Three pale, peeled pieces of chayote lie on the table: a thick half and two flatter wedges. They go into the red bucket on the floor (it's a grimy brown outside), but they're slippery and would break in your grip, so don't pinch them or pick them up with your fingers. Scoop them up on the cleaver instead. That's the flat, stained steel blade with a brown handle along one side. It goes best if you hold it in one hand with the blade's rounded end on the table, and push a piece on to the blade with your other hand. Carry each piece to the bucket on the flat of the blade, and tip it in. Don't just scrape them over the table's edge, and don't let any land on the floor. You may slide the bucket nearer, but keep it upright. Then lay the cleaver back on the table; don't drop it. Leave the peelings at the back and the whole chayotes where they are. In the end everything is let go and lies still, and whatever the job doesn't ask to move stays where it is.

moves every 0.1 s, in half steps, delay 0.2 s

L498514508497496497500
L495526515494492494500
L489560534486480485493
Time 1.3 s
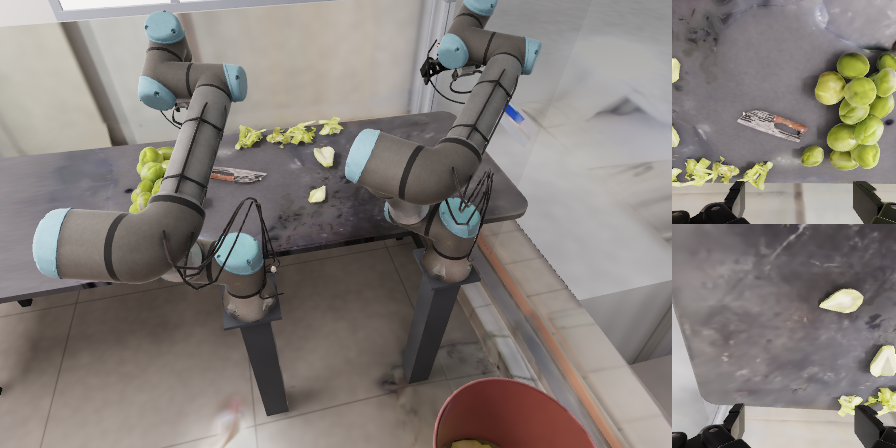C545 R573652557491587549403503477087 L397653517489586549402500479087

L484590554478470477493
L477628575468458467487
L474656592462448461487
L471676602457440456486
L469686610454436452487
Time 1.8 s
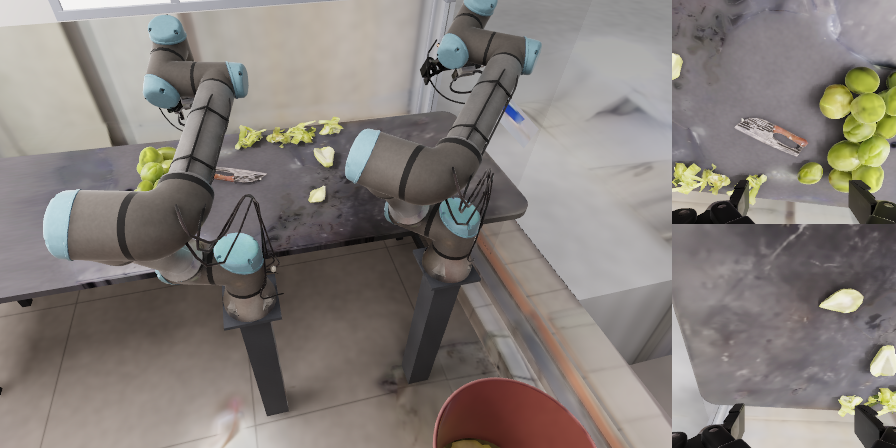C545 R573652557491587549403503477087 L395663523492591540405506468081

L466692613452434452485
L465696615453434450486
L465698615453434450485
L465698615453434450486
L467698615453434450485
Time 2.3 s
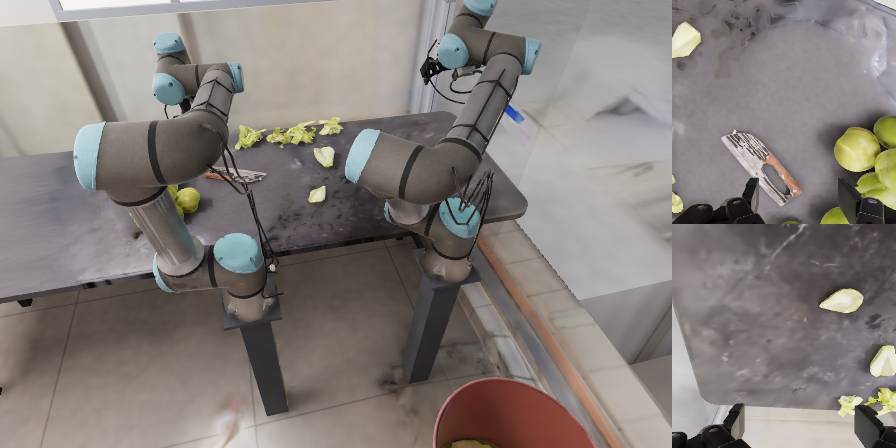C545 R573652557491587549403503477087 L391691539506598517424515437064

L466698617452434452487
L467694615452434452486
L467692613452436452487
L472670600457442457488
L475650589462450461490
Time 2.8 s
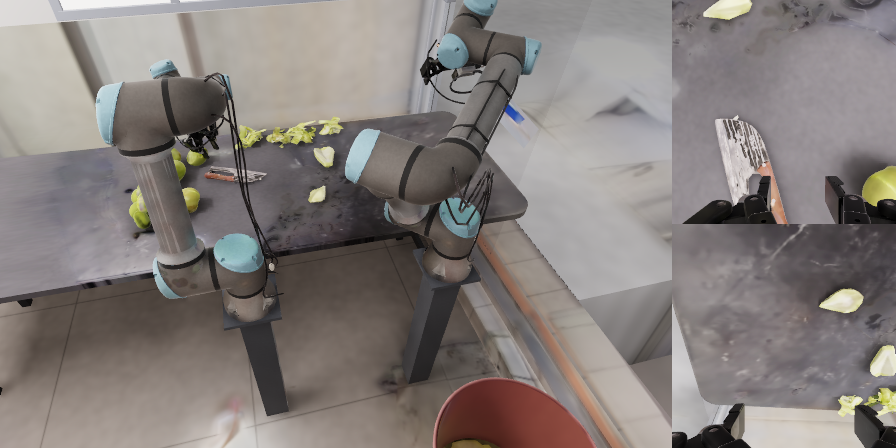C545 R573652557491587549403503477087 L386720556529596498454512412047

L480612565473462473494
L486580546481472480500
L491550529489484488500
L495528517494490494500
L497514510497496497500
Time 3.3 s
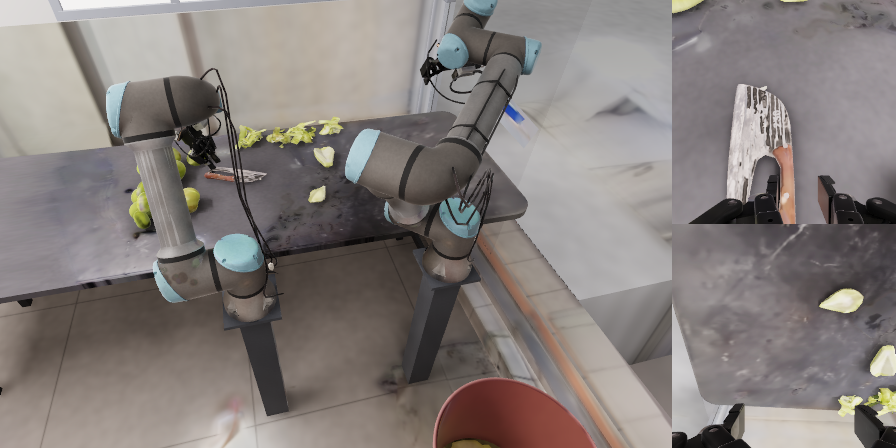C545 R573652557491587549403503477087 L382740568547588491478502403036

L498508506
L499504504
hold
hold
hold
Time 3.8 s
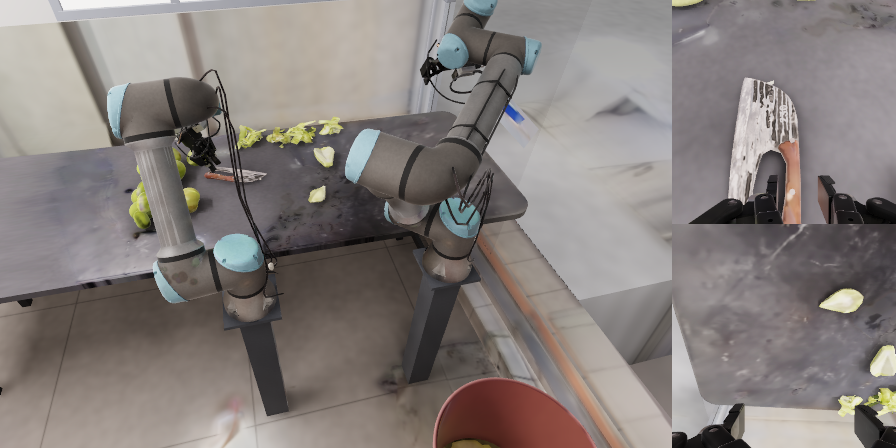C545 R573652557491587549403503477087 L382743570549587490480500402036

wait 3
L506510500
L511522504500498500500
L525544501
L535564500
L539570497
L539570495
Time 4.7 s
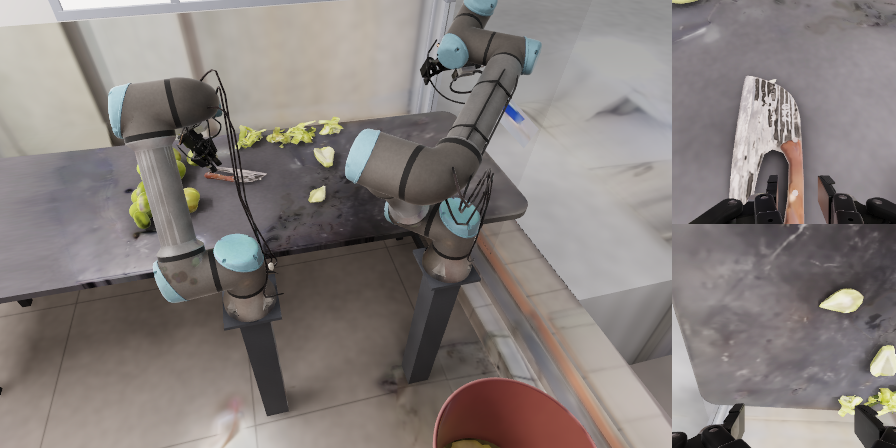C545 R573652557491587549403503477087 L383745570549587490481500402036

L533556495
L526544496
L518528495
L511518497
L507510498500500500463
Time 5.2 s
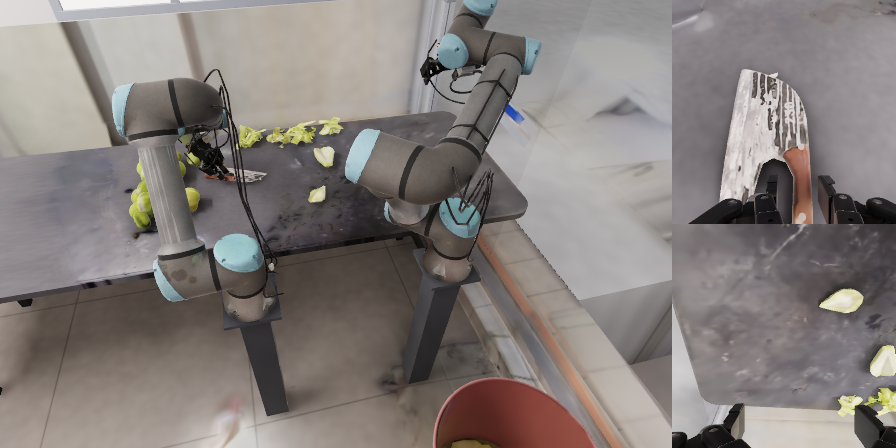C545 R573652557491587549403503477087 L388754570549587491481500402036

L504504499500500500463
L502502499500500500463
hold
L501502498500500500473
L501502498500500500473
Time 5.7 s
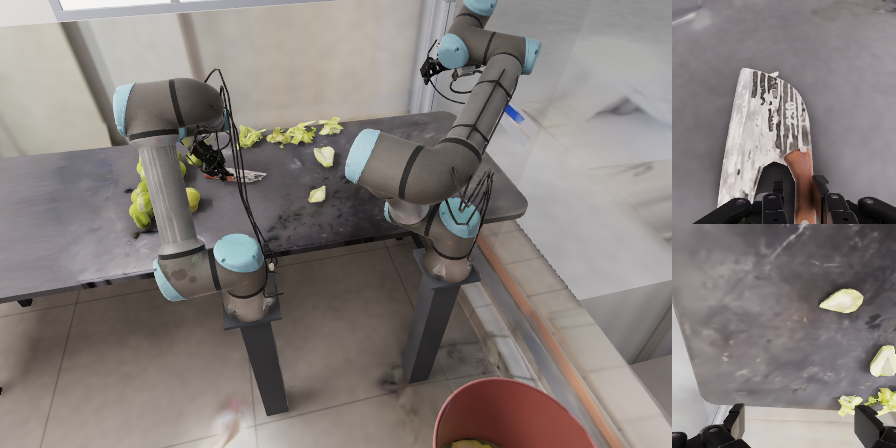C545 R573652557491587549403503477087 L389756570549587491481500402027

R492510506498506501500 L502492499500500500473
R484522510497512503500 L502484499
R463548524491526508491 L517462505499496502490
R445574536488540511491 L532442512501492502490
R422604551483556516482 L568422529505480506490
R404626563479570521482 L600414541508472509490
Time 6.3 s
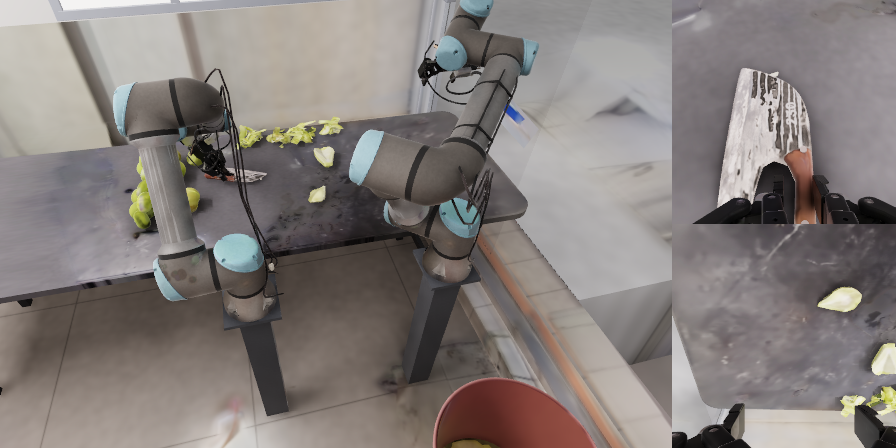C545 R572655558492588548402501482087 L390755570549587491482500402027

R390642571477578522480 L639420559512460510490
R381652575474584523482 L669430570515452513490
R377658575474586523480 L687450578517448513490
R375660575472588523482 L699464582516444515490
R375662575472588523480 L692480577517446513490
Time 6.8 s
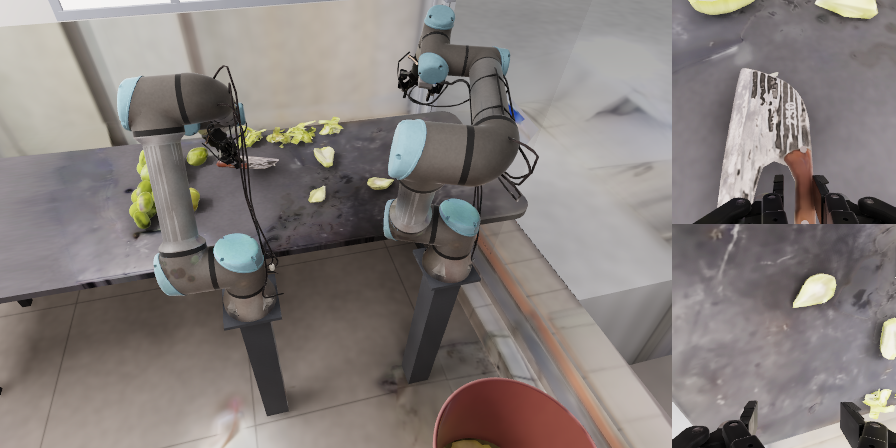C545 R558673568498592539402491517066 L406744577545589502498503400027

R374662577472588523482 L681492572515448513490
R374658577474588523480 L649498560514458510490
R374660577474588523482 L619502549510466507490
R374660577473588525480 L580502533509478505490
R374660577472588525482 L548500521505486504490
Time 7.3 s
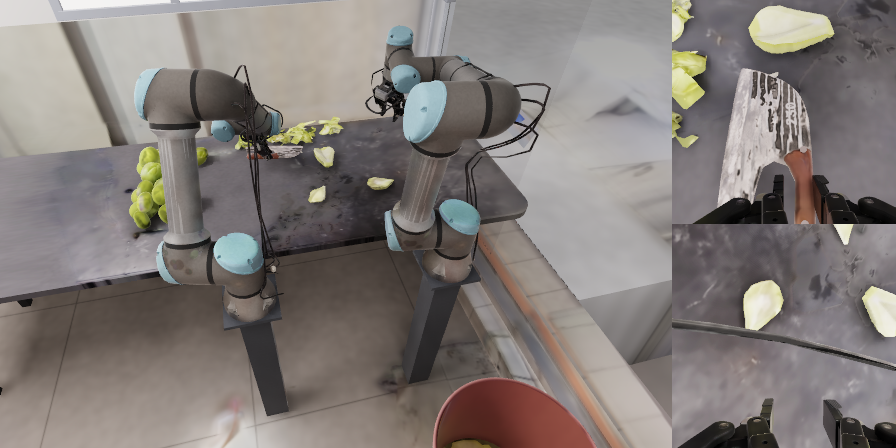C545 R539697579501597525422485561043 L433742588535592519523511403027

R372660578472588525480 L526500510504492501490
R372660578472588525482 L513500506
R374658577472588525480 L506500502
R376658577474588523482
R389640569477578522483
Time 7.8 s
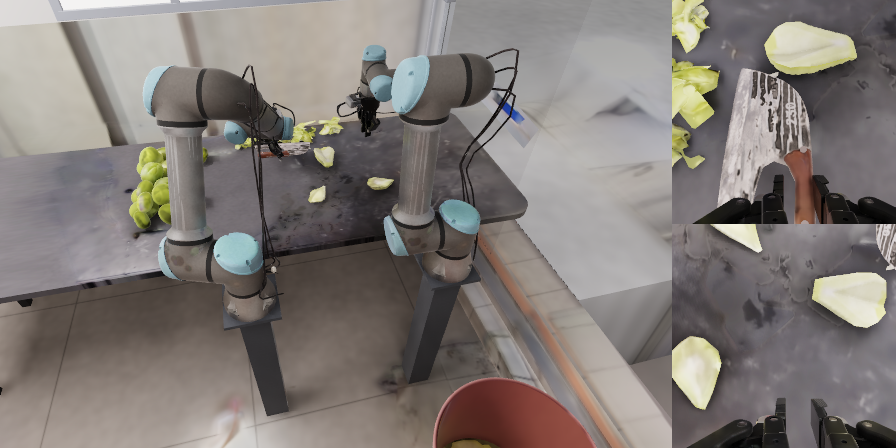C545 R521721591496599511459488591020 L441742591532591524531514406027

R400626561478570518485
R425594546483552514492
R444568533488538511494
R464542521492522506500
R480524511496512505500
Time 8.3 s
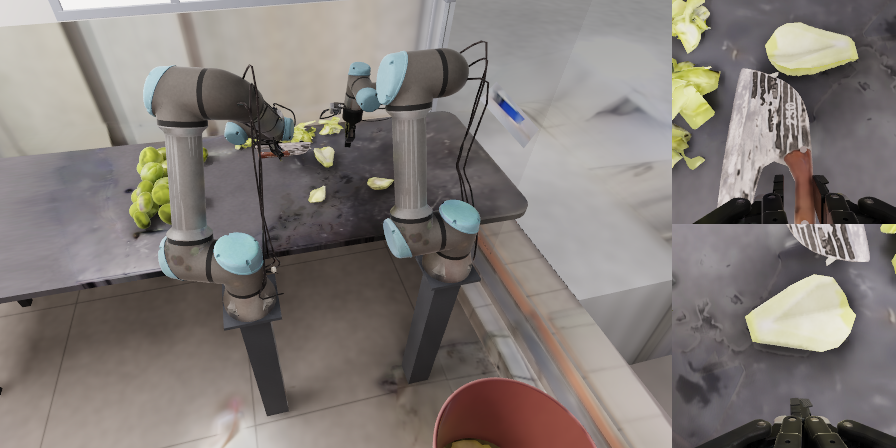C545 R505741601488599502498498600001 L441742591532591525531515406027

R490512505498506501500
R495506503
R497504503
hold
hold
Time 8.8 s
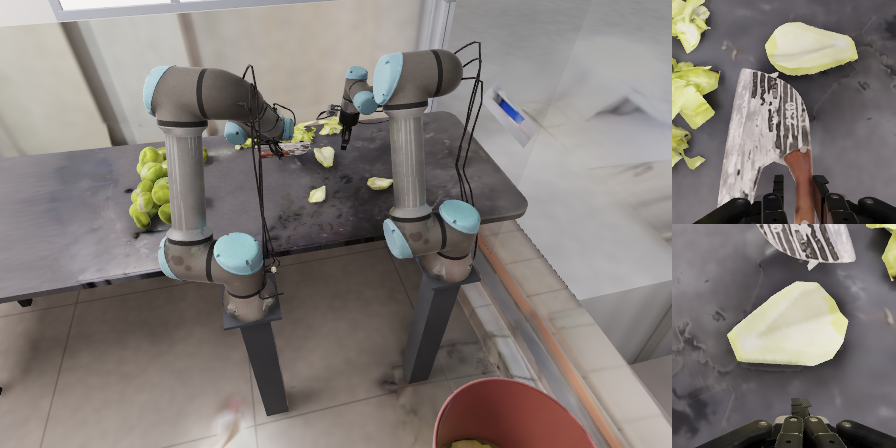C545 R502745603487599501505500600000 L441743591532591525531515406027

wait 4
R497510497 L502508501
R495520496 L502520499
R487542496 L505542497
R483564493 L506566494
R477572493 L507570492
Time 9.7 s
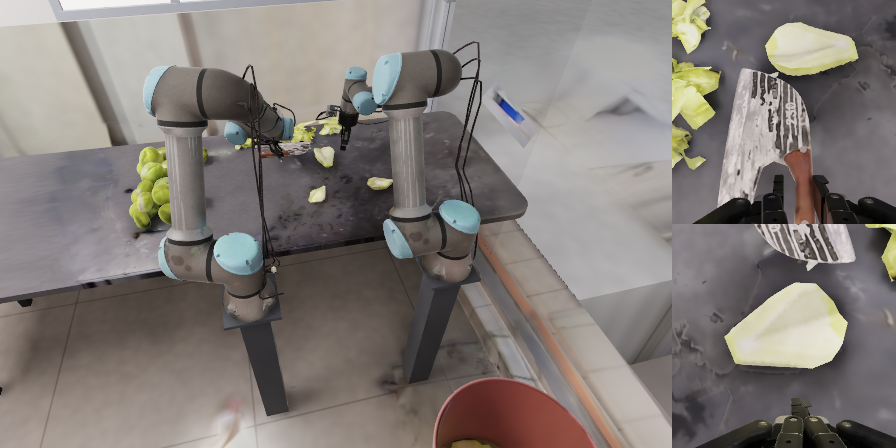C545 R501746603487599501505500600000 L441743591532591525531515406027

R475572494 L507568492
R464556495 L504552493
R453540498 L504538495
R440524498 L501524496
R430512504 L501516498
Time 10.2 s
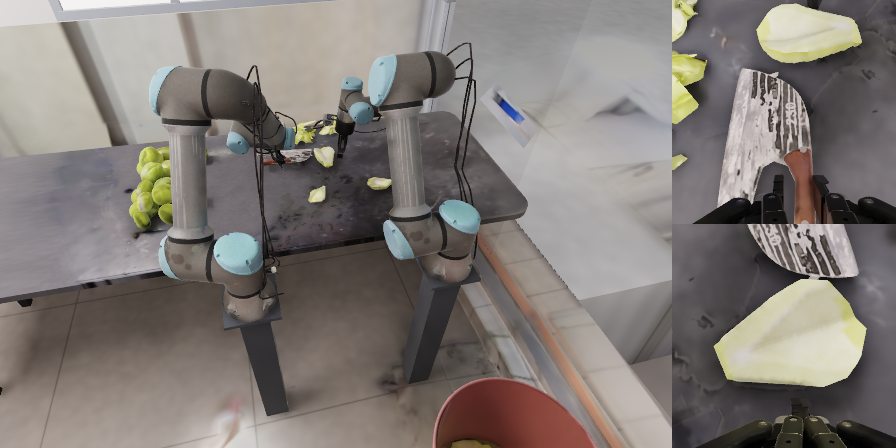C545 R498755602487599500505500600000 L442751591532591525531515406027

R424506504 L501512498
R419502505 L501508498
R419500505 L501506498
R417500504 L501504498
R419498505
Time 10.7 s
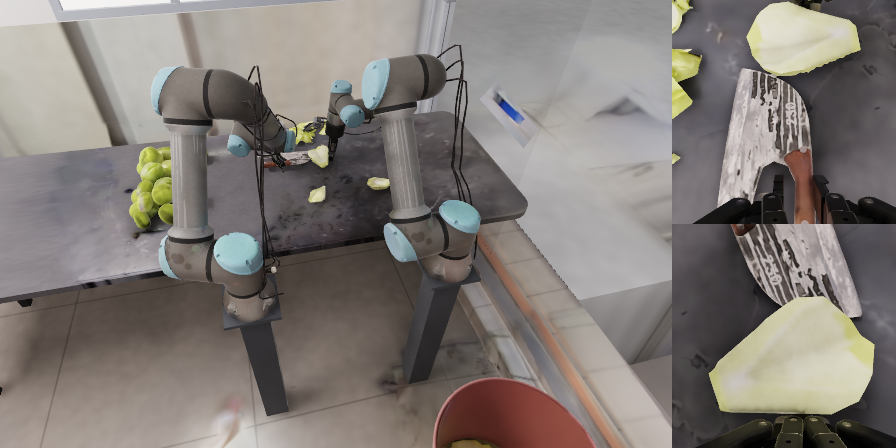C545 R487757602487599500505500600000 L442753590532591525531515406027

R419498505
R424496504
R430494504
R443494501
R456496501
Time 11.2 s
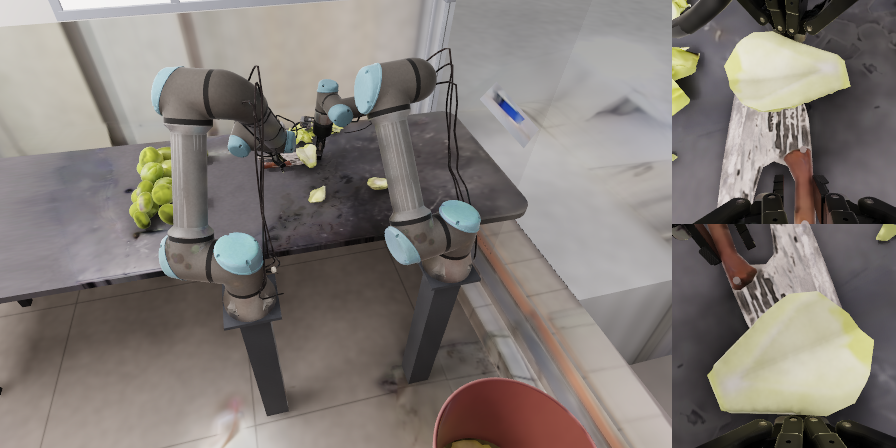C545 R475757603487599500505500600000 L442754590532591525531515406027

R473496500
R487496500
R509488499 L500496500499500498490
R526478497 L500494500500500494490
R549456498 L498486501500500487490
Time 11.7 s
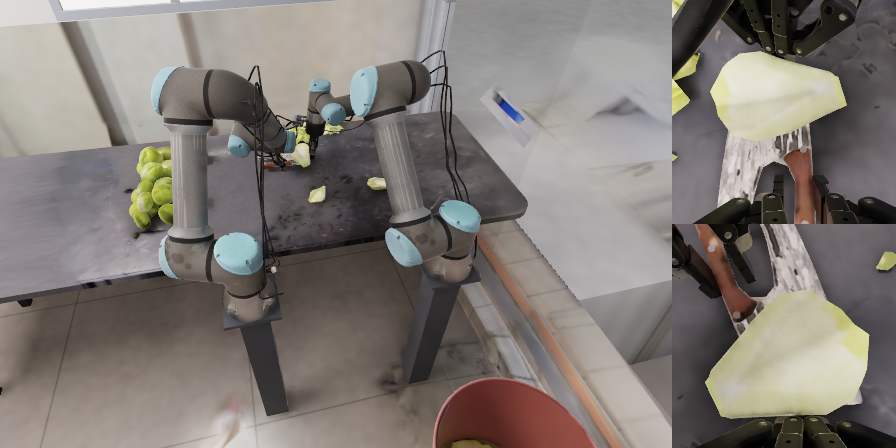C545 R469756603487599500505500600000 L442754590532591525531514406027

R568434498 L497480503500500481490
R574422497 L497476503499500477490
R576414496 L498476501500500473490
R562428496 L498478501499500475490
R545444497 L498480501501500477490
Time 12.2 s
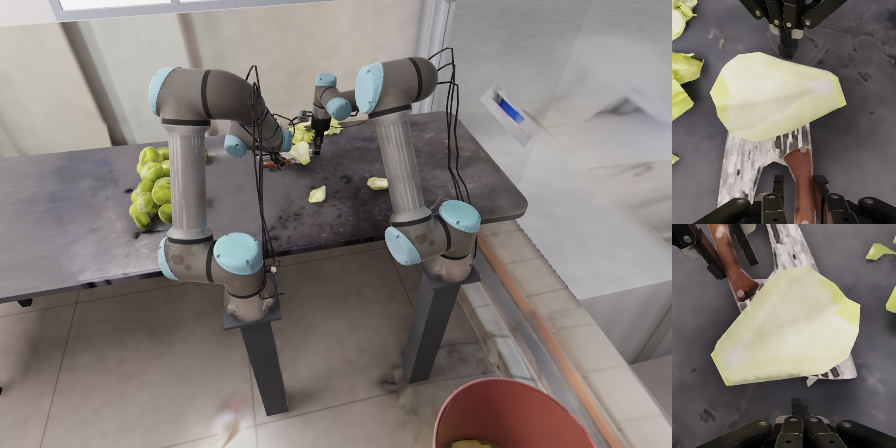C545 R476750603487599500505500600000 L442752590539589524532511406027

R530464499 L498486501500500485490
R517480499 L497490503501500490490
R509488499 L499494504
R506494500
R504496499
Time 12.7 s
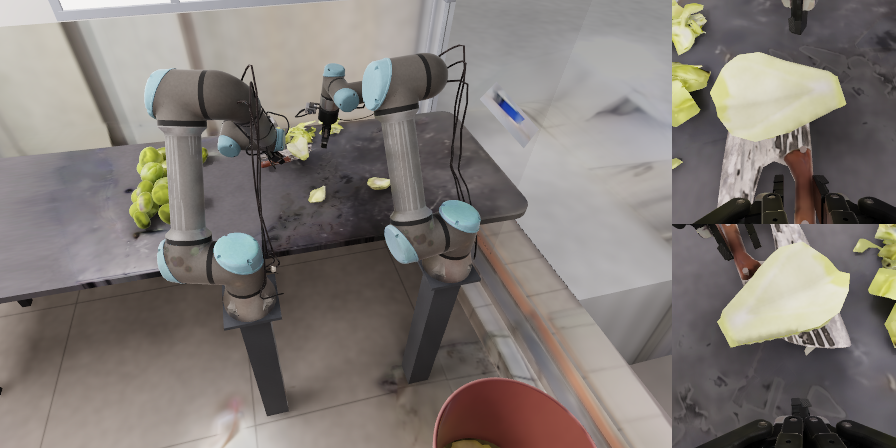C545 R482742603487599500505500600000 L442749590548585524533508406027

R502496499
hold
hold
hold
hold
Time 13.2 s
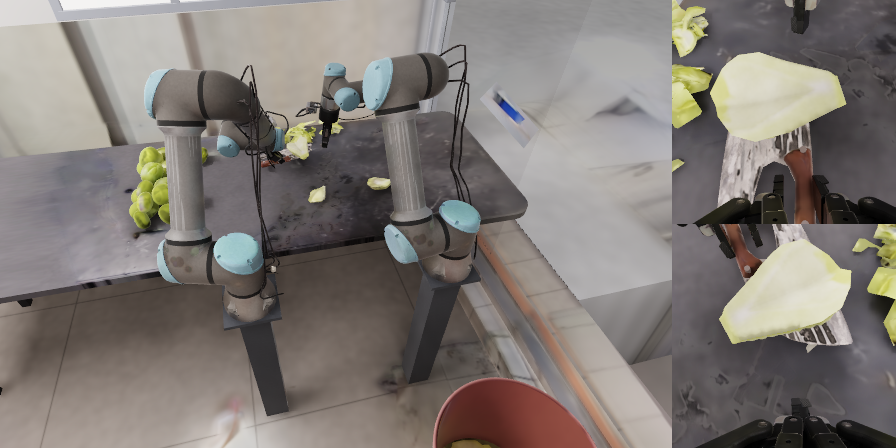C545 R483742603487599500505500600000 L442749590549584524533508406027

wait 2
R513494498 L501496490500504500490
R526488496 L503490484500506500490
R562472488 L507478462500514500490
R594460481 L511466445500522500490
R635452470 L519456416500534500490
R666448463 L527450391502542501490
R691456456 L540452364502554501490
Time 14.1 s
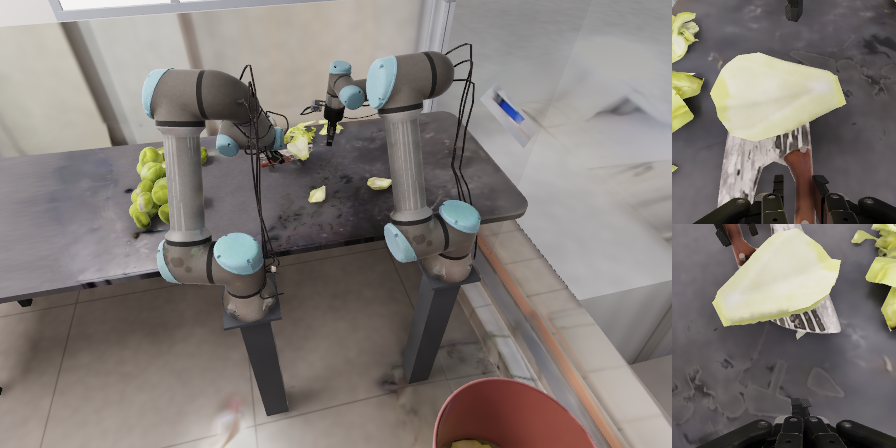C545 R489739601487599500505500600000 L442747587550584522528508404027

R708464450 L550458344502562501490
R716474449 L559470326502570501490
R721482448 L567480314500574500490
R723486447 L572488306500578500490
R723488447 L575492301499578502490
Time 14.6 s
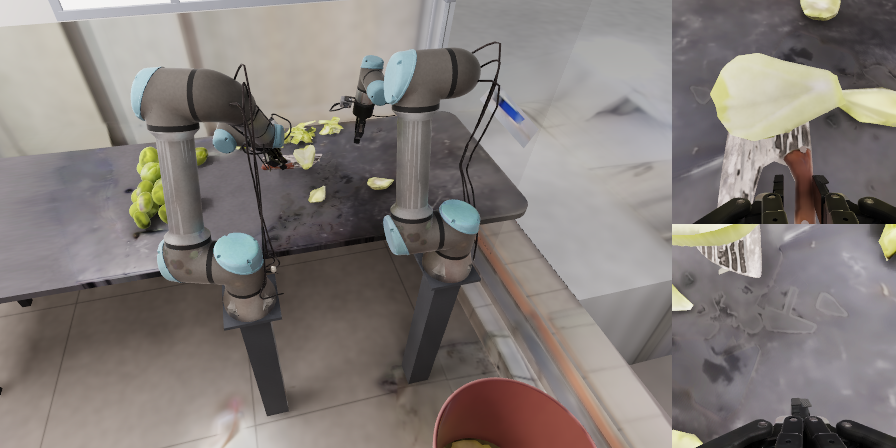C545 R518732595487599500505500600000 L448741567553584508500509400027

R723490447 L576496299499580502490
R721490446 L576496297499580502490
R699490452 L574498297499580502490
R679492456 L574498297500582500490
R634494466 L573500296502582501490
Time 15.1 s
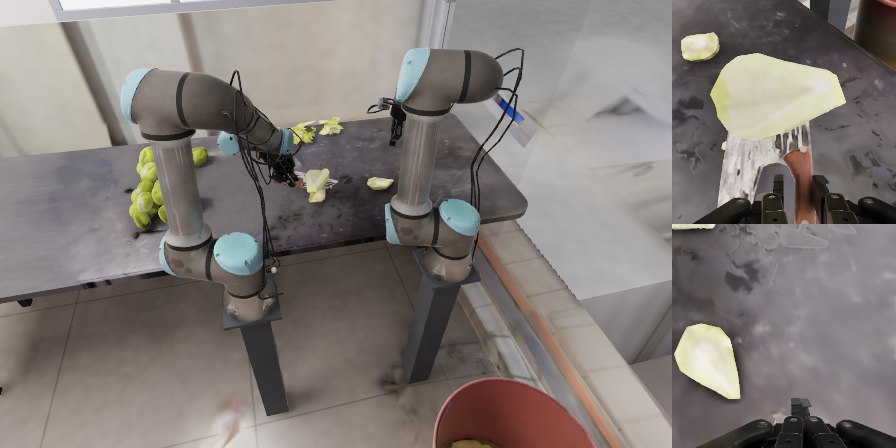C545 R552730588487599501505500600000 L460740538551585486461509409027

R599496476 L572500298502582501490
R561498485 L573502296502578501490
R536500492 L574504297499576502490
R518500495 L576508297499572502490
R509500497 L576510297499568502490
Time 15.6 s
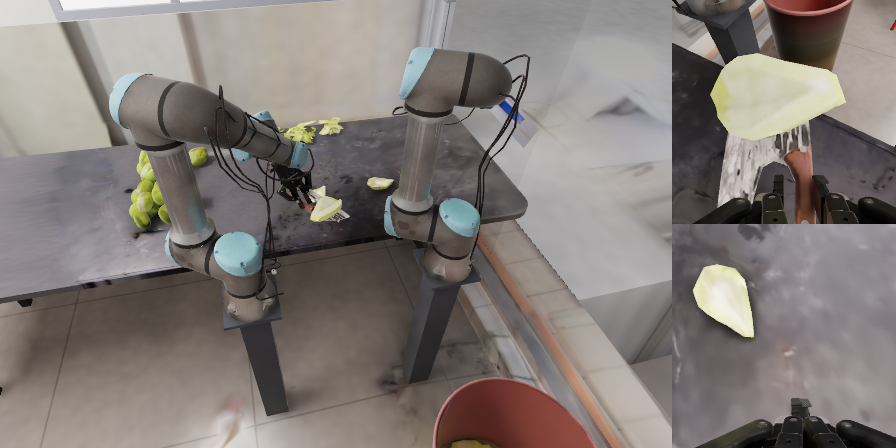C545 R571729583486599501505500600000 L471740508541585467426509433027

R505500497 L579514296499562502490
L581518295500556500490
L583520295500552500490
L586522294500550500490
L588522295500546500490
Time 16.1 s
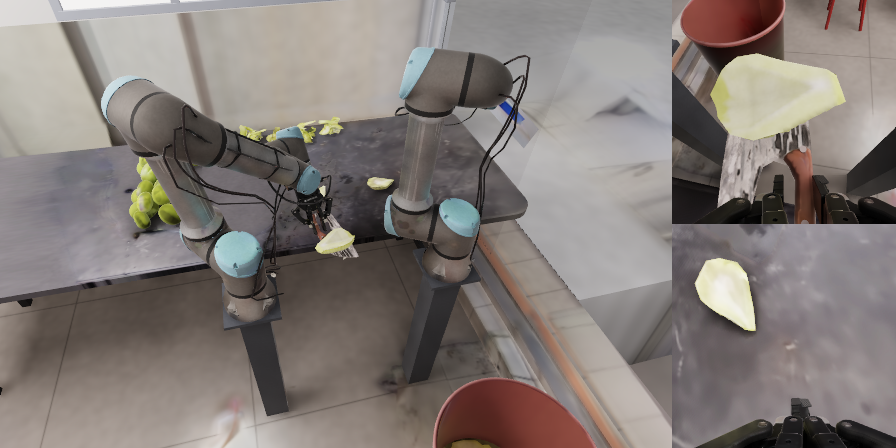C545 R573729582487599500505500600000 L484741478526585455408508462027

L590524295500544500490
L593526296500536500490
L597530298500530500490
L603534299500520500490
L609538301502514501490
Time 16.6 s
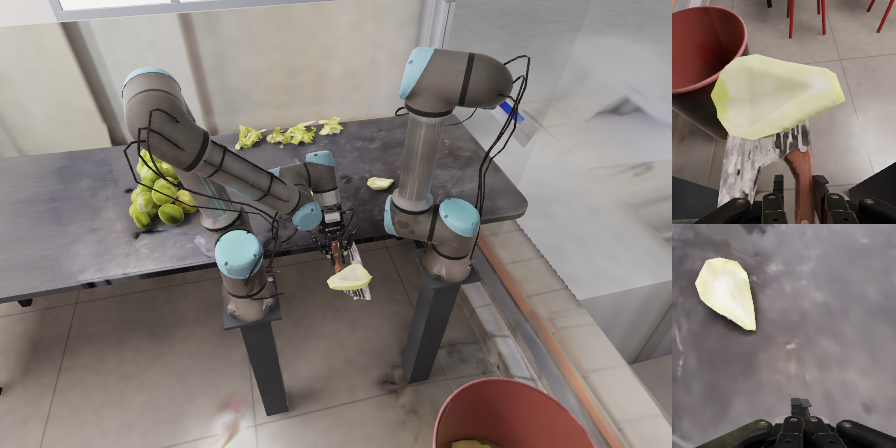C545 R573729582487599500505500600000 L498745448515586451402509485027

L614542305502506501490
L618544306502500501490
L619546308502496501490
L625546310504494501490
L628554320504492501490
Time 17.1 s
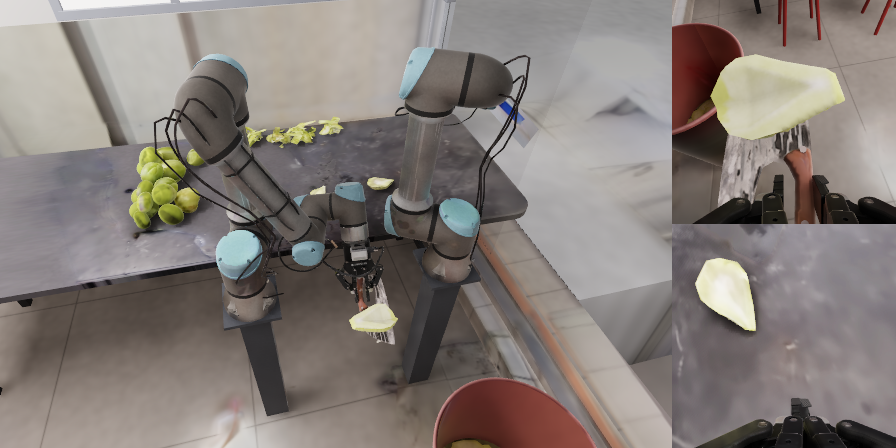C545 R573729582487599500505500600000 L516750419512586451401509492027

L634560330506490502490
L641572346508488502490
L649582361510488503490
L658596381512486502490
L663606397514486502490
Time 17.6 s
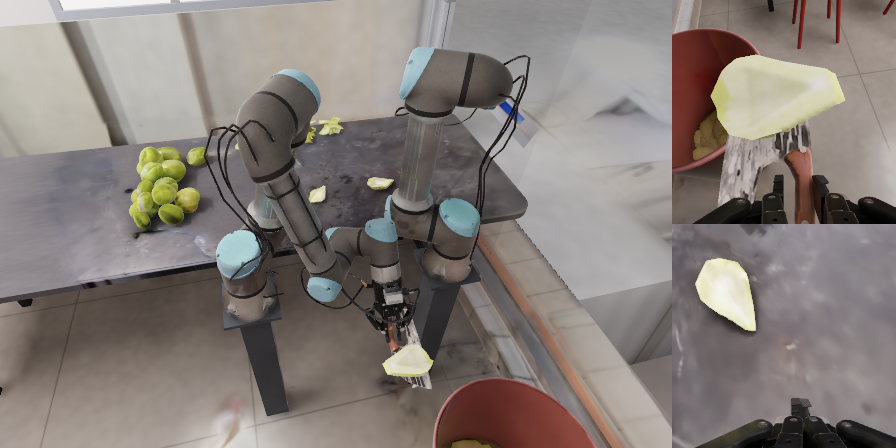C545 R573729582487599500505500600000 L536759393513588454401508488027

L668612409516486503490
L670616416516484503490
L671618418517484505490
L671620420517484505490
L668618424517484505490
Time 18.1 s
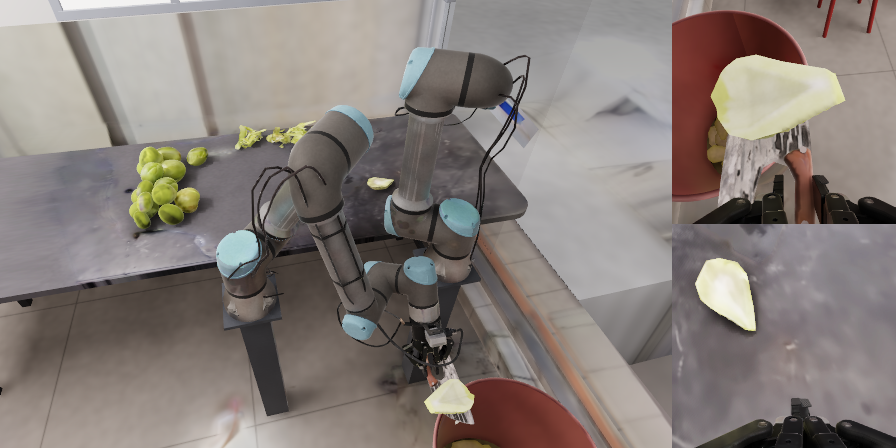C545 R573729582487599500505500600000 L561774377515591461402508481027

L663616426519484506490
L644606431525486506490
L627598439529488507490
L597582448538492512490
L574568456544494513490
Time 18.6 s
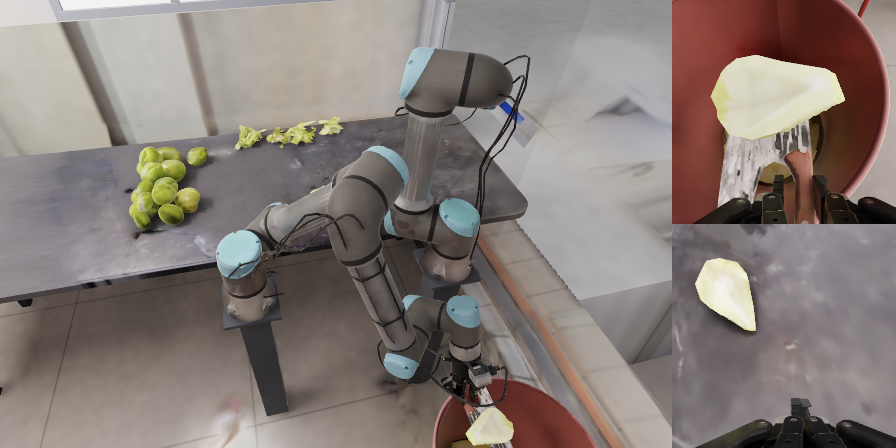C545 R573729582487599500505500600000 L586791366516595472404508474027

L548554465552496516490
L532544472555498517490
L517534478555498517490
L510528482554500516490
L505522485546500514490
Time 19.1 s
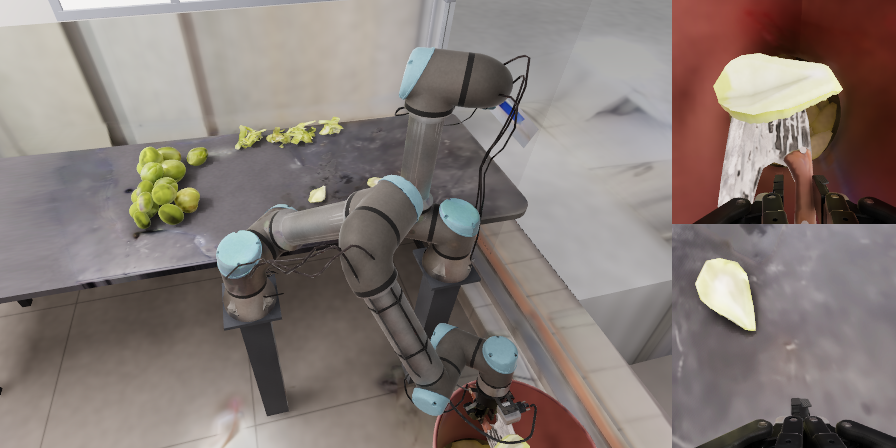C545 R573729582487599500505500600000 L597801360510599495404508473027

L504516489538500512490
L500512492527500508490
L499508496517500505490
L499504498510500503490
L498504499505500504490
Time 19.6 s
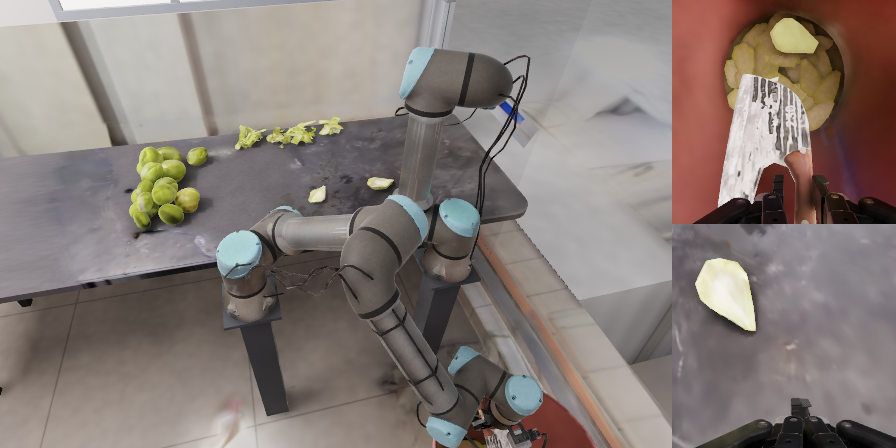C545 R573729582487599500505500600000 L598804357503599517404507474027

hold
hold
hold
hold
hold
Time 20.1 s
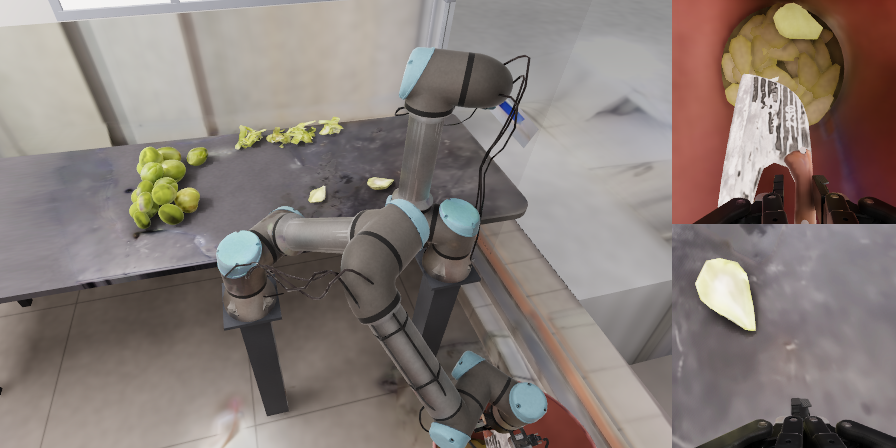C545 R573729582487599500505500600000 L598805357501598520403506475027

hold
L490488505494500498490
L482476511489502496490
L458446527473504492490
L440416538462506486490
L410388556448508484490
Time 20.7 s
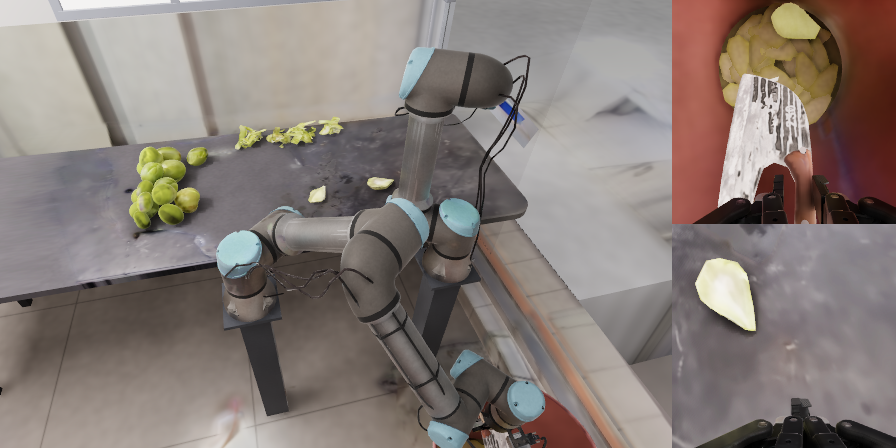C545 R573729582487599500505500600000 L597805358501598519403506475027

L385366567441510482490
L362356577443512482490
L346352581444514485490
L331356582452516487490
L322362584457516489490
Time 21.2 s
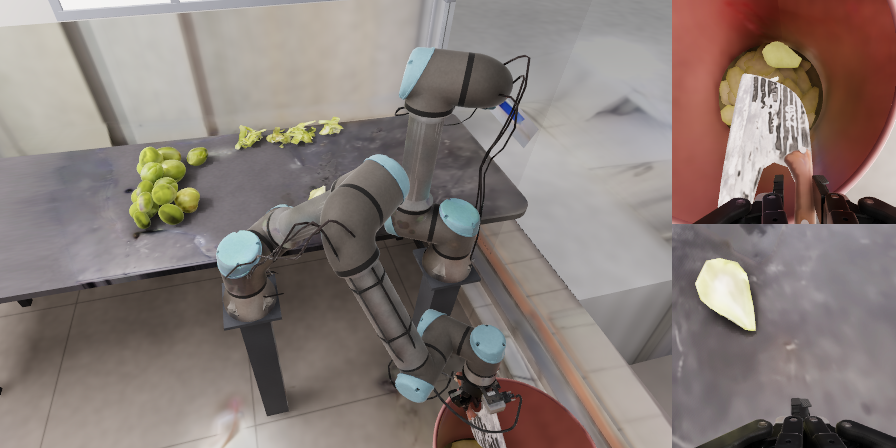C545 R573729582487599500505500600000 L583789366508599493403507477027

L317366584461516490490
L316368584465516491490
L317376593469516493490
L319382600471516493490
L328396617476514495490
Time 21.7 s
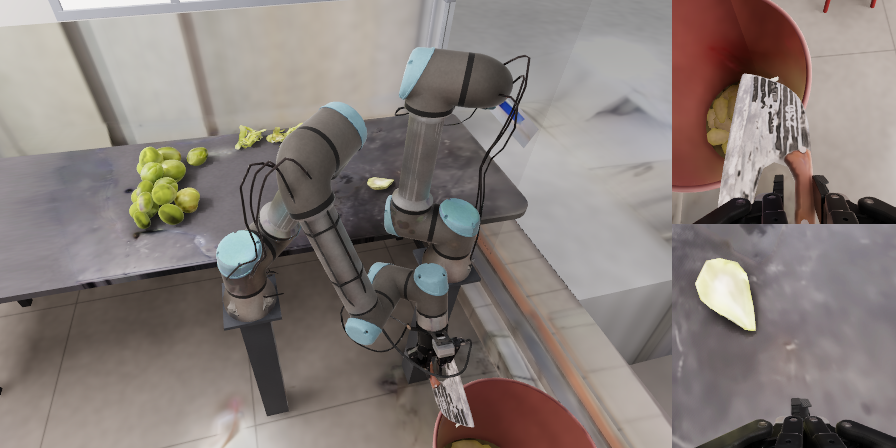C545 R573729582487599500505500600000 L557768378512595470402507483027

L336408634481514494490
L346424654485512495490
L352436670490510497490
L357444680492510498490
L360448685494508498490
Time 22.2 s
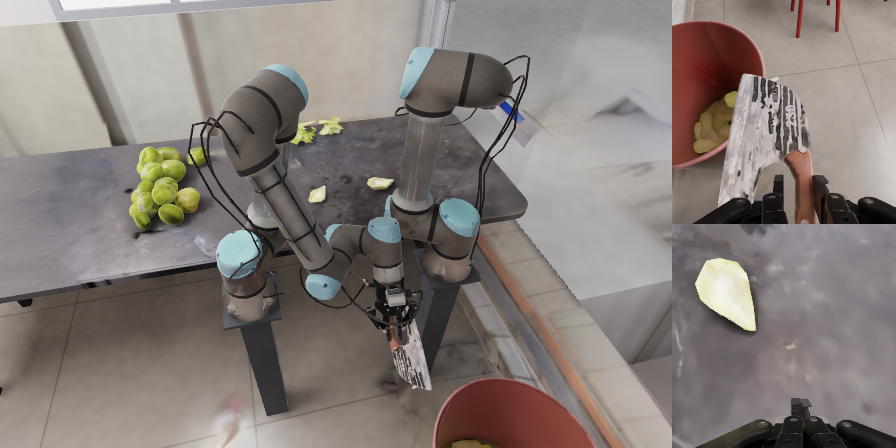C545 R573729582487599500505500600000 L532753397512590458401508490027

L361452688494506498490
L363454690
L368458694496494499490
L373462698496486499490
L380468702498474499490
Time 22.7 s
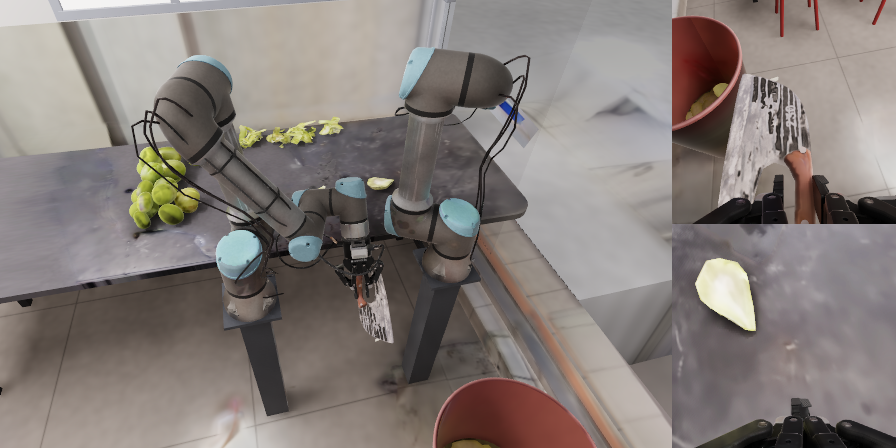C545 R573729582487599500505500600000 L511745425511589455401508493027

L387470706498466499490
L390474709498458499490
L393476712500454500490
R487502494 L394476710501450498490
R474506488 L395476708500446500490
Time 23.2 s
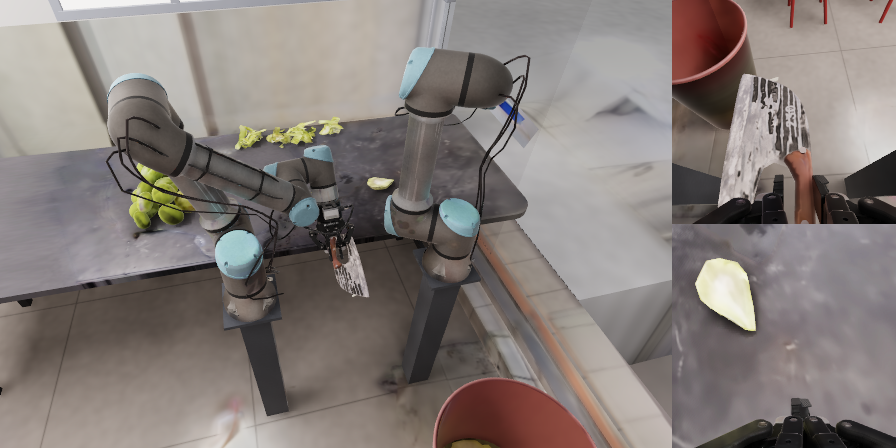C545 R573729582487599500505500600000 L494741456517588456402508479027

R442512472 L395474694502438499490
R411518456 L395474679502432499490
R376524439 L396470656502420499490
R349530425 L397468638504412499490
R330534415 L399464626504404499490
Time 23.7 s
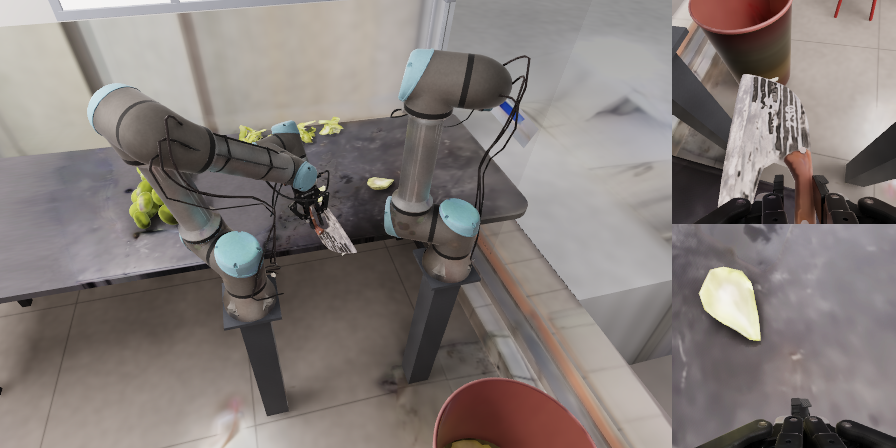C545 R567730580487599500506500600000 L479737486529588463413509452027

R317536407 L400462616504400499490
R312538403 L401460612506398500490
R310540402 L400460610506396500490
R310540402 L400468608506396500490
R311540400 L400476603506398500490
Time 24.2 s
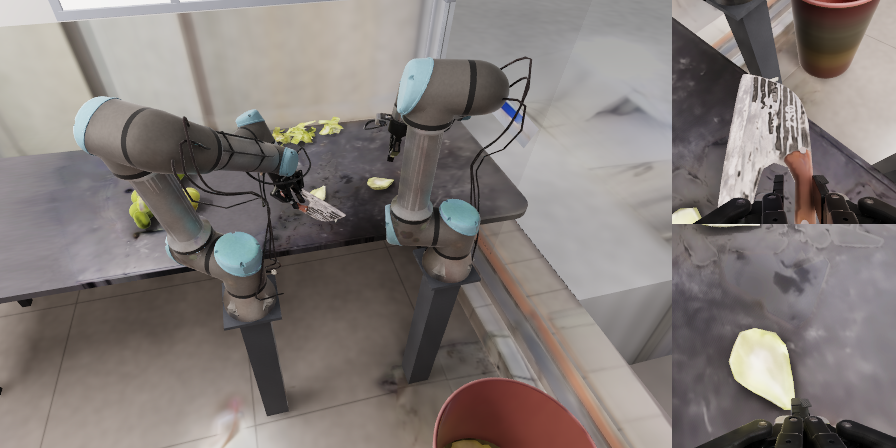C545 R542735568487599500506500600000 L464732505543589483446510416027

R311540400 L403502600504400499490
R311540400 L406524597504404499490
R324538406 L412554588504412499490
R338534413 L421576580504420499490
R371528429 L435578564504436501490
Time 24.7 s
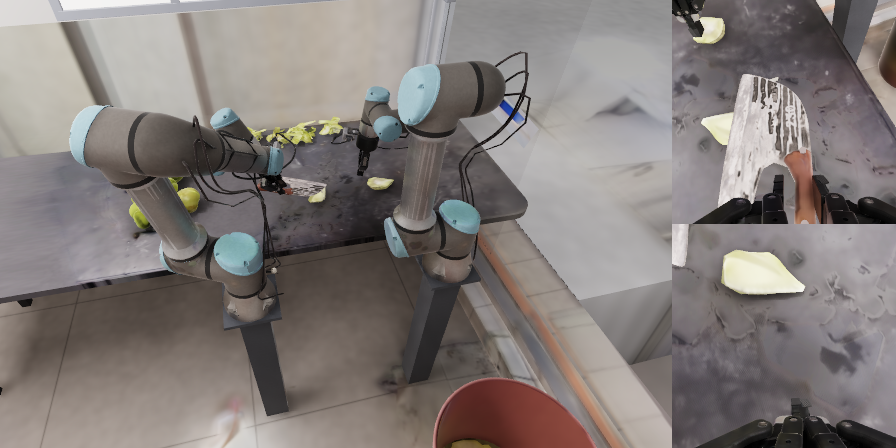C545 R514741554487599501506500600000 L450730521544589509496513401027

R401520447 L449572549502448501490
R435514466 L465550531502466501490
R460508480 L478532518502478501490
R478504489 L487518509500488500490
R489502495 L493508504
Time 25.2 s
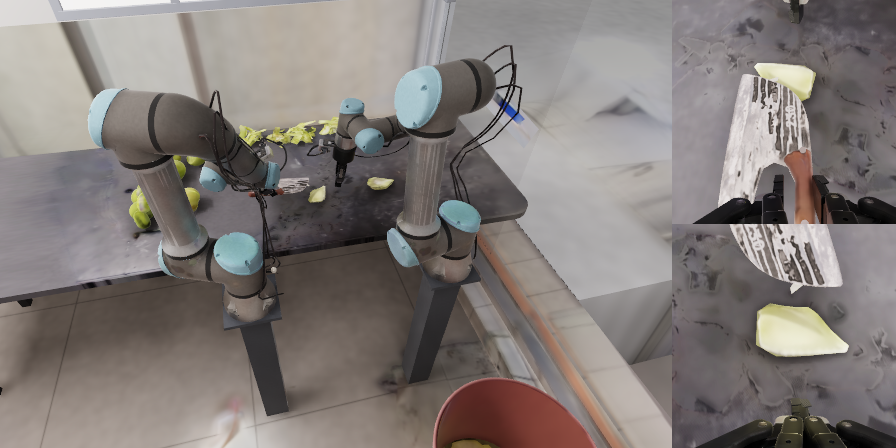C545 R496745544487599500506500600000 L441740530539589524527514405027

R494500498 L497504503
hold
hold
hold
hold
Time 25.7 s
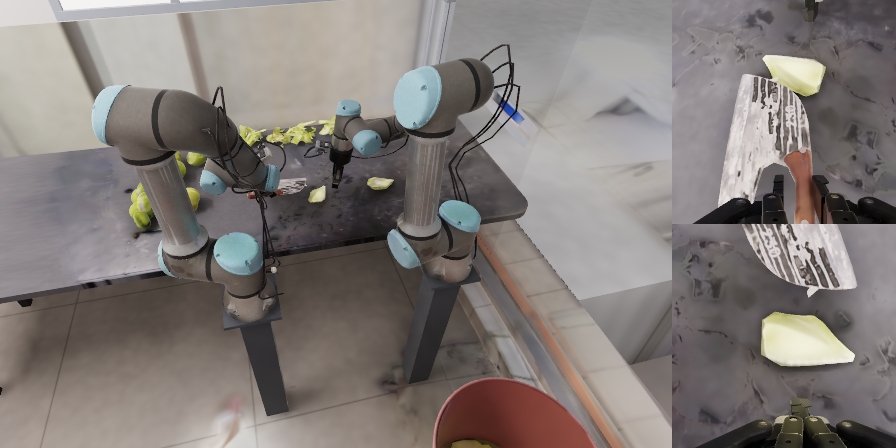C545 R493745543487599500505500600000 L439742531538589526531514406027

hold
R499510502 L502510501
R495520503 L503520503
R488544507 L505542506
R483564507 L506562506
R477570508 L507566504
R473570506 L507564504
R461554505 L506550502
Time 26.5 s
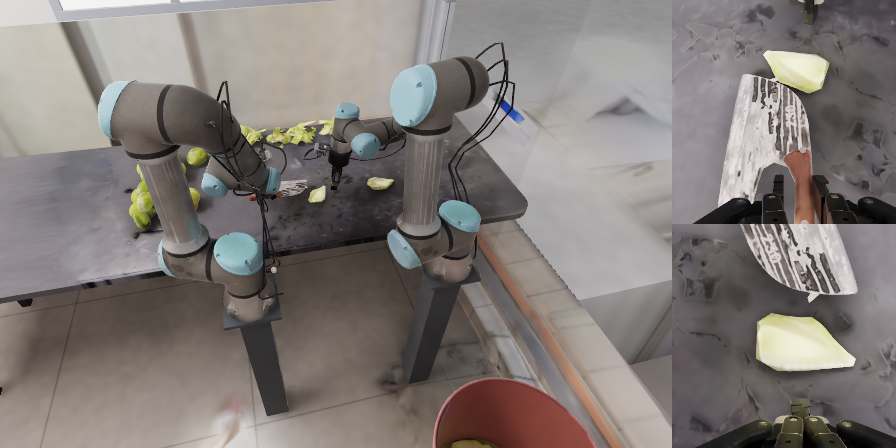C545 R492749544487599501505500600000 L440746532538589526531514406027

R451538502 L504534499
R438520504 L502522499
R430510504 L501512498
R424504504 L501506498
R420502503 L501504498
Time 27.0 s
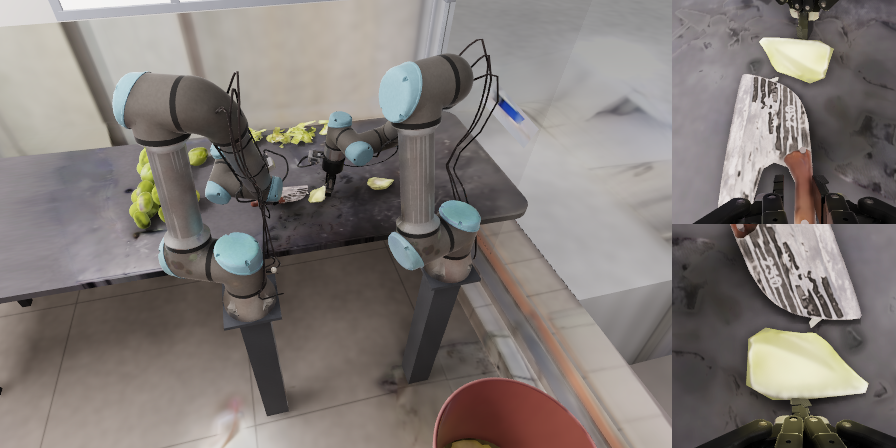C545 R486757545487599501505500600000 L441753533538589526531514406027

R422500503
R422498501
R426496503
R430494502
R441494501
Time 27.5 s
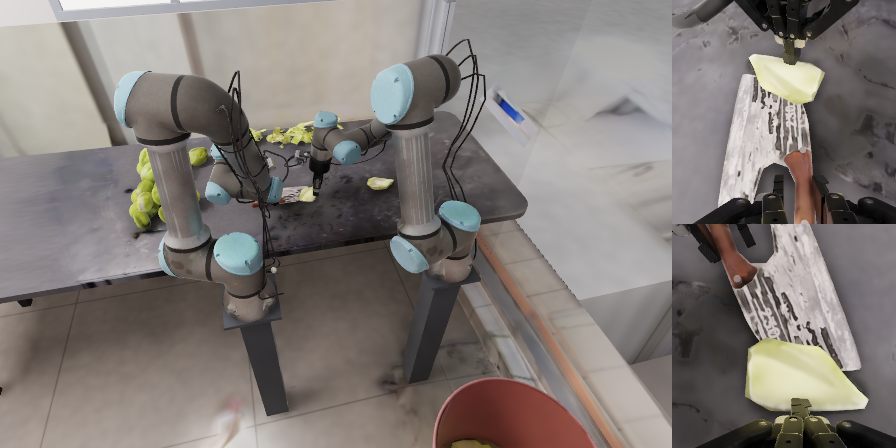C545 R474757546487599501505500600000 L440754533538589526531514406027

R450494499
R466496500
R478498497
R499494498 L500498500501500496490
R514488496 L500496500
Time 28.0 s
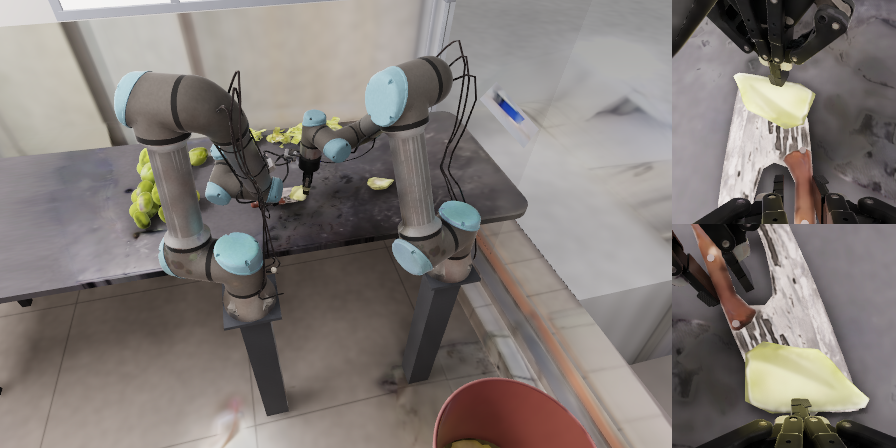C545 R466756546487599501505500600000 L441754533538589526531514406027

R537468497 L498490499501500490490
R556450496 L498486501500500485490
R570430496 L496480501500500479490
R577418494 L497476503499500475490
R569424494 L497476503499500475490
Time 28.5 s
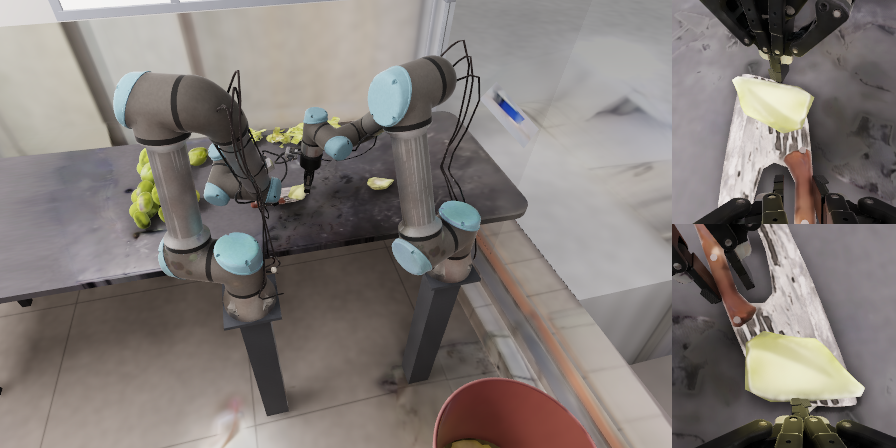C545 R469753546487599501505500600000 L441753532541587526531513406027

R556436494 L497478503499500475490
R537458495 L498482501500500481490
R524474497 L498488501500500487490
R513486498 L498492501500500494490
R507494498 L498496501
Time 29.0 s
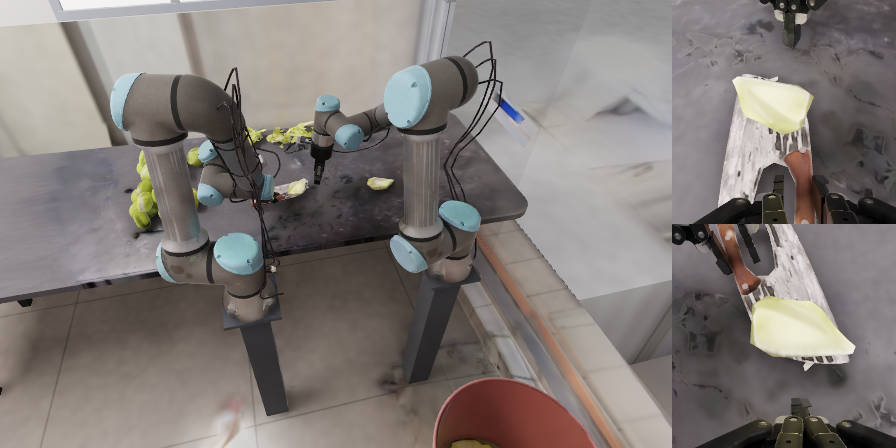C545 R478742545487599501505500600000 L441750532552582525533508406027

R505498497 L498498501
R502498499
hold
hold
hold
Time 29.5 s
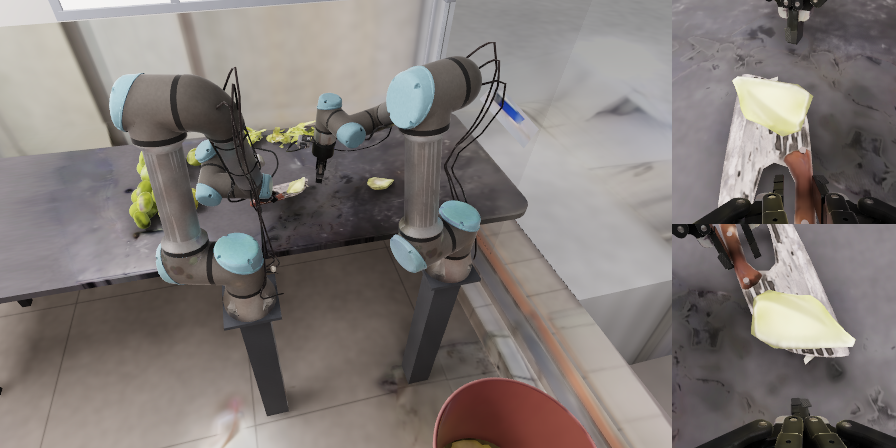C545 R479741545487599501505500600000 L440749532554581525533507406027

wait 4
R513494504500502500500 L503494497501504498490
R526488510 L504490493501508498490
R560474522500508500500 L510480482501516498490
R590462534500512500500 L514472475500524500490
R630454548500518500500 L520462460502538501490
R662450558500522500500 L528456448502548501490
R686458567500524500500 L540456439502558501490
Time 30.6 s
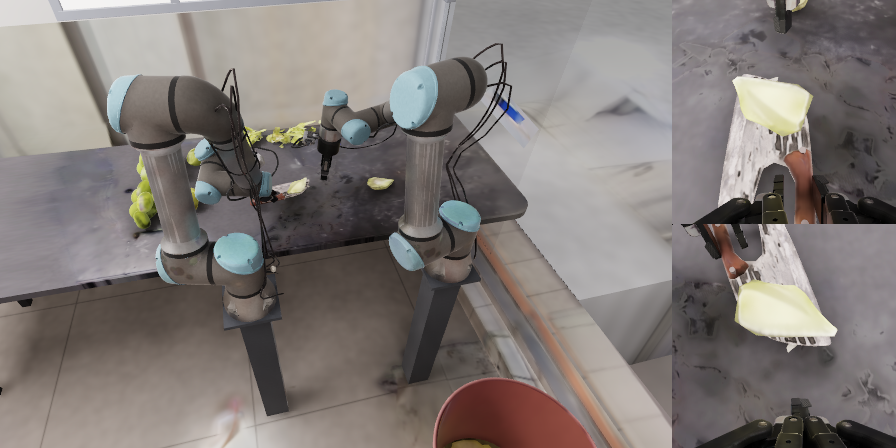C545 R485738548487599501508500600000 L441747531555581522527507404027

R702468572500526500500 L548456431502564501490
R709478574500528500500 L558466426502570501490
R716484574500528500500 L566472422502574501490
R718488575500528500500 L573482418500578500490
R718490575500528500500 L578488417500580500490
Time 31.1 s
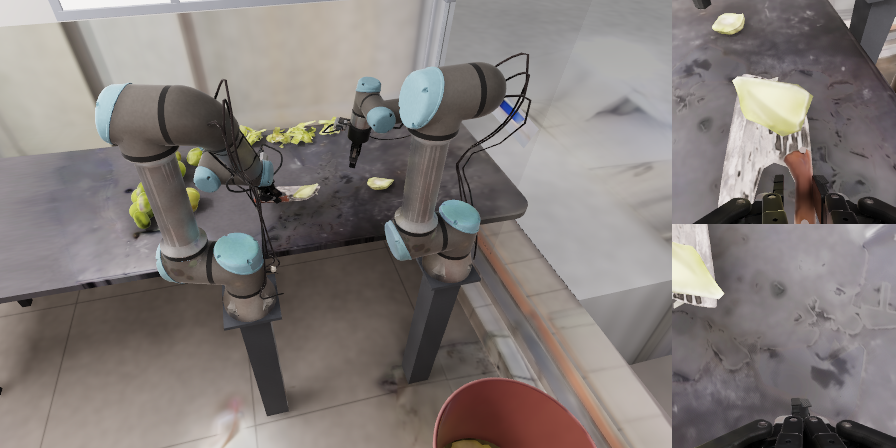C545 R512733558487599503521500598000 L447741522558581506498508400027

R720490575500528500500 L580492416500580500490
R719490577500528500500 L582496416500580500490
R719490577500528500500 L582498416500580500490
R718488579502528501500 L582498416502580501490
R709490574502528501500 L581498414502580501490
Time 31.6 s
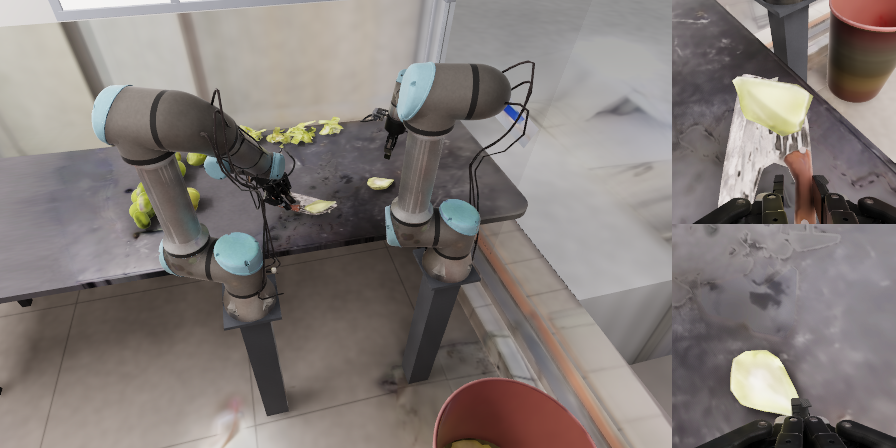C545 R545731570487599504535500594000 L459740509555581482458508410027

R698492571500526500500 L581498414502580501490
R666494559500522500500 L582500404500578500490
R638494548500518500500 L582502395500576500490
R594496533500512500500 L584506377500570500490
R559498520500508500500 L584510361500566500490
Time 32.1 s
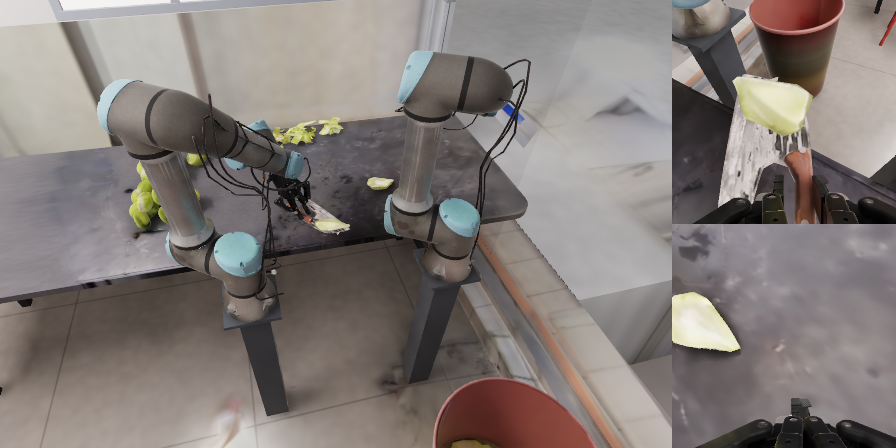C545 R575730581488599506547500588000 L471740496543582461425509435027

R532498512 L585516338500560500490
R515500507 L588518322500556500490
R507500504 L589520312500552500490
R503500503 L589522303500550500490
L590524300500546500490
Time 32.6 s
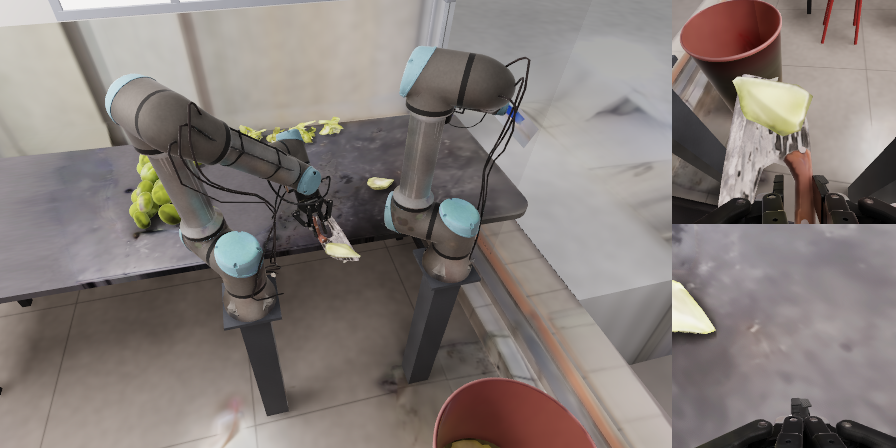C545 R584729584488599507551500586000 L485741475528582449407509464027

L591526298500542500490
L595528299500534500490
L599530300500528500490
L604536302502518501490
L611538302502510501490
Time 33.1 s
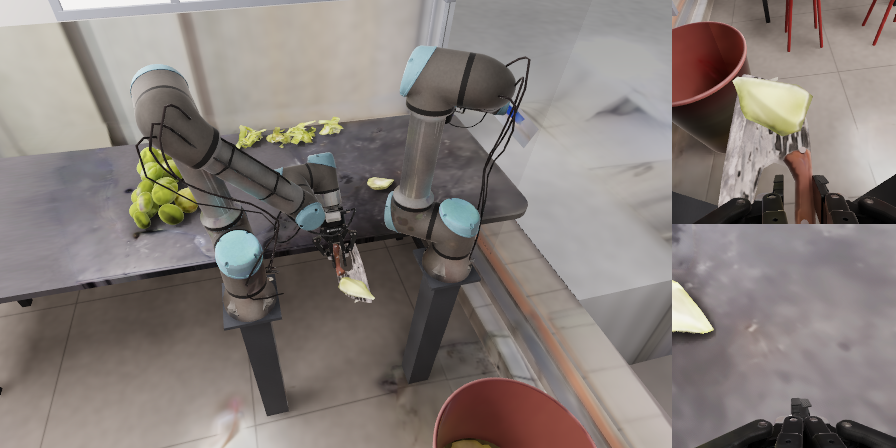C545 R585729584488599507551500586000 L499745446515582445401509486027

L616542305502502501490
L620544306
L623548310502494501490
L627548311502494501490
L631556323504492501490
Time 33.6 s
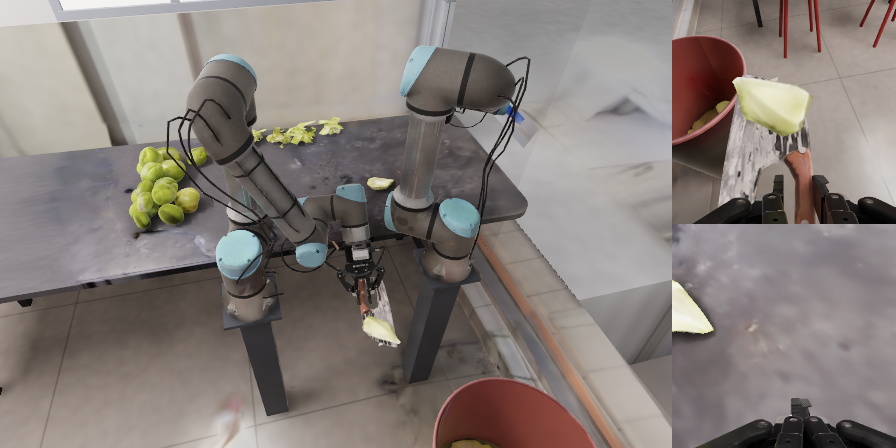C545 R585729584488599507551500586000 L517751417512583445401509491027

L637564333506490502490
L644578351508488502490
L651588368511488504490
L658600387513486504490
L664608402516486503490
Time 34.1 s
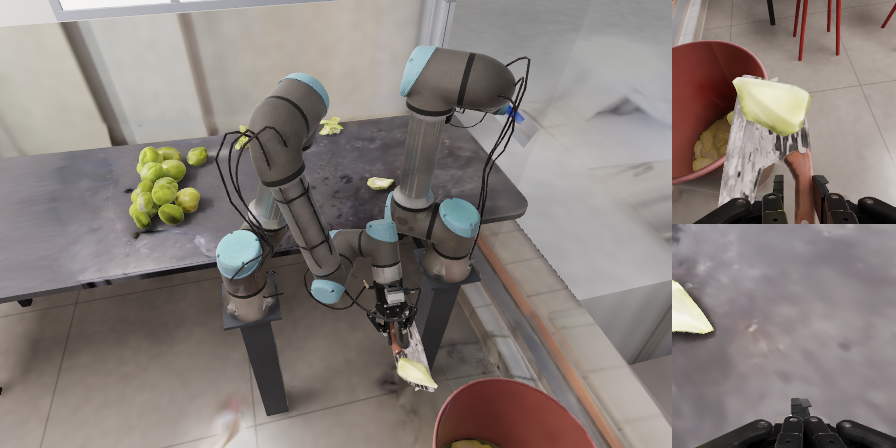C545 R584729584488599507551500586000 L537759391514584448401508487027

L669614411516484503490
L672618416516484503490
L673620421515484505490
L672622423517484505490
L665618425519484506490
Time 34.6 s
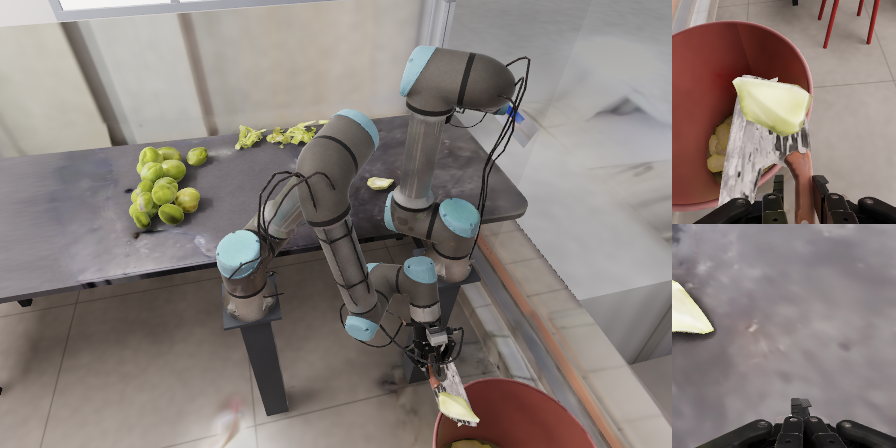C545 R584729584488599507551500586000 L562775376516588456402508481027

L660616428521486506490
L639606436527488506490
L620596442531490507490
L590580452540492512490
L567566460546494514490
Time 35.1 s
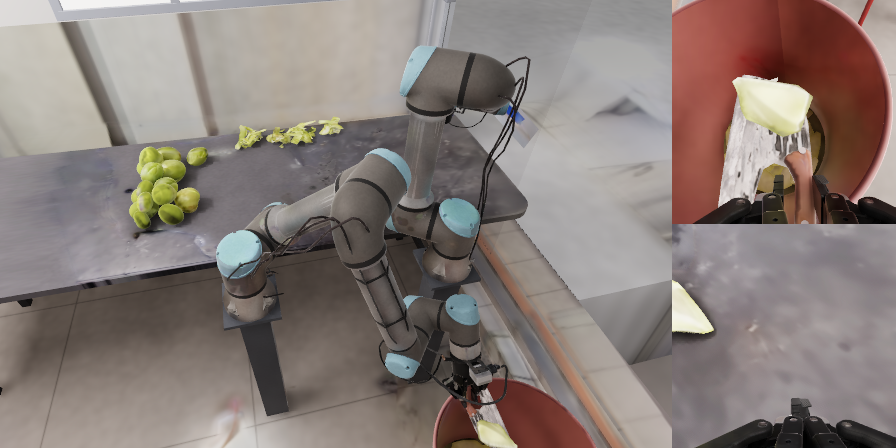C545 R584729584488599507551500586000 L587792365517593467404508474027

L543554469552496516490
L527544475557498518490
L514536481555498517490
L509530484552500516490
L504522489542500515490
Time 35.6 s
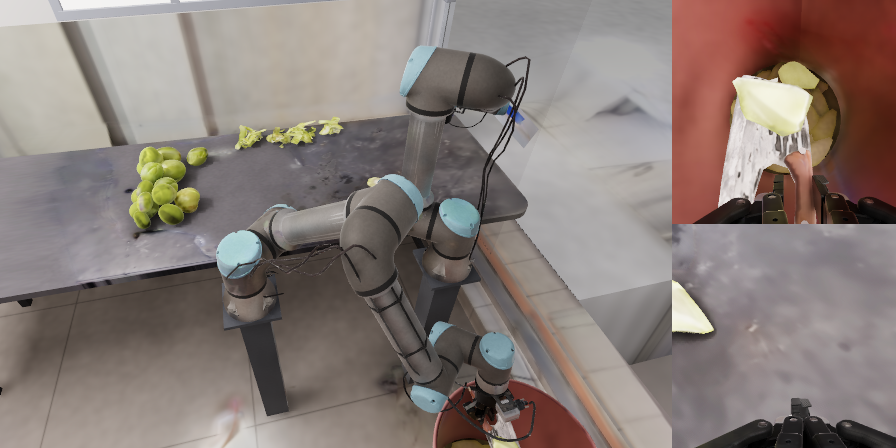C545 R584729584488599507551500586000 L597801359511599491404508473027

L503518490534500512490
L500512494522500509490
L499510498515500505490
L498508499510500503490
L499506502
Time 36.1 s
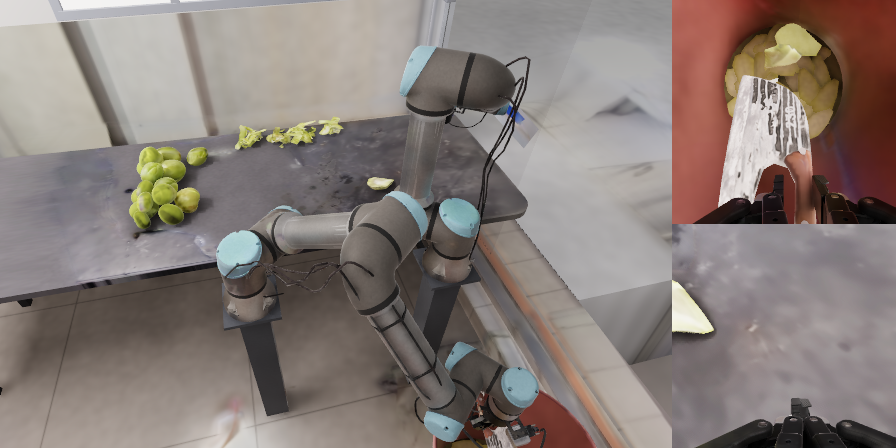C545 R584729584488599507551500586000 L598804357504599511404507474027

L499504502
L499504502
L499504502
hold
hold
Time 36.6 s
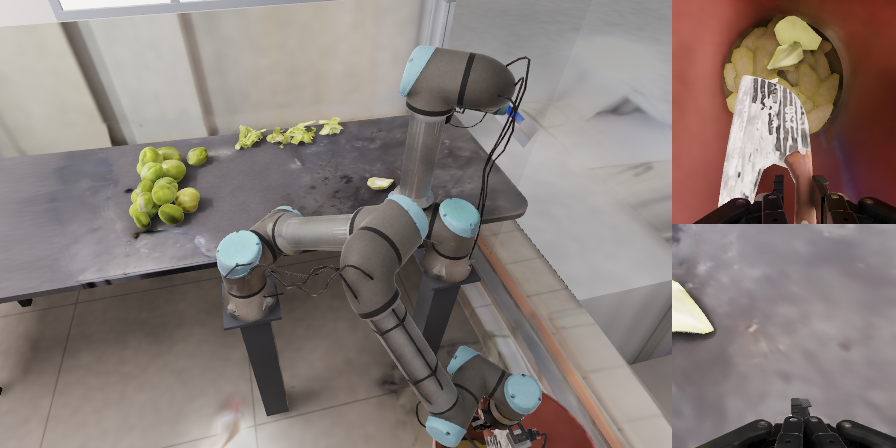C545 R584729584488599507551500586000 L598805357503599514403507475027

hold
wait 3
L490488505494500498490
L482476511489502496490
L456446526477504493490
L438416538466506489490
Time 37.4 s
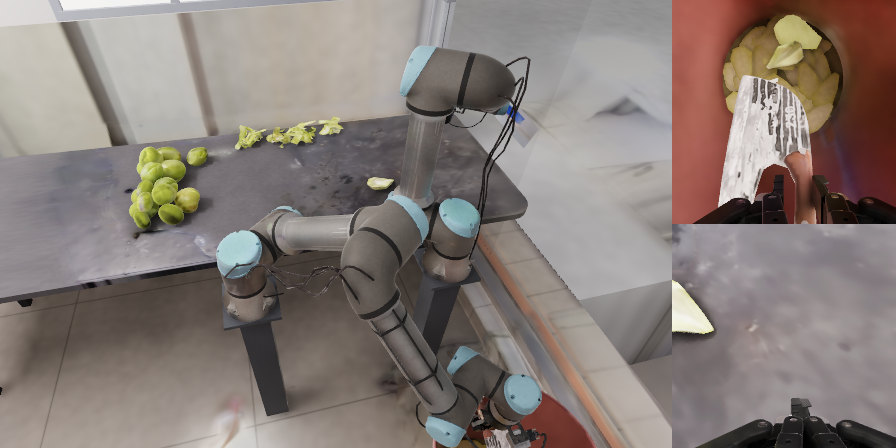C545 R584729584488599507551500586000 L597805357503599514403507475027

L408388554456508487490
L384366565448510484490
L360356574448512486490
L344352580450514487490
L331356582455516488490
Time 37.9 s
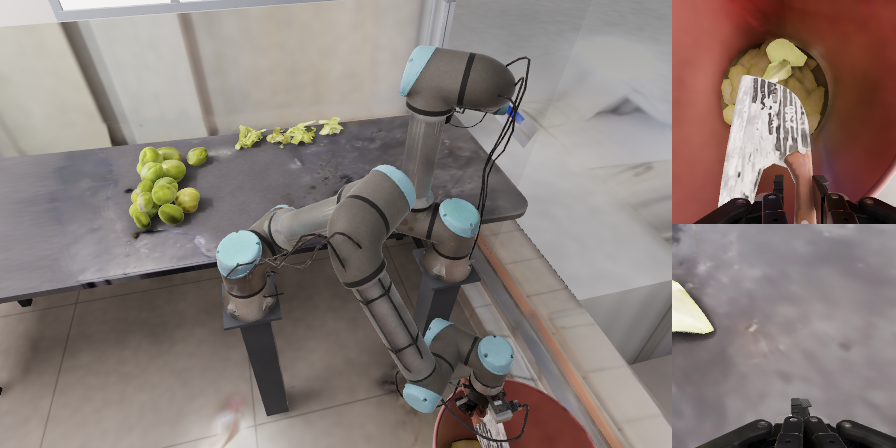C545 R584729584488599507551500586000 L587793363508600496403507476027

L322362584459516490490
L317366584463516491490
L313370585465516491490
L317376593469516493490
L319384600471516493490
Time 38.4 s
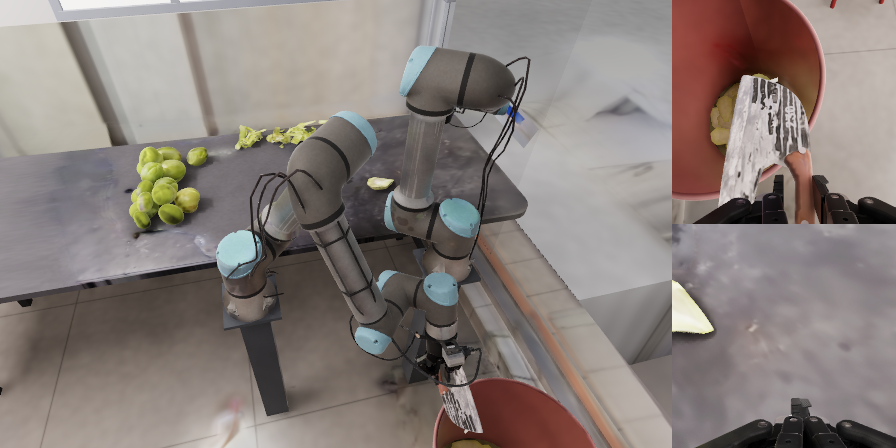C545 R584729584488599507551500586000 L562772376512595472402507482027

L328398619476514495490
L336410634480514496490
L345424653486512498490
L352436670490510499490
L355444680492510498490
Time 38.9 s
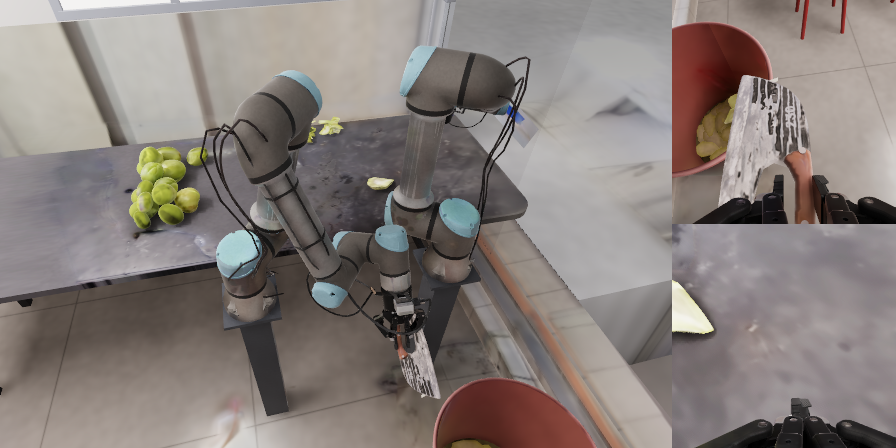C545 R584729584488599507551500586000 L536755392512590458401508488027

L360450685494508498490
L361452688494506498490
L363454690
L368458694496494499490
L373462698496486499490
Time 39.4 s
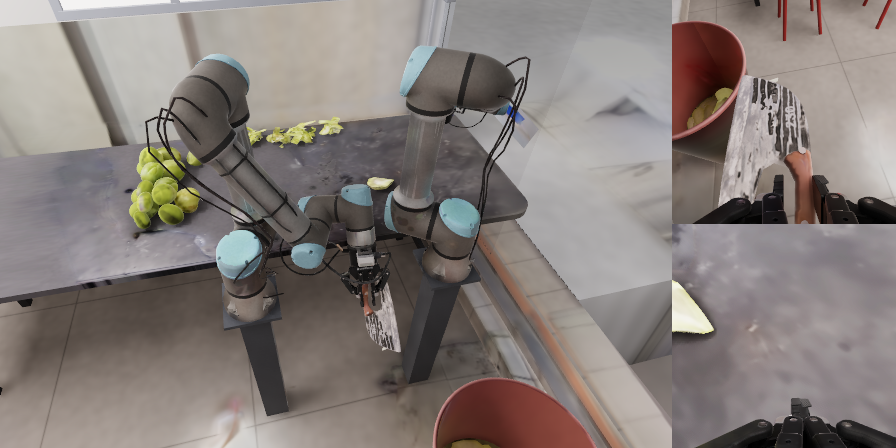C545 R584729584488599507551500586000 L515746419511588454401508493027

L380468702498474499490
L387470706498466499490
L390474709498458499490
L392474712500454500490
L399476714500452500490
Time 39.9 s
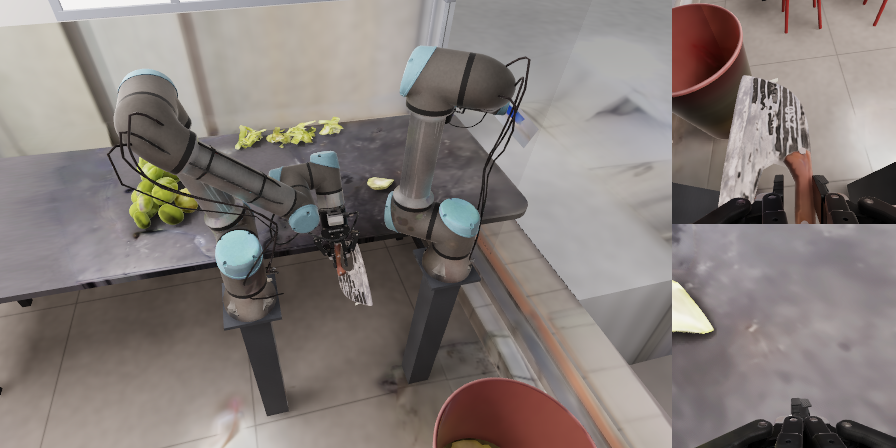C545 R584729584488599507551500586000 L497741450515588454402508484027

L405478716500450500490
L427480720501448498490
L447480722502448499490
L477480727502446499490
L501480730502444499490
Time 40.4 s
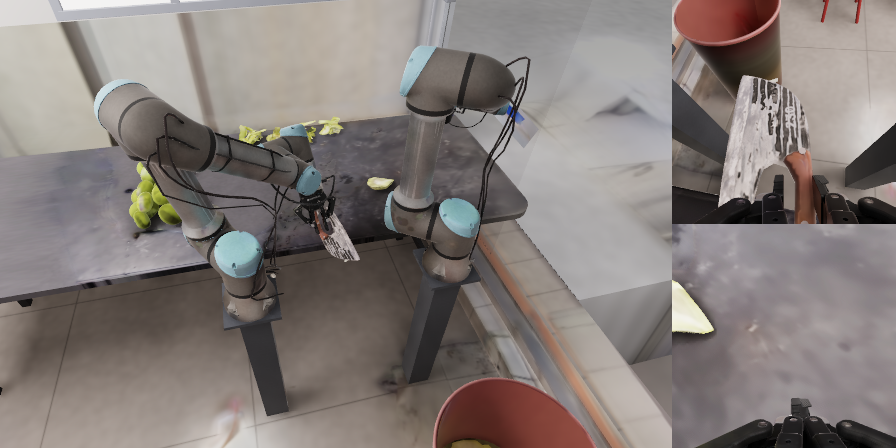C545 R584729584488599507551500586000 L483738482526588459409508460027

R491504489 L522480735504444499490
R481508480500502500500 L536480737504442499490
R455520455500506500500 L544480739505442497490
R433530431500510500500 L549480739505442497490
R406544404500516500500 L549484737505444497490
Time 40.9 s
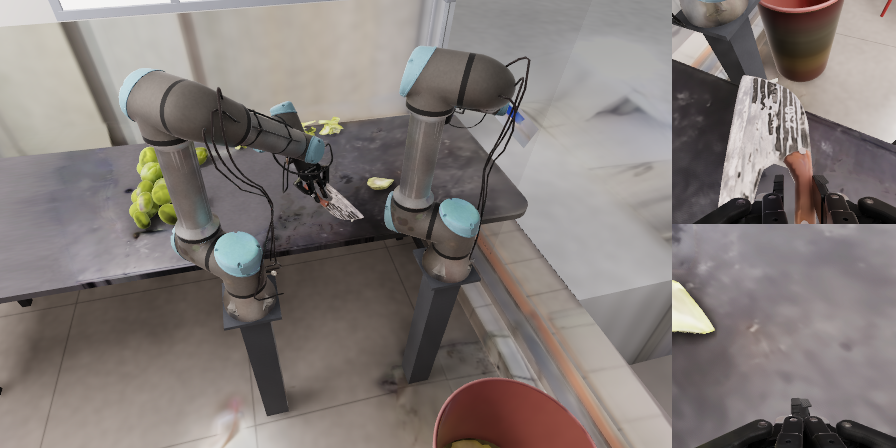C545 R584730583488599507552500586000 L484735517537588470424510435027

R387554384500518500500 L548486732505444497490
R373560367500522500500 L546504721504448499490
R365564359500522500500 L545520708504450499490
R371562362500522500500 L538540679504456499490
R376558370500520500500 L532556654502462499490
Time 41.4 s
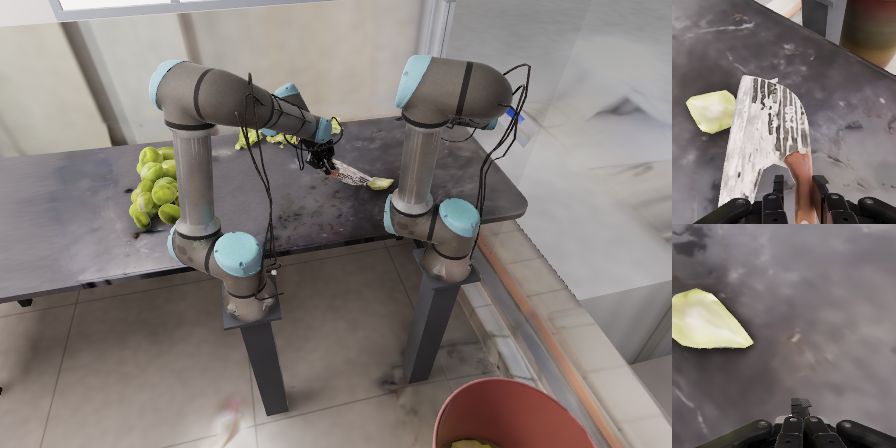C545 R570736569489599508558500581000 L491733552545588484446512417027

R399548394500516500500 L525558616502472499490
R419538415500512500500 L517554587502480499490
R447526442500508500500 L512538556502488499490
R467516463 L507524533500492500490
R483508480 L503512518
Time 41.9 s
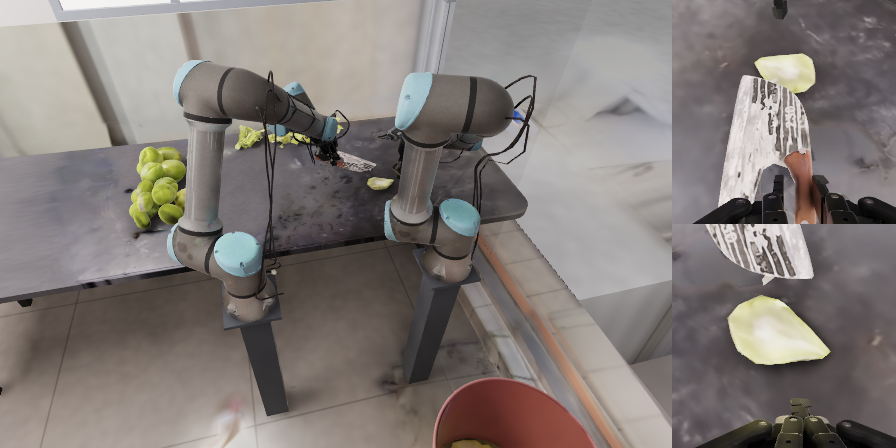C545 R553744552490599509566500575000 L496740573547588494462514408027

R491504489 L501506509
R495502494 L501502504
R499502498
hold
hold
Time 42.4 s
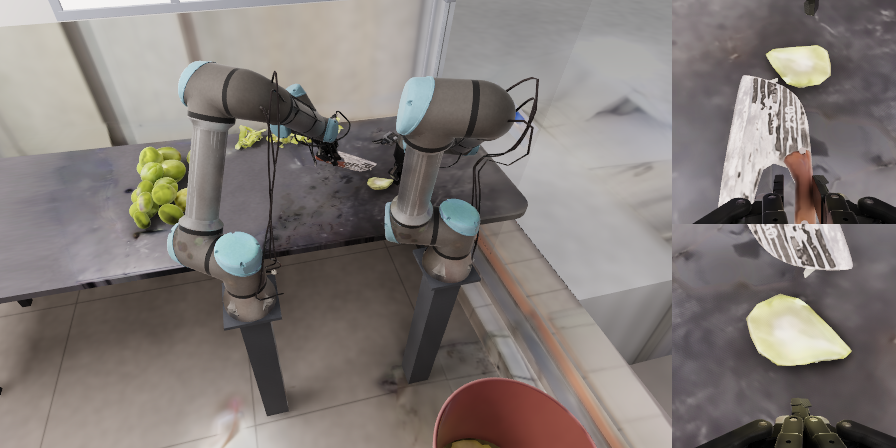C545 R550745548490599509567500574000 L497742576547588495465514407027

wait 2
R499510502 L501510498
R494520505 L501520496
R488542507 L502542492
R481562509 L504562489
R475566513 L504568487
R474566517 L504566489
R465550525 L503550490
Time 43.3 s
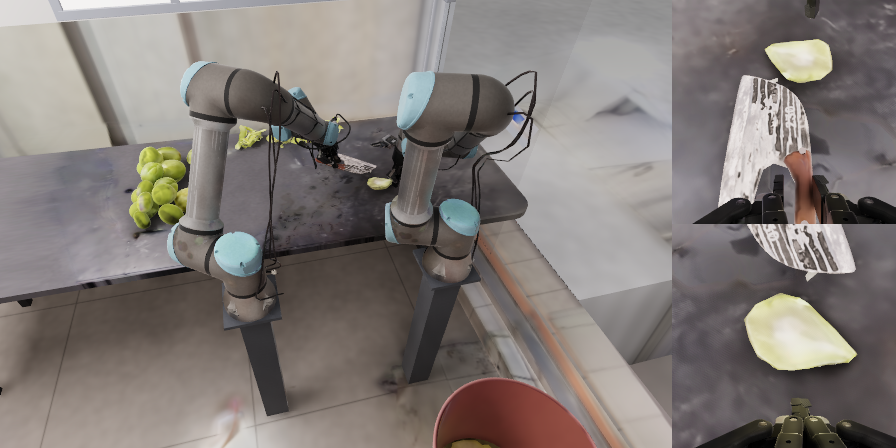C545 R548750549490599509567500574000 L497746576547588495465514407027

R461536532 L502534494
R452520540 L501520496
R446510548 L501512496
R442504553 L501506498
R439500555 L501504498
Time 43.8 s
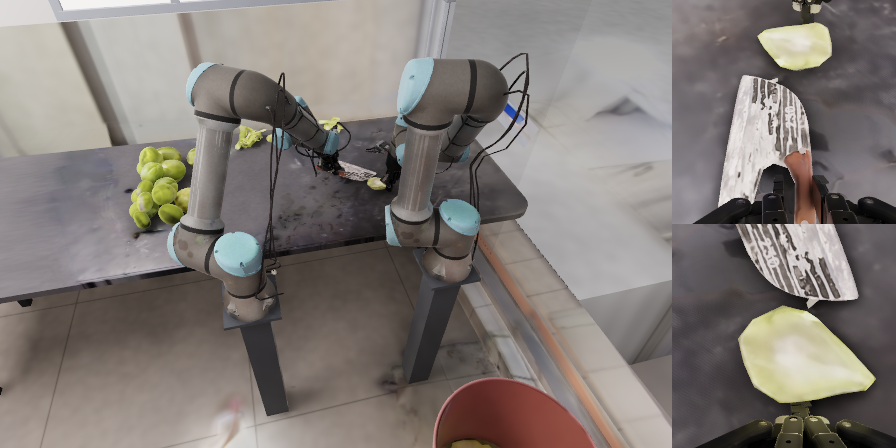C545 R543757553490599509567500574000 L497753575547588495465514407027

R439498557
R437498556
R439496555
R441496551
R449494545
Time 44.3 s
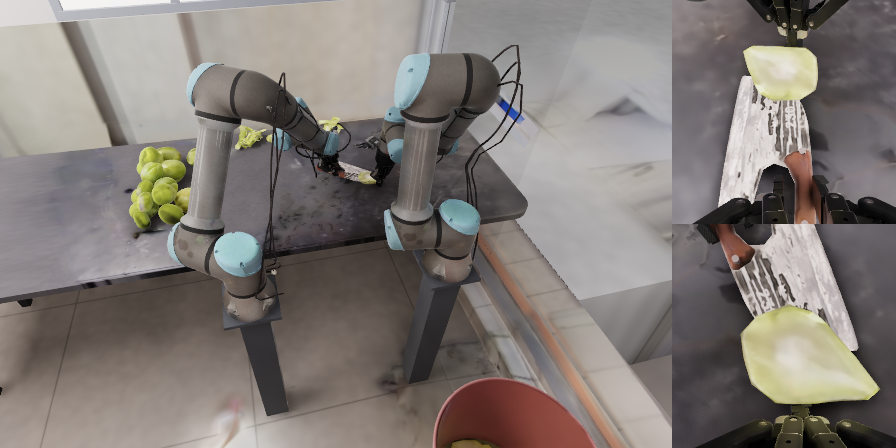C545 R535757561490599509567500574000 L497754575547588495465514407027

R454494540
R465494531
R475496522
R489494509
R500490500
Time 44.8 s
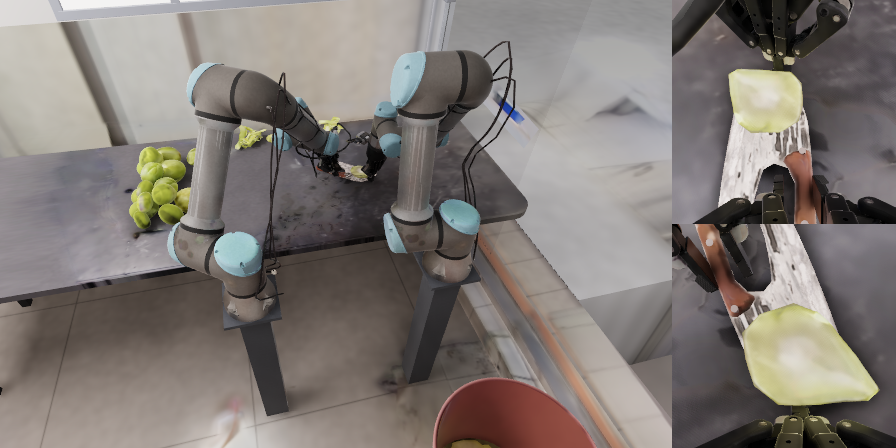C545 R527756567490599509567500574000 L497754575547588495465514407027

R515476484 L500494500497500495490
R529462473 L500490500494500492490
R546440460 L499484502490500486490
R555424450 L497478503486500483490
R553420451 L497476503483500480490
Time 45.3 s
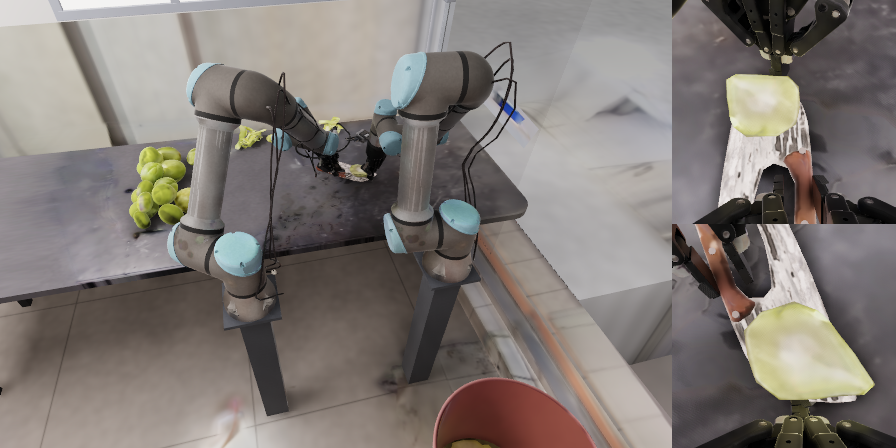C545 R528754567490599509567500574000 L497753574548587494465513407027

R549424454 L497474503483500480490
R535444467 L499478504486500483490
R522464477 L499482504490500486490
R512480487 L499488504492500491490
R506490494 L499494502495500494490
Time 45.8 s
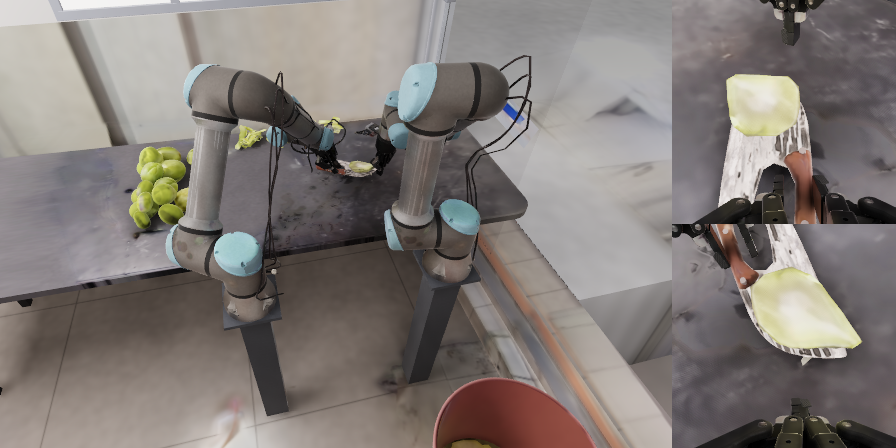C545 R535743560490599509567500574000 L497750574556582487466509406027

R503494497 L499496502
hold
hold
hold
hold
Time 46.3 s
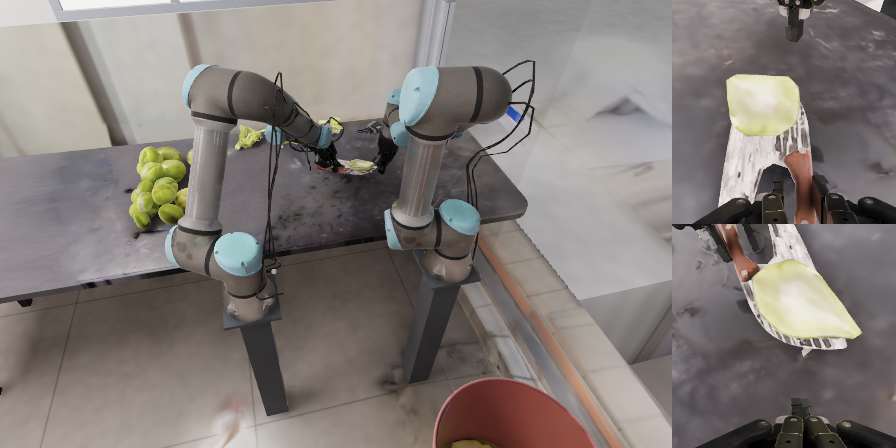C545 R536741559490599509567500574000 L497749575559580485466507406027

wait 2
R510494507 L498496493
R523488513 L496490484500504500490
R556472530 L490478465500508500490
R587456545 L485466447502514501490
R625446563500500500520 L478456416502522499490
R654440576500500500520 L471450389502528499490
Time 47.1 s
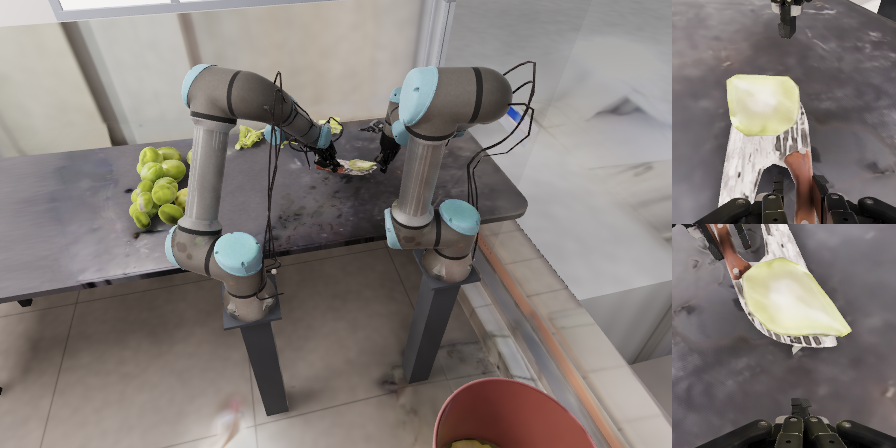C545 R539740560490599509567500574000 L496748573558580484465507407027

R676442587500500500540 L465452355502536499490
R691446594500500500540 L460456331502542501490
R692454592500500500540 L456468309502546501490
R690462591500500500540 L452478293502550501490
R663470577500500500540 L449488282502554501490
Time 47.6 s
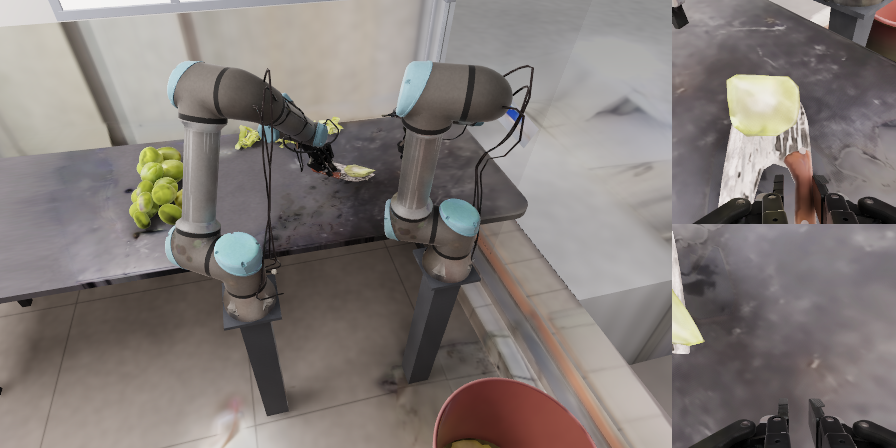C545 R562732572490599509567500574026 L492742556556580476451508413027

R635476564502500501540 L450494274501556502490
R595484544502500501537 L449498271501556502490
R560488529500500500529 L449500269501556502490
R535494517500500500517 L459502270501556502490
R518496510500500500509 L467504272502556501490
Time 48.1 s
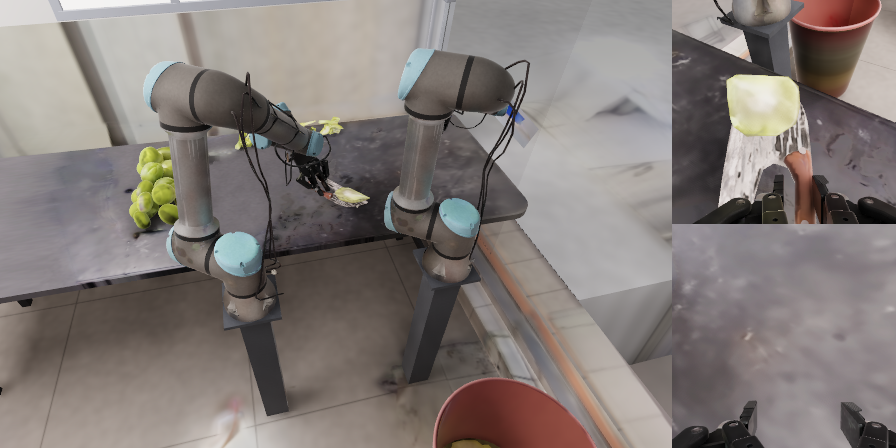C545 R584727583490599509567500574074 L485740524547580463429509430027

R509498505 L489506277502554501490
R505498504 L504510280502554501490
L530514283500552500490
L550518287500550500490
L566522292500550500490
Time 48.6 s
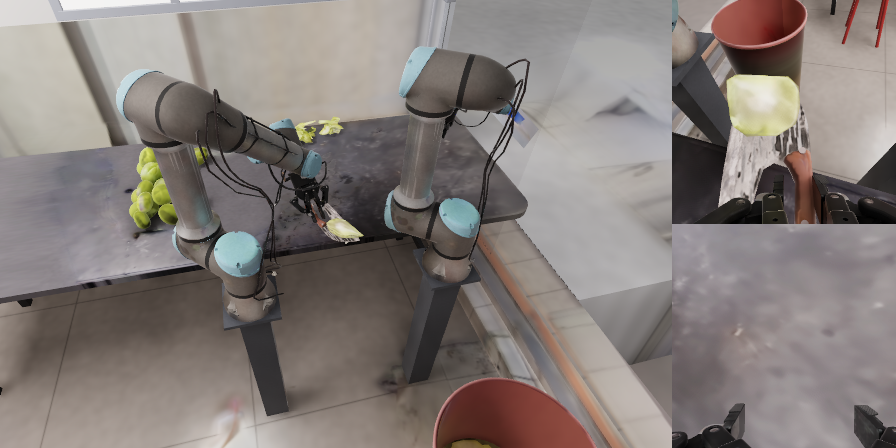C545 R588727584490599509567500574087 L482740490534581452412509453027

L578522294500548500490
L583524295500546500490
L587524297500544500490
L593528298500536500490
L597530299502530501490
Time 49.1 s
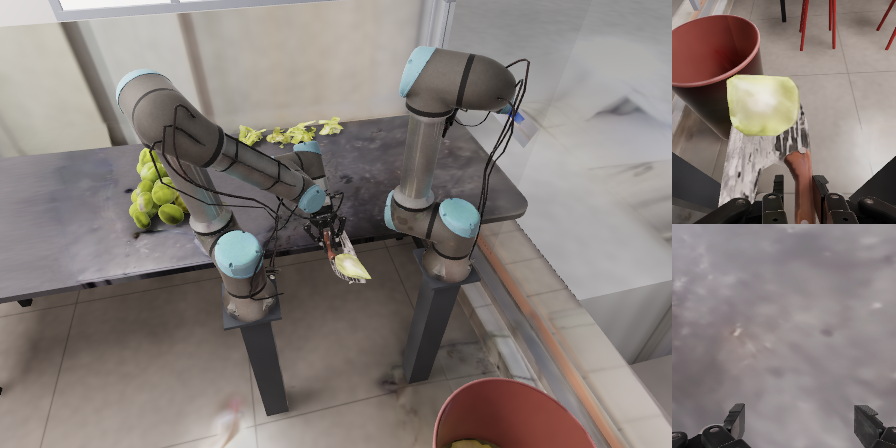C545 R588727584490599509567500574087 L493743459520581445403509477027

L602534301502520501490
L609538301502512501490
L614540305
L618544306502500501490
L622546307504496501490
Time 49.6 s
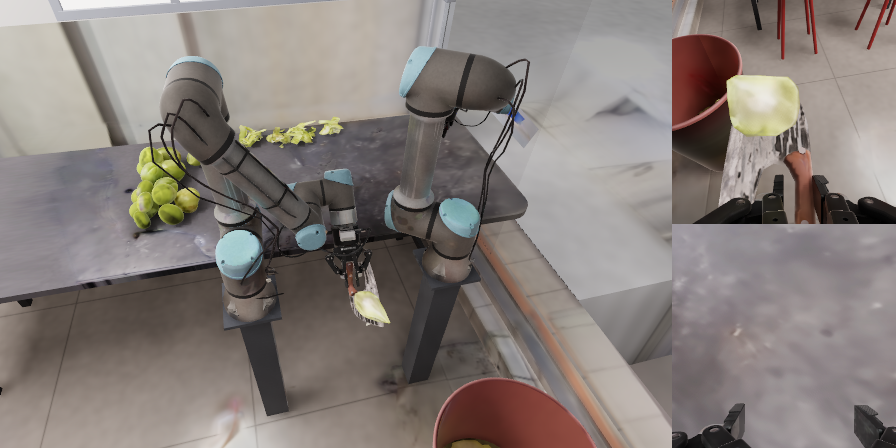C545 R588727584490599509567500574087 L509748430512582443401509491027

L623548310504494501490
L630554320504492501490
L634560330506490500490
L642572349508488500490
L650582364510488501490
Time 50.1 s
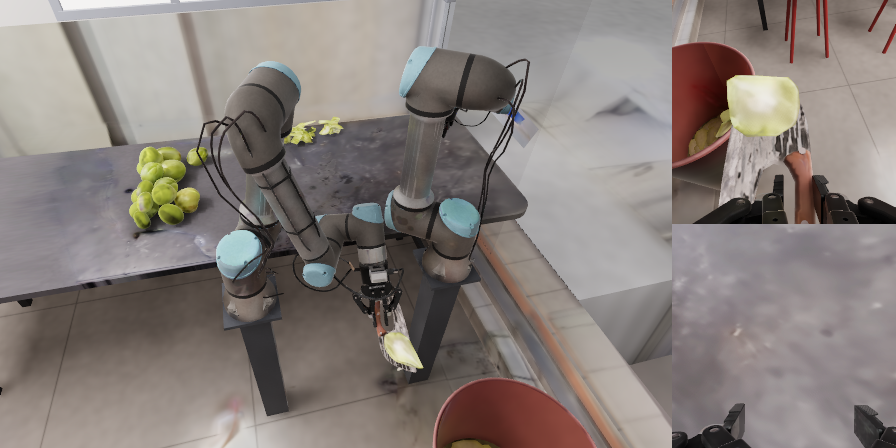C545 R588727584490599509567500574087 L528755402512583445401508490027

L657596383512486502490
L663604397514486502490
L668612407516484503490
L671616414516484503490
L671618418518484503490
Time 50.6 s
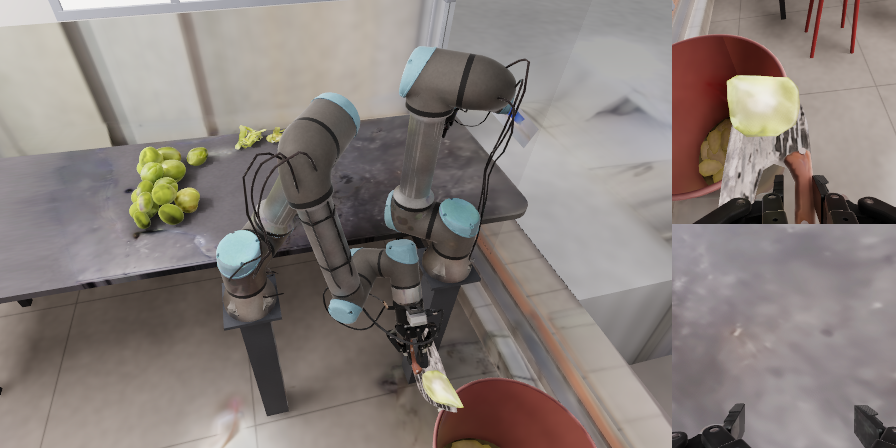C545 R588727584490599509567500574087 L550767382515586451402508484027

L673620421517484505490
L668616424517484505490
L663614426519484506490
L644604431525486506490
L627596439529488507490
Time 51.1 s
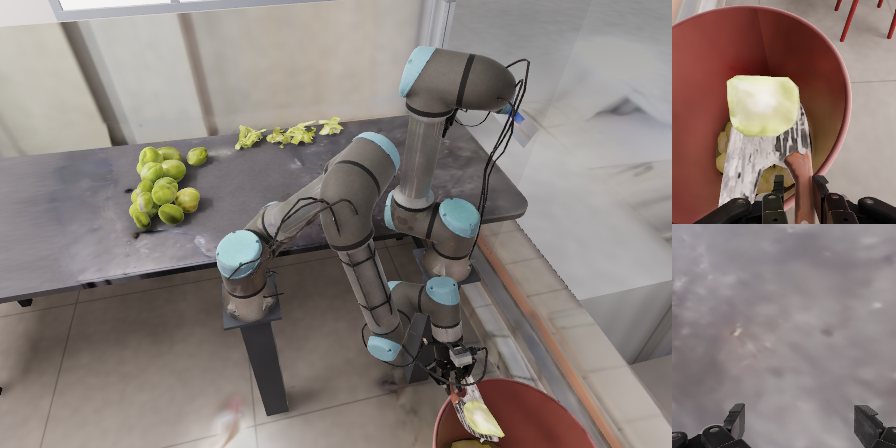C545 R588727584490599509567500574087 L576785370517590460403508477027

L597580448539492510490
L574568456544494513490
L548554465552496516490
L530544471555498517490
L517534478555498517490
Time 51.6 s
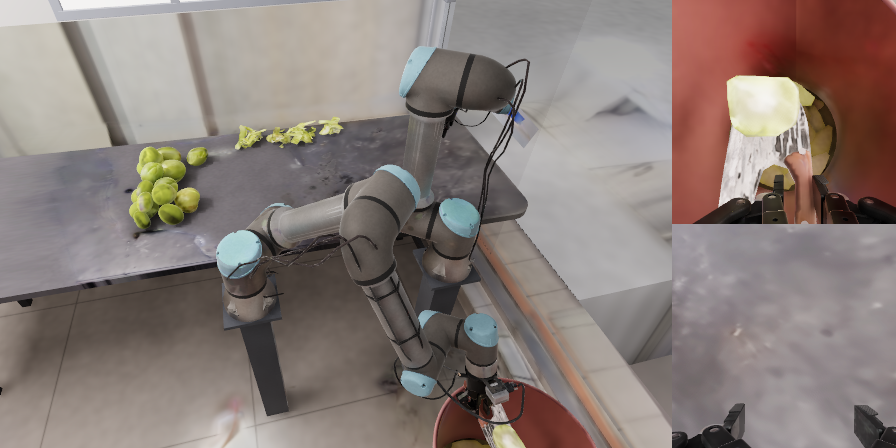C545 R588727584490599509567500574087 L595799361515596476404508472027

L510526482554500516490
L507520485544500513490
L504516489536500511490
L502510492527500508490
L500508494517500505490
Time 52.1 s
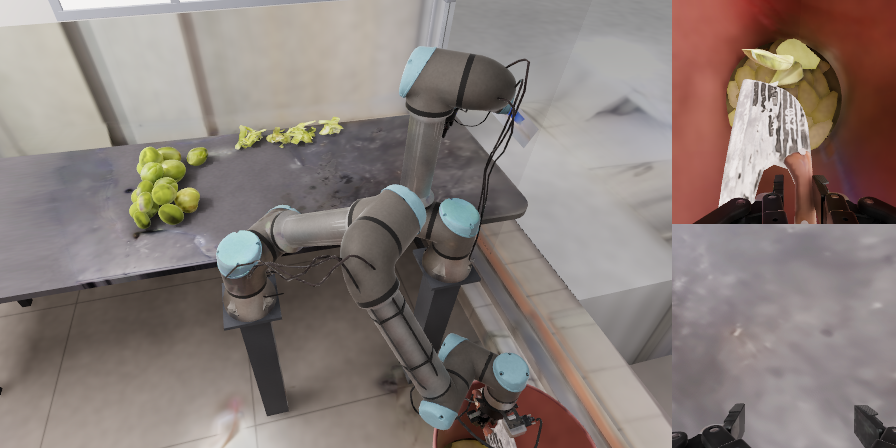C545 R588727584490599509567500574087 L598804358506600503404507474027

L499504498510500503490
hold
hold
hold
hold
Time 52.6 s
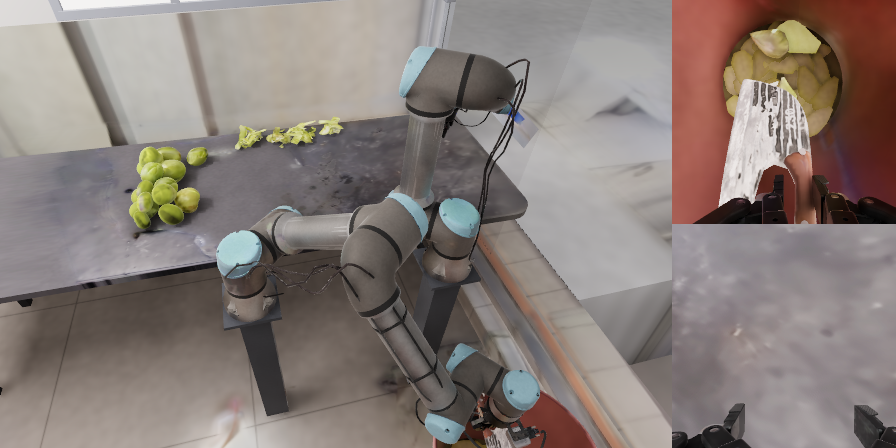C545 R588727584490599509567500574087 L598805357504599512404506475027

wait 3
L490488505494500498490
L479474513489502496490
L453440530473504492490
L433406542458506487490
L403380558448510484490
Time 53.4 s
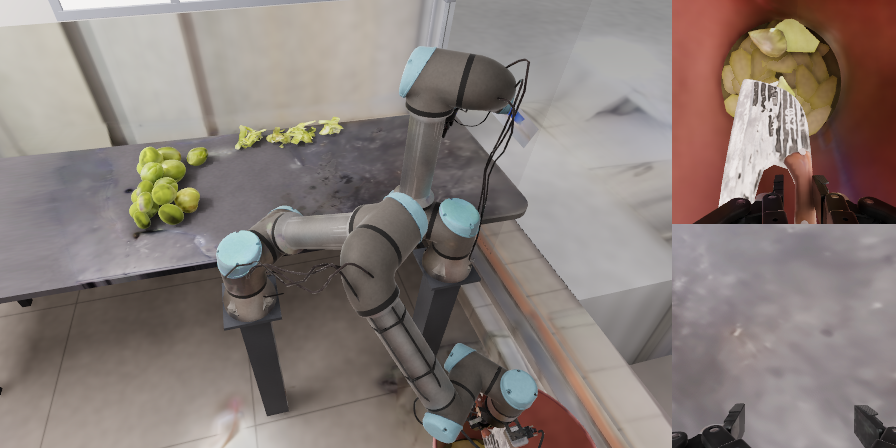C545 R588727584490599509567500574087 L596805358504599511404506475027

L378360570441512482490
L357354578444514485490
L341354583448514486490
L328358584455516488490
L319362585459516490490
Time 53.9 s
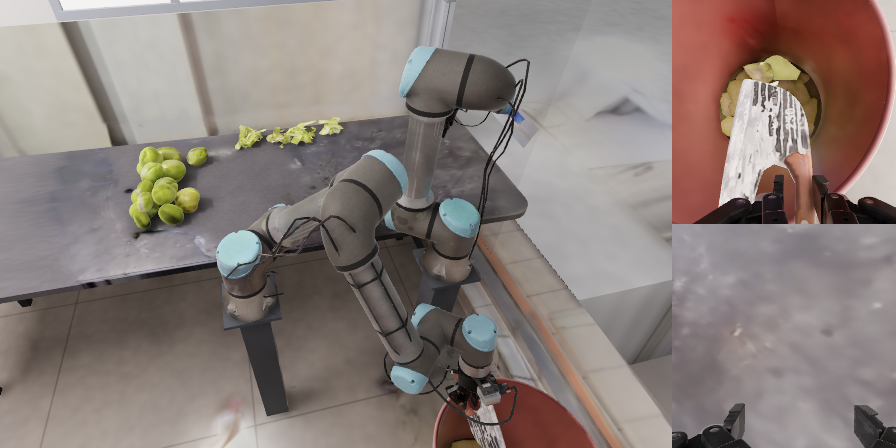C545 R588727584490599509567500574087 L582788366511598485403507477027

L316366584463516491490
L314368583465518491490
L317376593469516493490
L321382600471516493490
L329398621476514495490
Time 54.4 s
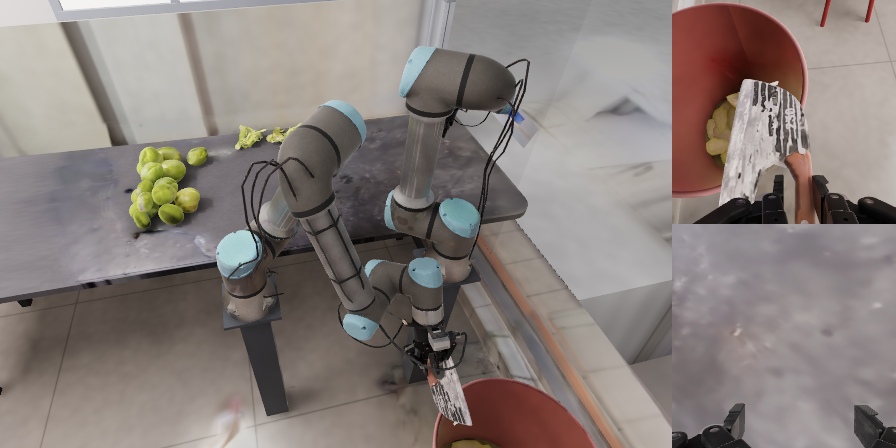C545 R588727584490599509567500574087 L555767379513592464402507484027

L338412639480512496490
L347426658486510498490
L353438673490510497490
L359444683492510498490
L359448687494508498490
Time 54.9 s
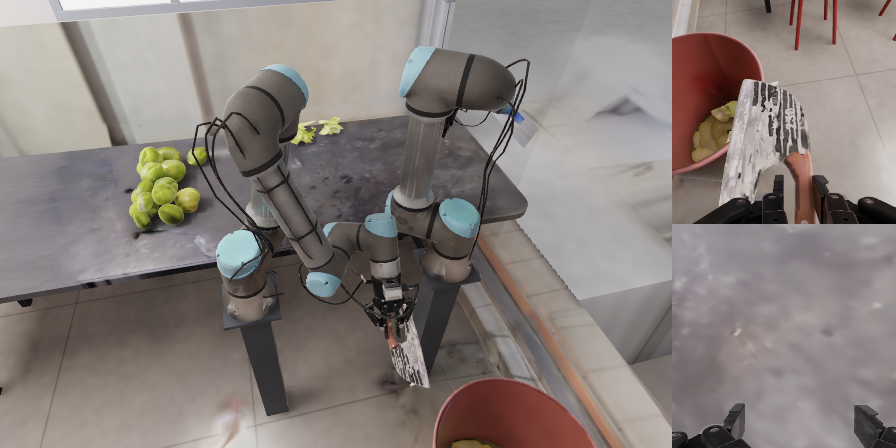C545 R588727584490599509567500574087 L530752398512587453401508490027

L363452690494506498490
L364454691
L370458694496494499490
L375462696496484499490
L384466701498472499490
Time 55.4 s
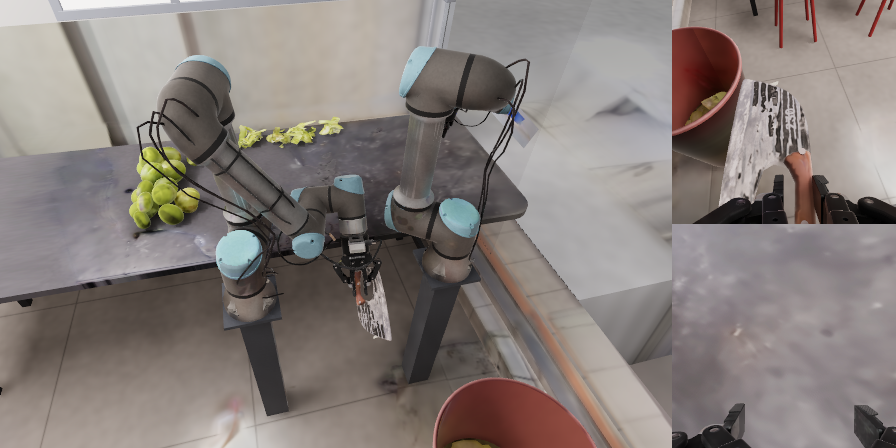C545 R588727584490599509567500574087 L510745427510586450401508493027

L389470707499462498490
L392472710499456498490
L393474712499452498490
L397478715498450499490
L401484716498448499490
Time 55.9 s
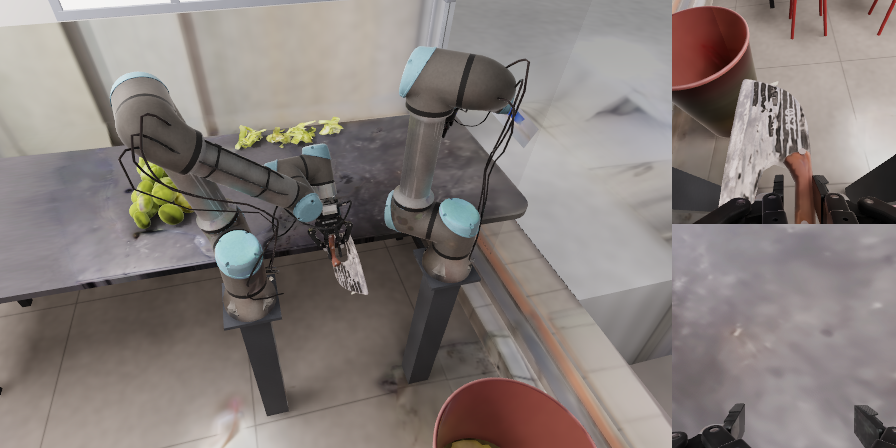C545 R588727584490599509567500574087 L493740458518585451403508479027

L412494720494446500490
L421504725492446500490
L435518727487444500490
L445530728484442499490
L455544716484446499490
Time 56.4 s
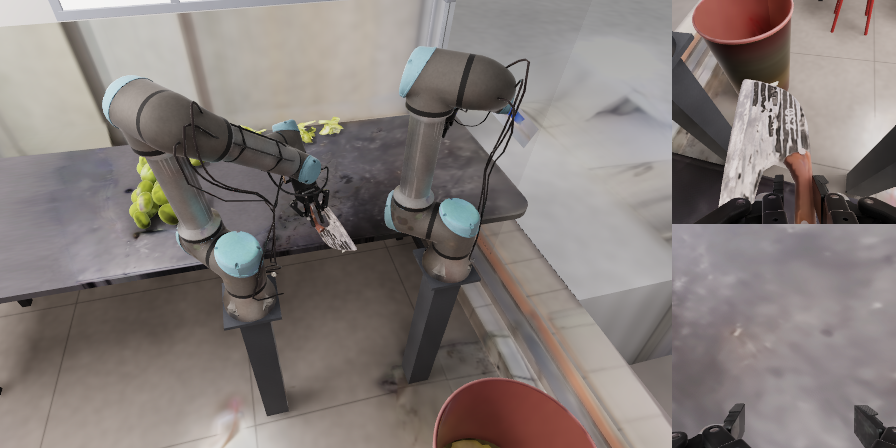C545 R588727584490599509567500574087 L480739490530584456412507453027

L462554706484450499490
L470564673485460500490
L477570645487470500490
L483568604492480500490
L489564570494486500490
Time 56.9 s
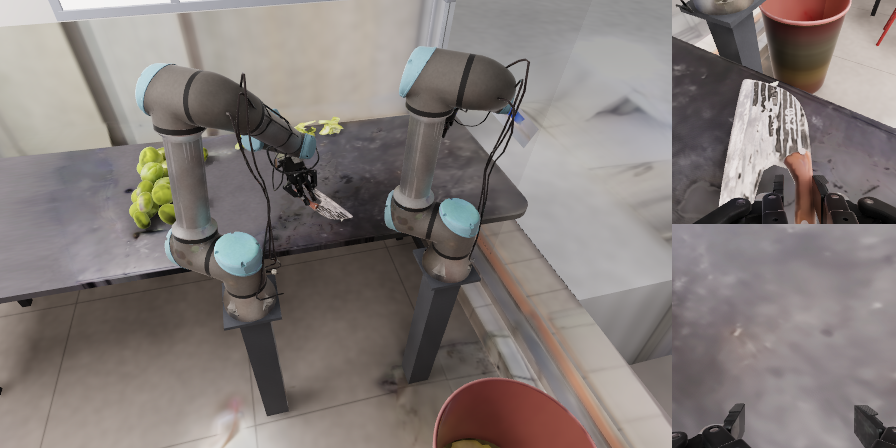C545 R588727584490599509567500574087 L474745522542581459428502431027

L493550542498492499490
L497538524
L498524512
L498514506
L499506504
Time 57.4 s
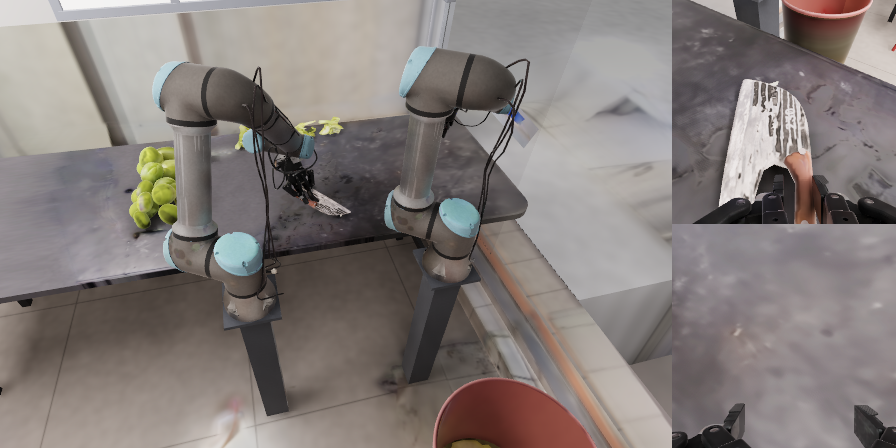C545 R588727584490599509567500574087 L472754532544580459433500426027

hold
L500500500500500500514
L500500500500500500509
L500500500500500500509
L500500500500500500509
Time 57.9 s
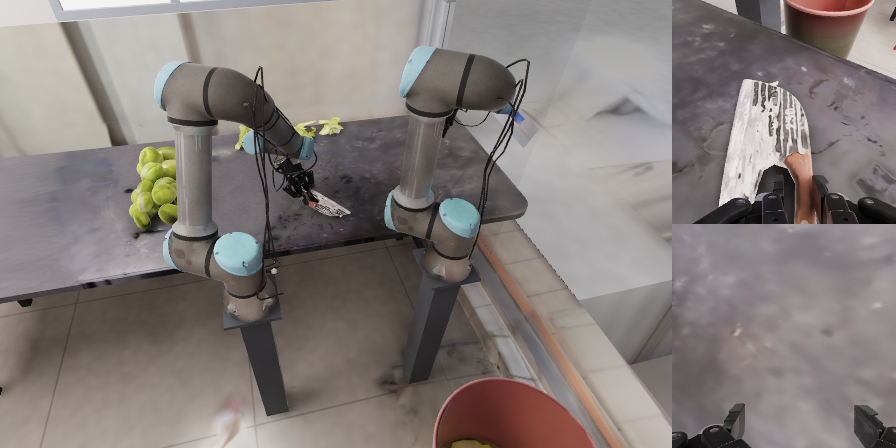C545 R588727584490599509567500574087 L472755533545580460433500426027

L500500500500500500506
hold
hold
hold
hold
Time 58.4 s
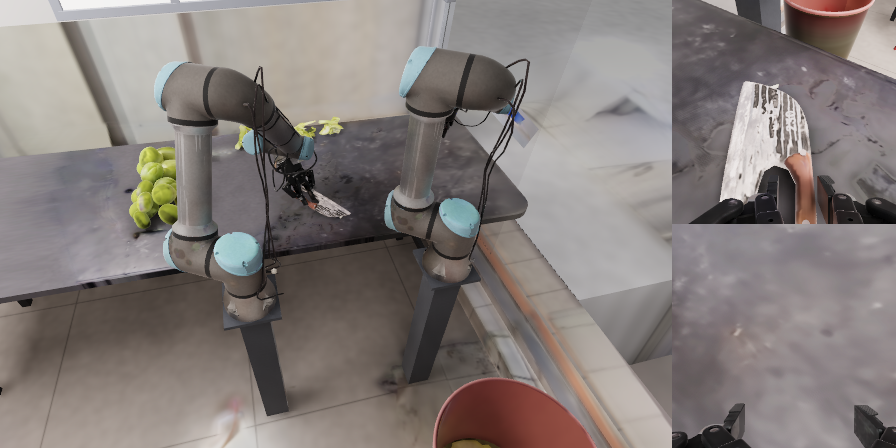C545 R588727584490599509567500574087 L472755533545580460433500426035

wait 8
L494490505
L489482509
L477458520
L467436532
L461406538501500498512
L456382543501500498512
L456354541501500498535
L457334539500500500535
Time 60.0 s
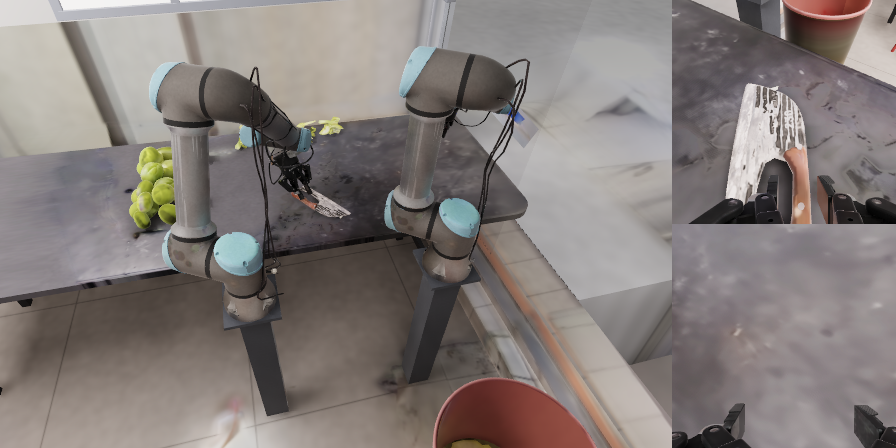C545 R588727584490599509567500574087 L468749536545580459433500426035

L462336535502500501540
L468344530502500501540
L477380522502500501527
L483412514500500500517
L489446509500500500505
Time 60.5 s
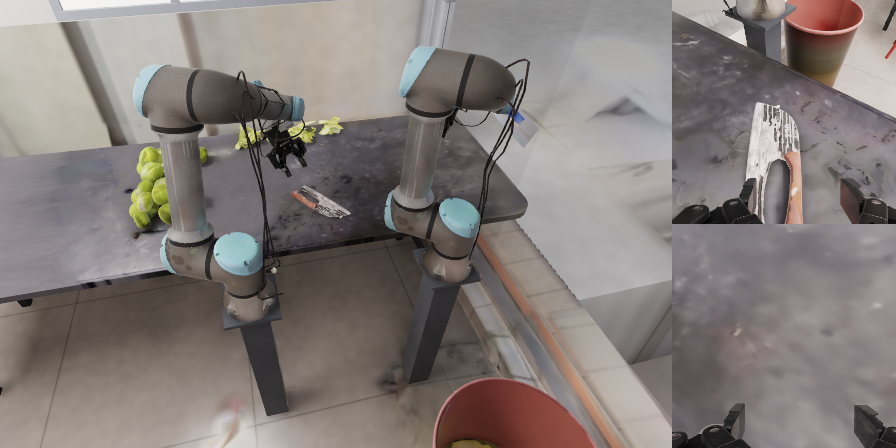C545 R588727584490599509567500574087 L462727541545580459433499426076

L494468505
L497482503
L499490502
L499492502
L499494502
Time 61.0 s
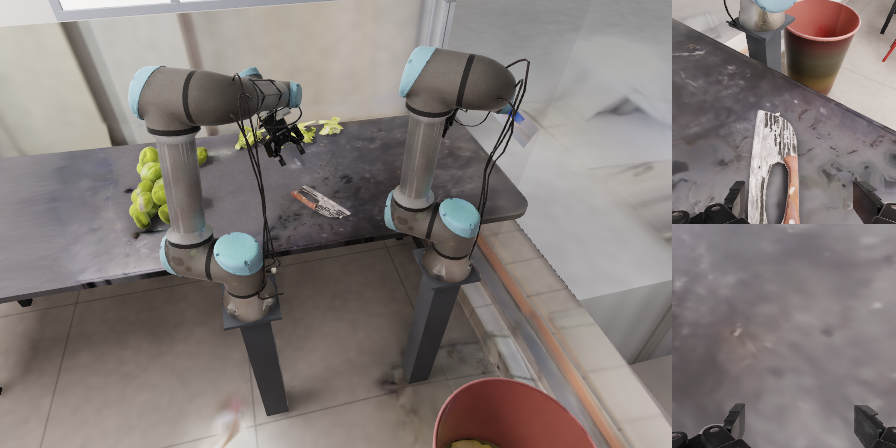C545 R588727584490599509567500574087 L460718543545579459433499426087

L499496502
hold
hold
hold
hold
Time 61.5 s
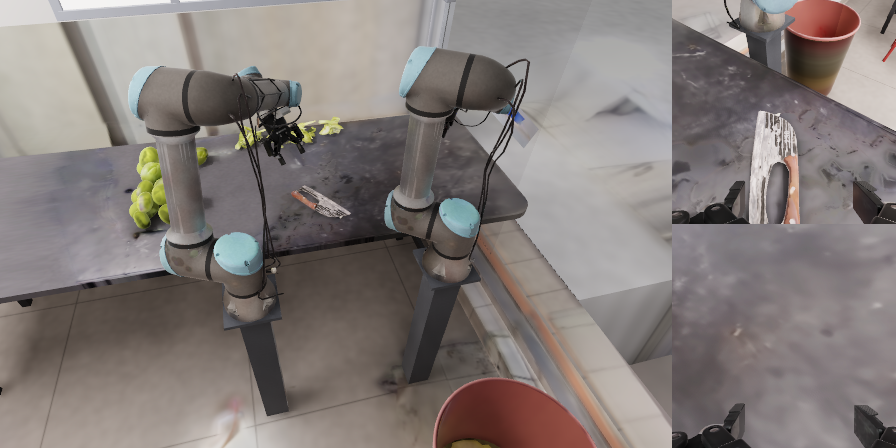C545 R588727584490599509567500574087 L460718543545580459433499426087

hold
hold
hold
hold
hold
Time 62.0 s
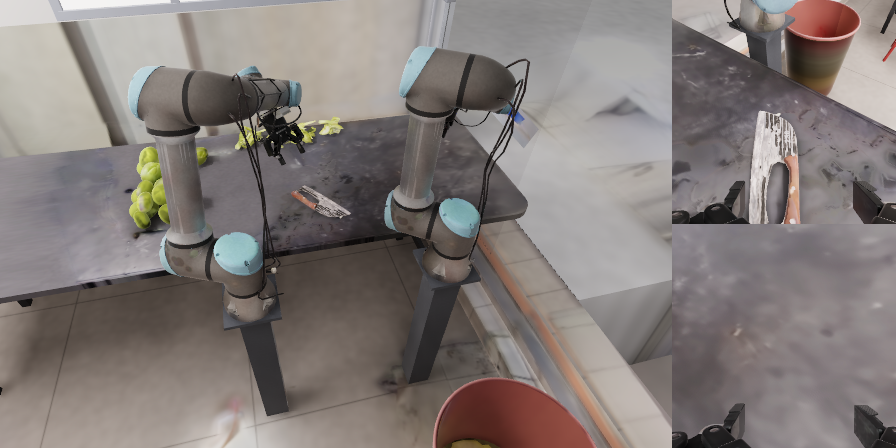C545 R588727584490599509567500574087 L460718543545580459433500426087

hold
hold
hold
hold
hold
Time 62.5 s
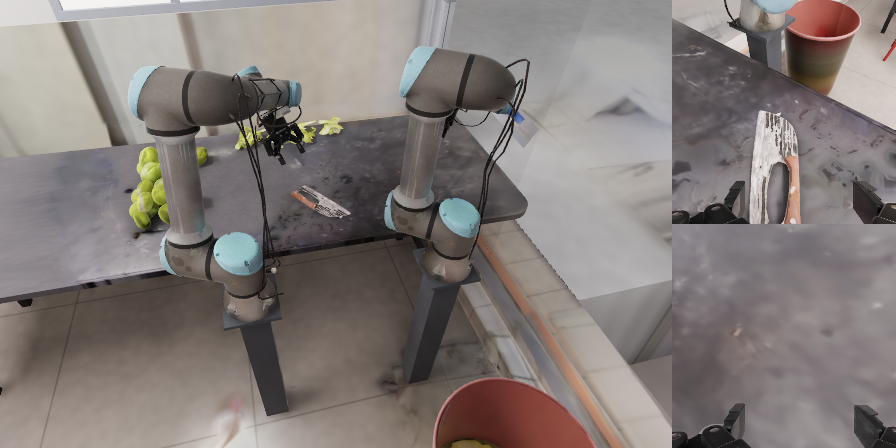C545 R588727584490599509567500574087 L460718543545580459433500426087

done
